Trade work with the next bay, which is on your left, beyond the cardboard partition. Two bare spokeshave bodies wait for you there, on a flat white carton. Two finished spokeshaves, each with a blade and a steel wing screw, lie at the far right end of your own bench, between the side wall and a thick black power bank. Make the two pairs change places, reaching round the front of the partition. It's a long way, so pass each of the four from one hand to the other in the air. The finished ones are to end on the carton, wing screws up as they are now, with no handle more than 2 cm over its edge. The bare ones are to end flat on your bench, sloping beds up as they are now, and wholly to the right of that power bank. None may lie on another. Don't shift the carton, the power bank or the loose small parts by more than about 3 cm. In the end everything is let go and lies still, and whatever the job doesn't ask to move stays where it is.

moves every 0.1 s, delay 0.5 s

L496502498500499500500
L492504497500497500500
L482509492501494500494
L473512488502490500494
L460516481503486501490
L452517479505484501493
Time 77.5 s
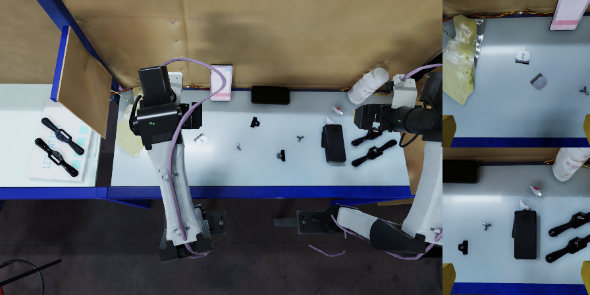C574 R603670319498589546600501502094 L469670321500589545600500500095

L442521476505481502488
L436524475506479502491
L433526476506479503487
L431527476506479503491
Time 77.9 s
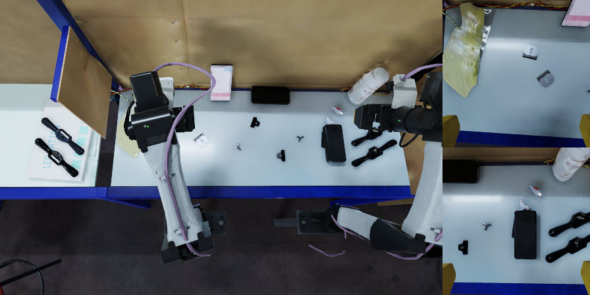C574 R603670319498589546600501502094 L464674319498590543600499507089

L430525479507479505488
L428526481507478505492
L425528485506478505490
L421528488505477505494
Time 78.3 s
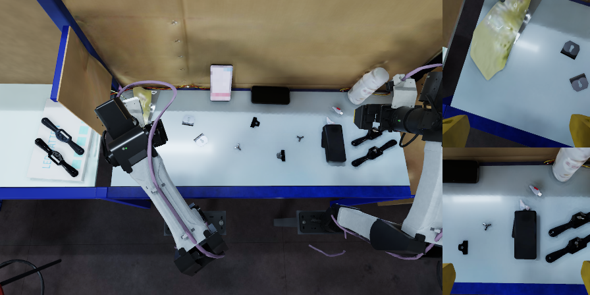C574 R603670319498589546600501502094 L443684308486590541594499535072

L418526493505475505493
L415525495504473506500
L418520498504472507500
L418511501504472509500
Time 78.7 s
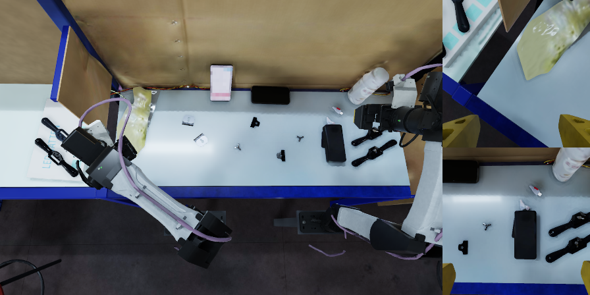C574 R603670319498589546600501502094 L420694298473589537580499560057

L428502502504475510500
L437500500503478509500
L455499497502483507500
L467498496501487505500
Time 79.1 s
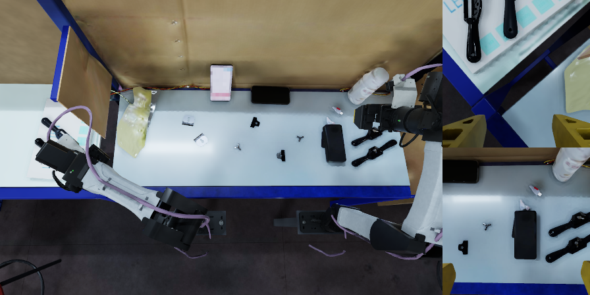C574 R603670319498589546600501502094 L398708295466589530563497578049

L479496495501491504500
L485495496501494504500
L489495496500495503500
L491495496500496503500
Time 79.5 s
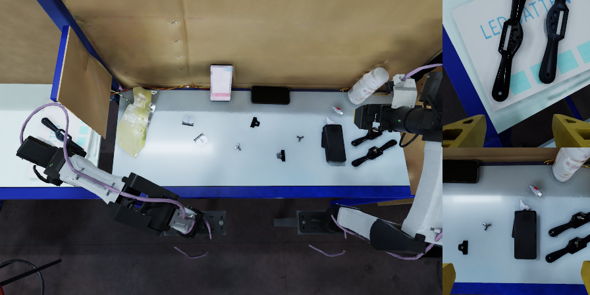C574 R603670319498589546600501502094 L378713297456587524545498589049

L492496496500497502500
L492496496500497502500
L493496497
L494498498
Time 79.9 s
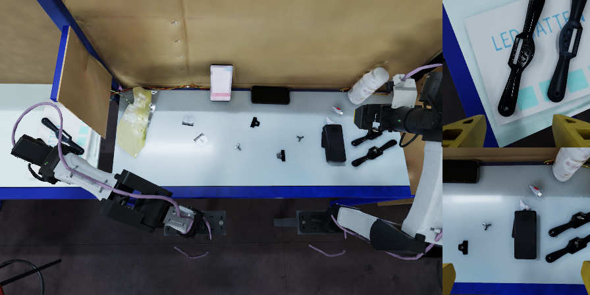C574 R603670319498589546600501502094 L374713297453586521539498592049

L497500499
hold
hold
hold
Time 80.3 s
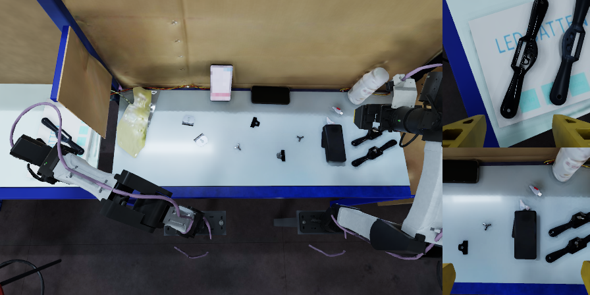C574 R603670319498589546600501502094 L373712297451585520537499593049

hold
L499505500499504499500
L497511501499508498500
L494525502498517495500
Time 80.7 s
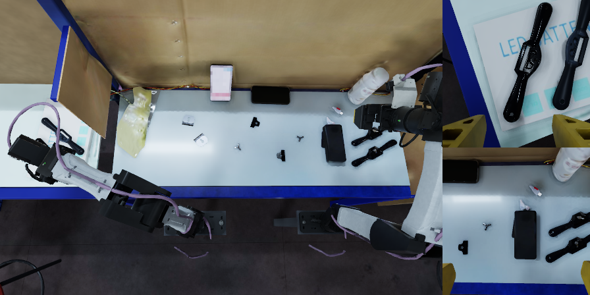C574 R603670319498589546600501502094 L371712296450585520535499594049

L491537505497526493500
L492543507497528493500
L496543509498528494500
L501530510499522497500
L502516511501516499500
L501503510502510501500
L501499508503507501500
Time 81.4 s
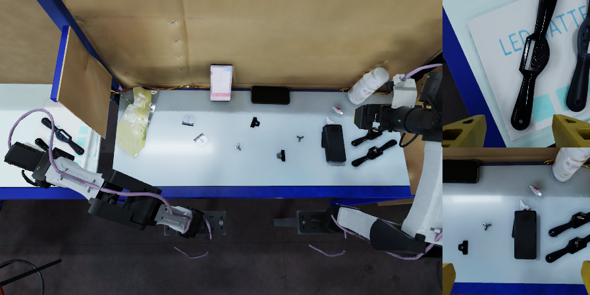C574 R603670319498589546600501502094 L368721294457588522545500589049

L502500507502505500500
L503501506502504500500
L504501505502504499500
L504501505502504499500
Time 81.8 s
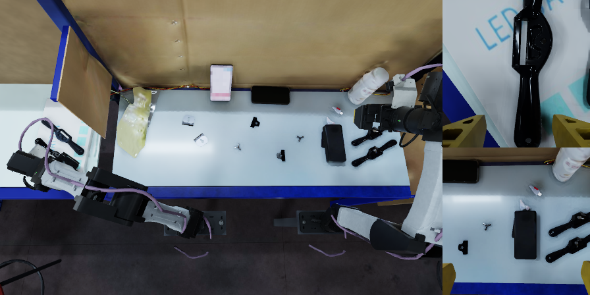C574 R603670319498589546600501502094 L367731295466590525560500580049

L505502504501503499500
L504502503
L503502501
L503502501
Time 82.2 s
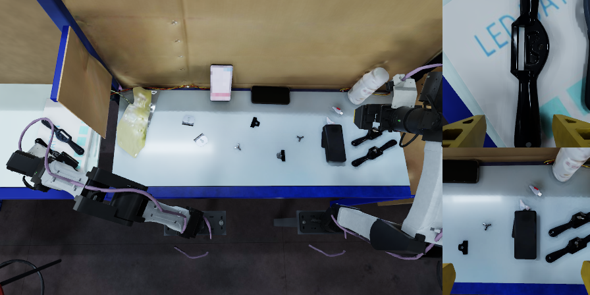C574 R603670319498589546600501502094 L367731296465590527561500579049

L503502501
L503502500
L503502500
L502502499
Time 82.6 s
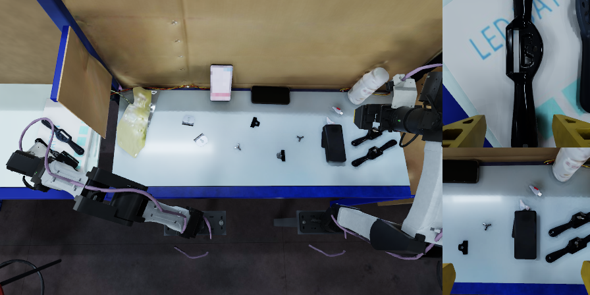C574 R603670319498589546600501502094 L367731296465589529563499578049

hold
hold
hold
L501502500
L501505501500501500500
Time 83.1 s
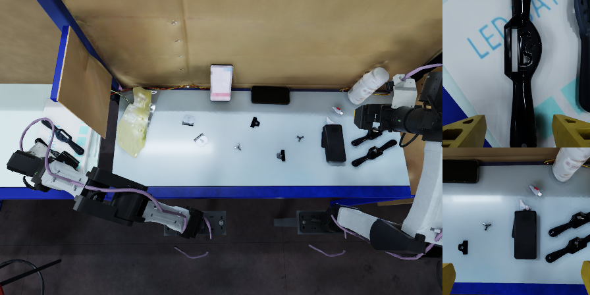C574 R603670319498589546600501502094 L367731297466589529563499577049

L501510501
L499514502
L498518502
L498520502
L498516501
L497511502
L496505502
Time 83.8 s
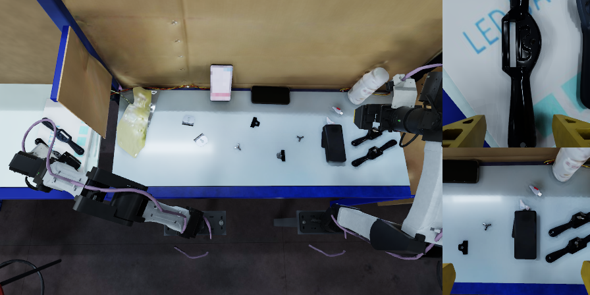C574 R603670319498589546600501502094 L368733296467590529564499577049

L496502502
L497502501
L499503501
L499503501
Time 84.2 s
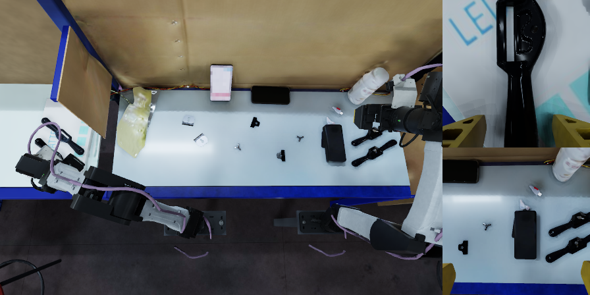C574 R603670319498589546600501502094 L369738296467590528564499577049

L499503501
L499503501
L500502500
hold
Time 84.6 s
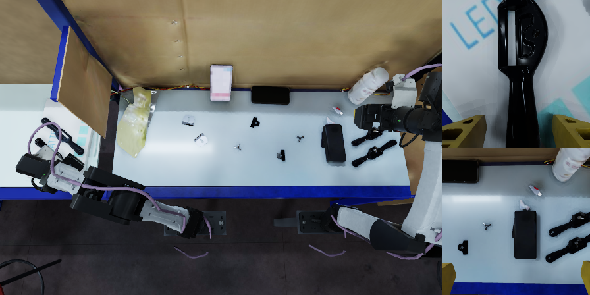C574 R603670319498589546600501502094 L368739296466589529564499577049

hold
hold
L500499500500501500460
L500499500500501500460
L500499500500500500471
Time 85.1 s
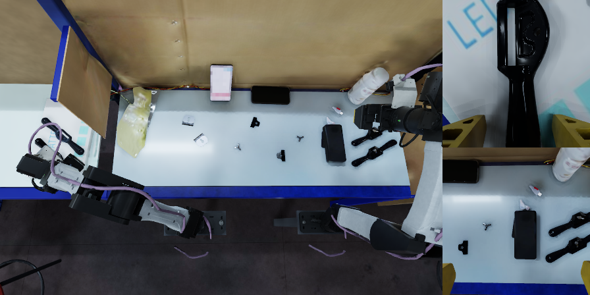C574 R603670319498589546600501502094 L368740296466590529564499577049

L500499500500500500477
L500499500500500500477
L499499500500500500477
L500496500
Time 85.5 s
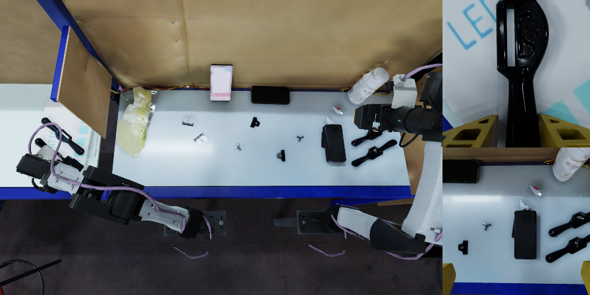C574 R603670319498589546600501502094 L368739296466590529564499577026

L500492500
L500479500
L500467500
L503451499500497500490
L505437499501495502490
L514432496502486505490
L522431495502477508490
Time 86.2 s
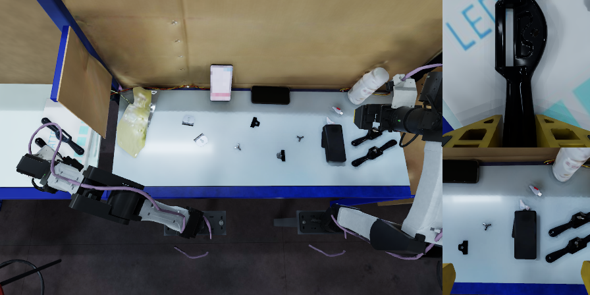C574 R603670319498589546600501502094 L368739297467590529564499577023

L541445493502472508490
L557465490501469506490
L568480489501473504490
L569484490501478505490
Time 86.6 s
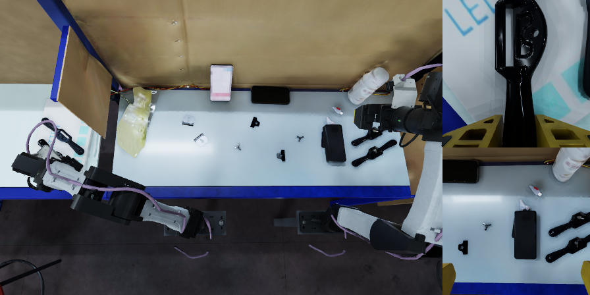C574 R603670319498589546600501502094 L371734295473592527563496578023

L568481492502483507490
L568480493502486509490
R498502500500498500500 L569481494502488509490
R495503499500496500500 L570485493502489508490
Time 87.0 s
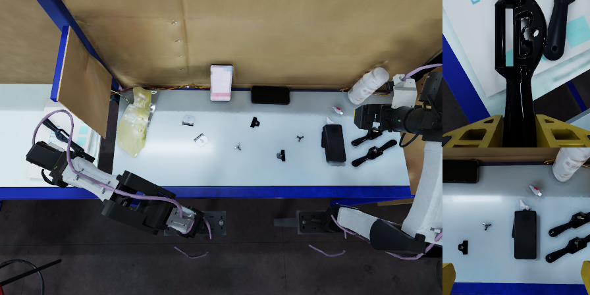C574 R603670319498589546600501502094 L388723295466592520546498589023

R488509498500489500500 L568488493501493506490
R481513496501483500500 L565491493501496505490
R471517494502473501491 L557492497501507505490
R463518494504467501491 L551494501501515505490
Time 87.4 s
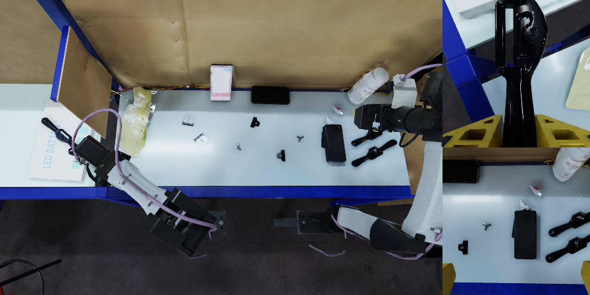C574 R603670319498589546600501502094 L416721294465592516538499592023

R454522493506458502488 L543494507501527506490
R447526493506451503493 L539493514501535506490
R443529492506446504488 L537493519502542506490
R440530492506443504492 L540494523503548504490
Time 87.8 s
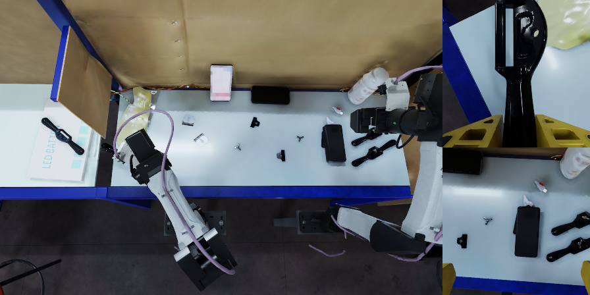C574 R601674318495590543599501511093 L442720296465591520544498590023

R440531491506443505489 L542494526504551503490
R441531490506444506493 L544493530506554502490
R447530491504449506491 L546491531507555502490
R452527491504454506494 L548491530507556501490
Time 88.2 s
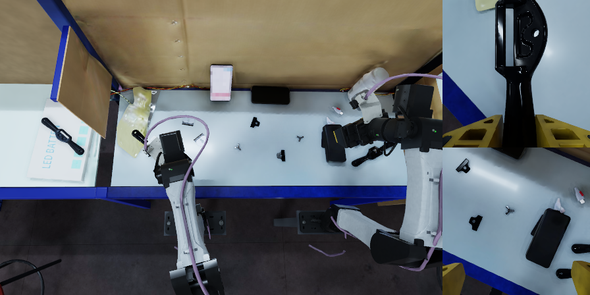C574 R589683314477590537588502548078 L459720298472591530571499571023

R461520492503462506493 L550489526508557501490
R467517491502468506500 L551486524510557499490
R476511492501477505500 L552481521512558498490
R482509492500483505500 L553480519512558497490
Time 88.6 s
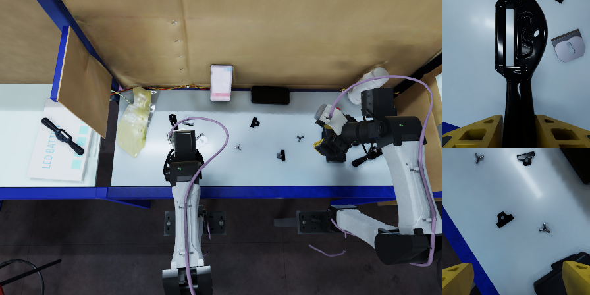C574 R573694311459589520549503587065 L474721303491592538596498526023

R488505492499490505500 L555481515511558496490
R492503492498494504500 L556482512510558496490
R493502492497496504500 L556483509509558495490
R494502492496497504500 L555484506508558494490
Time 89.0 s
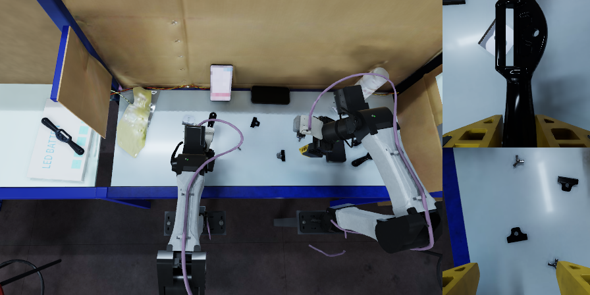C574 R563702310452588505513501599057 L488724306514593533596496471023

R494502492496497503500 L550485503507553494490
R494502492496498503500 L545486500506548494490
R495502493496498503500 L534486498505536494490
R497501494496499502500 L525487498503526494490
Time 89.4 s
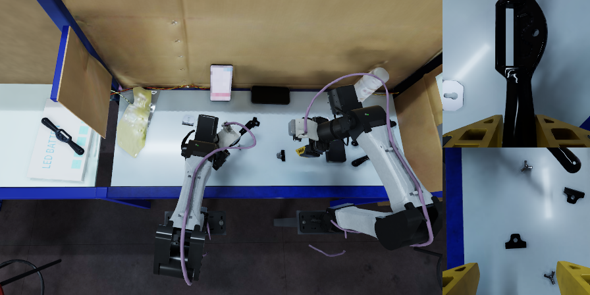C574 R561703310451587503504498600057 L503723308532592521564495424023

R499500496 L515487497502516494490
R500500498 L510488498501509495490
L508488498501505495490
L508488499501503495490
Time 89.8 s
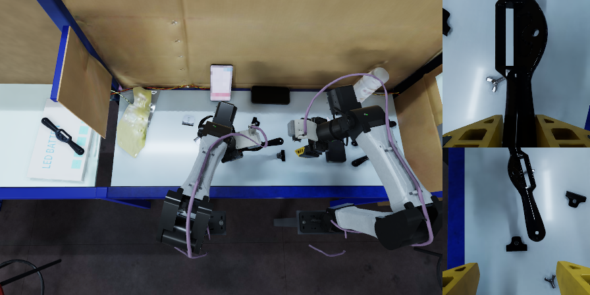C574 R559703309449586502502499600057 L517722309540591504518496402023

L509488500501502495490
L509488500501502495490
L508489500501501495490
L505492499500501496490
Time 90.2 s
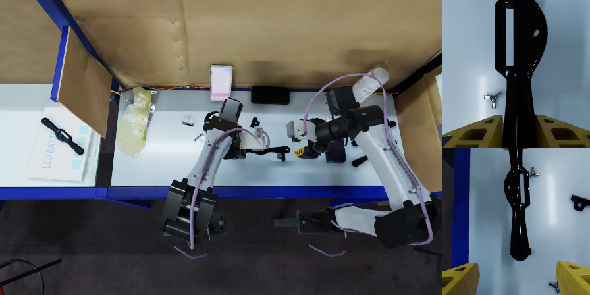C574 R559703308448585499501501600057 L520722309541591499502497400023

L502495499
L501496500
L500497501
L499498501
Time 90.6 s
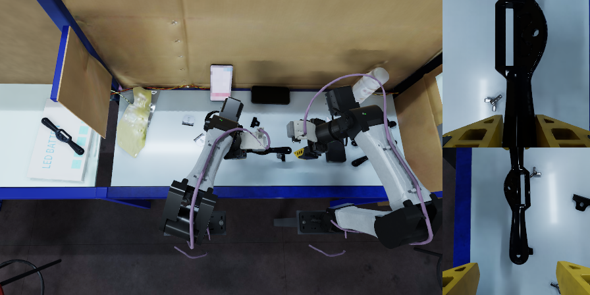C574 R559704308448585499501502600057 L521721309543590498500498400023

hold
hold
R499503501
R498507500
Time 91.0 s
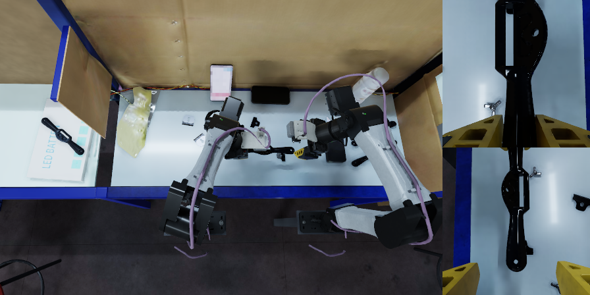C574 R559704308448585499501502600057 L522720308545589497499497400023

R495519499
R492530498
R489539497500501500500
R487541500
R488536504503503500500
R490529506503503500500
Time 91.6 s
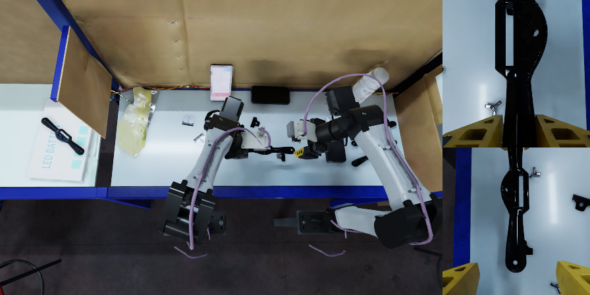C574 R559704308448585499501502600057 L522719308546589497499497400023

R493520508504503500500
R496515507503503499500
R498510505502502499500
R500508503
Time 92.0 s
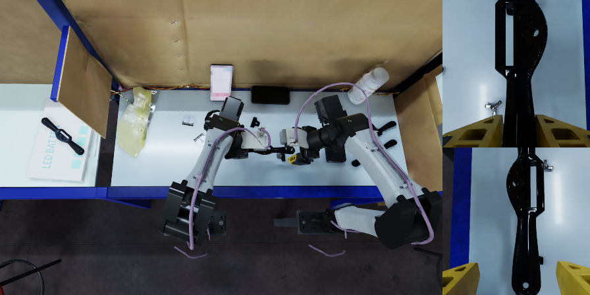C574 R556715305448585496499505600057 L522719308546589497499497400023

R501507501
R502507500
R502507499
R502507499
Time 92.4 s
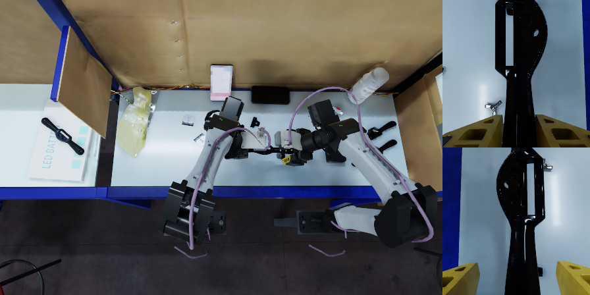C574 R553720306447585498501502600057 L522719308546589497499497400023

R502506499
R501504499
R500502500
hold
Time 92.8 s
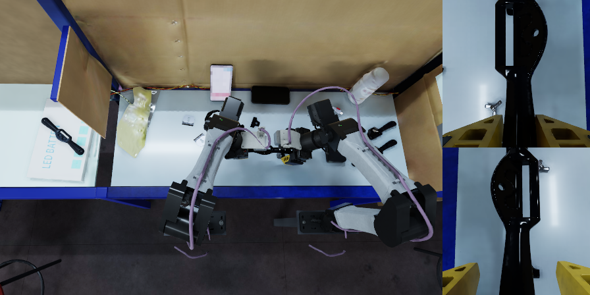C574 R553721307446584499501502600057 L522719308546589497499497400023

hold
hold
hold
R500500499500500500460
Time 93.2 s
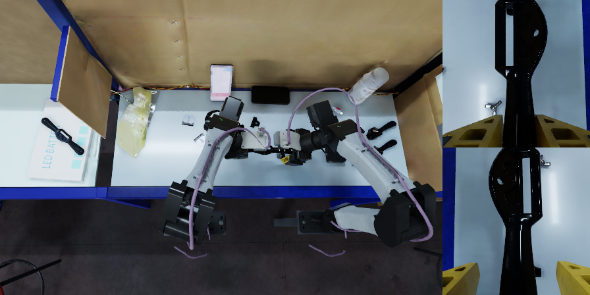C574 R553722307448585499502502600057 L522719308546589497499497400023

R500500499500500500460
R500500499500500500462
R500499499500500500477
R500499500500500500477
R500500500500500500477
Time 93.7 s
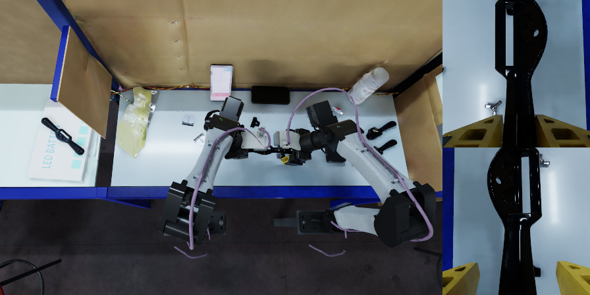C574 R553722307448585500502502600048 L522719308546589497499497400023

L500500500500499501533
L500500500500499501533
L500500500500499500527
R498497500 L499502500
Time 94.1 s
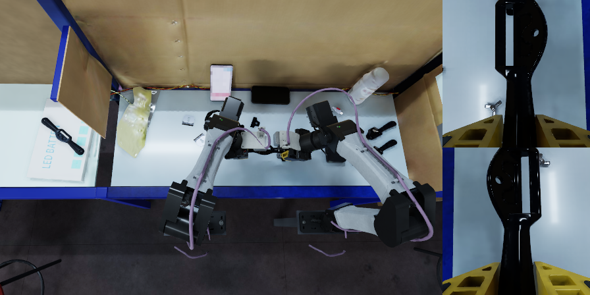C574 R553722307448585500502502600023 L522719308546589497499497400023

R498496501 L499504499
R498496501 L499504499
R498496501 L498500498499500499500
R498496501 L496495498499500498500
R502496501500504502490 L494482498499500493500
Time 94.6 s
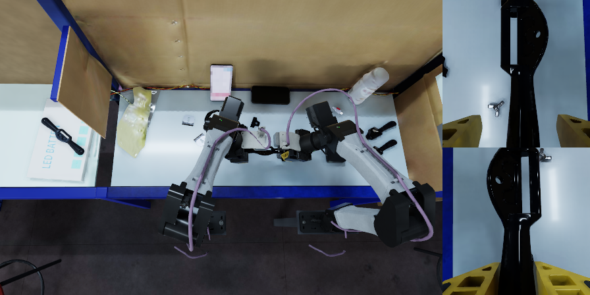C574 R554723306450586500502502600023 L522718309546589499499499400055

R506496502501508502490 L490469498499500488500
R517497503501520502490 L488458498500501484500
R528497504502530502490 L490455495500503482500
R540496507502542501490 L494465491499505485500
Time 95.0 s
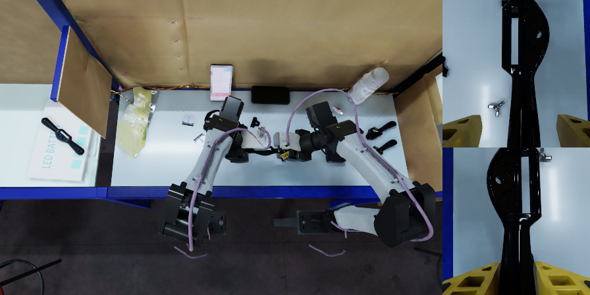C574 R554723306450586499502502600023 L522718309547588499499499400055

R547496512503549500490 L497476489498505488500
R551498515503554499490 L500487488498505493500
R554499516503557498490 L501493490498504495500
R555499516503558498490 L501495493499503497500
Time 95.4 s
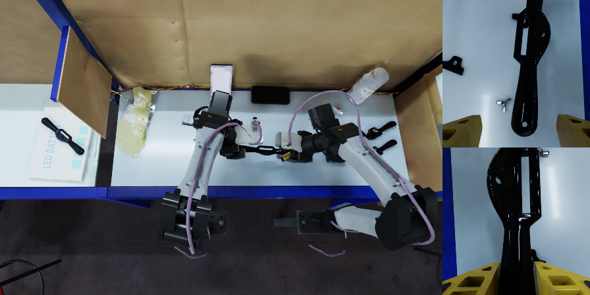C574 R556723305449586503512504599023 L519709311556583502503500400055

R557498517503559498490 L500496495
R559497518504560497490 L499497497
R561497518504560497490 L499497497
R563496517505561496490 L499497498
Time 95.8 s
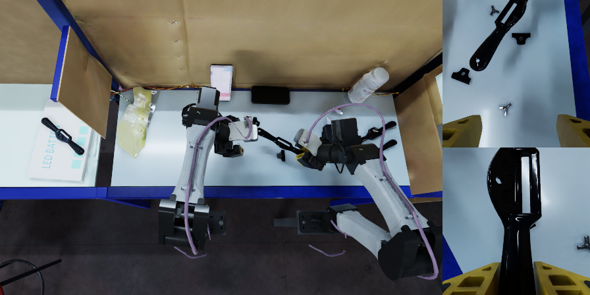C574 R569723305456586525556504583023 L517702310564577500501499400055

R565495516506561495490 L500498498
R566493517506561494490
R568492518507562494490
R569492529507559493490
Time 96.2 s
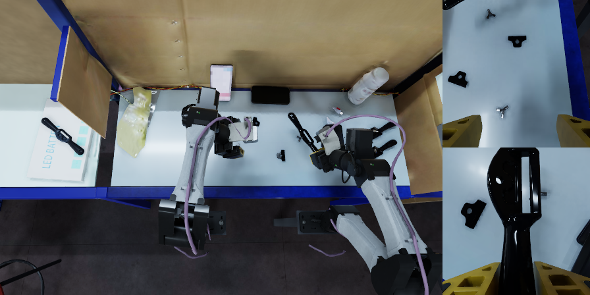C574 R583724306476588542591505541023 L517702309565576499499499400055

R569487542508557491490
R569481563511552490490
R569479577513549488490
R567482580513545488490
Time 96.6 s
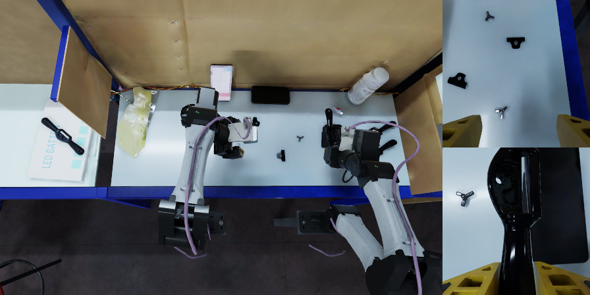C574 R597725308503590543599504486023 L517701309566575498498499400055

R564486576511542488490
R554497558509534488490
R546507541507528488490
R534517518505520489490
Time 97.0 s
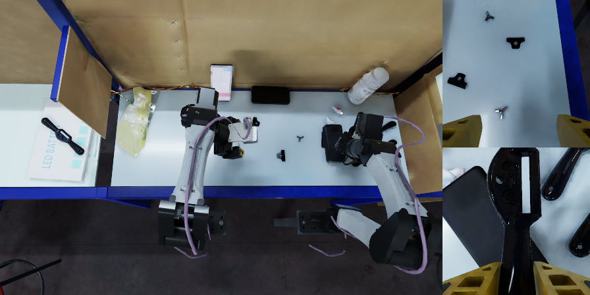C574 R612728318524593529580499440023 L517701309566575498498499400055

R528522508504514489490
R525514506505510489490
R523509505505507488490
R522502505504506488490
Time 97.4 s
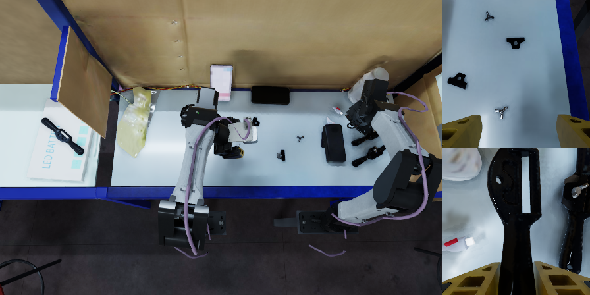C574 R625730342535591523555500417023 L517701309566575498498499400055

R522497504504506488490
R522495503503506488490
R521495501502505489490
R521495500502505489490
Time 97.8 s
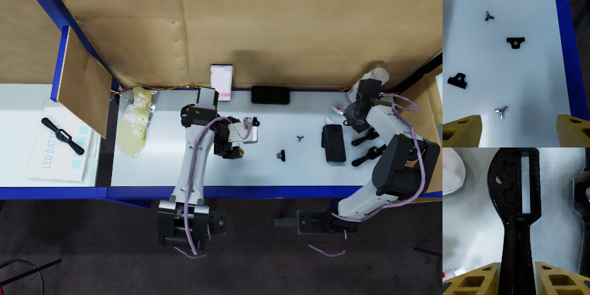C574 R627738344537591519547500412023 L517701309566575498498499400055

R520496500501505489490
R519496499501505490490
R515496499500504491490
R511496498500503493490
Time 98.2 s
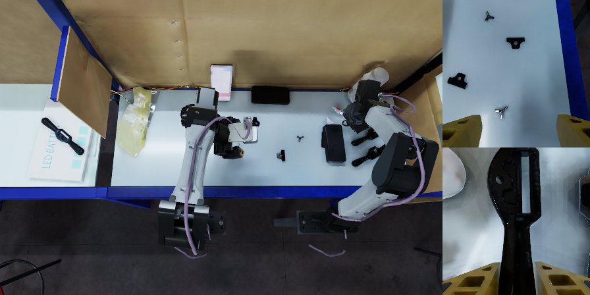C574 R628739345538590521546501411023 L517701309566575498498499400055

R507497498500502495490
R504499498
hold
hold
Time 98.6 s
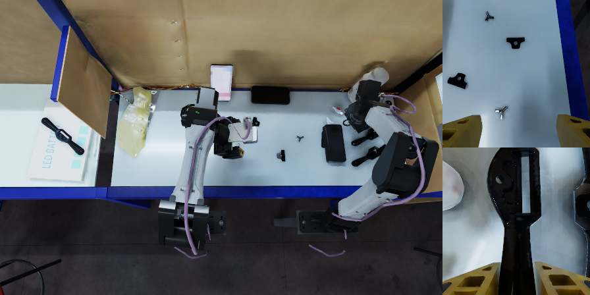C574 R631739346542588521544501410023 L517701309566575498498499400055

hold
hold
hold
R499502500
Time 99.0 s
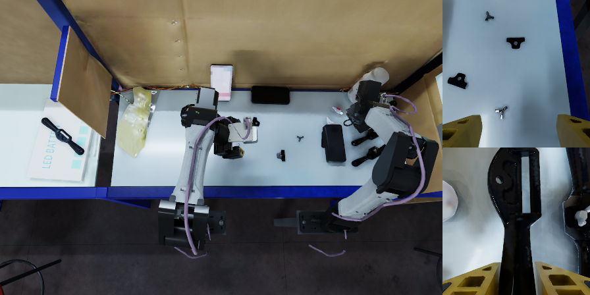C574 R633738345547586521542498409023 L517701309566575498498499400055

R499505500
R499511500
R499516501
R499519501
R499518501
R499512502
R500507504
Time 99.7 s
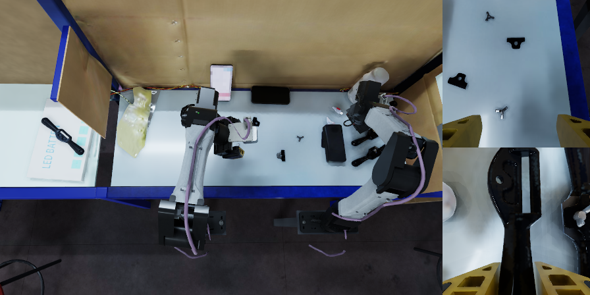C574 R633739345548585521542498409023 L517701309566575498498499400055

R500503504
R499502503
R499502502
R499502501
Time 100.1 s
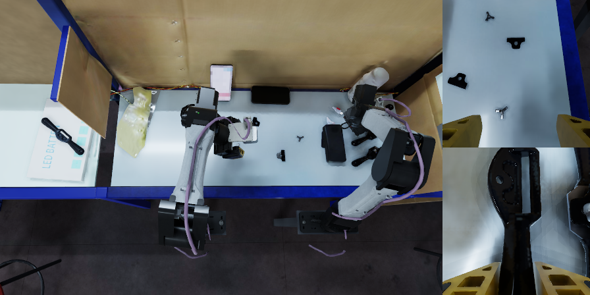C574 R633744344548586519542497409023 L517701309566575498498499400055

R499502500
R499502500
R499502500
hold
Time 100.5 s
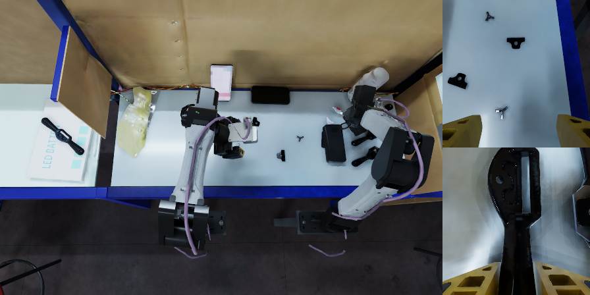C574 R633745345548585521542498409023 L517701309566575498498499400055

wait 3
R499500500500500501521
R499500500500500501521
R499500500500500501518
hold
R498501498
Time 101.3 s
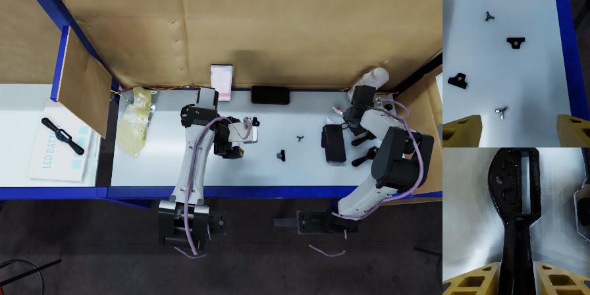C574 R633746345548585521542498409023 L517701309566575498498499400055

R499501498
R499497498
R499494498
R499483498
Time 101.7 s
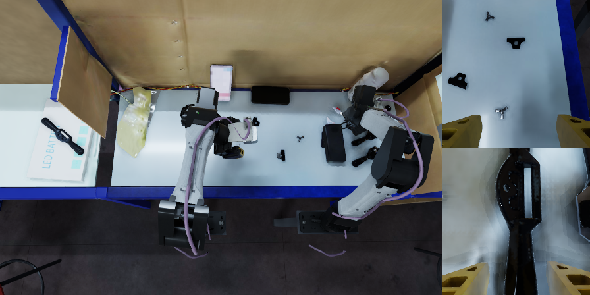C574 R633745346548585521542499409042 L517701309566575498498499400055

R499472499
R500459492
R501449485502499500500
R501448468
R501454453500497500500
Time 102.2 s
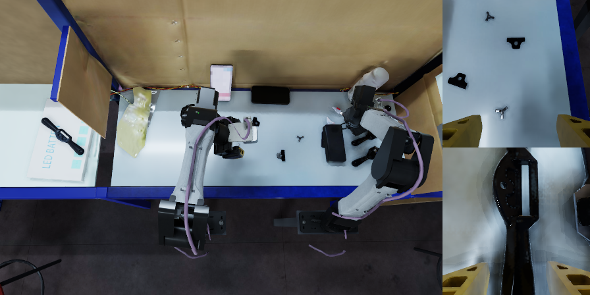C574 R633746345548586520542498409042 L517701309566575498498499400055

R499464437498496501500
R498471430496495501500
R496478436496494502500
R495483444497493502500
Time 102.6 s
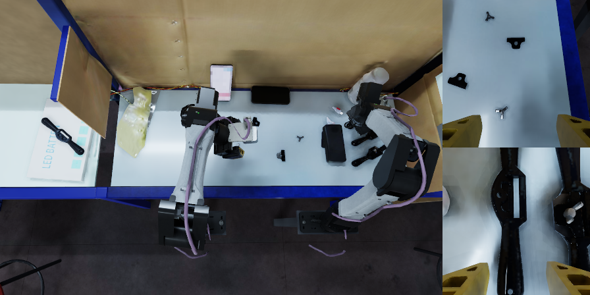C574 R634735342548585521541499409042 L517701309566575498498499400055

R494495458497493502500
R493504469496493503500
R492510483496494503500
R493511492497495503500
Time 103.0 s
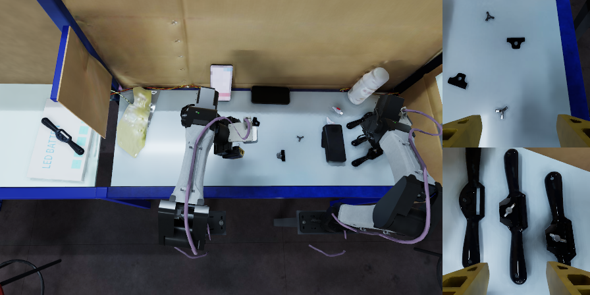C574 R636721324550583523540501408042 L517701309566575498498499400055

R494507498499495502500
R495503500501496502500
R496501501501497502500
R496500502502497501500
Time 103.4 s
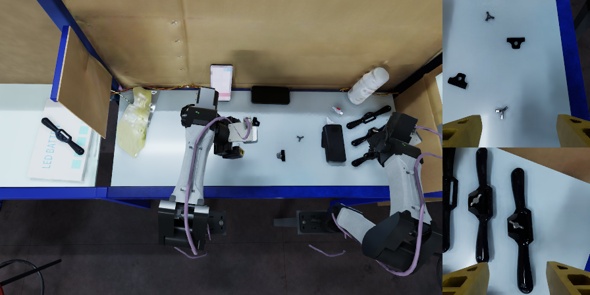C574 R637718311550583523542499409042 L517701309566575498498499400055

R496500502502497501500
R496500502502497501500
R497499502502498501500
R498498503
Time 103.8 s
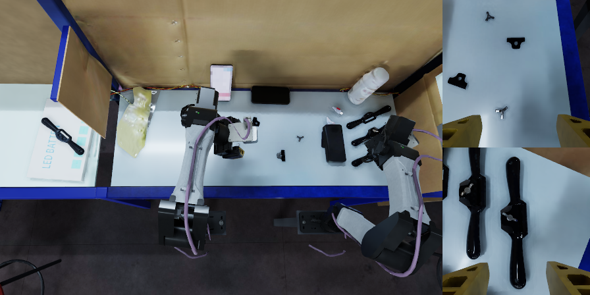C574 R636720309549585521543497410042 L517701309566575498498499400055

R499499502
hold
hold
hold
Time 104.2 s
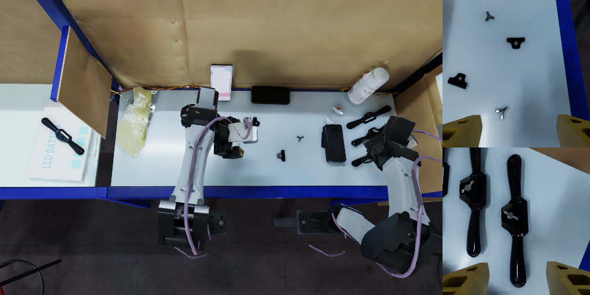C574 R635721309548585522545498410042 L517701309566575498498499400055

hold
R501504500
R501508500
R502519500499500501500
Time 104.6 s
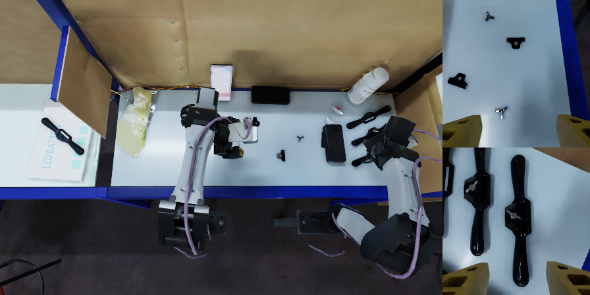C574 R635720309547585523545499411042 L517701309566575498498499400055

R504529501498500502500
R506540502498500503500
R507548503498500503500
R506545505
R506539508502500501500
R506527510503500500500
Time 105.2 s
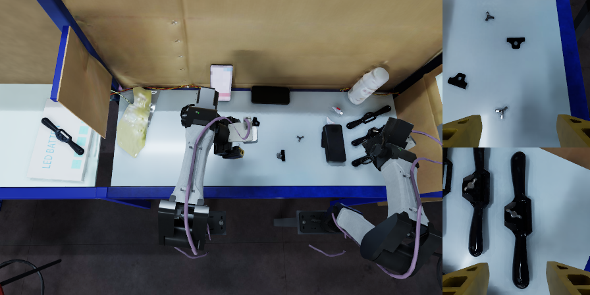C574 R635723309547585523546499411042 L517701309566575498498499400055

R506520509504500500500
R505513508503500499500
R504510505
R503507503
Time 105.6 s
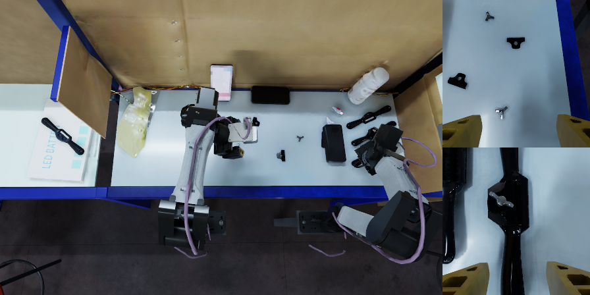C574 R635739307543588519545496411042 L517701309566575498498499400055

R502505501
R501505499
R500506498
R499505497
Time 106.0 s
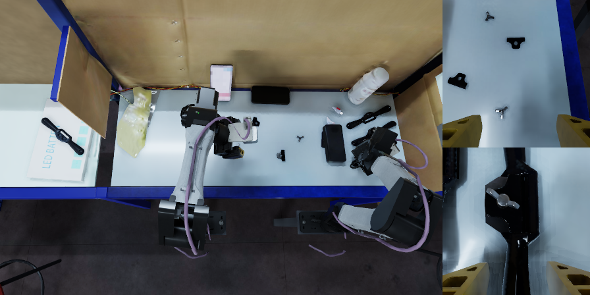C574 R636745309544588521545499411042 L517701309566575498498499400055

R499503498
hold
hold
hold
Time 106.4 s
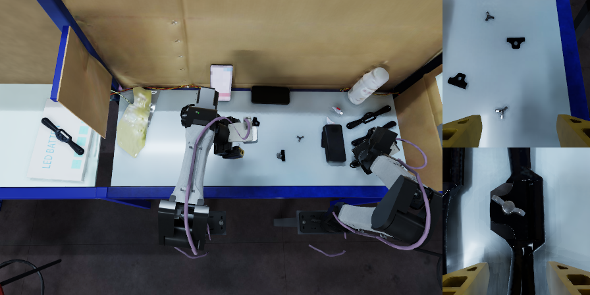C574 R637745310544587523546500411042 L517701309566575498498499400055

R500500499500500500460
R500500499500500500460
R500500499500500500479
R500500499500500500482
R500500499500500500482
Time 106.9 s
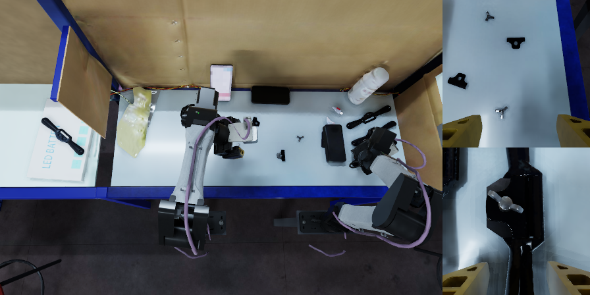C574 R637746310544587522546499411042 L517701309566575498498499400055

R500500499500500500482
R500497499
R500493500
R500481500
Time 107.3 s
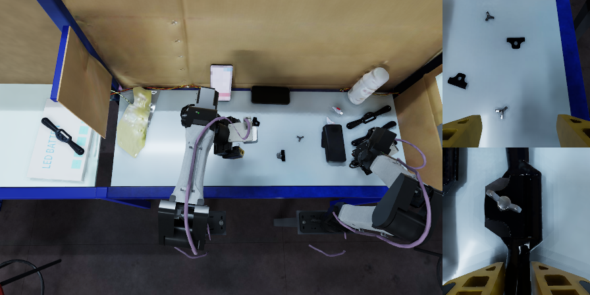C574 R637746310544587522546499411019 L517701309566575498498499400055

R500469499
R500451502500499500490
R503436508503498498490
R496434512504491497490
R486441510503485498490
R468459508501472499490
R455472511500462499490
R445480515501452499490
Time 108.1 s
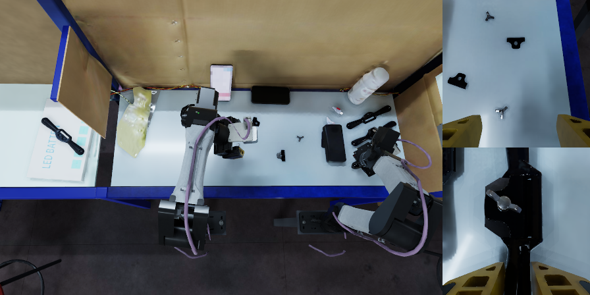C574 R635740307541589519546497411019 L517701309566575498498499400055

R441486517502447499490
R438491517502444499490
R436491518503443499490
R435490518505442500490
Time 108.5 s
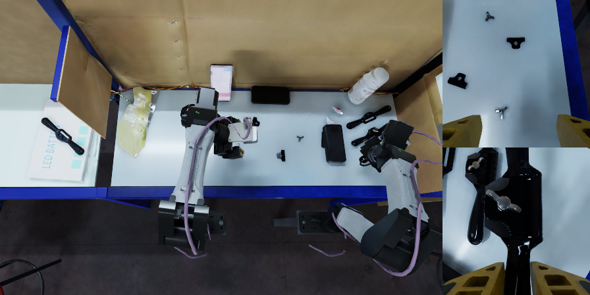C574 R631726309538588527559499419019 L517701309566575498498499400055

R434488518506442500490
R434487514507442501490
R432487510507441502490
R432487506506441502490
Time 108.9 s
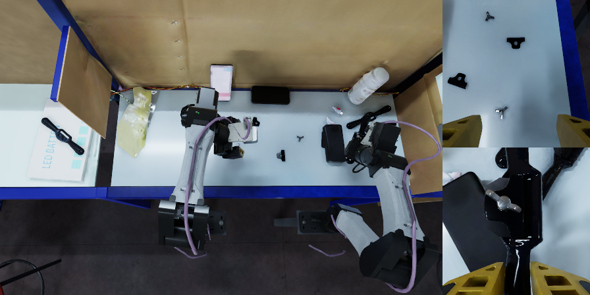C574 R613724311519590540591499459019 L517701309566575498498499400055

R431484503506441503490
R430481503507441504490
R429479502508441506490
R429481499507441507490
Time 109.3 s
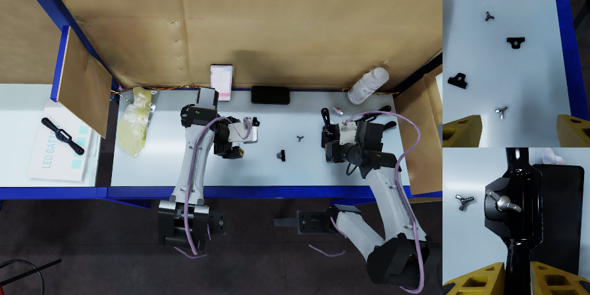C574 R595725312494590542599500514019 L517701309566575498498499400055

R429482496506441508490
R435483494505447508490
R442483493504453508490
R456483494503465508490
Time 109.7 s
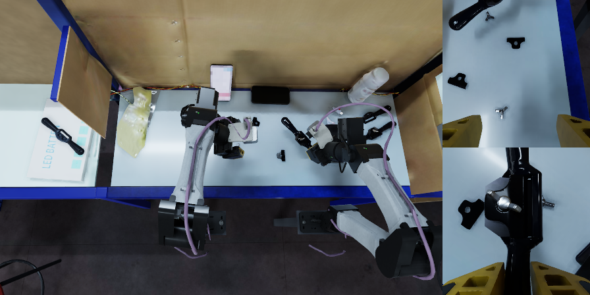C574 R577726310472591529575502566019 L517701309566575498498499400055

R466483495502474508490
R477485495501484507490
R482485496501490507490
R485486496500493507490
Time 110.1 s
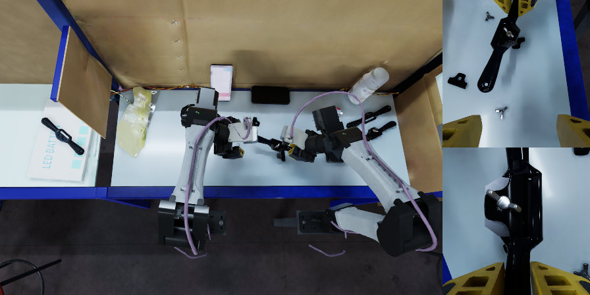C574 R560725308459591510529503596019 L517701309566575498498499400055

R486486497500495507490
R486485498499496507490
R486485498499496508490
R487487499499497507490
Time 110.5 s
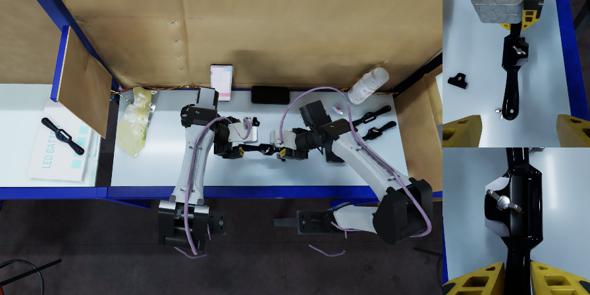C574 R553725308457590501506501600019 L517701309566575498498499400055

R491492498499498505490
R495497497499499503490
R498499498
hold
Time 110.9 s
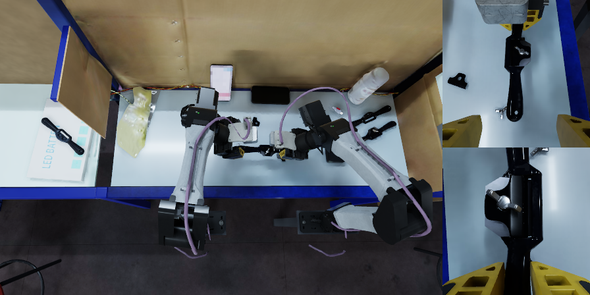C574 R553724308456590501503501600019 L517701309566575498498499400055

hold
hold
hold
L502504500
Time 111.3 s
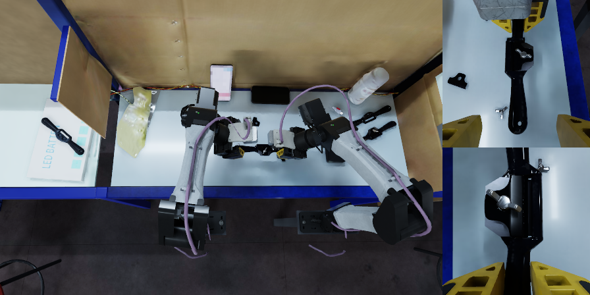C574 R550721307451587499501502600019 L517701309566575498498499400055

L504509500
L510520500500501499500
L515529502
L519535503501502498500
L521537506502502498500
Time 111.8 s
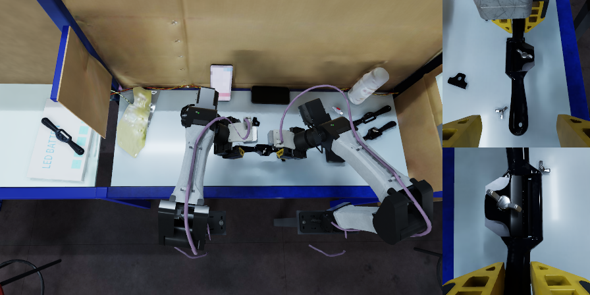C574 R550721307451587499501502600019 L517701309566575498498499400055

L519532509502501498500
L517527510
L513518510
L509512508
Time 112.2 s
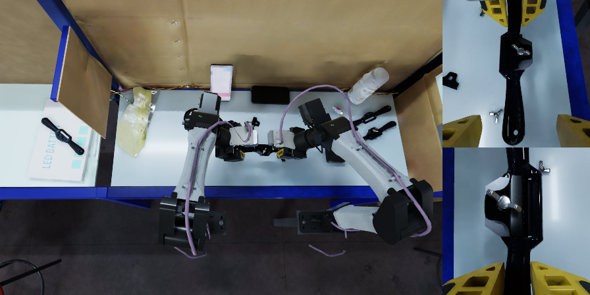C574 R550721307451587499501502600019 L519708307566575497498497400055

L507508506
L505506504
L504505502
L503505500
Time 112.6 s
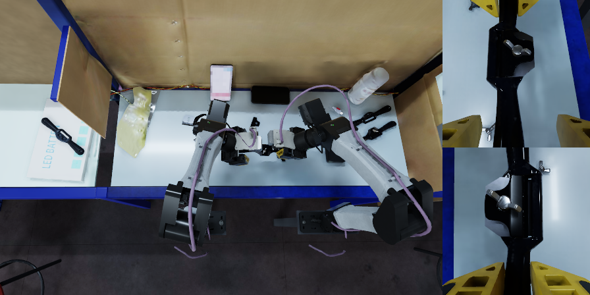C574 R550721307451587499501502600019 L524718307567574495496497400055

L503505500
L503505499
L502504499
L501502500
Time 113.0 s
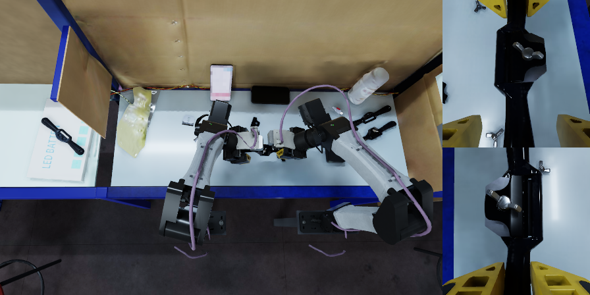C574 R550721307451587499501502600019 L525719309567574498497500400055

hold
hold
hold
hold
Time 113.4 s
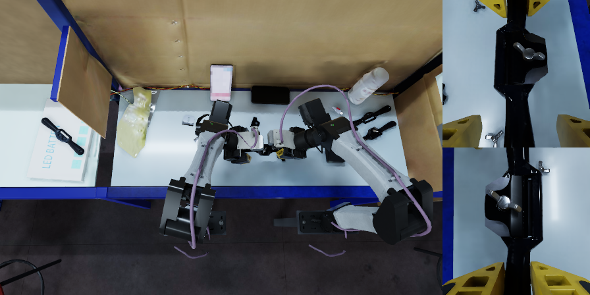C574 R550721307451587499501502600019 L526720309567574497497499400055

L500500500500500500460
L500500500500500500460
L500500500500500500464
L500500500500501500480
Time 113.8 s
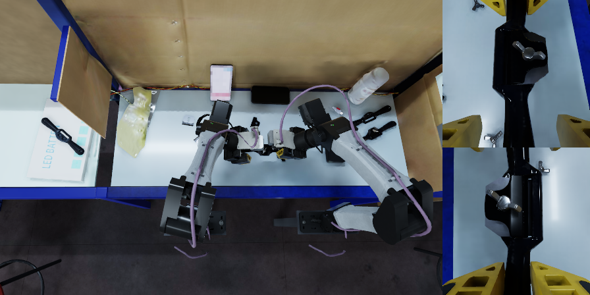C574 R550721307451587499501502600019 L526721309567574497497498400055

L500500500500501500480
L500499500500501500480
R500499500500500500538
R500499500500500500538
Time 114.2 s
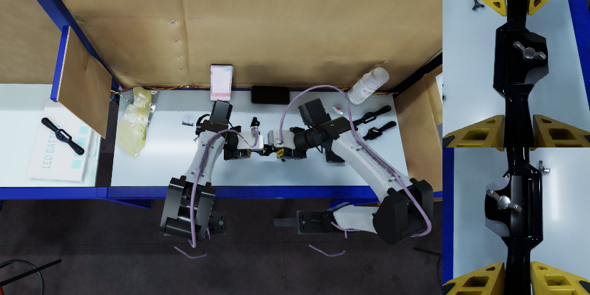C574 R550721307451587499501502600019 L526721309567574497497498400020

R500500500500500500529
L502495501
R501502499 L503494502503500498490
R501502499 L502495502502500498490
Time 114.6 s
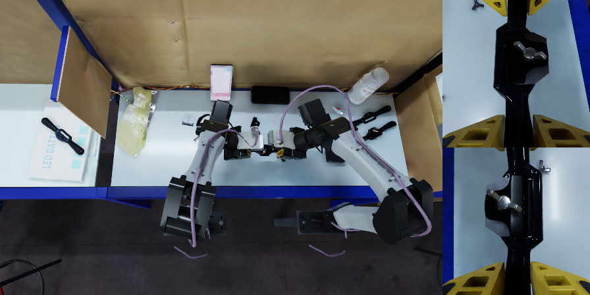C574 R550721307451587499501502600022 L526721309567574496497498400020

R501502499 L502495502
R503498499 L502495502
R505493498 L502495502
R511480499 L498495503502496498490
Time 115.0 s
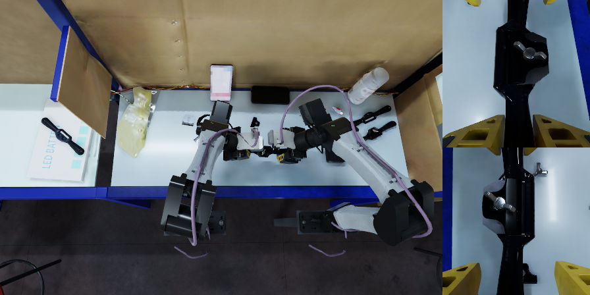C574 R550721307451587500501501600055 L525722308566575495497496400020

R517468500500499501500 L495495503502493498490
R522459499500499502500 L484496502501482499490
R523456495499498503500 L474500501499472499490
R518466491498498502500 L461503503497459500490
R513476489497497501500 L453503508498451501490
R507489487496497501500 L448503513498445501490
R504494490497498501500 L446504515498442501490
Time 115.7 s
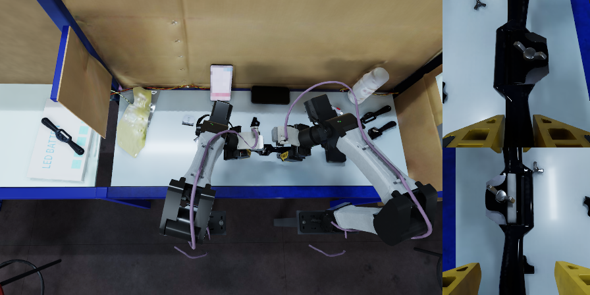C574 R553715309450587501502501600055 L525720309567574499499500400020

R502496493 L443504517498441501490
R501496496 L441504517498439501490
R501496497 L438503515498438501490
R501496497 L436502513499437501490
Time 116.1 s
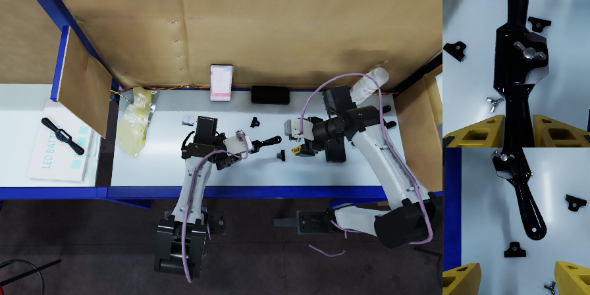C574 R558705310448586502502499600055 L515719307564573523535500406020

R501496498 L433501507500436502490
R501497499 L430501501501435503490
R501498500 L428501492501434503490
L427501486501433503490
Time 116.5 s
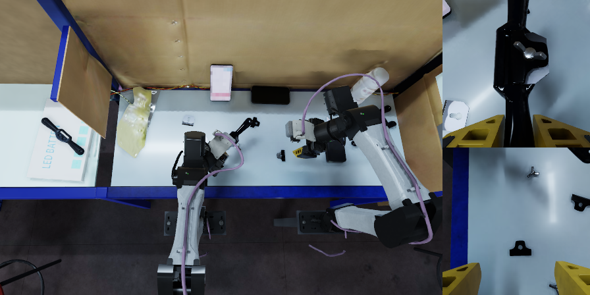C574 R558704308448585499501502600055 L501720308543575550578498437020

L426501481501433504490
L425500478501432505490
L424497476501432506490
L425492476503432507490
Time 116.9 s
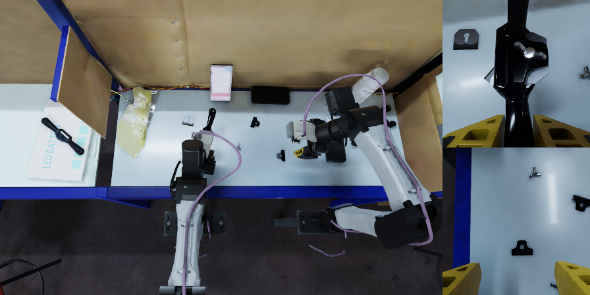C574 R559704308448585499501502600055 L486719308511576564599496487020

L423488478503437509490
L421484480505443510490
L415482484505455511490
L411482488504466512490
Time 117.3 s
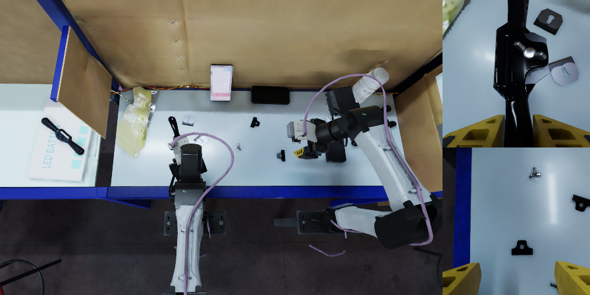C574 R559703308448585499501502600055 L469721303477579557591496542020

L406480496504481513490
L404480504504493512490
L401480508503501512490
L399479511503504512490
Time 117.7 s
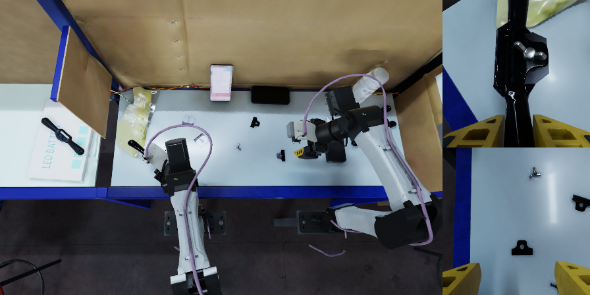C574 R559703308448585499501502600055 L450724296453583530553499585020

L398478512502506513490
L397479510502505513490
L400481507501505513490
L402485503500503512490
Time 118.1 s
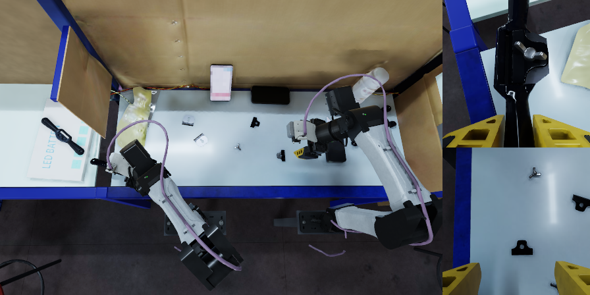C574 R559703308448585499501502600055 L425724290447583517528499596020

L416494500500502511490
L429503498499501510490
L451512497499500509490
L465517497498499508490
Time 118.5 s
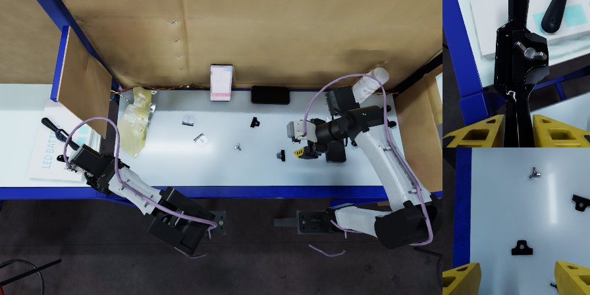C574 R559703308448585499501502600055 L397722292447582521531496595020

L475513497498499509490
L478507496499498509490
L479501494499497510490
L482500493499496509490
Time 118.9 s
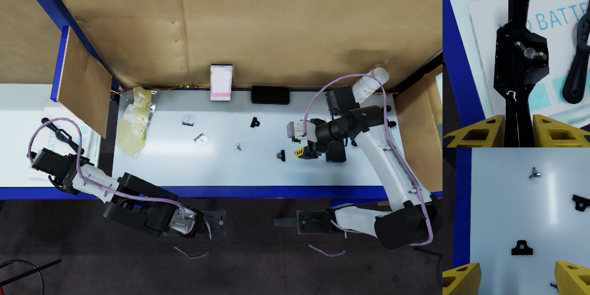C574 R559703308448585499501502600055 L375724293445580524534496594020

L485501491498495507490
L486503490498495506490
L487503490497495506490
L487503490497495506490
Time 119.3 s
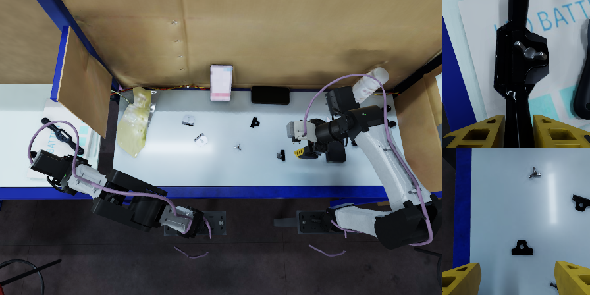C574 R559703308448585499501502600055 L371729295446580525537496593020

L488502491498496505490
L490500493498497504490
L492497496499498504490
L495496499499499503490
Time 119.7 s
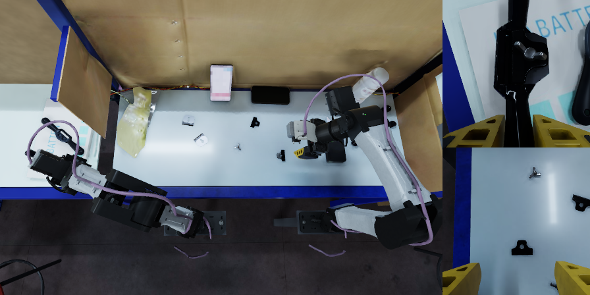C574 R559703308448585499501502600055 L370728295444579526537496593020

L498497501
hold
hold
L502500501
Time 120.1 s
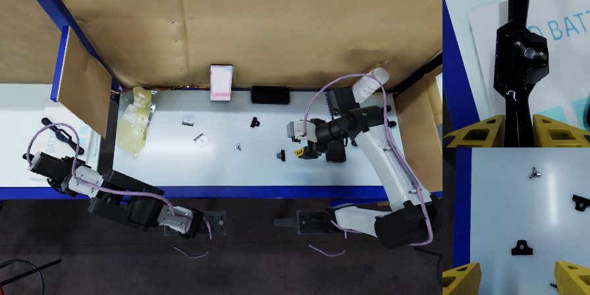C574 R559703308448585499501502600055 L368730293441578523535498594020

L502500501
L502500501
L501500501
L501504501
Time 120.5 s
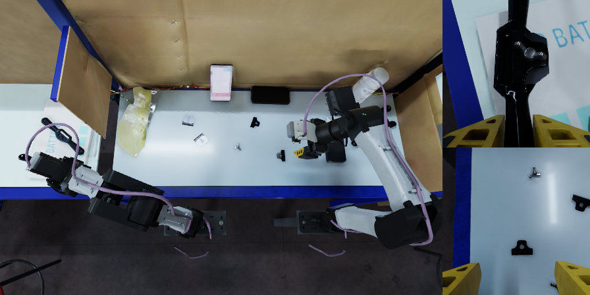C574 R559703308448585499501502600055 L367729293439576522534500594020

L502507501
L502515500
L502522500
L501525501
L500524501
L498515501
L496506502
L497502502
L498502502
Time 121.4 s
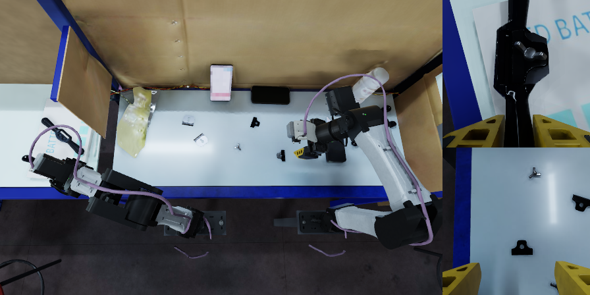C574 R559703308448585499501502600055 L368734292440577522534500594020

L499503501
L499503500
L500503500
hold
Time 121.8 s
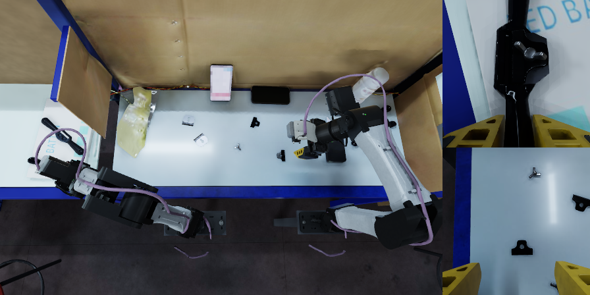C574 R559703308448585499501502600055 L368738292440577522534500594020

hold
L500501500500500500521
L500501500500500500521
L501501500500500499519
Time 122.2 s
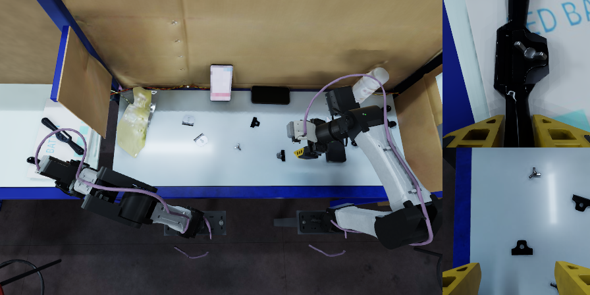C574 R559703308448585499501502600055 L368739292439576522534500594020

L505505498499500497500
L507507498499500496500
L506507498499500496500
L506502498499500496500
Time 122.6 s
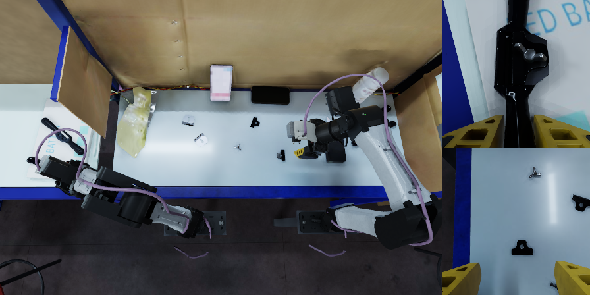C574 R559703308448585499501502600055 L367738292438575523534500594031

L506496498499500496500
L504481500
L501465502
L498450516500506498500
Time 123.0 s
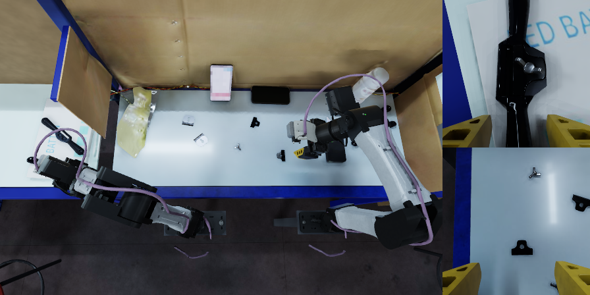C574 R559703308448585499501502600055 L366737293437574523534499594041

L498443528499511496500
L503450547496520491500
L514464558492527485500
L520488553490527482505
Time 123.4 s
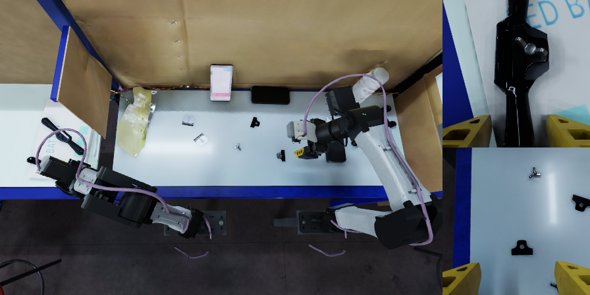C574 R559703308448585499501502600055 L369739292442578521534500594041

L524514541488524480505
L525538518489515481500
L521543504492509486500
L515533498496505491500
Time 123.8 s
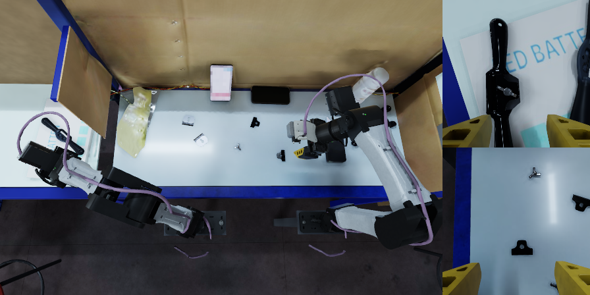C574 R559703308448585499501502600055 L364721302444578527543500590041

L508522499499503496500
L504514501500502498500
L502510501
L501507501
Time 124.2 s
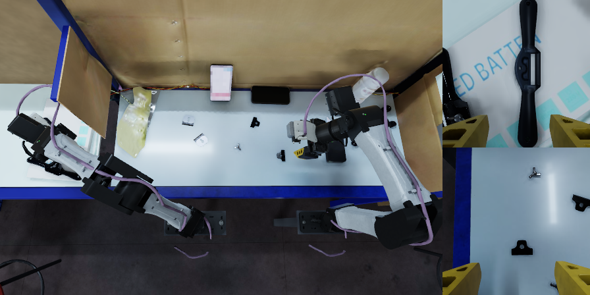C574 R559703308448585499501502600055 L368721316461587530562501578045

L502507501
L502507501
L502507501
L502507501
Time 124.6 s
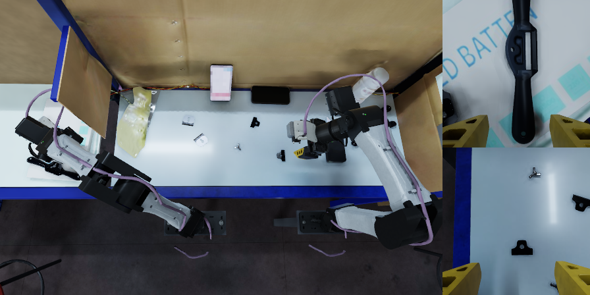C574 R559703308448585499501502600055 L370726316465589529564500577045

L502505500
L501503500
hold
hold
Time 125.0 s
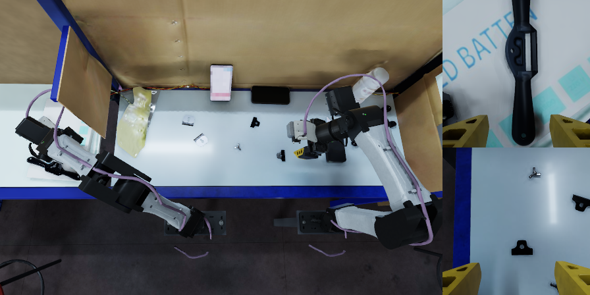C574 R559703308448585499501502600055 L370727316465589529564500577045

hold
L499503500
L499507501
L499517502
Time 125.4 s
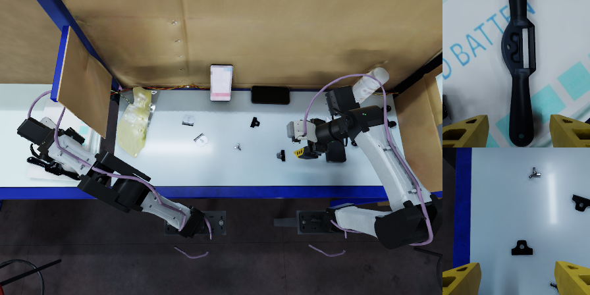C574 R559703308448585499501502600055 L371728316467590529565499576045

L500524502
L500526502
L499523502
L498514502
L497507503
L497502503
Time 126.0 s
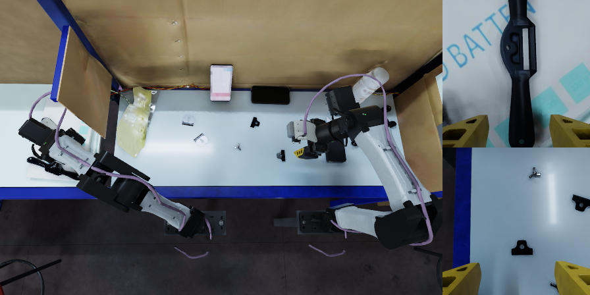C574 R559703308448585499501502600055 L370731316467589530565499576045

L497500502
hold
hold
hold
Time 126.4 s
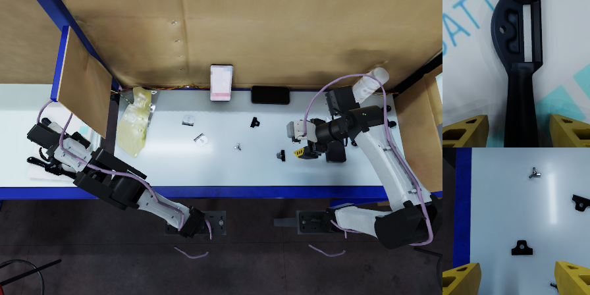C574 R559703308448585499501502600055 L371739316468590529565499576045

hold
hold
L501501500500499499460
L501501500500499499460
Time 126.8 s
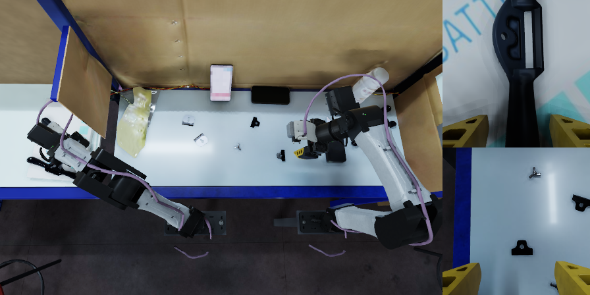C574 R559703308448585499501502600055 L370739316466589530565499576045

L501501499500499499476
L500500499499499500478
L500500499499499500478
L500500499499499500478
L500497498
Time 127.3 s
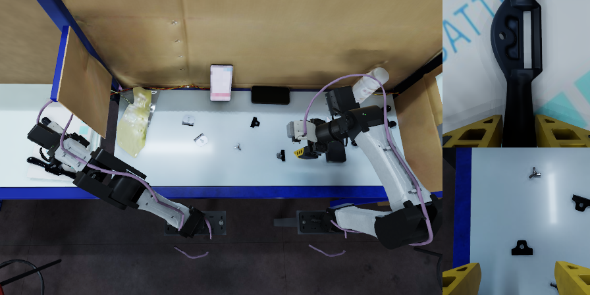C574 R559703308448585499501502600055 L370739317466589530565499576023

L500494499
L500483499
L500472499
L502458496500498500490
L502444493500497501490
L507437482501491503490
L510430473502487506490
L518434461503480508490
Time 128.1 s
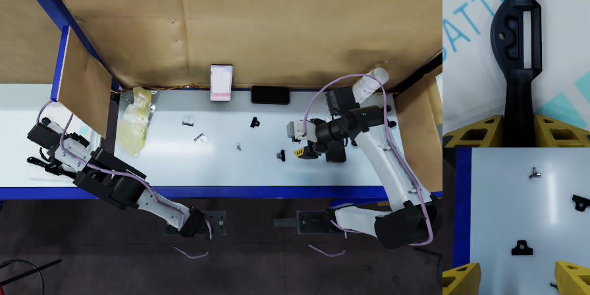C574 R559703308448585499501502600055 L370739316467590530564498576022

L525446450503476509490
L539463449502475507490
L546473455502477507490
L554475472503483508490
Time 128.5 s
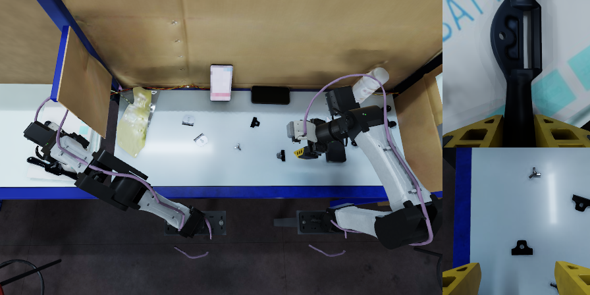C574 R559703308448585499501502600055 L374734313473593525561497579022

L558474485504488510490
L563473498504492511490
L568475503504494511490
L570479501504495509490
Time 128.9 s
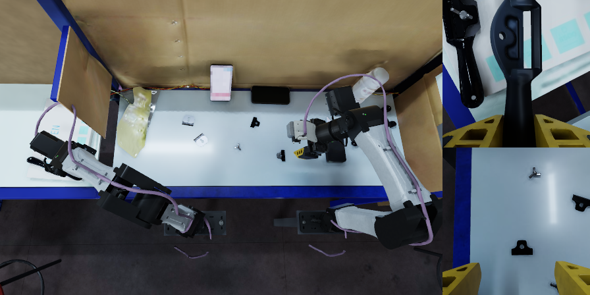C574 R559703308448585499501502600055 L388725298468593517543499590023

L570483497503494508490
L566486497502499506490
L563488498502504506490
L555490502502514505490
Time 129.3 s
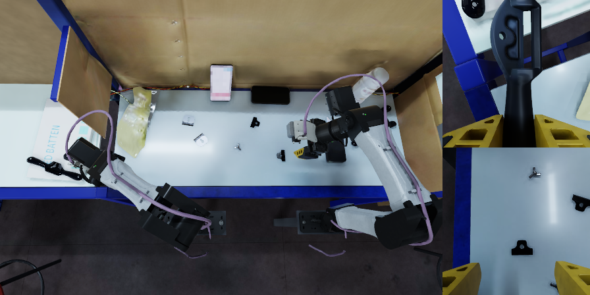C574 R559703308448585499501502600055 L411723292465593513535500594023

L550491506502522505490
L543492512502532505490
L541492518503541505490
L540492522503547504490
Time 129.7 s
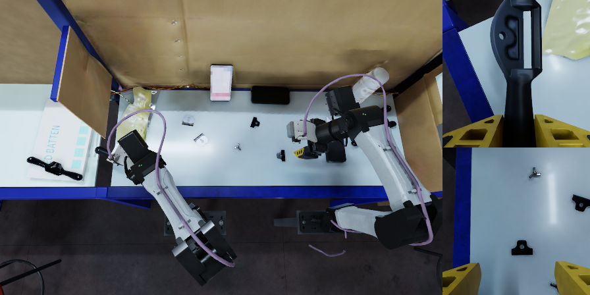C574 R559703308448585499501502600055 L438720295464592517540499591023

L543491527504552503490
L546490531506555502490
L548490533507557502490
L550490531508558501490
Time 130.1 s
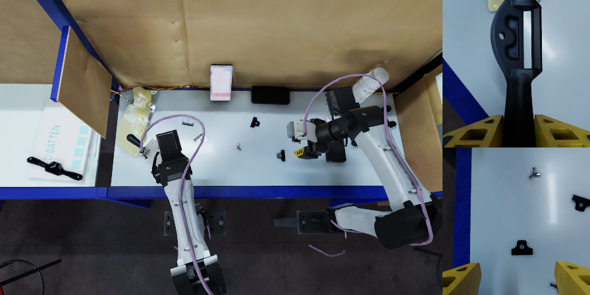C574 R559703308448585499501502600055 L457720297470591527565499576023

L551489529508559500490
L553486525510560499490
L554483523511561498490
L556479521512561497490
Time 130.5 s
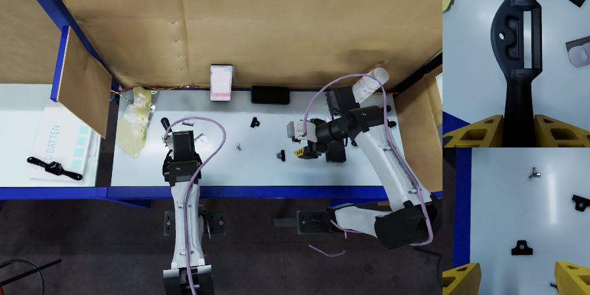C574 R559703308448585499501502600055 L471721302487592536593499536023

L557477519513561496490
L558477516513561495490
L559479512512561493490
L558480509511560493490
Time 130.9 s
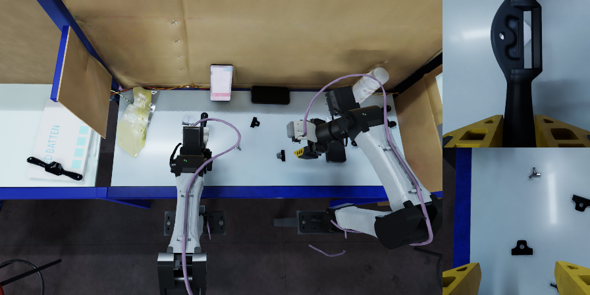C574 R559703308448585499501502600055 L485724305509594533598497482023

L556481506509559492490
L550481503508552492490
L543482501507546492490
L533482499506534492490
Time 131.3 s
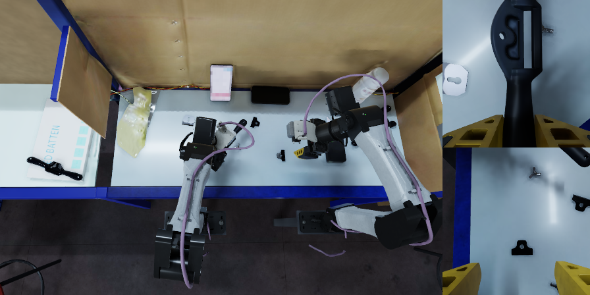C574 R559703308448585499501502600055 L500724307528593523572495431023

L525483498505526492490
L517483498504516492490
L513483499503511493490
L512483499503507493490
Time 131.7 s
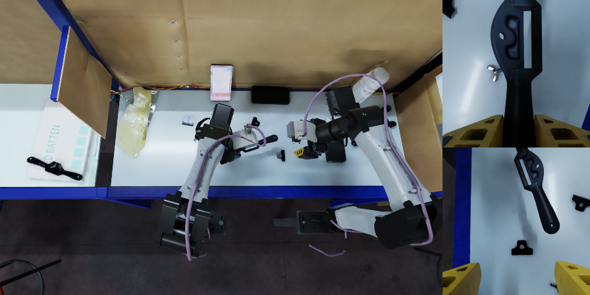C574 R559703308448585499501502600055 L514724309538592506527495404023

L512483500503506493490
L512484500503505493490
L511484500502504493490
L510485500502503493490
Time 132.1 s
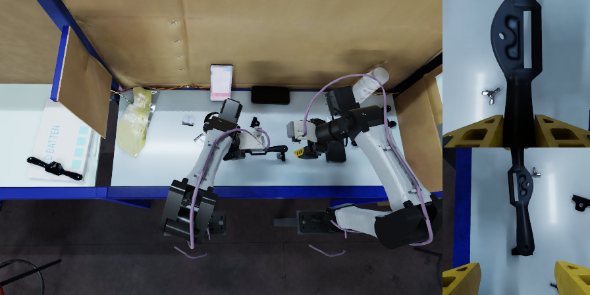C574 R559703308448585499501502600055 L519723309540592498505496400023

L507489500502502495490
L504493499501501497490
L502495500
L501496500
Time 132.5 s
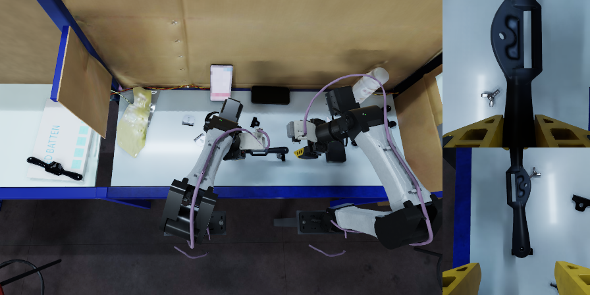C574 R559703308448585499501502600055 L520722308540591498502496400023

L500498501
hold
hold
hold
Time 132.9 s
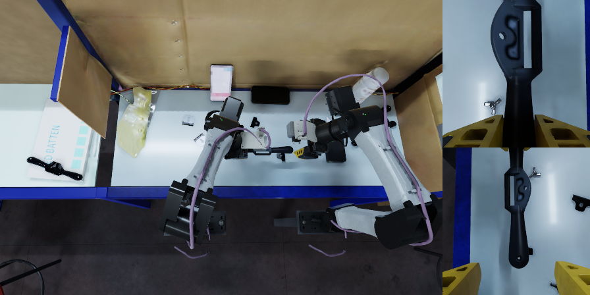C574 R559703308448585499501502600055 L522720308545589497500497400023

R498504500
R497508500
R494519499
R491530498
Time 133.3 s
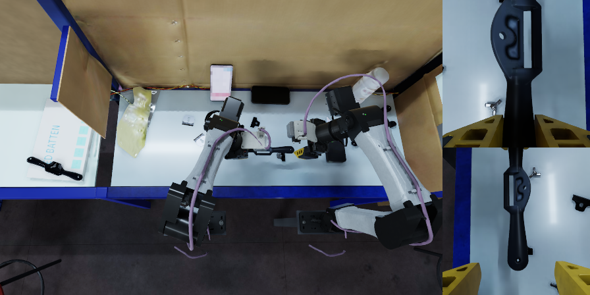C574 R559703308448585499501502600055 L522719308545589498500498400023

R488538498
R485540501
R487535504
R489531506
R492522506
R494516505
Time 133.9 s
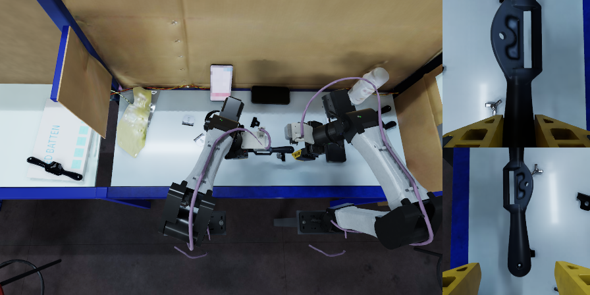C574 R558709307448585498501503600055 L522719308545589498500498400023

R497511503
R498509501
R499509499
R500509498
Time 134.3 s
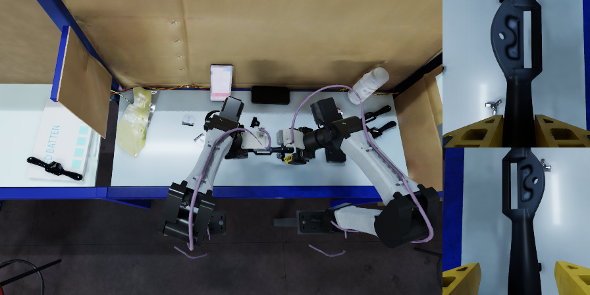C574 R554718306447585498501503600055 L522719308545589498500498400023

R500509497498500497500
R500509496498500497500
R500508497
R501505498
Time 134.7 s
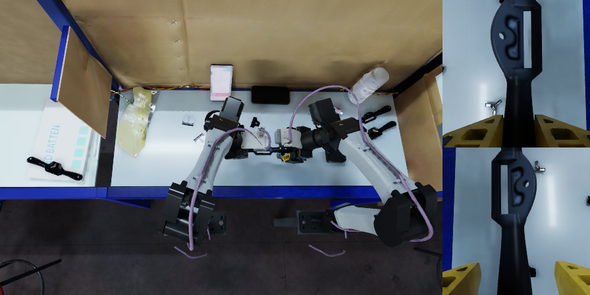C574 R553720308446584500501500600055 L522719308545589498500498400023

R501502500
hold
hold
hold
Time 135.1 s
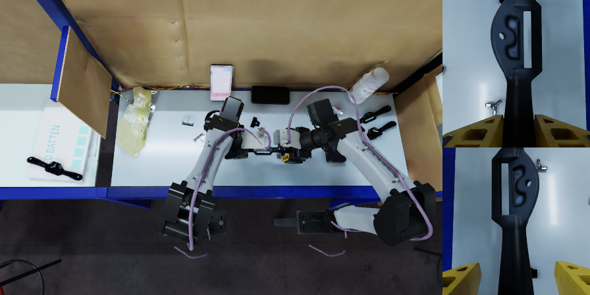C574 R553721307447585499501501600055 L522719308545589498500498400023

R500500500500500500460
R500500500500500500460
R500500500500500501463
R500500500500500501477
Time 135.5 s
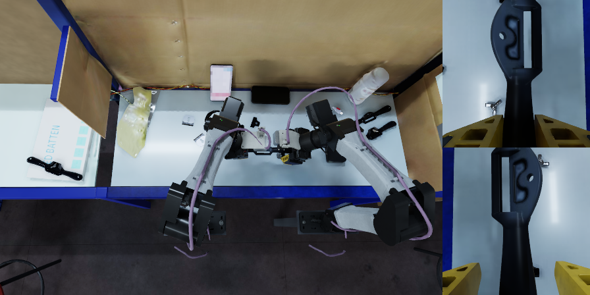C574 R553722307448586499501502600055 L522719308545589498500498400023

R500500500500500500477
R500499500500500500477
L500500500500500500534
L500500500500500500534
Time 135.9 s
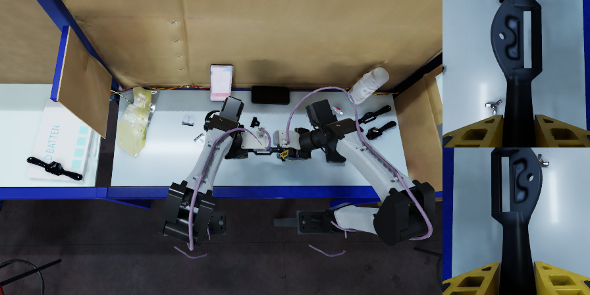C574 R553722307448586499501502600024 L522719308545589498500498400023

L500500500500500500527
R498498500 L499502497
R498497500 L499503496
R498497500 L499503496
R498497500 L497498496499500499500
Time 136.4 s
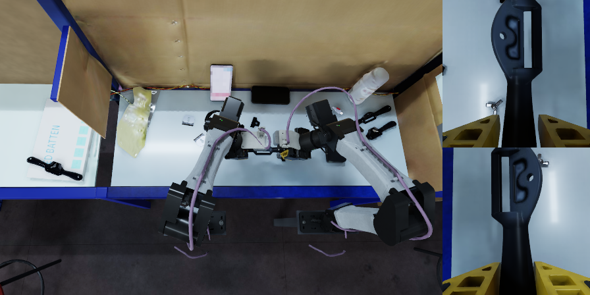C574 R553722307449586499502502600024 L522719309545589498500499400041

R498497500 L496494496499500497500
R502497500500503502490 L493480496499501492500
R506497501500506502490 L491468496499501487500
R517498502501516502490 L489458497500502483500
R526497504502524502490 L491454495500503481500
R540495508503536501490 L495463492499504484500
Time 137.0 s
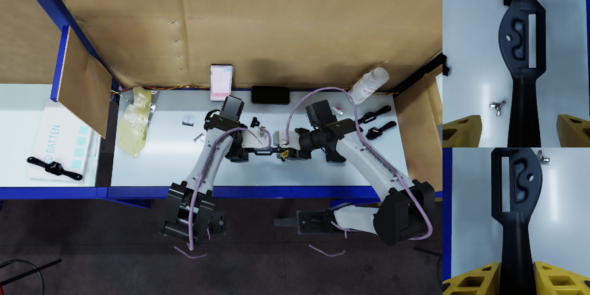C574 R554723307450586499502502600024 L522718309546589499500499400055

R548494513504544500490 L498473490499505488500
R556496516504551499490 L502484489498505492500
R560498516504554499490 L502490491499504495500
R563498517504555498490 L501494494499502496500
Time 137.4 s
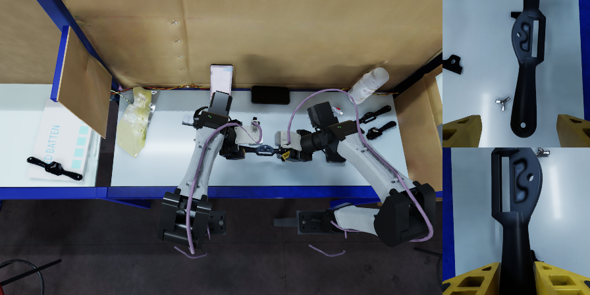C574 R556724306450586501509505599024 L518710311555583501503500400055

R564498517504556498490 L501495496500502497500
R566497515504557497490 L500495497
R567496511505557497490 L500496497
R569495506505558496490 L500496498
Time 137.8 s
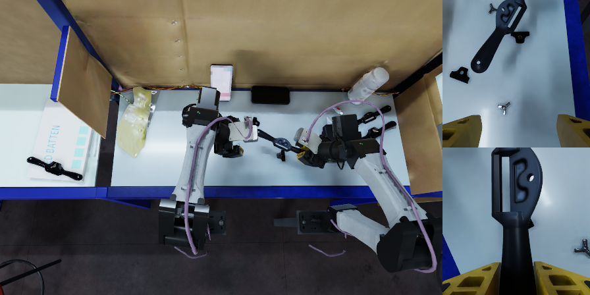C574 R570723306454586522551505586024 L517703310564577500501499400055

R571495502505558495490 L500497499
R573494499505559495490 L500498500
R575494496505559494490
R576493494506559493490
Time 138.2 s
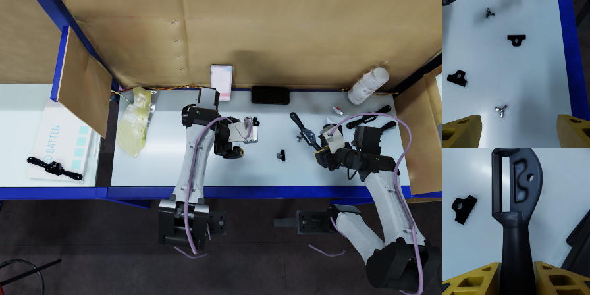C574 R587725307474588541589505546024 L517702309565576498499498400055

R576492493506558492490
R571497493505553491490
R566502494505549491490
R556508498505539490490
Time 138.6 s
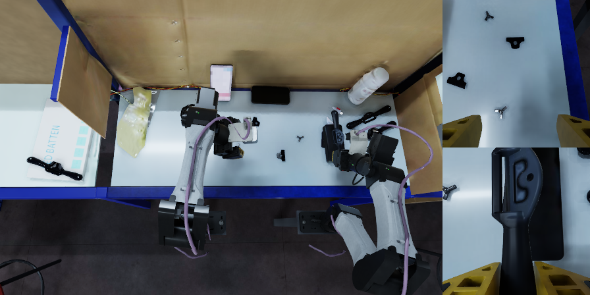C574 R605726305500589545599505490024 L517701309566575498498499400055

R548513501506531489490
R536517503506521489490
R528516505506513488490
R525507508507509488490
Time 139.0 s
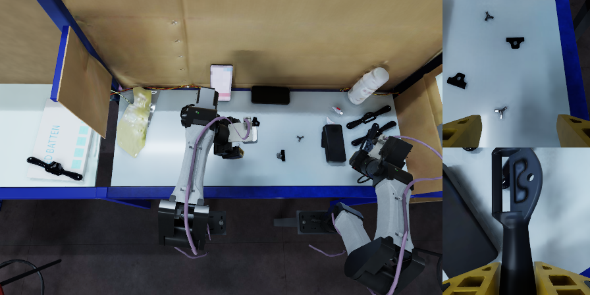C574 R622728301523591536581503441024 L517701308566575498498499400055

R525500510507507488490
R525492511507506488490
R524490509506505488490
R522490506505505489490
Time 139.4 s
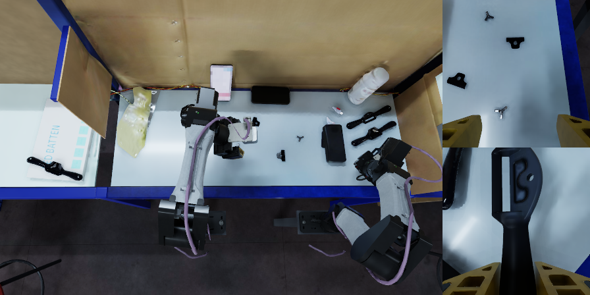C574 R629737299531592526563501422024 L517701309566575498498499400055

R520491504504505489490
R519491503503505490490
R519491503503505490490
R517491503503504491490
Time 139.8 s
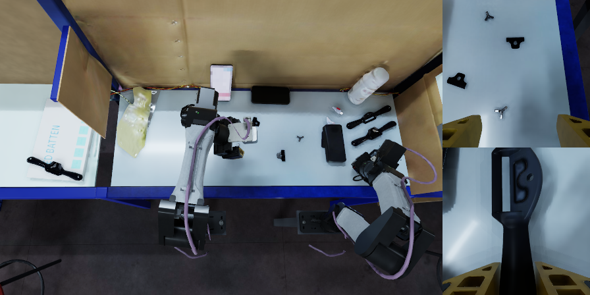C574 R630741300532591527561502421024 L517701309566575498498499400055

R514492503502503493490
R508494502501502495490
R504497501501501497490
R502498501
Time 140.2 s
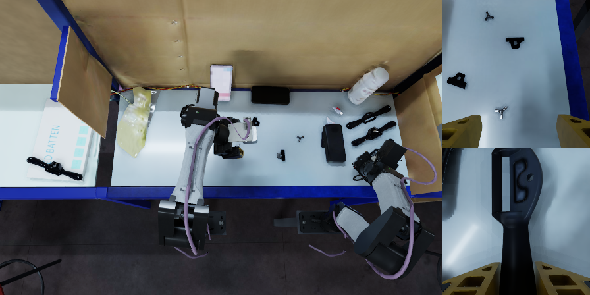C574 R632740301535589528560502420024 L517701309566575498498499400055

hold
hold
hold
hold
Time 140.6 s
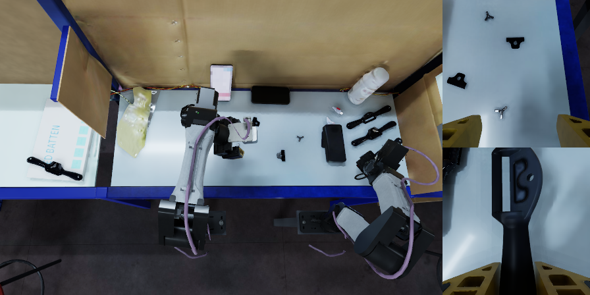C574 R636739301541586529557499418024 L517701309566575498498499400055

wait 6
R498503500
R498506500
R499511500
R500515501
R501517502
R501517503
R502512504
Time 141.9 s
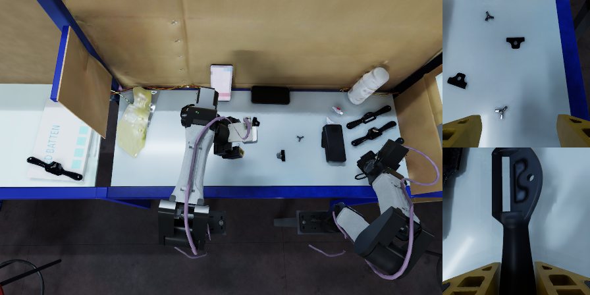C574 R636739301543586529557499418024 L517701309566575498498499400055

R503507506
R503503505
R502502504
R501502502
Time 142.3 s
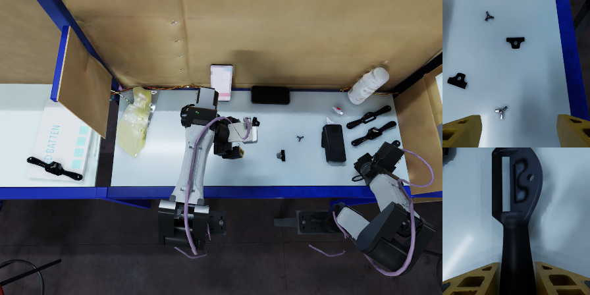C574 R635743300542586528557499418024 L517701309566575498498499400055

R500503501
R500503501
R500503501
hold
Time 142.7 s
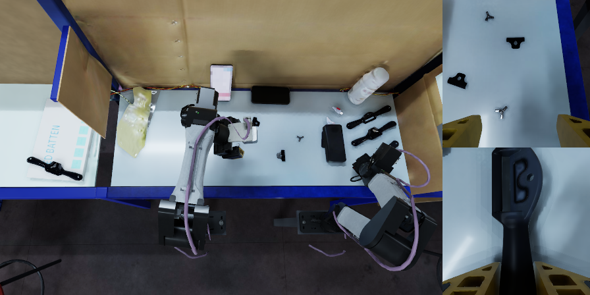C574 R636745301543586529557499418024 L517701309566575498498499400055

hold
hold
hold
R500500500500500500521
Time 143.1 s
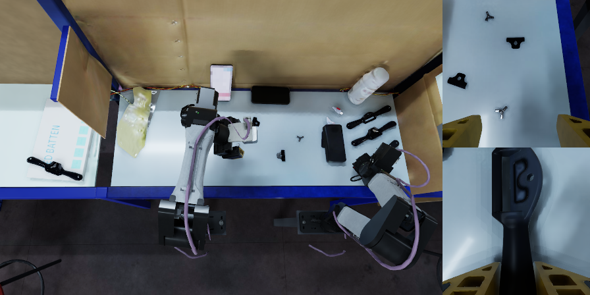C574 R636746301543586529557499418024 L517701309566575498498499400055

R500500500500500500521
R499500500500500500519
R497502497
R497503496497500502500
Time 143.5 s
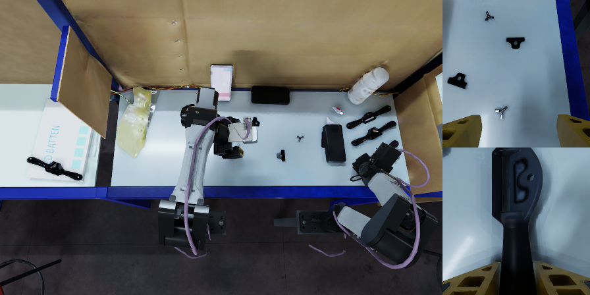C574 R636746301543586529557499418024 L517701309566575498498499400055

R497503495497500502500
R497503496497500502500
R498499497
R499494498
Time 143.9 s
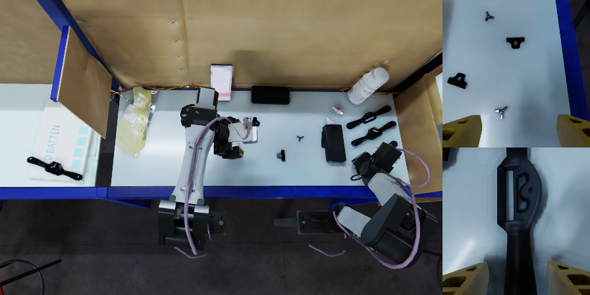C574 R637745302544584531557500418043 L517701309566575498498499400055

R500483500
R501473502
R501464511501501500500
R500463517500503501500
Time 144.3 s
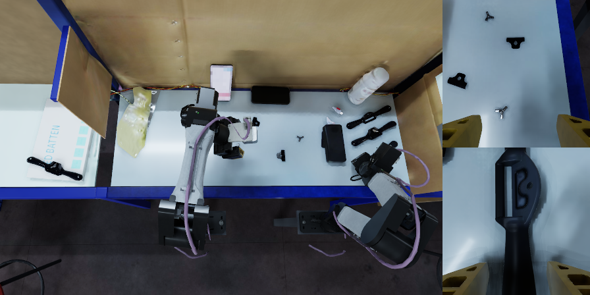C574 R636746301543585529557500418043 L517701309566575498498499400055

R499468531498505502500
R500474539496508502500
R501485544494511503500
R503492543495513503500
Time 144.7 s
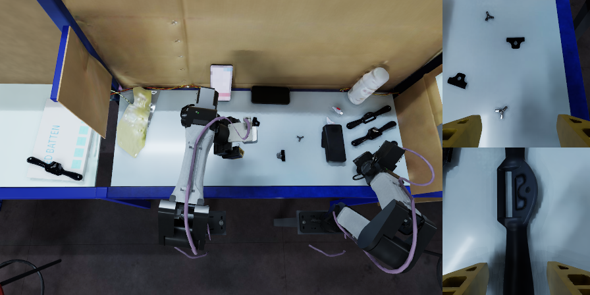C574 R636741302543586529557500418043 L517701309566575498498499400055

R504502532496512502500
R504510522497511501500
R502517508497508500500
R502520503497505499500
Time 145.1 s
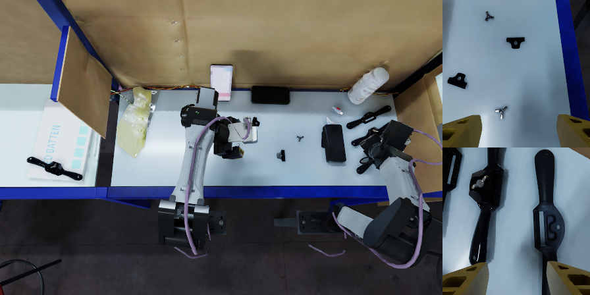C574 R637729316542586530555502417043 L517701309566575498498499400055

R502515501499503498500
R503512501500502497500
R502509500
R502507499
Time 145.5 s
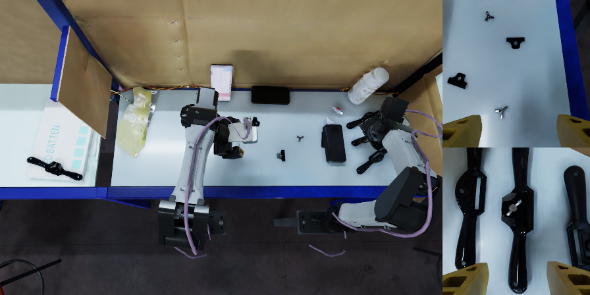C574 R637730328542588523547501412043 L517701309566575498498499400055

R501506498
R501506497
R501506497
R500506497
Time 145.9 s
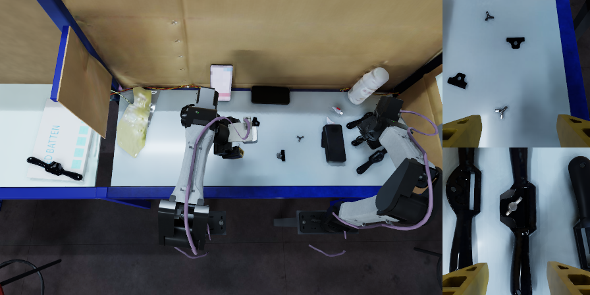C574 R638733329542588521544500410043 L517701309566575498498499400055

R500505497
R500503498
hold
hold
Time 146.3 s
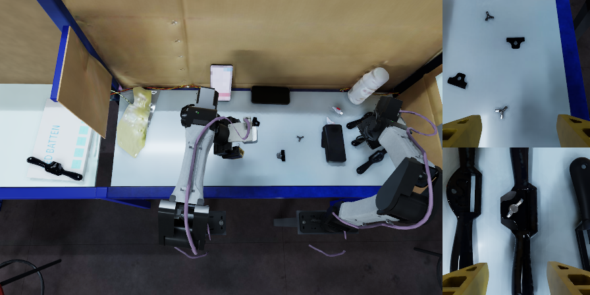C574 R638734329543588522544501410043 L517701309566575498498499400055

hold
hold
hold
R501504500
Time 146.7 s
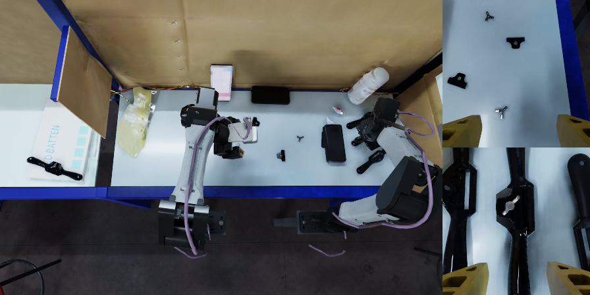C574 R638735329544587520544499410043 L517701309566575498498499400055

R502509501
R503517501
R505524501
R505524502
R504521504
R504513505
R504507505
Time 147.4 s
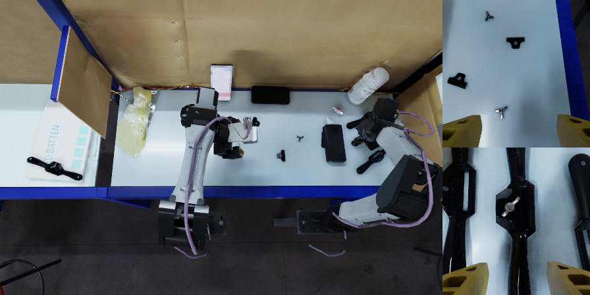C574 R638737329544587520544498410043 L517701309566575498498499400055

R504502504
R503500502
R503500501
R502500499
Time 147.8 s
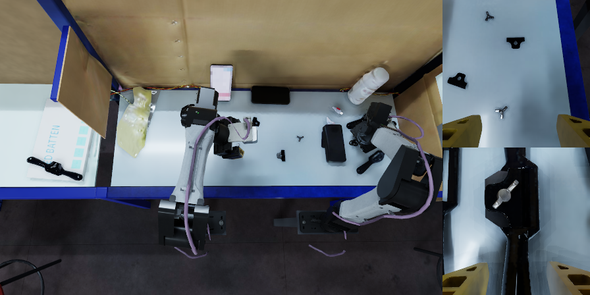C574 R638745328544588518544497410043 L517701309566575498498499400055

R502501499
R502501499
R502501499
hold
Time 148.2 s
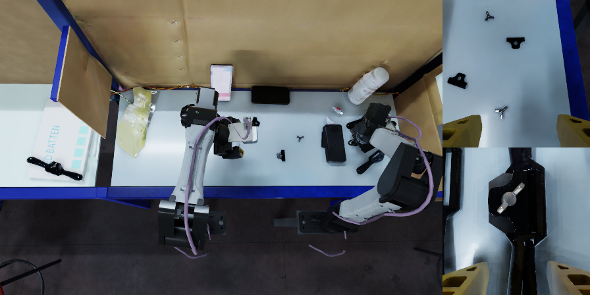C574 R638746330545587520544499410043 L517701309566575498498499400055

hold
hold
hold
R499500500500500501460
R499500500500500501460
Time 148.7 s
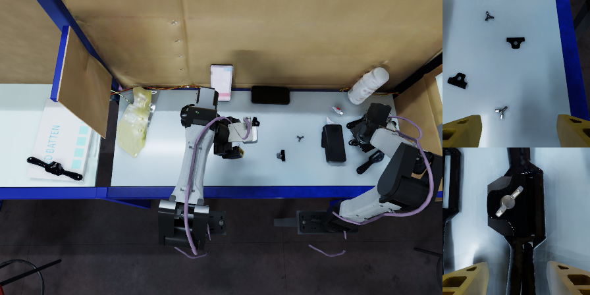C574 R639746330545587520544499410043 L517701309566575498498499400055

R499500500500500501477
R499500500500500501481
R499500500500500501481
R499500500500500501481
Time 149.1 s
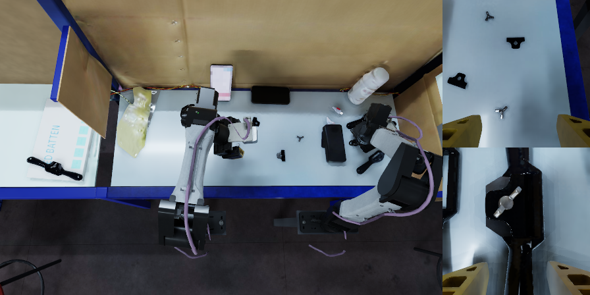C574 R639746329545587520544498410033 L517701309566575498498499400055

R499496500
R498492500
R498480500
R497468500
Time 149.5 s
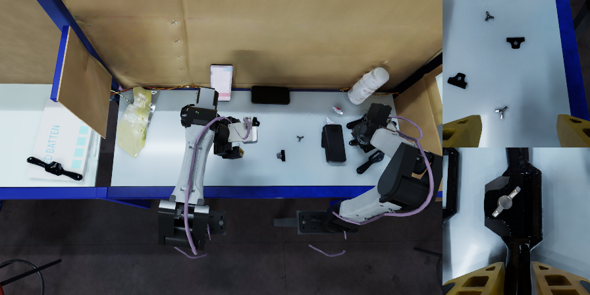C574 R639746329545587520544498410019 L517701309566575498498499400055

R496450500501499501490
R498434503503498499490
R493429506505492496490
R486432505505485495490
R470451499504472496490
R457465496502462497490
R446477495503452497490
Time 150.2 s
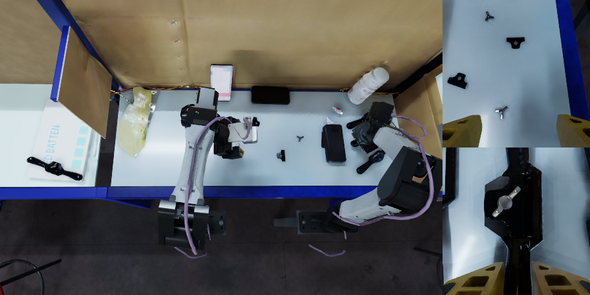C574 R637742327540590517545496411019 L517701309566575498498499400055

R440485494502447497490
R438487496504444498490
R437486499505442498490
R436484500507441498490
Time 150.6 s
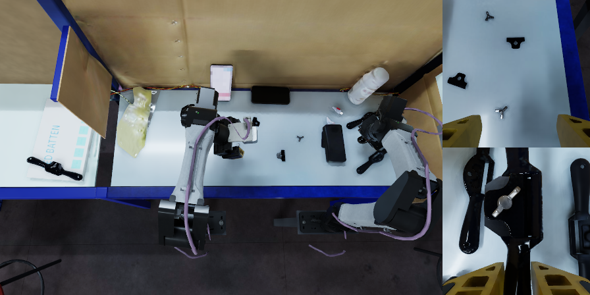C574 R632726327537589526559499419019 L517701309566575498498499400055

R434484499508441499490
R433485497508441500490
R433486495507441500490
R432487494507440501490
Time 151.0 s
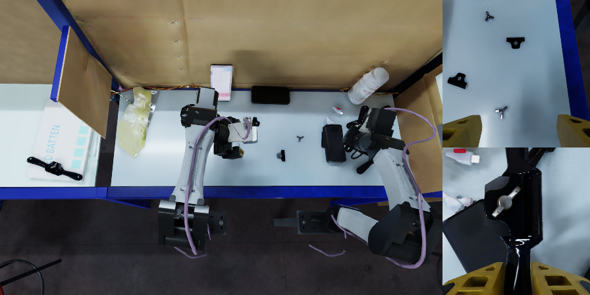C574 R613725320518591538590500457019 L517701309566575498498499400055

R431487492507440502490
R431486493507440503490
R431485494507441504490
R430482495508441506490
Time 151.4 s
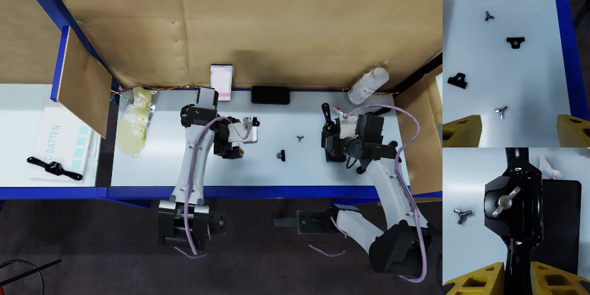C574 R595724317493591542599501513019 L517701309566575498498499400055

R430481494507442507490
R436481493506447507490
R443483492505453507490
R457484493505465507490
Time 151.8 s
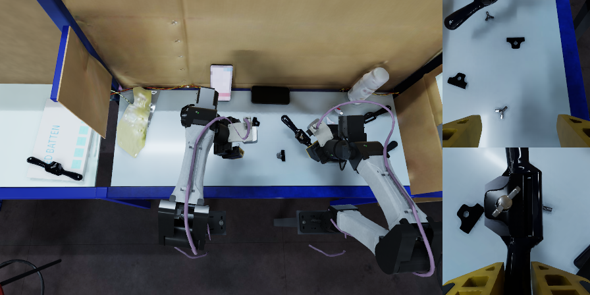C574 R577726311471591529575503566019 L517701309566575498498499400055

R468485493504474507490
R479485495503484507490
R484485497502490507490
R486485498501494507490
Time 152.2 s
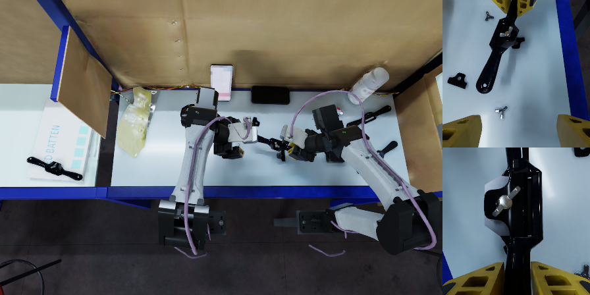C574 R559725309458591509529504596019 L517701309566575498498499400055

R487485499501495506490
R487485499501496506490
R487485499501496506490
R489487499501497506490
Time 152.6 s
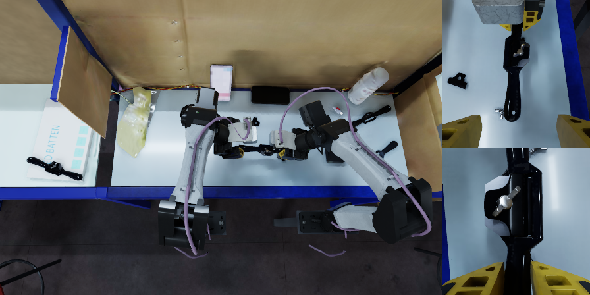C574 R553725307456590500506503600019 L517701309566575498498499400055

R493491499500498504490
R497495499
R499497499
hold
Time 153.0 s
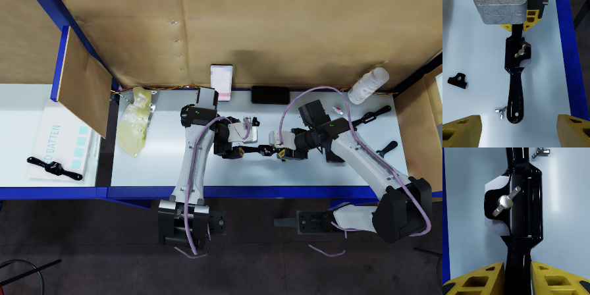C574 R552724307455590499503502600019 L517701309566575498498499400055

hold
hold
hold
L502504500
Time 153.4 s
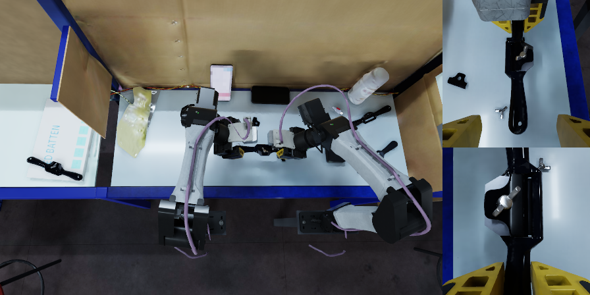C574 R550721307452588498501503600019 L517701309566575498498499400055

L504508500
L510521500500501499500
L515533498
L519541498499502498500
L521542502
L519536505
L517529506
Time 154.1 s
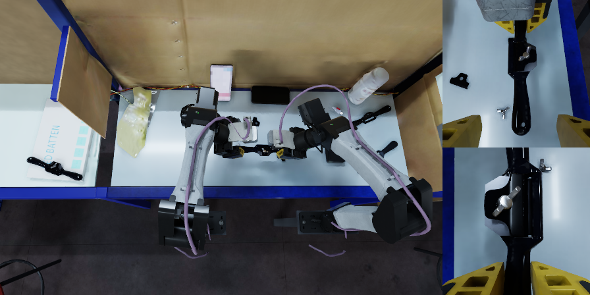C574 R550721307452588498501503600019 L517702309566575499499500400055

L512519506
L509514505
L506510502
L504508499
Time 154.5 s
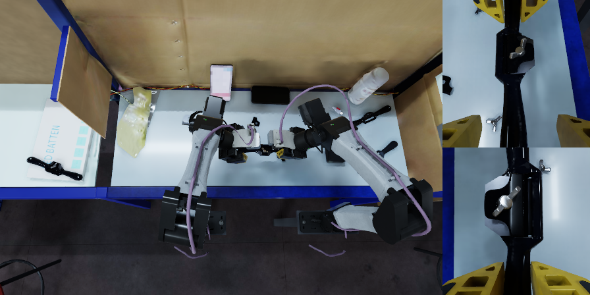C574 R550721307452587498501502600019 L522714307566575496497497400055

L503507498
L502507497
L502507496
L502507496
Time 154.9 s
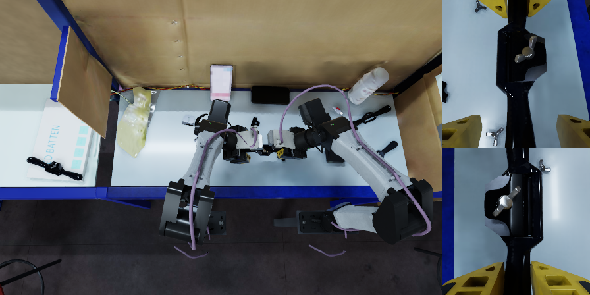C574 R550721307452587498501502600019 L525719309567574498497499400055

L501506496
L501504497
L500502499
hold
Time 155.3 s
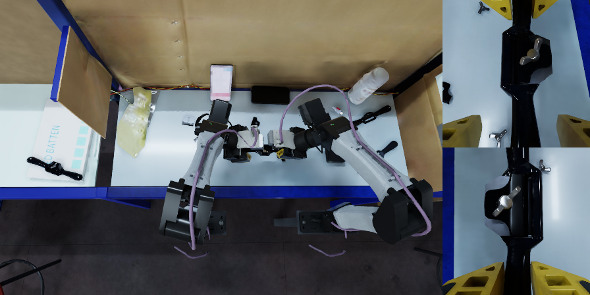C574 R550721307452587498501502600019 L525719310568574499498500400055

hold
hold
L500500500500500500460
L500500500500500500460
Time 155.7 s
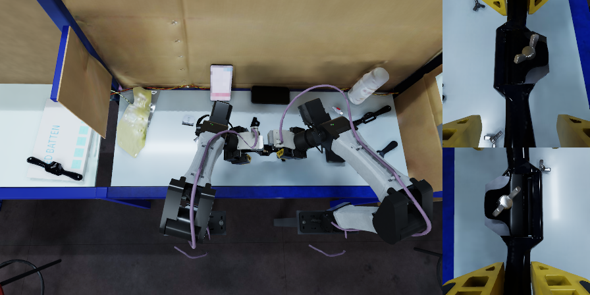C574 R550721307452587498501502600019 L526721309567574497497499400055

L500500500500500500463
L500500500500500500479
L500500500500501500480
L500500500500501500480
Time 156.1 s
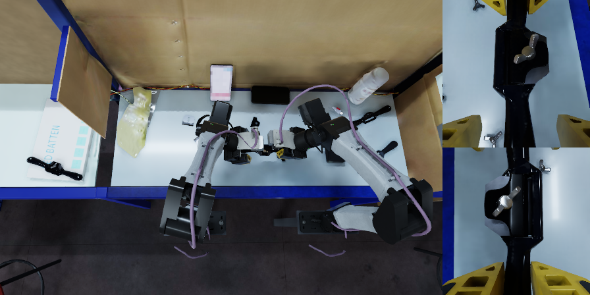C574 R550721307452587498501502600019 L526721309567574497497499400046

R500500500500500500537
R500500500500500500537
R500500500500500500529
R500502499 L502495500
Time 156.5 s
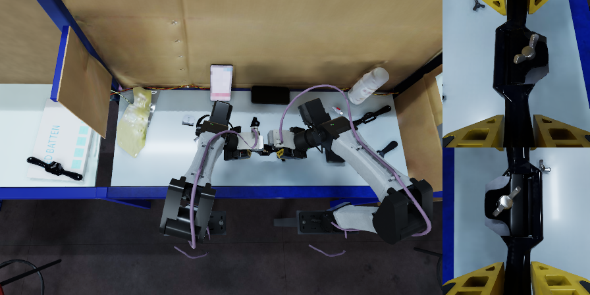C574 R550721307452587498501502600019 L526721309567574497497499400021

R500503499 L503493501502501497490
R500503499 L503493501502500497490
R500502499 L503493501501500497490
R503498499 L503494501501500497490
R505494499 L503494501501500497490
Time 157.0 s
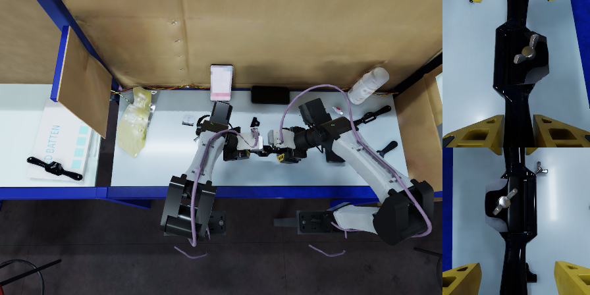C574 R550720308451587500501501600055 L525722308565575496498497400021

R512481499499500501500 L499494501501496497490
R518469499 L495494502501492498490
R524460499499500502500 L483496502501480498490
R525456495499500502500 L472498504500470499490
R520467491497499502500 L460500507499457500490
R516478488496498501500 L454499513500450501490
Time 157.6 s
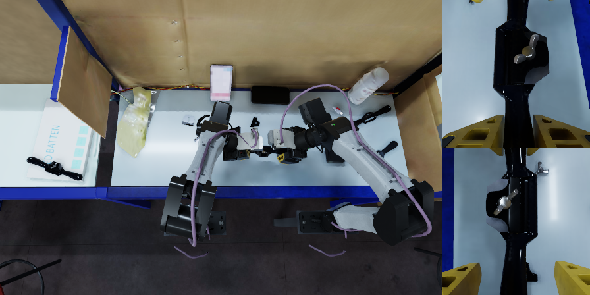C574 R550720307451587499500501600055 L525722308566575496497497400021

R510490487495498500500 L448501517500444502490
R507496490496499500500 L444502520499441502490
R504498493 L441502521499440502490
R504498495 L439501521499438503490
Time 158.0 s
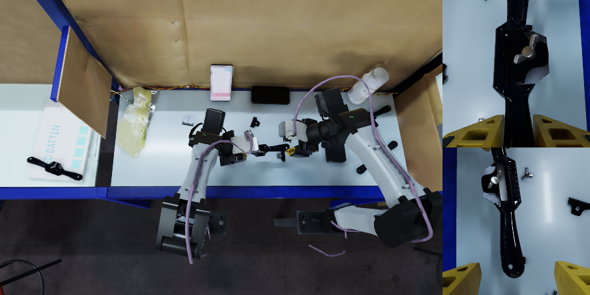C574 R555708311449586503502498600055 L520720306567573509515498401021

R504498496 L436500518500437503490
R504498497 L434499516501436503490
R503498497 L430497509502435504490
R501498498 L427497503502434504490
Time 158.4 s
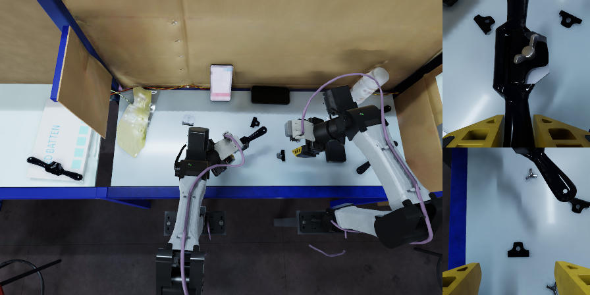C574 R558704309448585500500500600055 L507720306555574539560497420021

L426496495502433505490
L424497488502432505490
L424496483502431506490
L423494480502431507490
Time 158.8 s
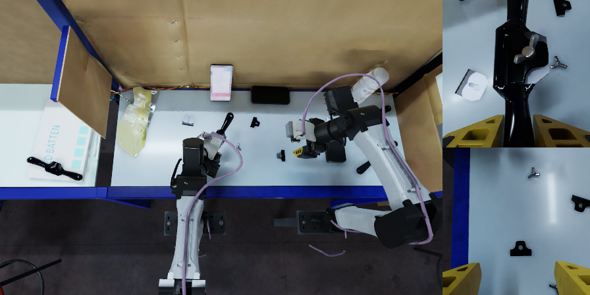C574 R558704308448585499501501600055 L493721308528576559593495463021

L422490479503431508490
L422485479504431509490
L420480482505438511490
L419478484506444513490
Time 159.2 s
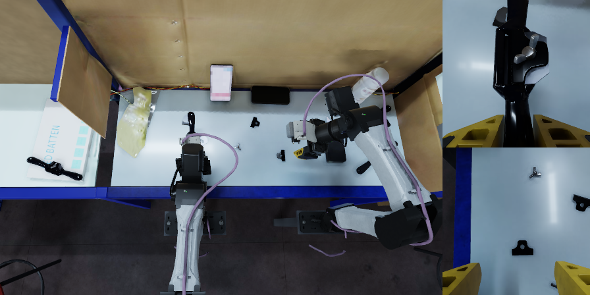C574 R558703307448585499501502600055 L477722305493579561598495517021

L412478488506457514490
L407477494506470514490
L401475503506483515490
L399474511504494514490
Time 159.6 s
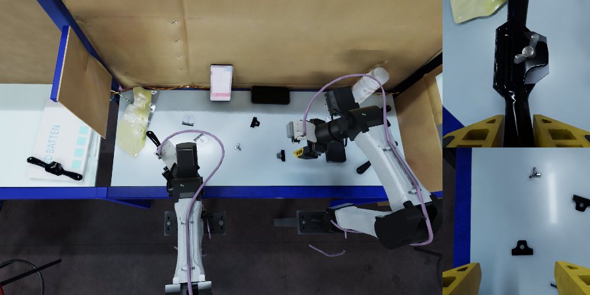C574 R558703307448585499501502600055 L460724298462583541571498570021

L397474516503501514490
L395473517503504514490
L395474518503504515490
L396475518502504515490
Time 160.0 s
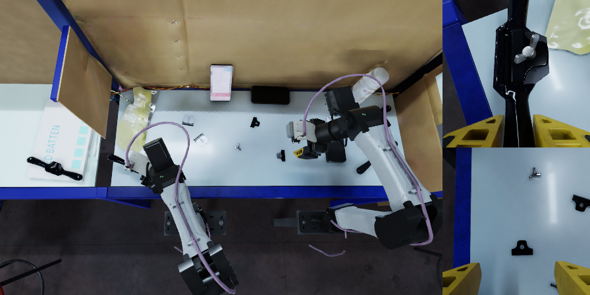C574 R558703308448585499501502600055 L437725291449584519533499594021

L401478525501503514490
L406480530500502514490
L420489533500501513490
L433498530499499512490
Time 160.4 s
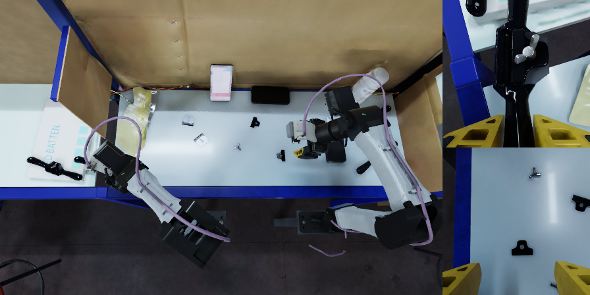C574 R558703308448585499501502600055 L410724293449584518529497596021

L452510518498498510490
L464517510498496510490
L473513502498496510490
L476506500499495511490
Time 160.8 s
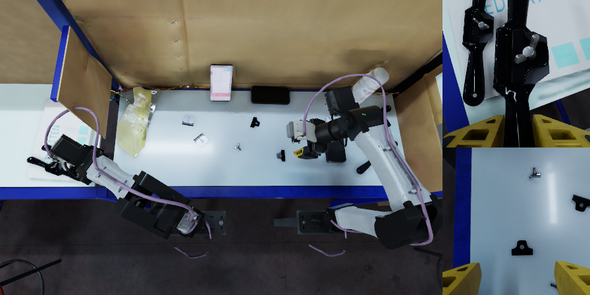C574 R558703308448585499501502600055 L384722302447582523535495594021

L477498499499495511490
L479496498499495511490
L481497497498495510490
L482498496498495509490
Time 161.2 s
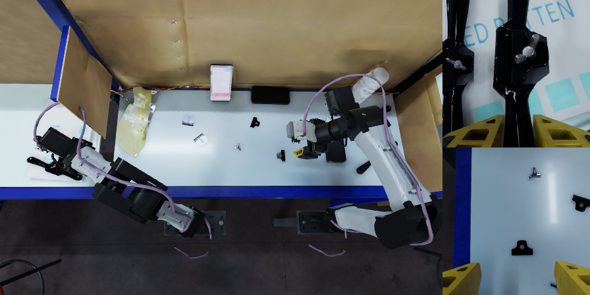C574 R558703308448585499501502600055 L375729308448582525537495593021

L483499495497495508490
L484500495497495508490
L485499495497495508490
L487496495498495507490
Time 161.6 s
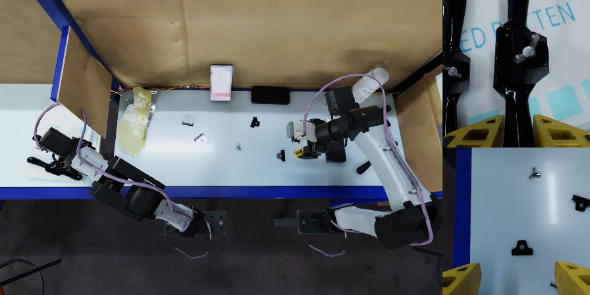C574 R558703308448585499501502600055 L373730309446580526537495593021

L490494496498496506490
L493495497499498504490
L497497498
hold
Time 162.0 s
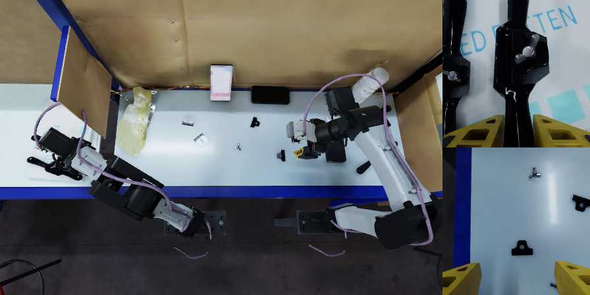C574 R558703308448585499501502600055 L372731309445579525536496593021

hold
hold
hold
L502504500
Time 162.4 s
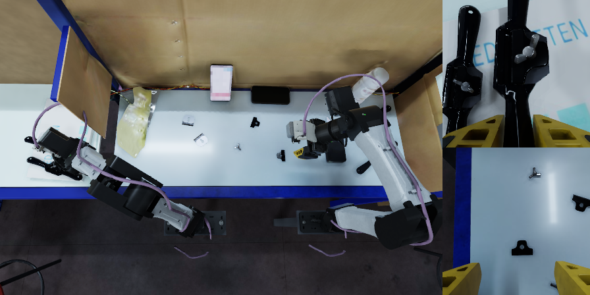C574 R558703308448585499501502600055 L369729308440577522534499594021

L502508500
L502515500
L502521500
L501524501
L501524501
L499515502
L498507503
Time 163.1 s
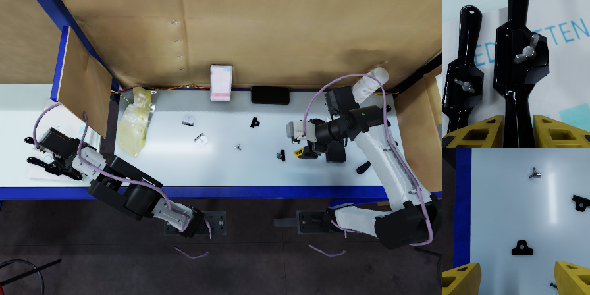C574 R558703308448585499501502600055 L369730308439576522533500594021

L497501503
L499501502
L500503502
L501503501
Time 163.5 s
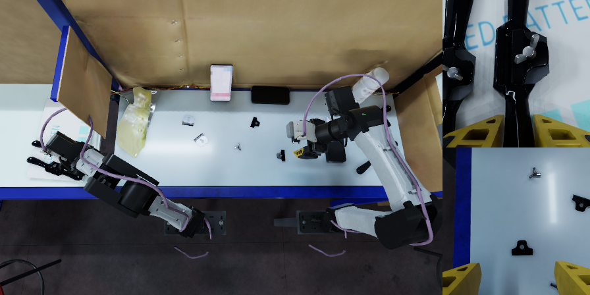C574 R558703308448585499501502600055 L370738307441578521533500594021

L501503501
L501503501
L501502501
hold
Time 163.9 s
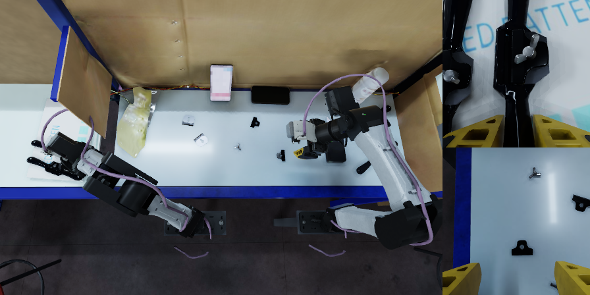C574 R558703308448585499501502600055 L369738308439576522533500594020

hold
hold
L500500501500500500521
L500500501500500500521
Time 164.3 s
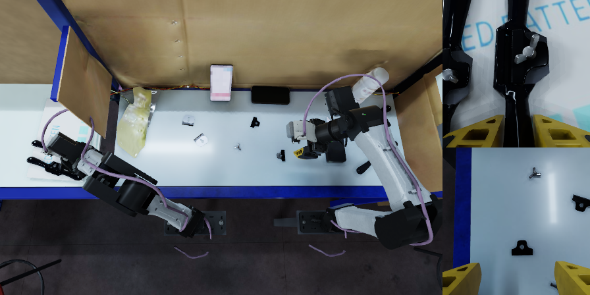C574 R558703308448585499501502600055 L369739308439577522533500594020

L501500501500500500518
L504504498
L505506497498500496500
L505506497498500496500
L505501497498500497500
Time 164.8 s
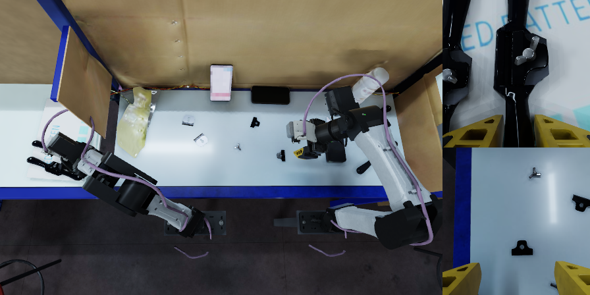C574 R558703308448585499501502600055 L369739308438576522534499594031

L504495498
L502479498
L500464498500500499500
L500446493500499498500
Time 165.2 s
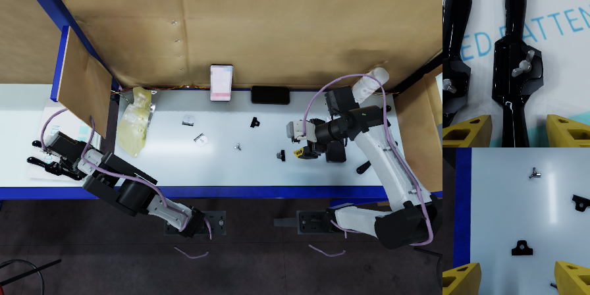C574 R558703308448585499501502600055 L368738309437574523534499594040

L500433487500500497500
L505433478499500493505
L510442468497500488505
L513462468495500486500
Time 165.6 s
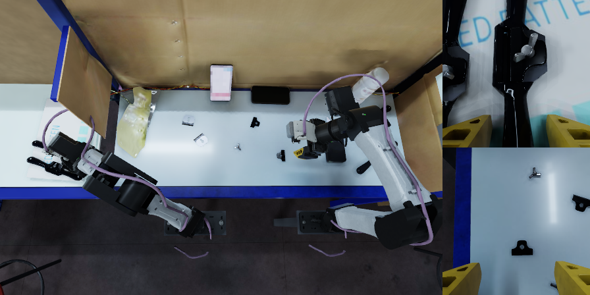C574 R558703308448585499501502600055 L370739308441578521534500594040

L517477474495501487500
L518492484496502489500
L516496491498503493500
L509493494500502496500
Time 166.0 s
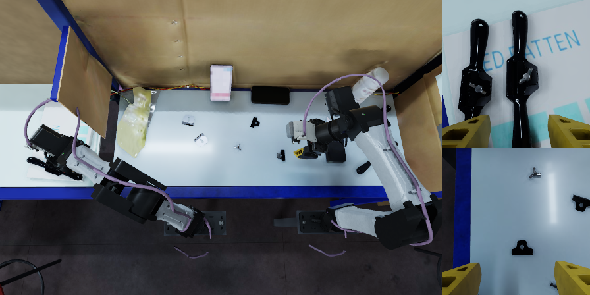C574 R558703308448585499501502600055 L368720306441578521533499594044

L504489496
L501488496
L500486497
L499487498
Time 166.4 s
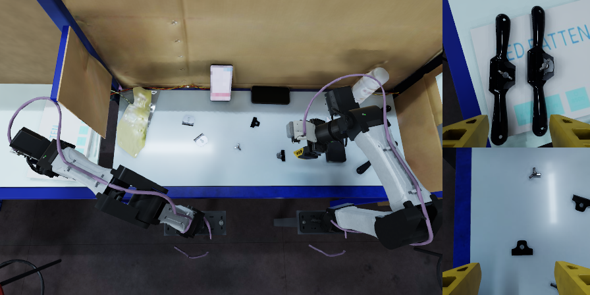C574 R558703308448585499501502600055 L370714299450585517532501595045

L499489499
L499494500
hold
L500503500
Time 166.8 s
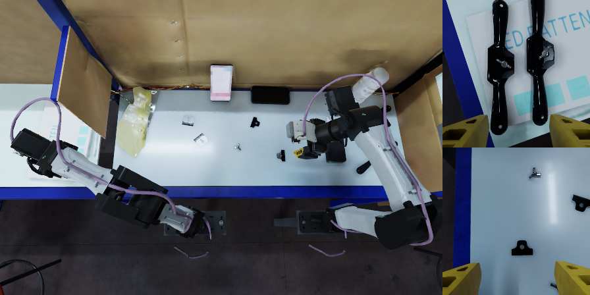C574 R558703308448585499501502600055 L372714299453587516533500594045

L500503500
L500502500
L500502500
L500502500
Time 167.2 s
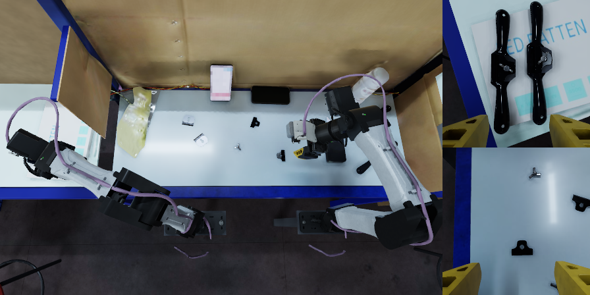C574 R558703308448585499501502600055 L372711298451585518534499594045

L500502500
L500502500
L500502500
L500502500
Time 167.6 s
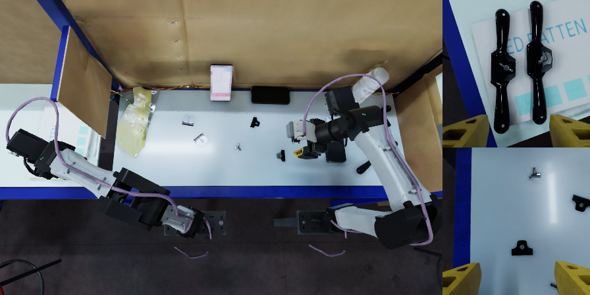C574 R558703308448585499501502600055 L372711298451585518534499594045

L500502500
L500502500
L500502500
L500502500
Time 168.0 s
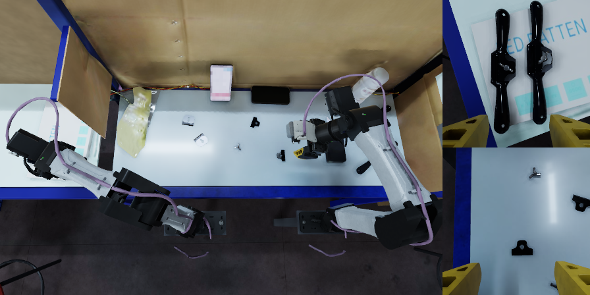C574 R558703308448585499501502600055 L372711298451585518534499594045

L500502500
L500502500
hold
hold
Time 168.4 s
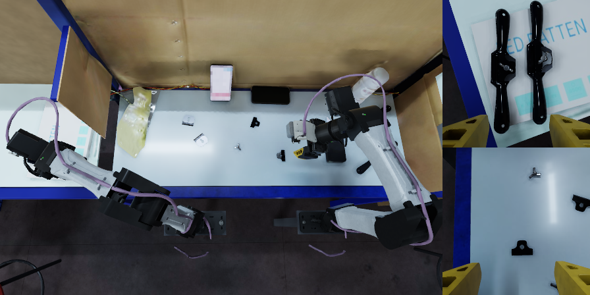C574 R558703308448585499501502600055 L372711298451585518534499594045

done
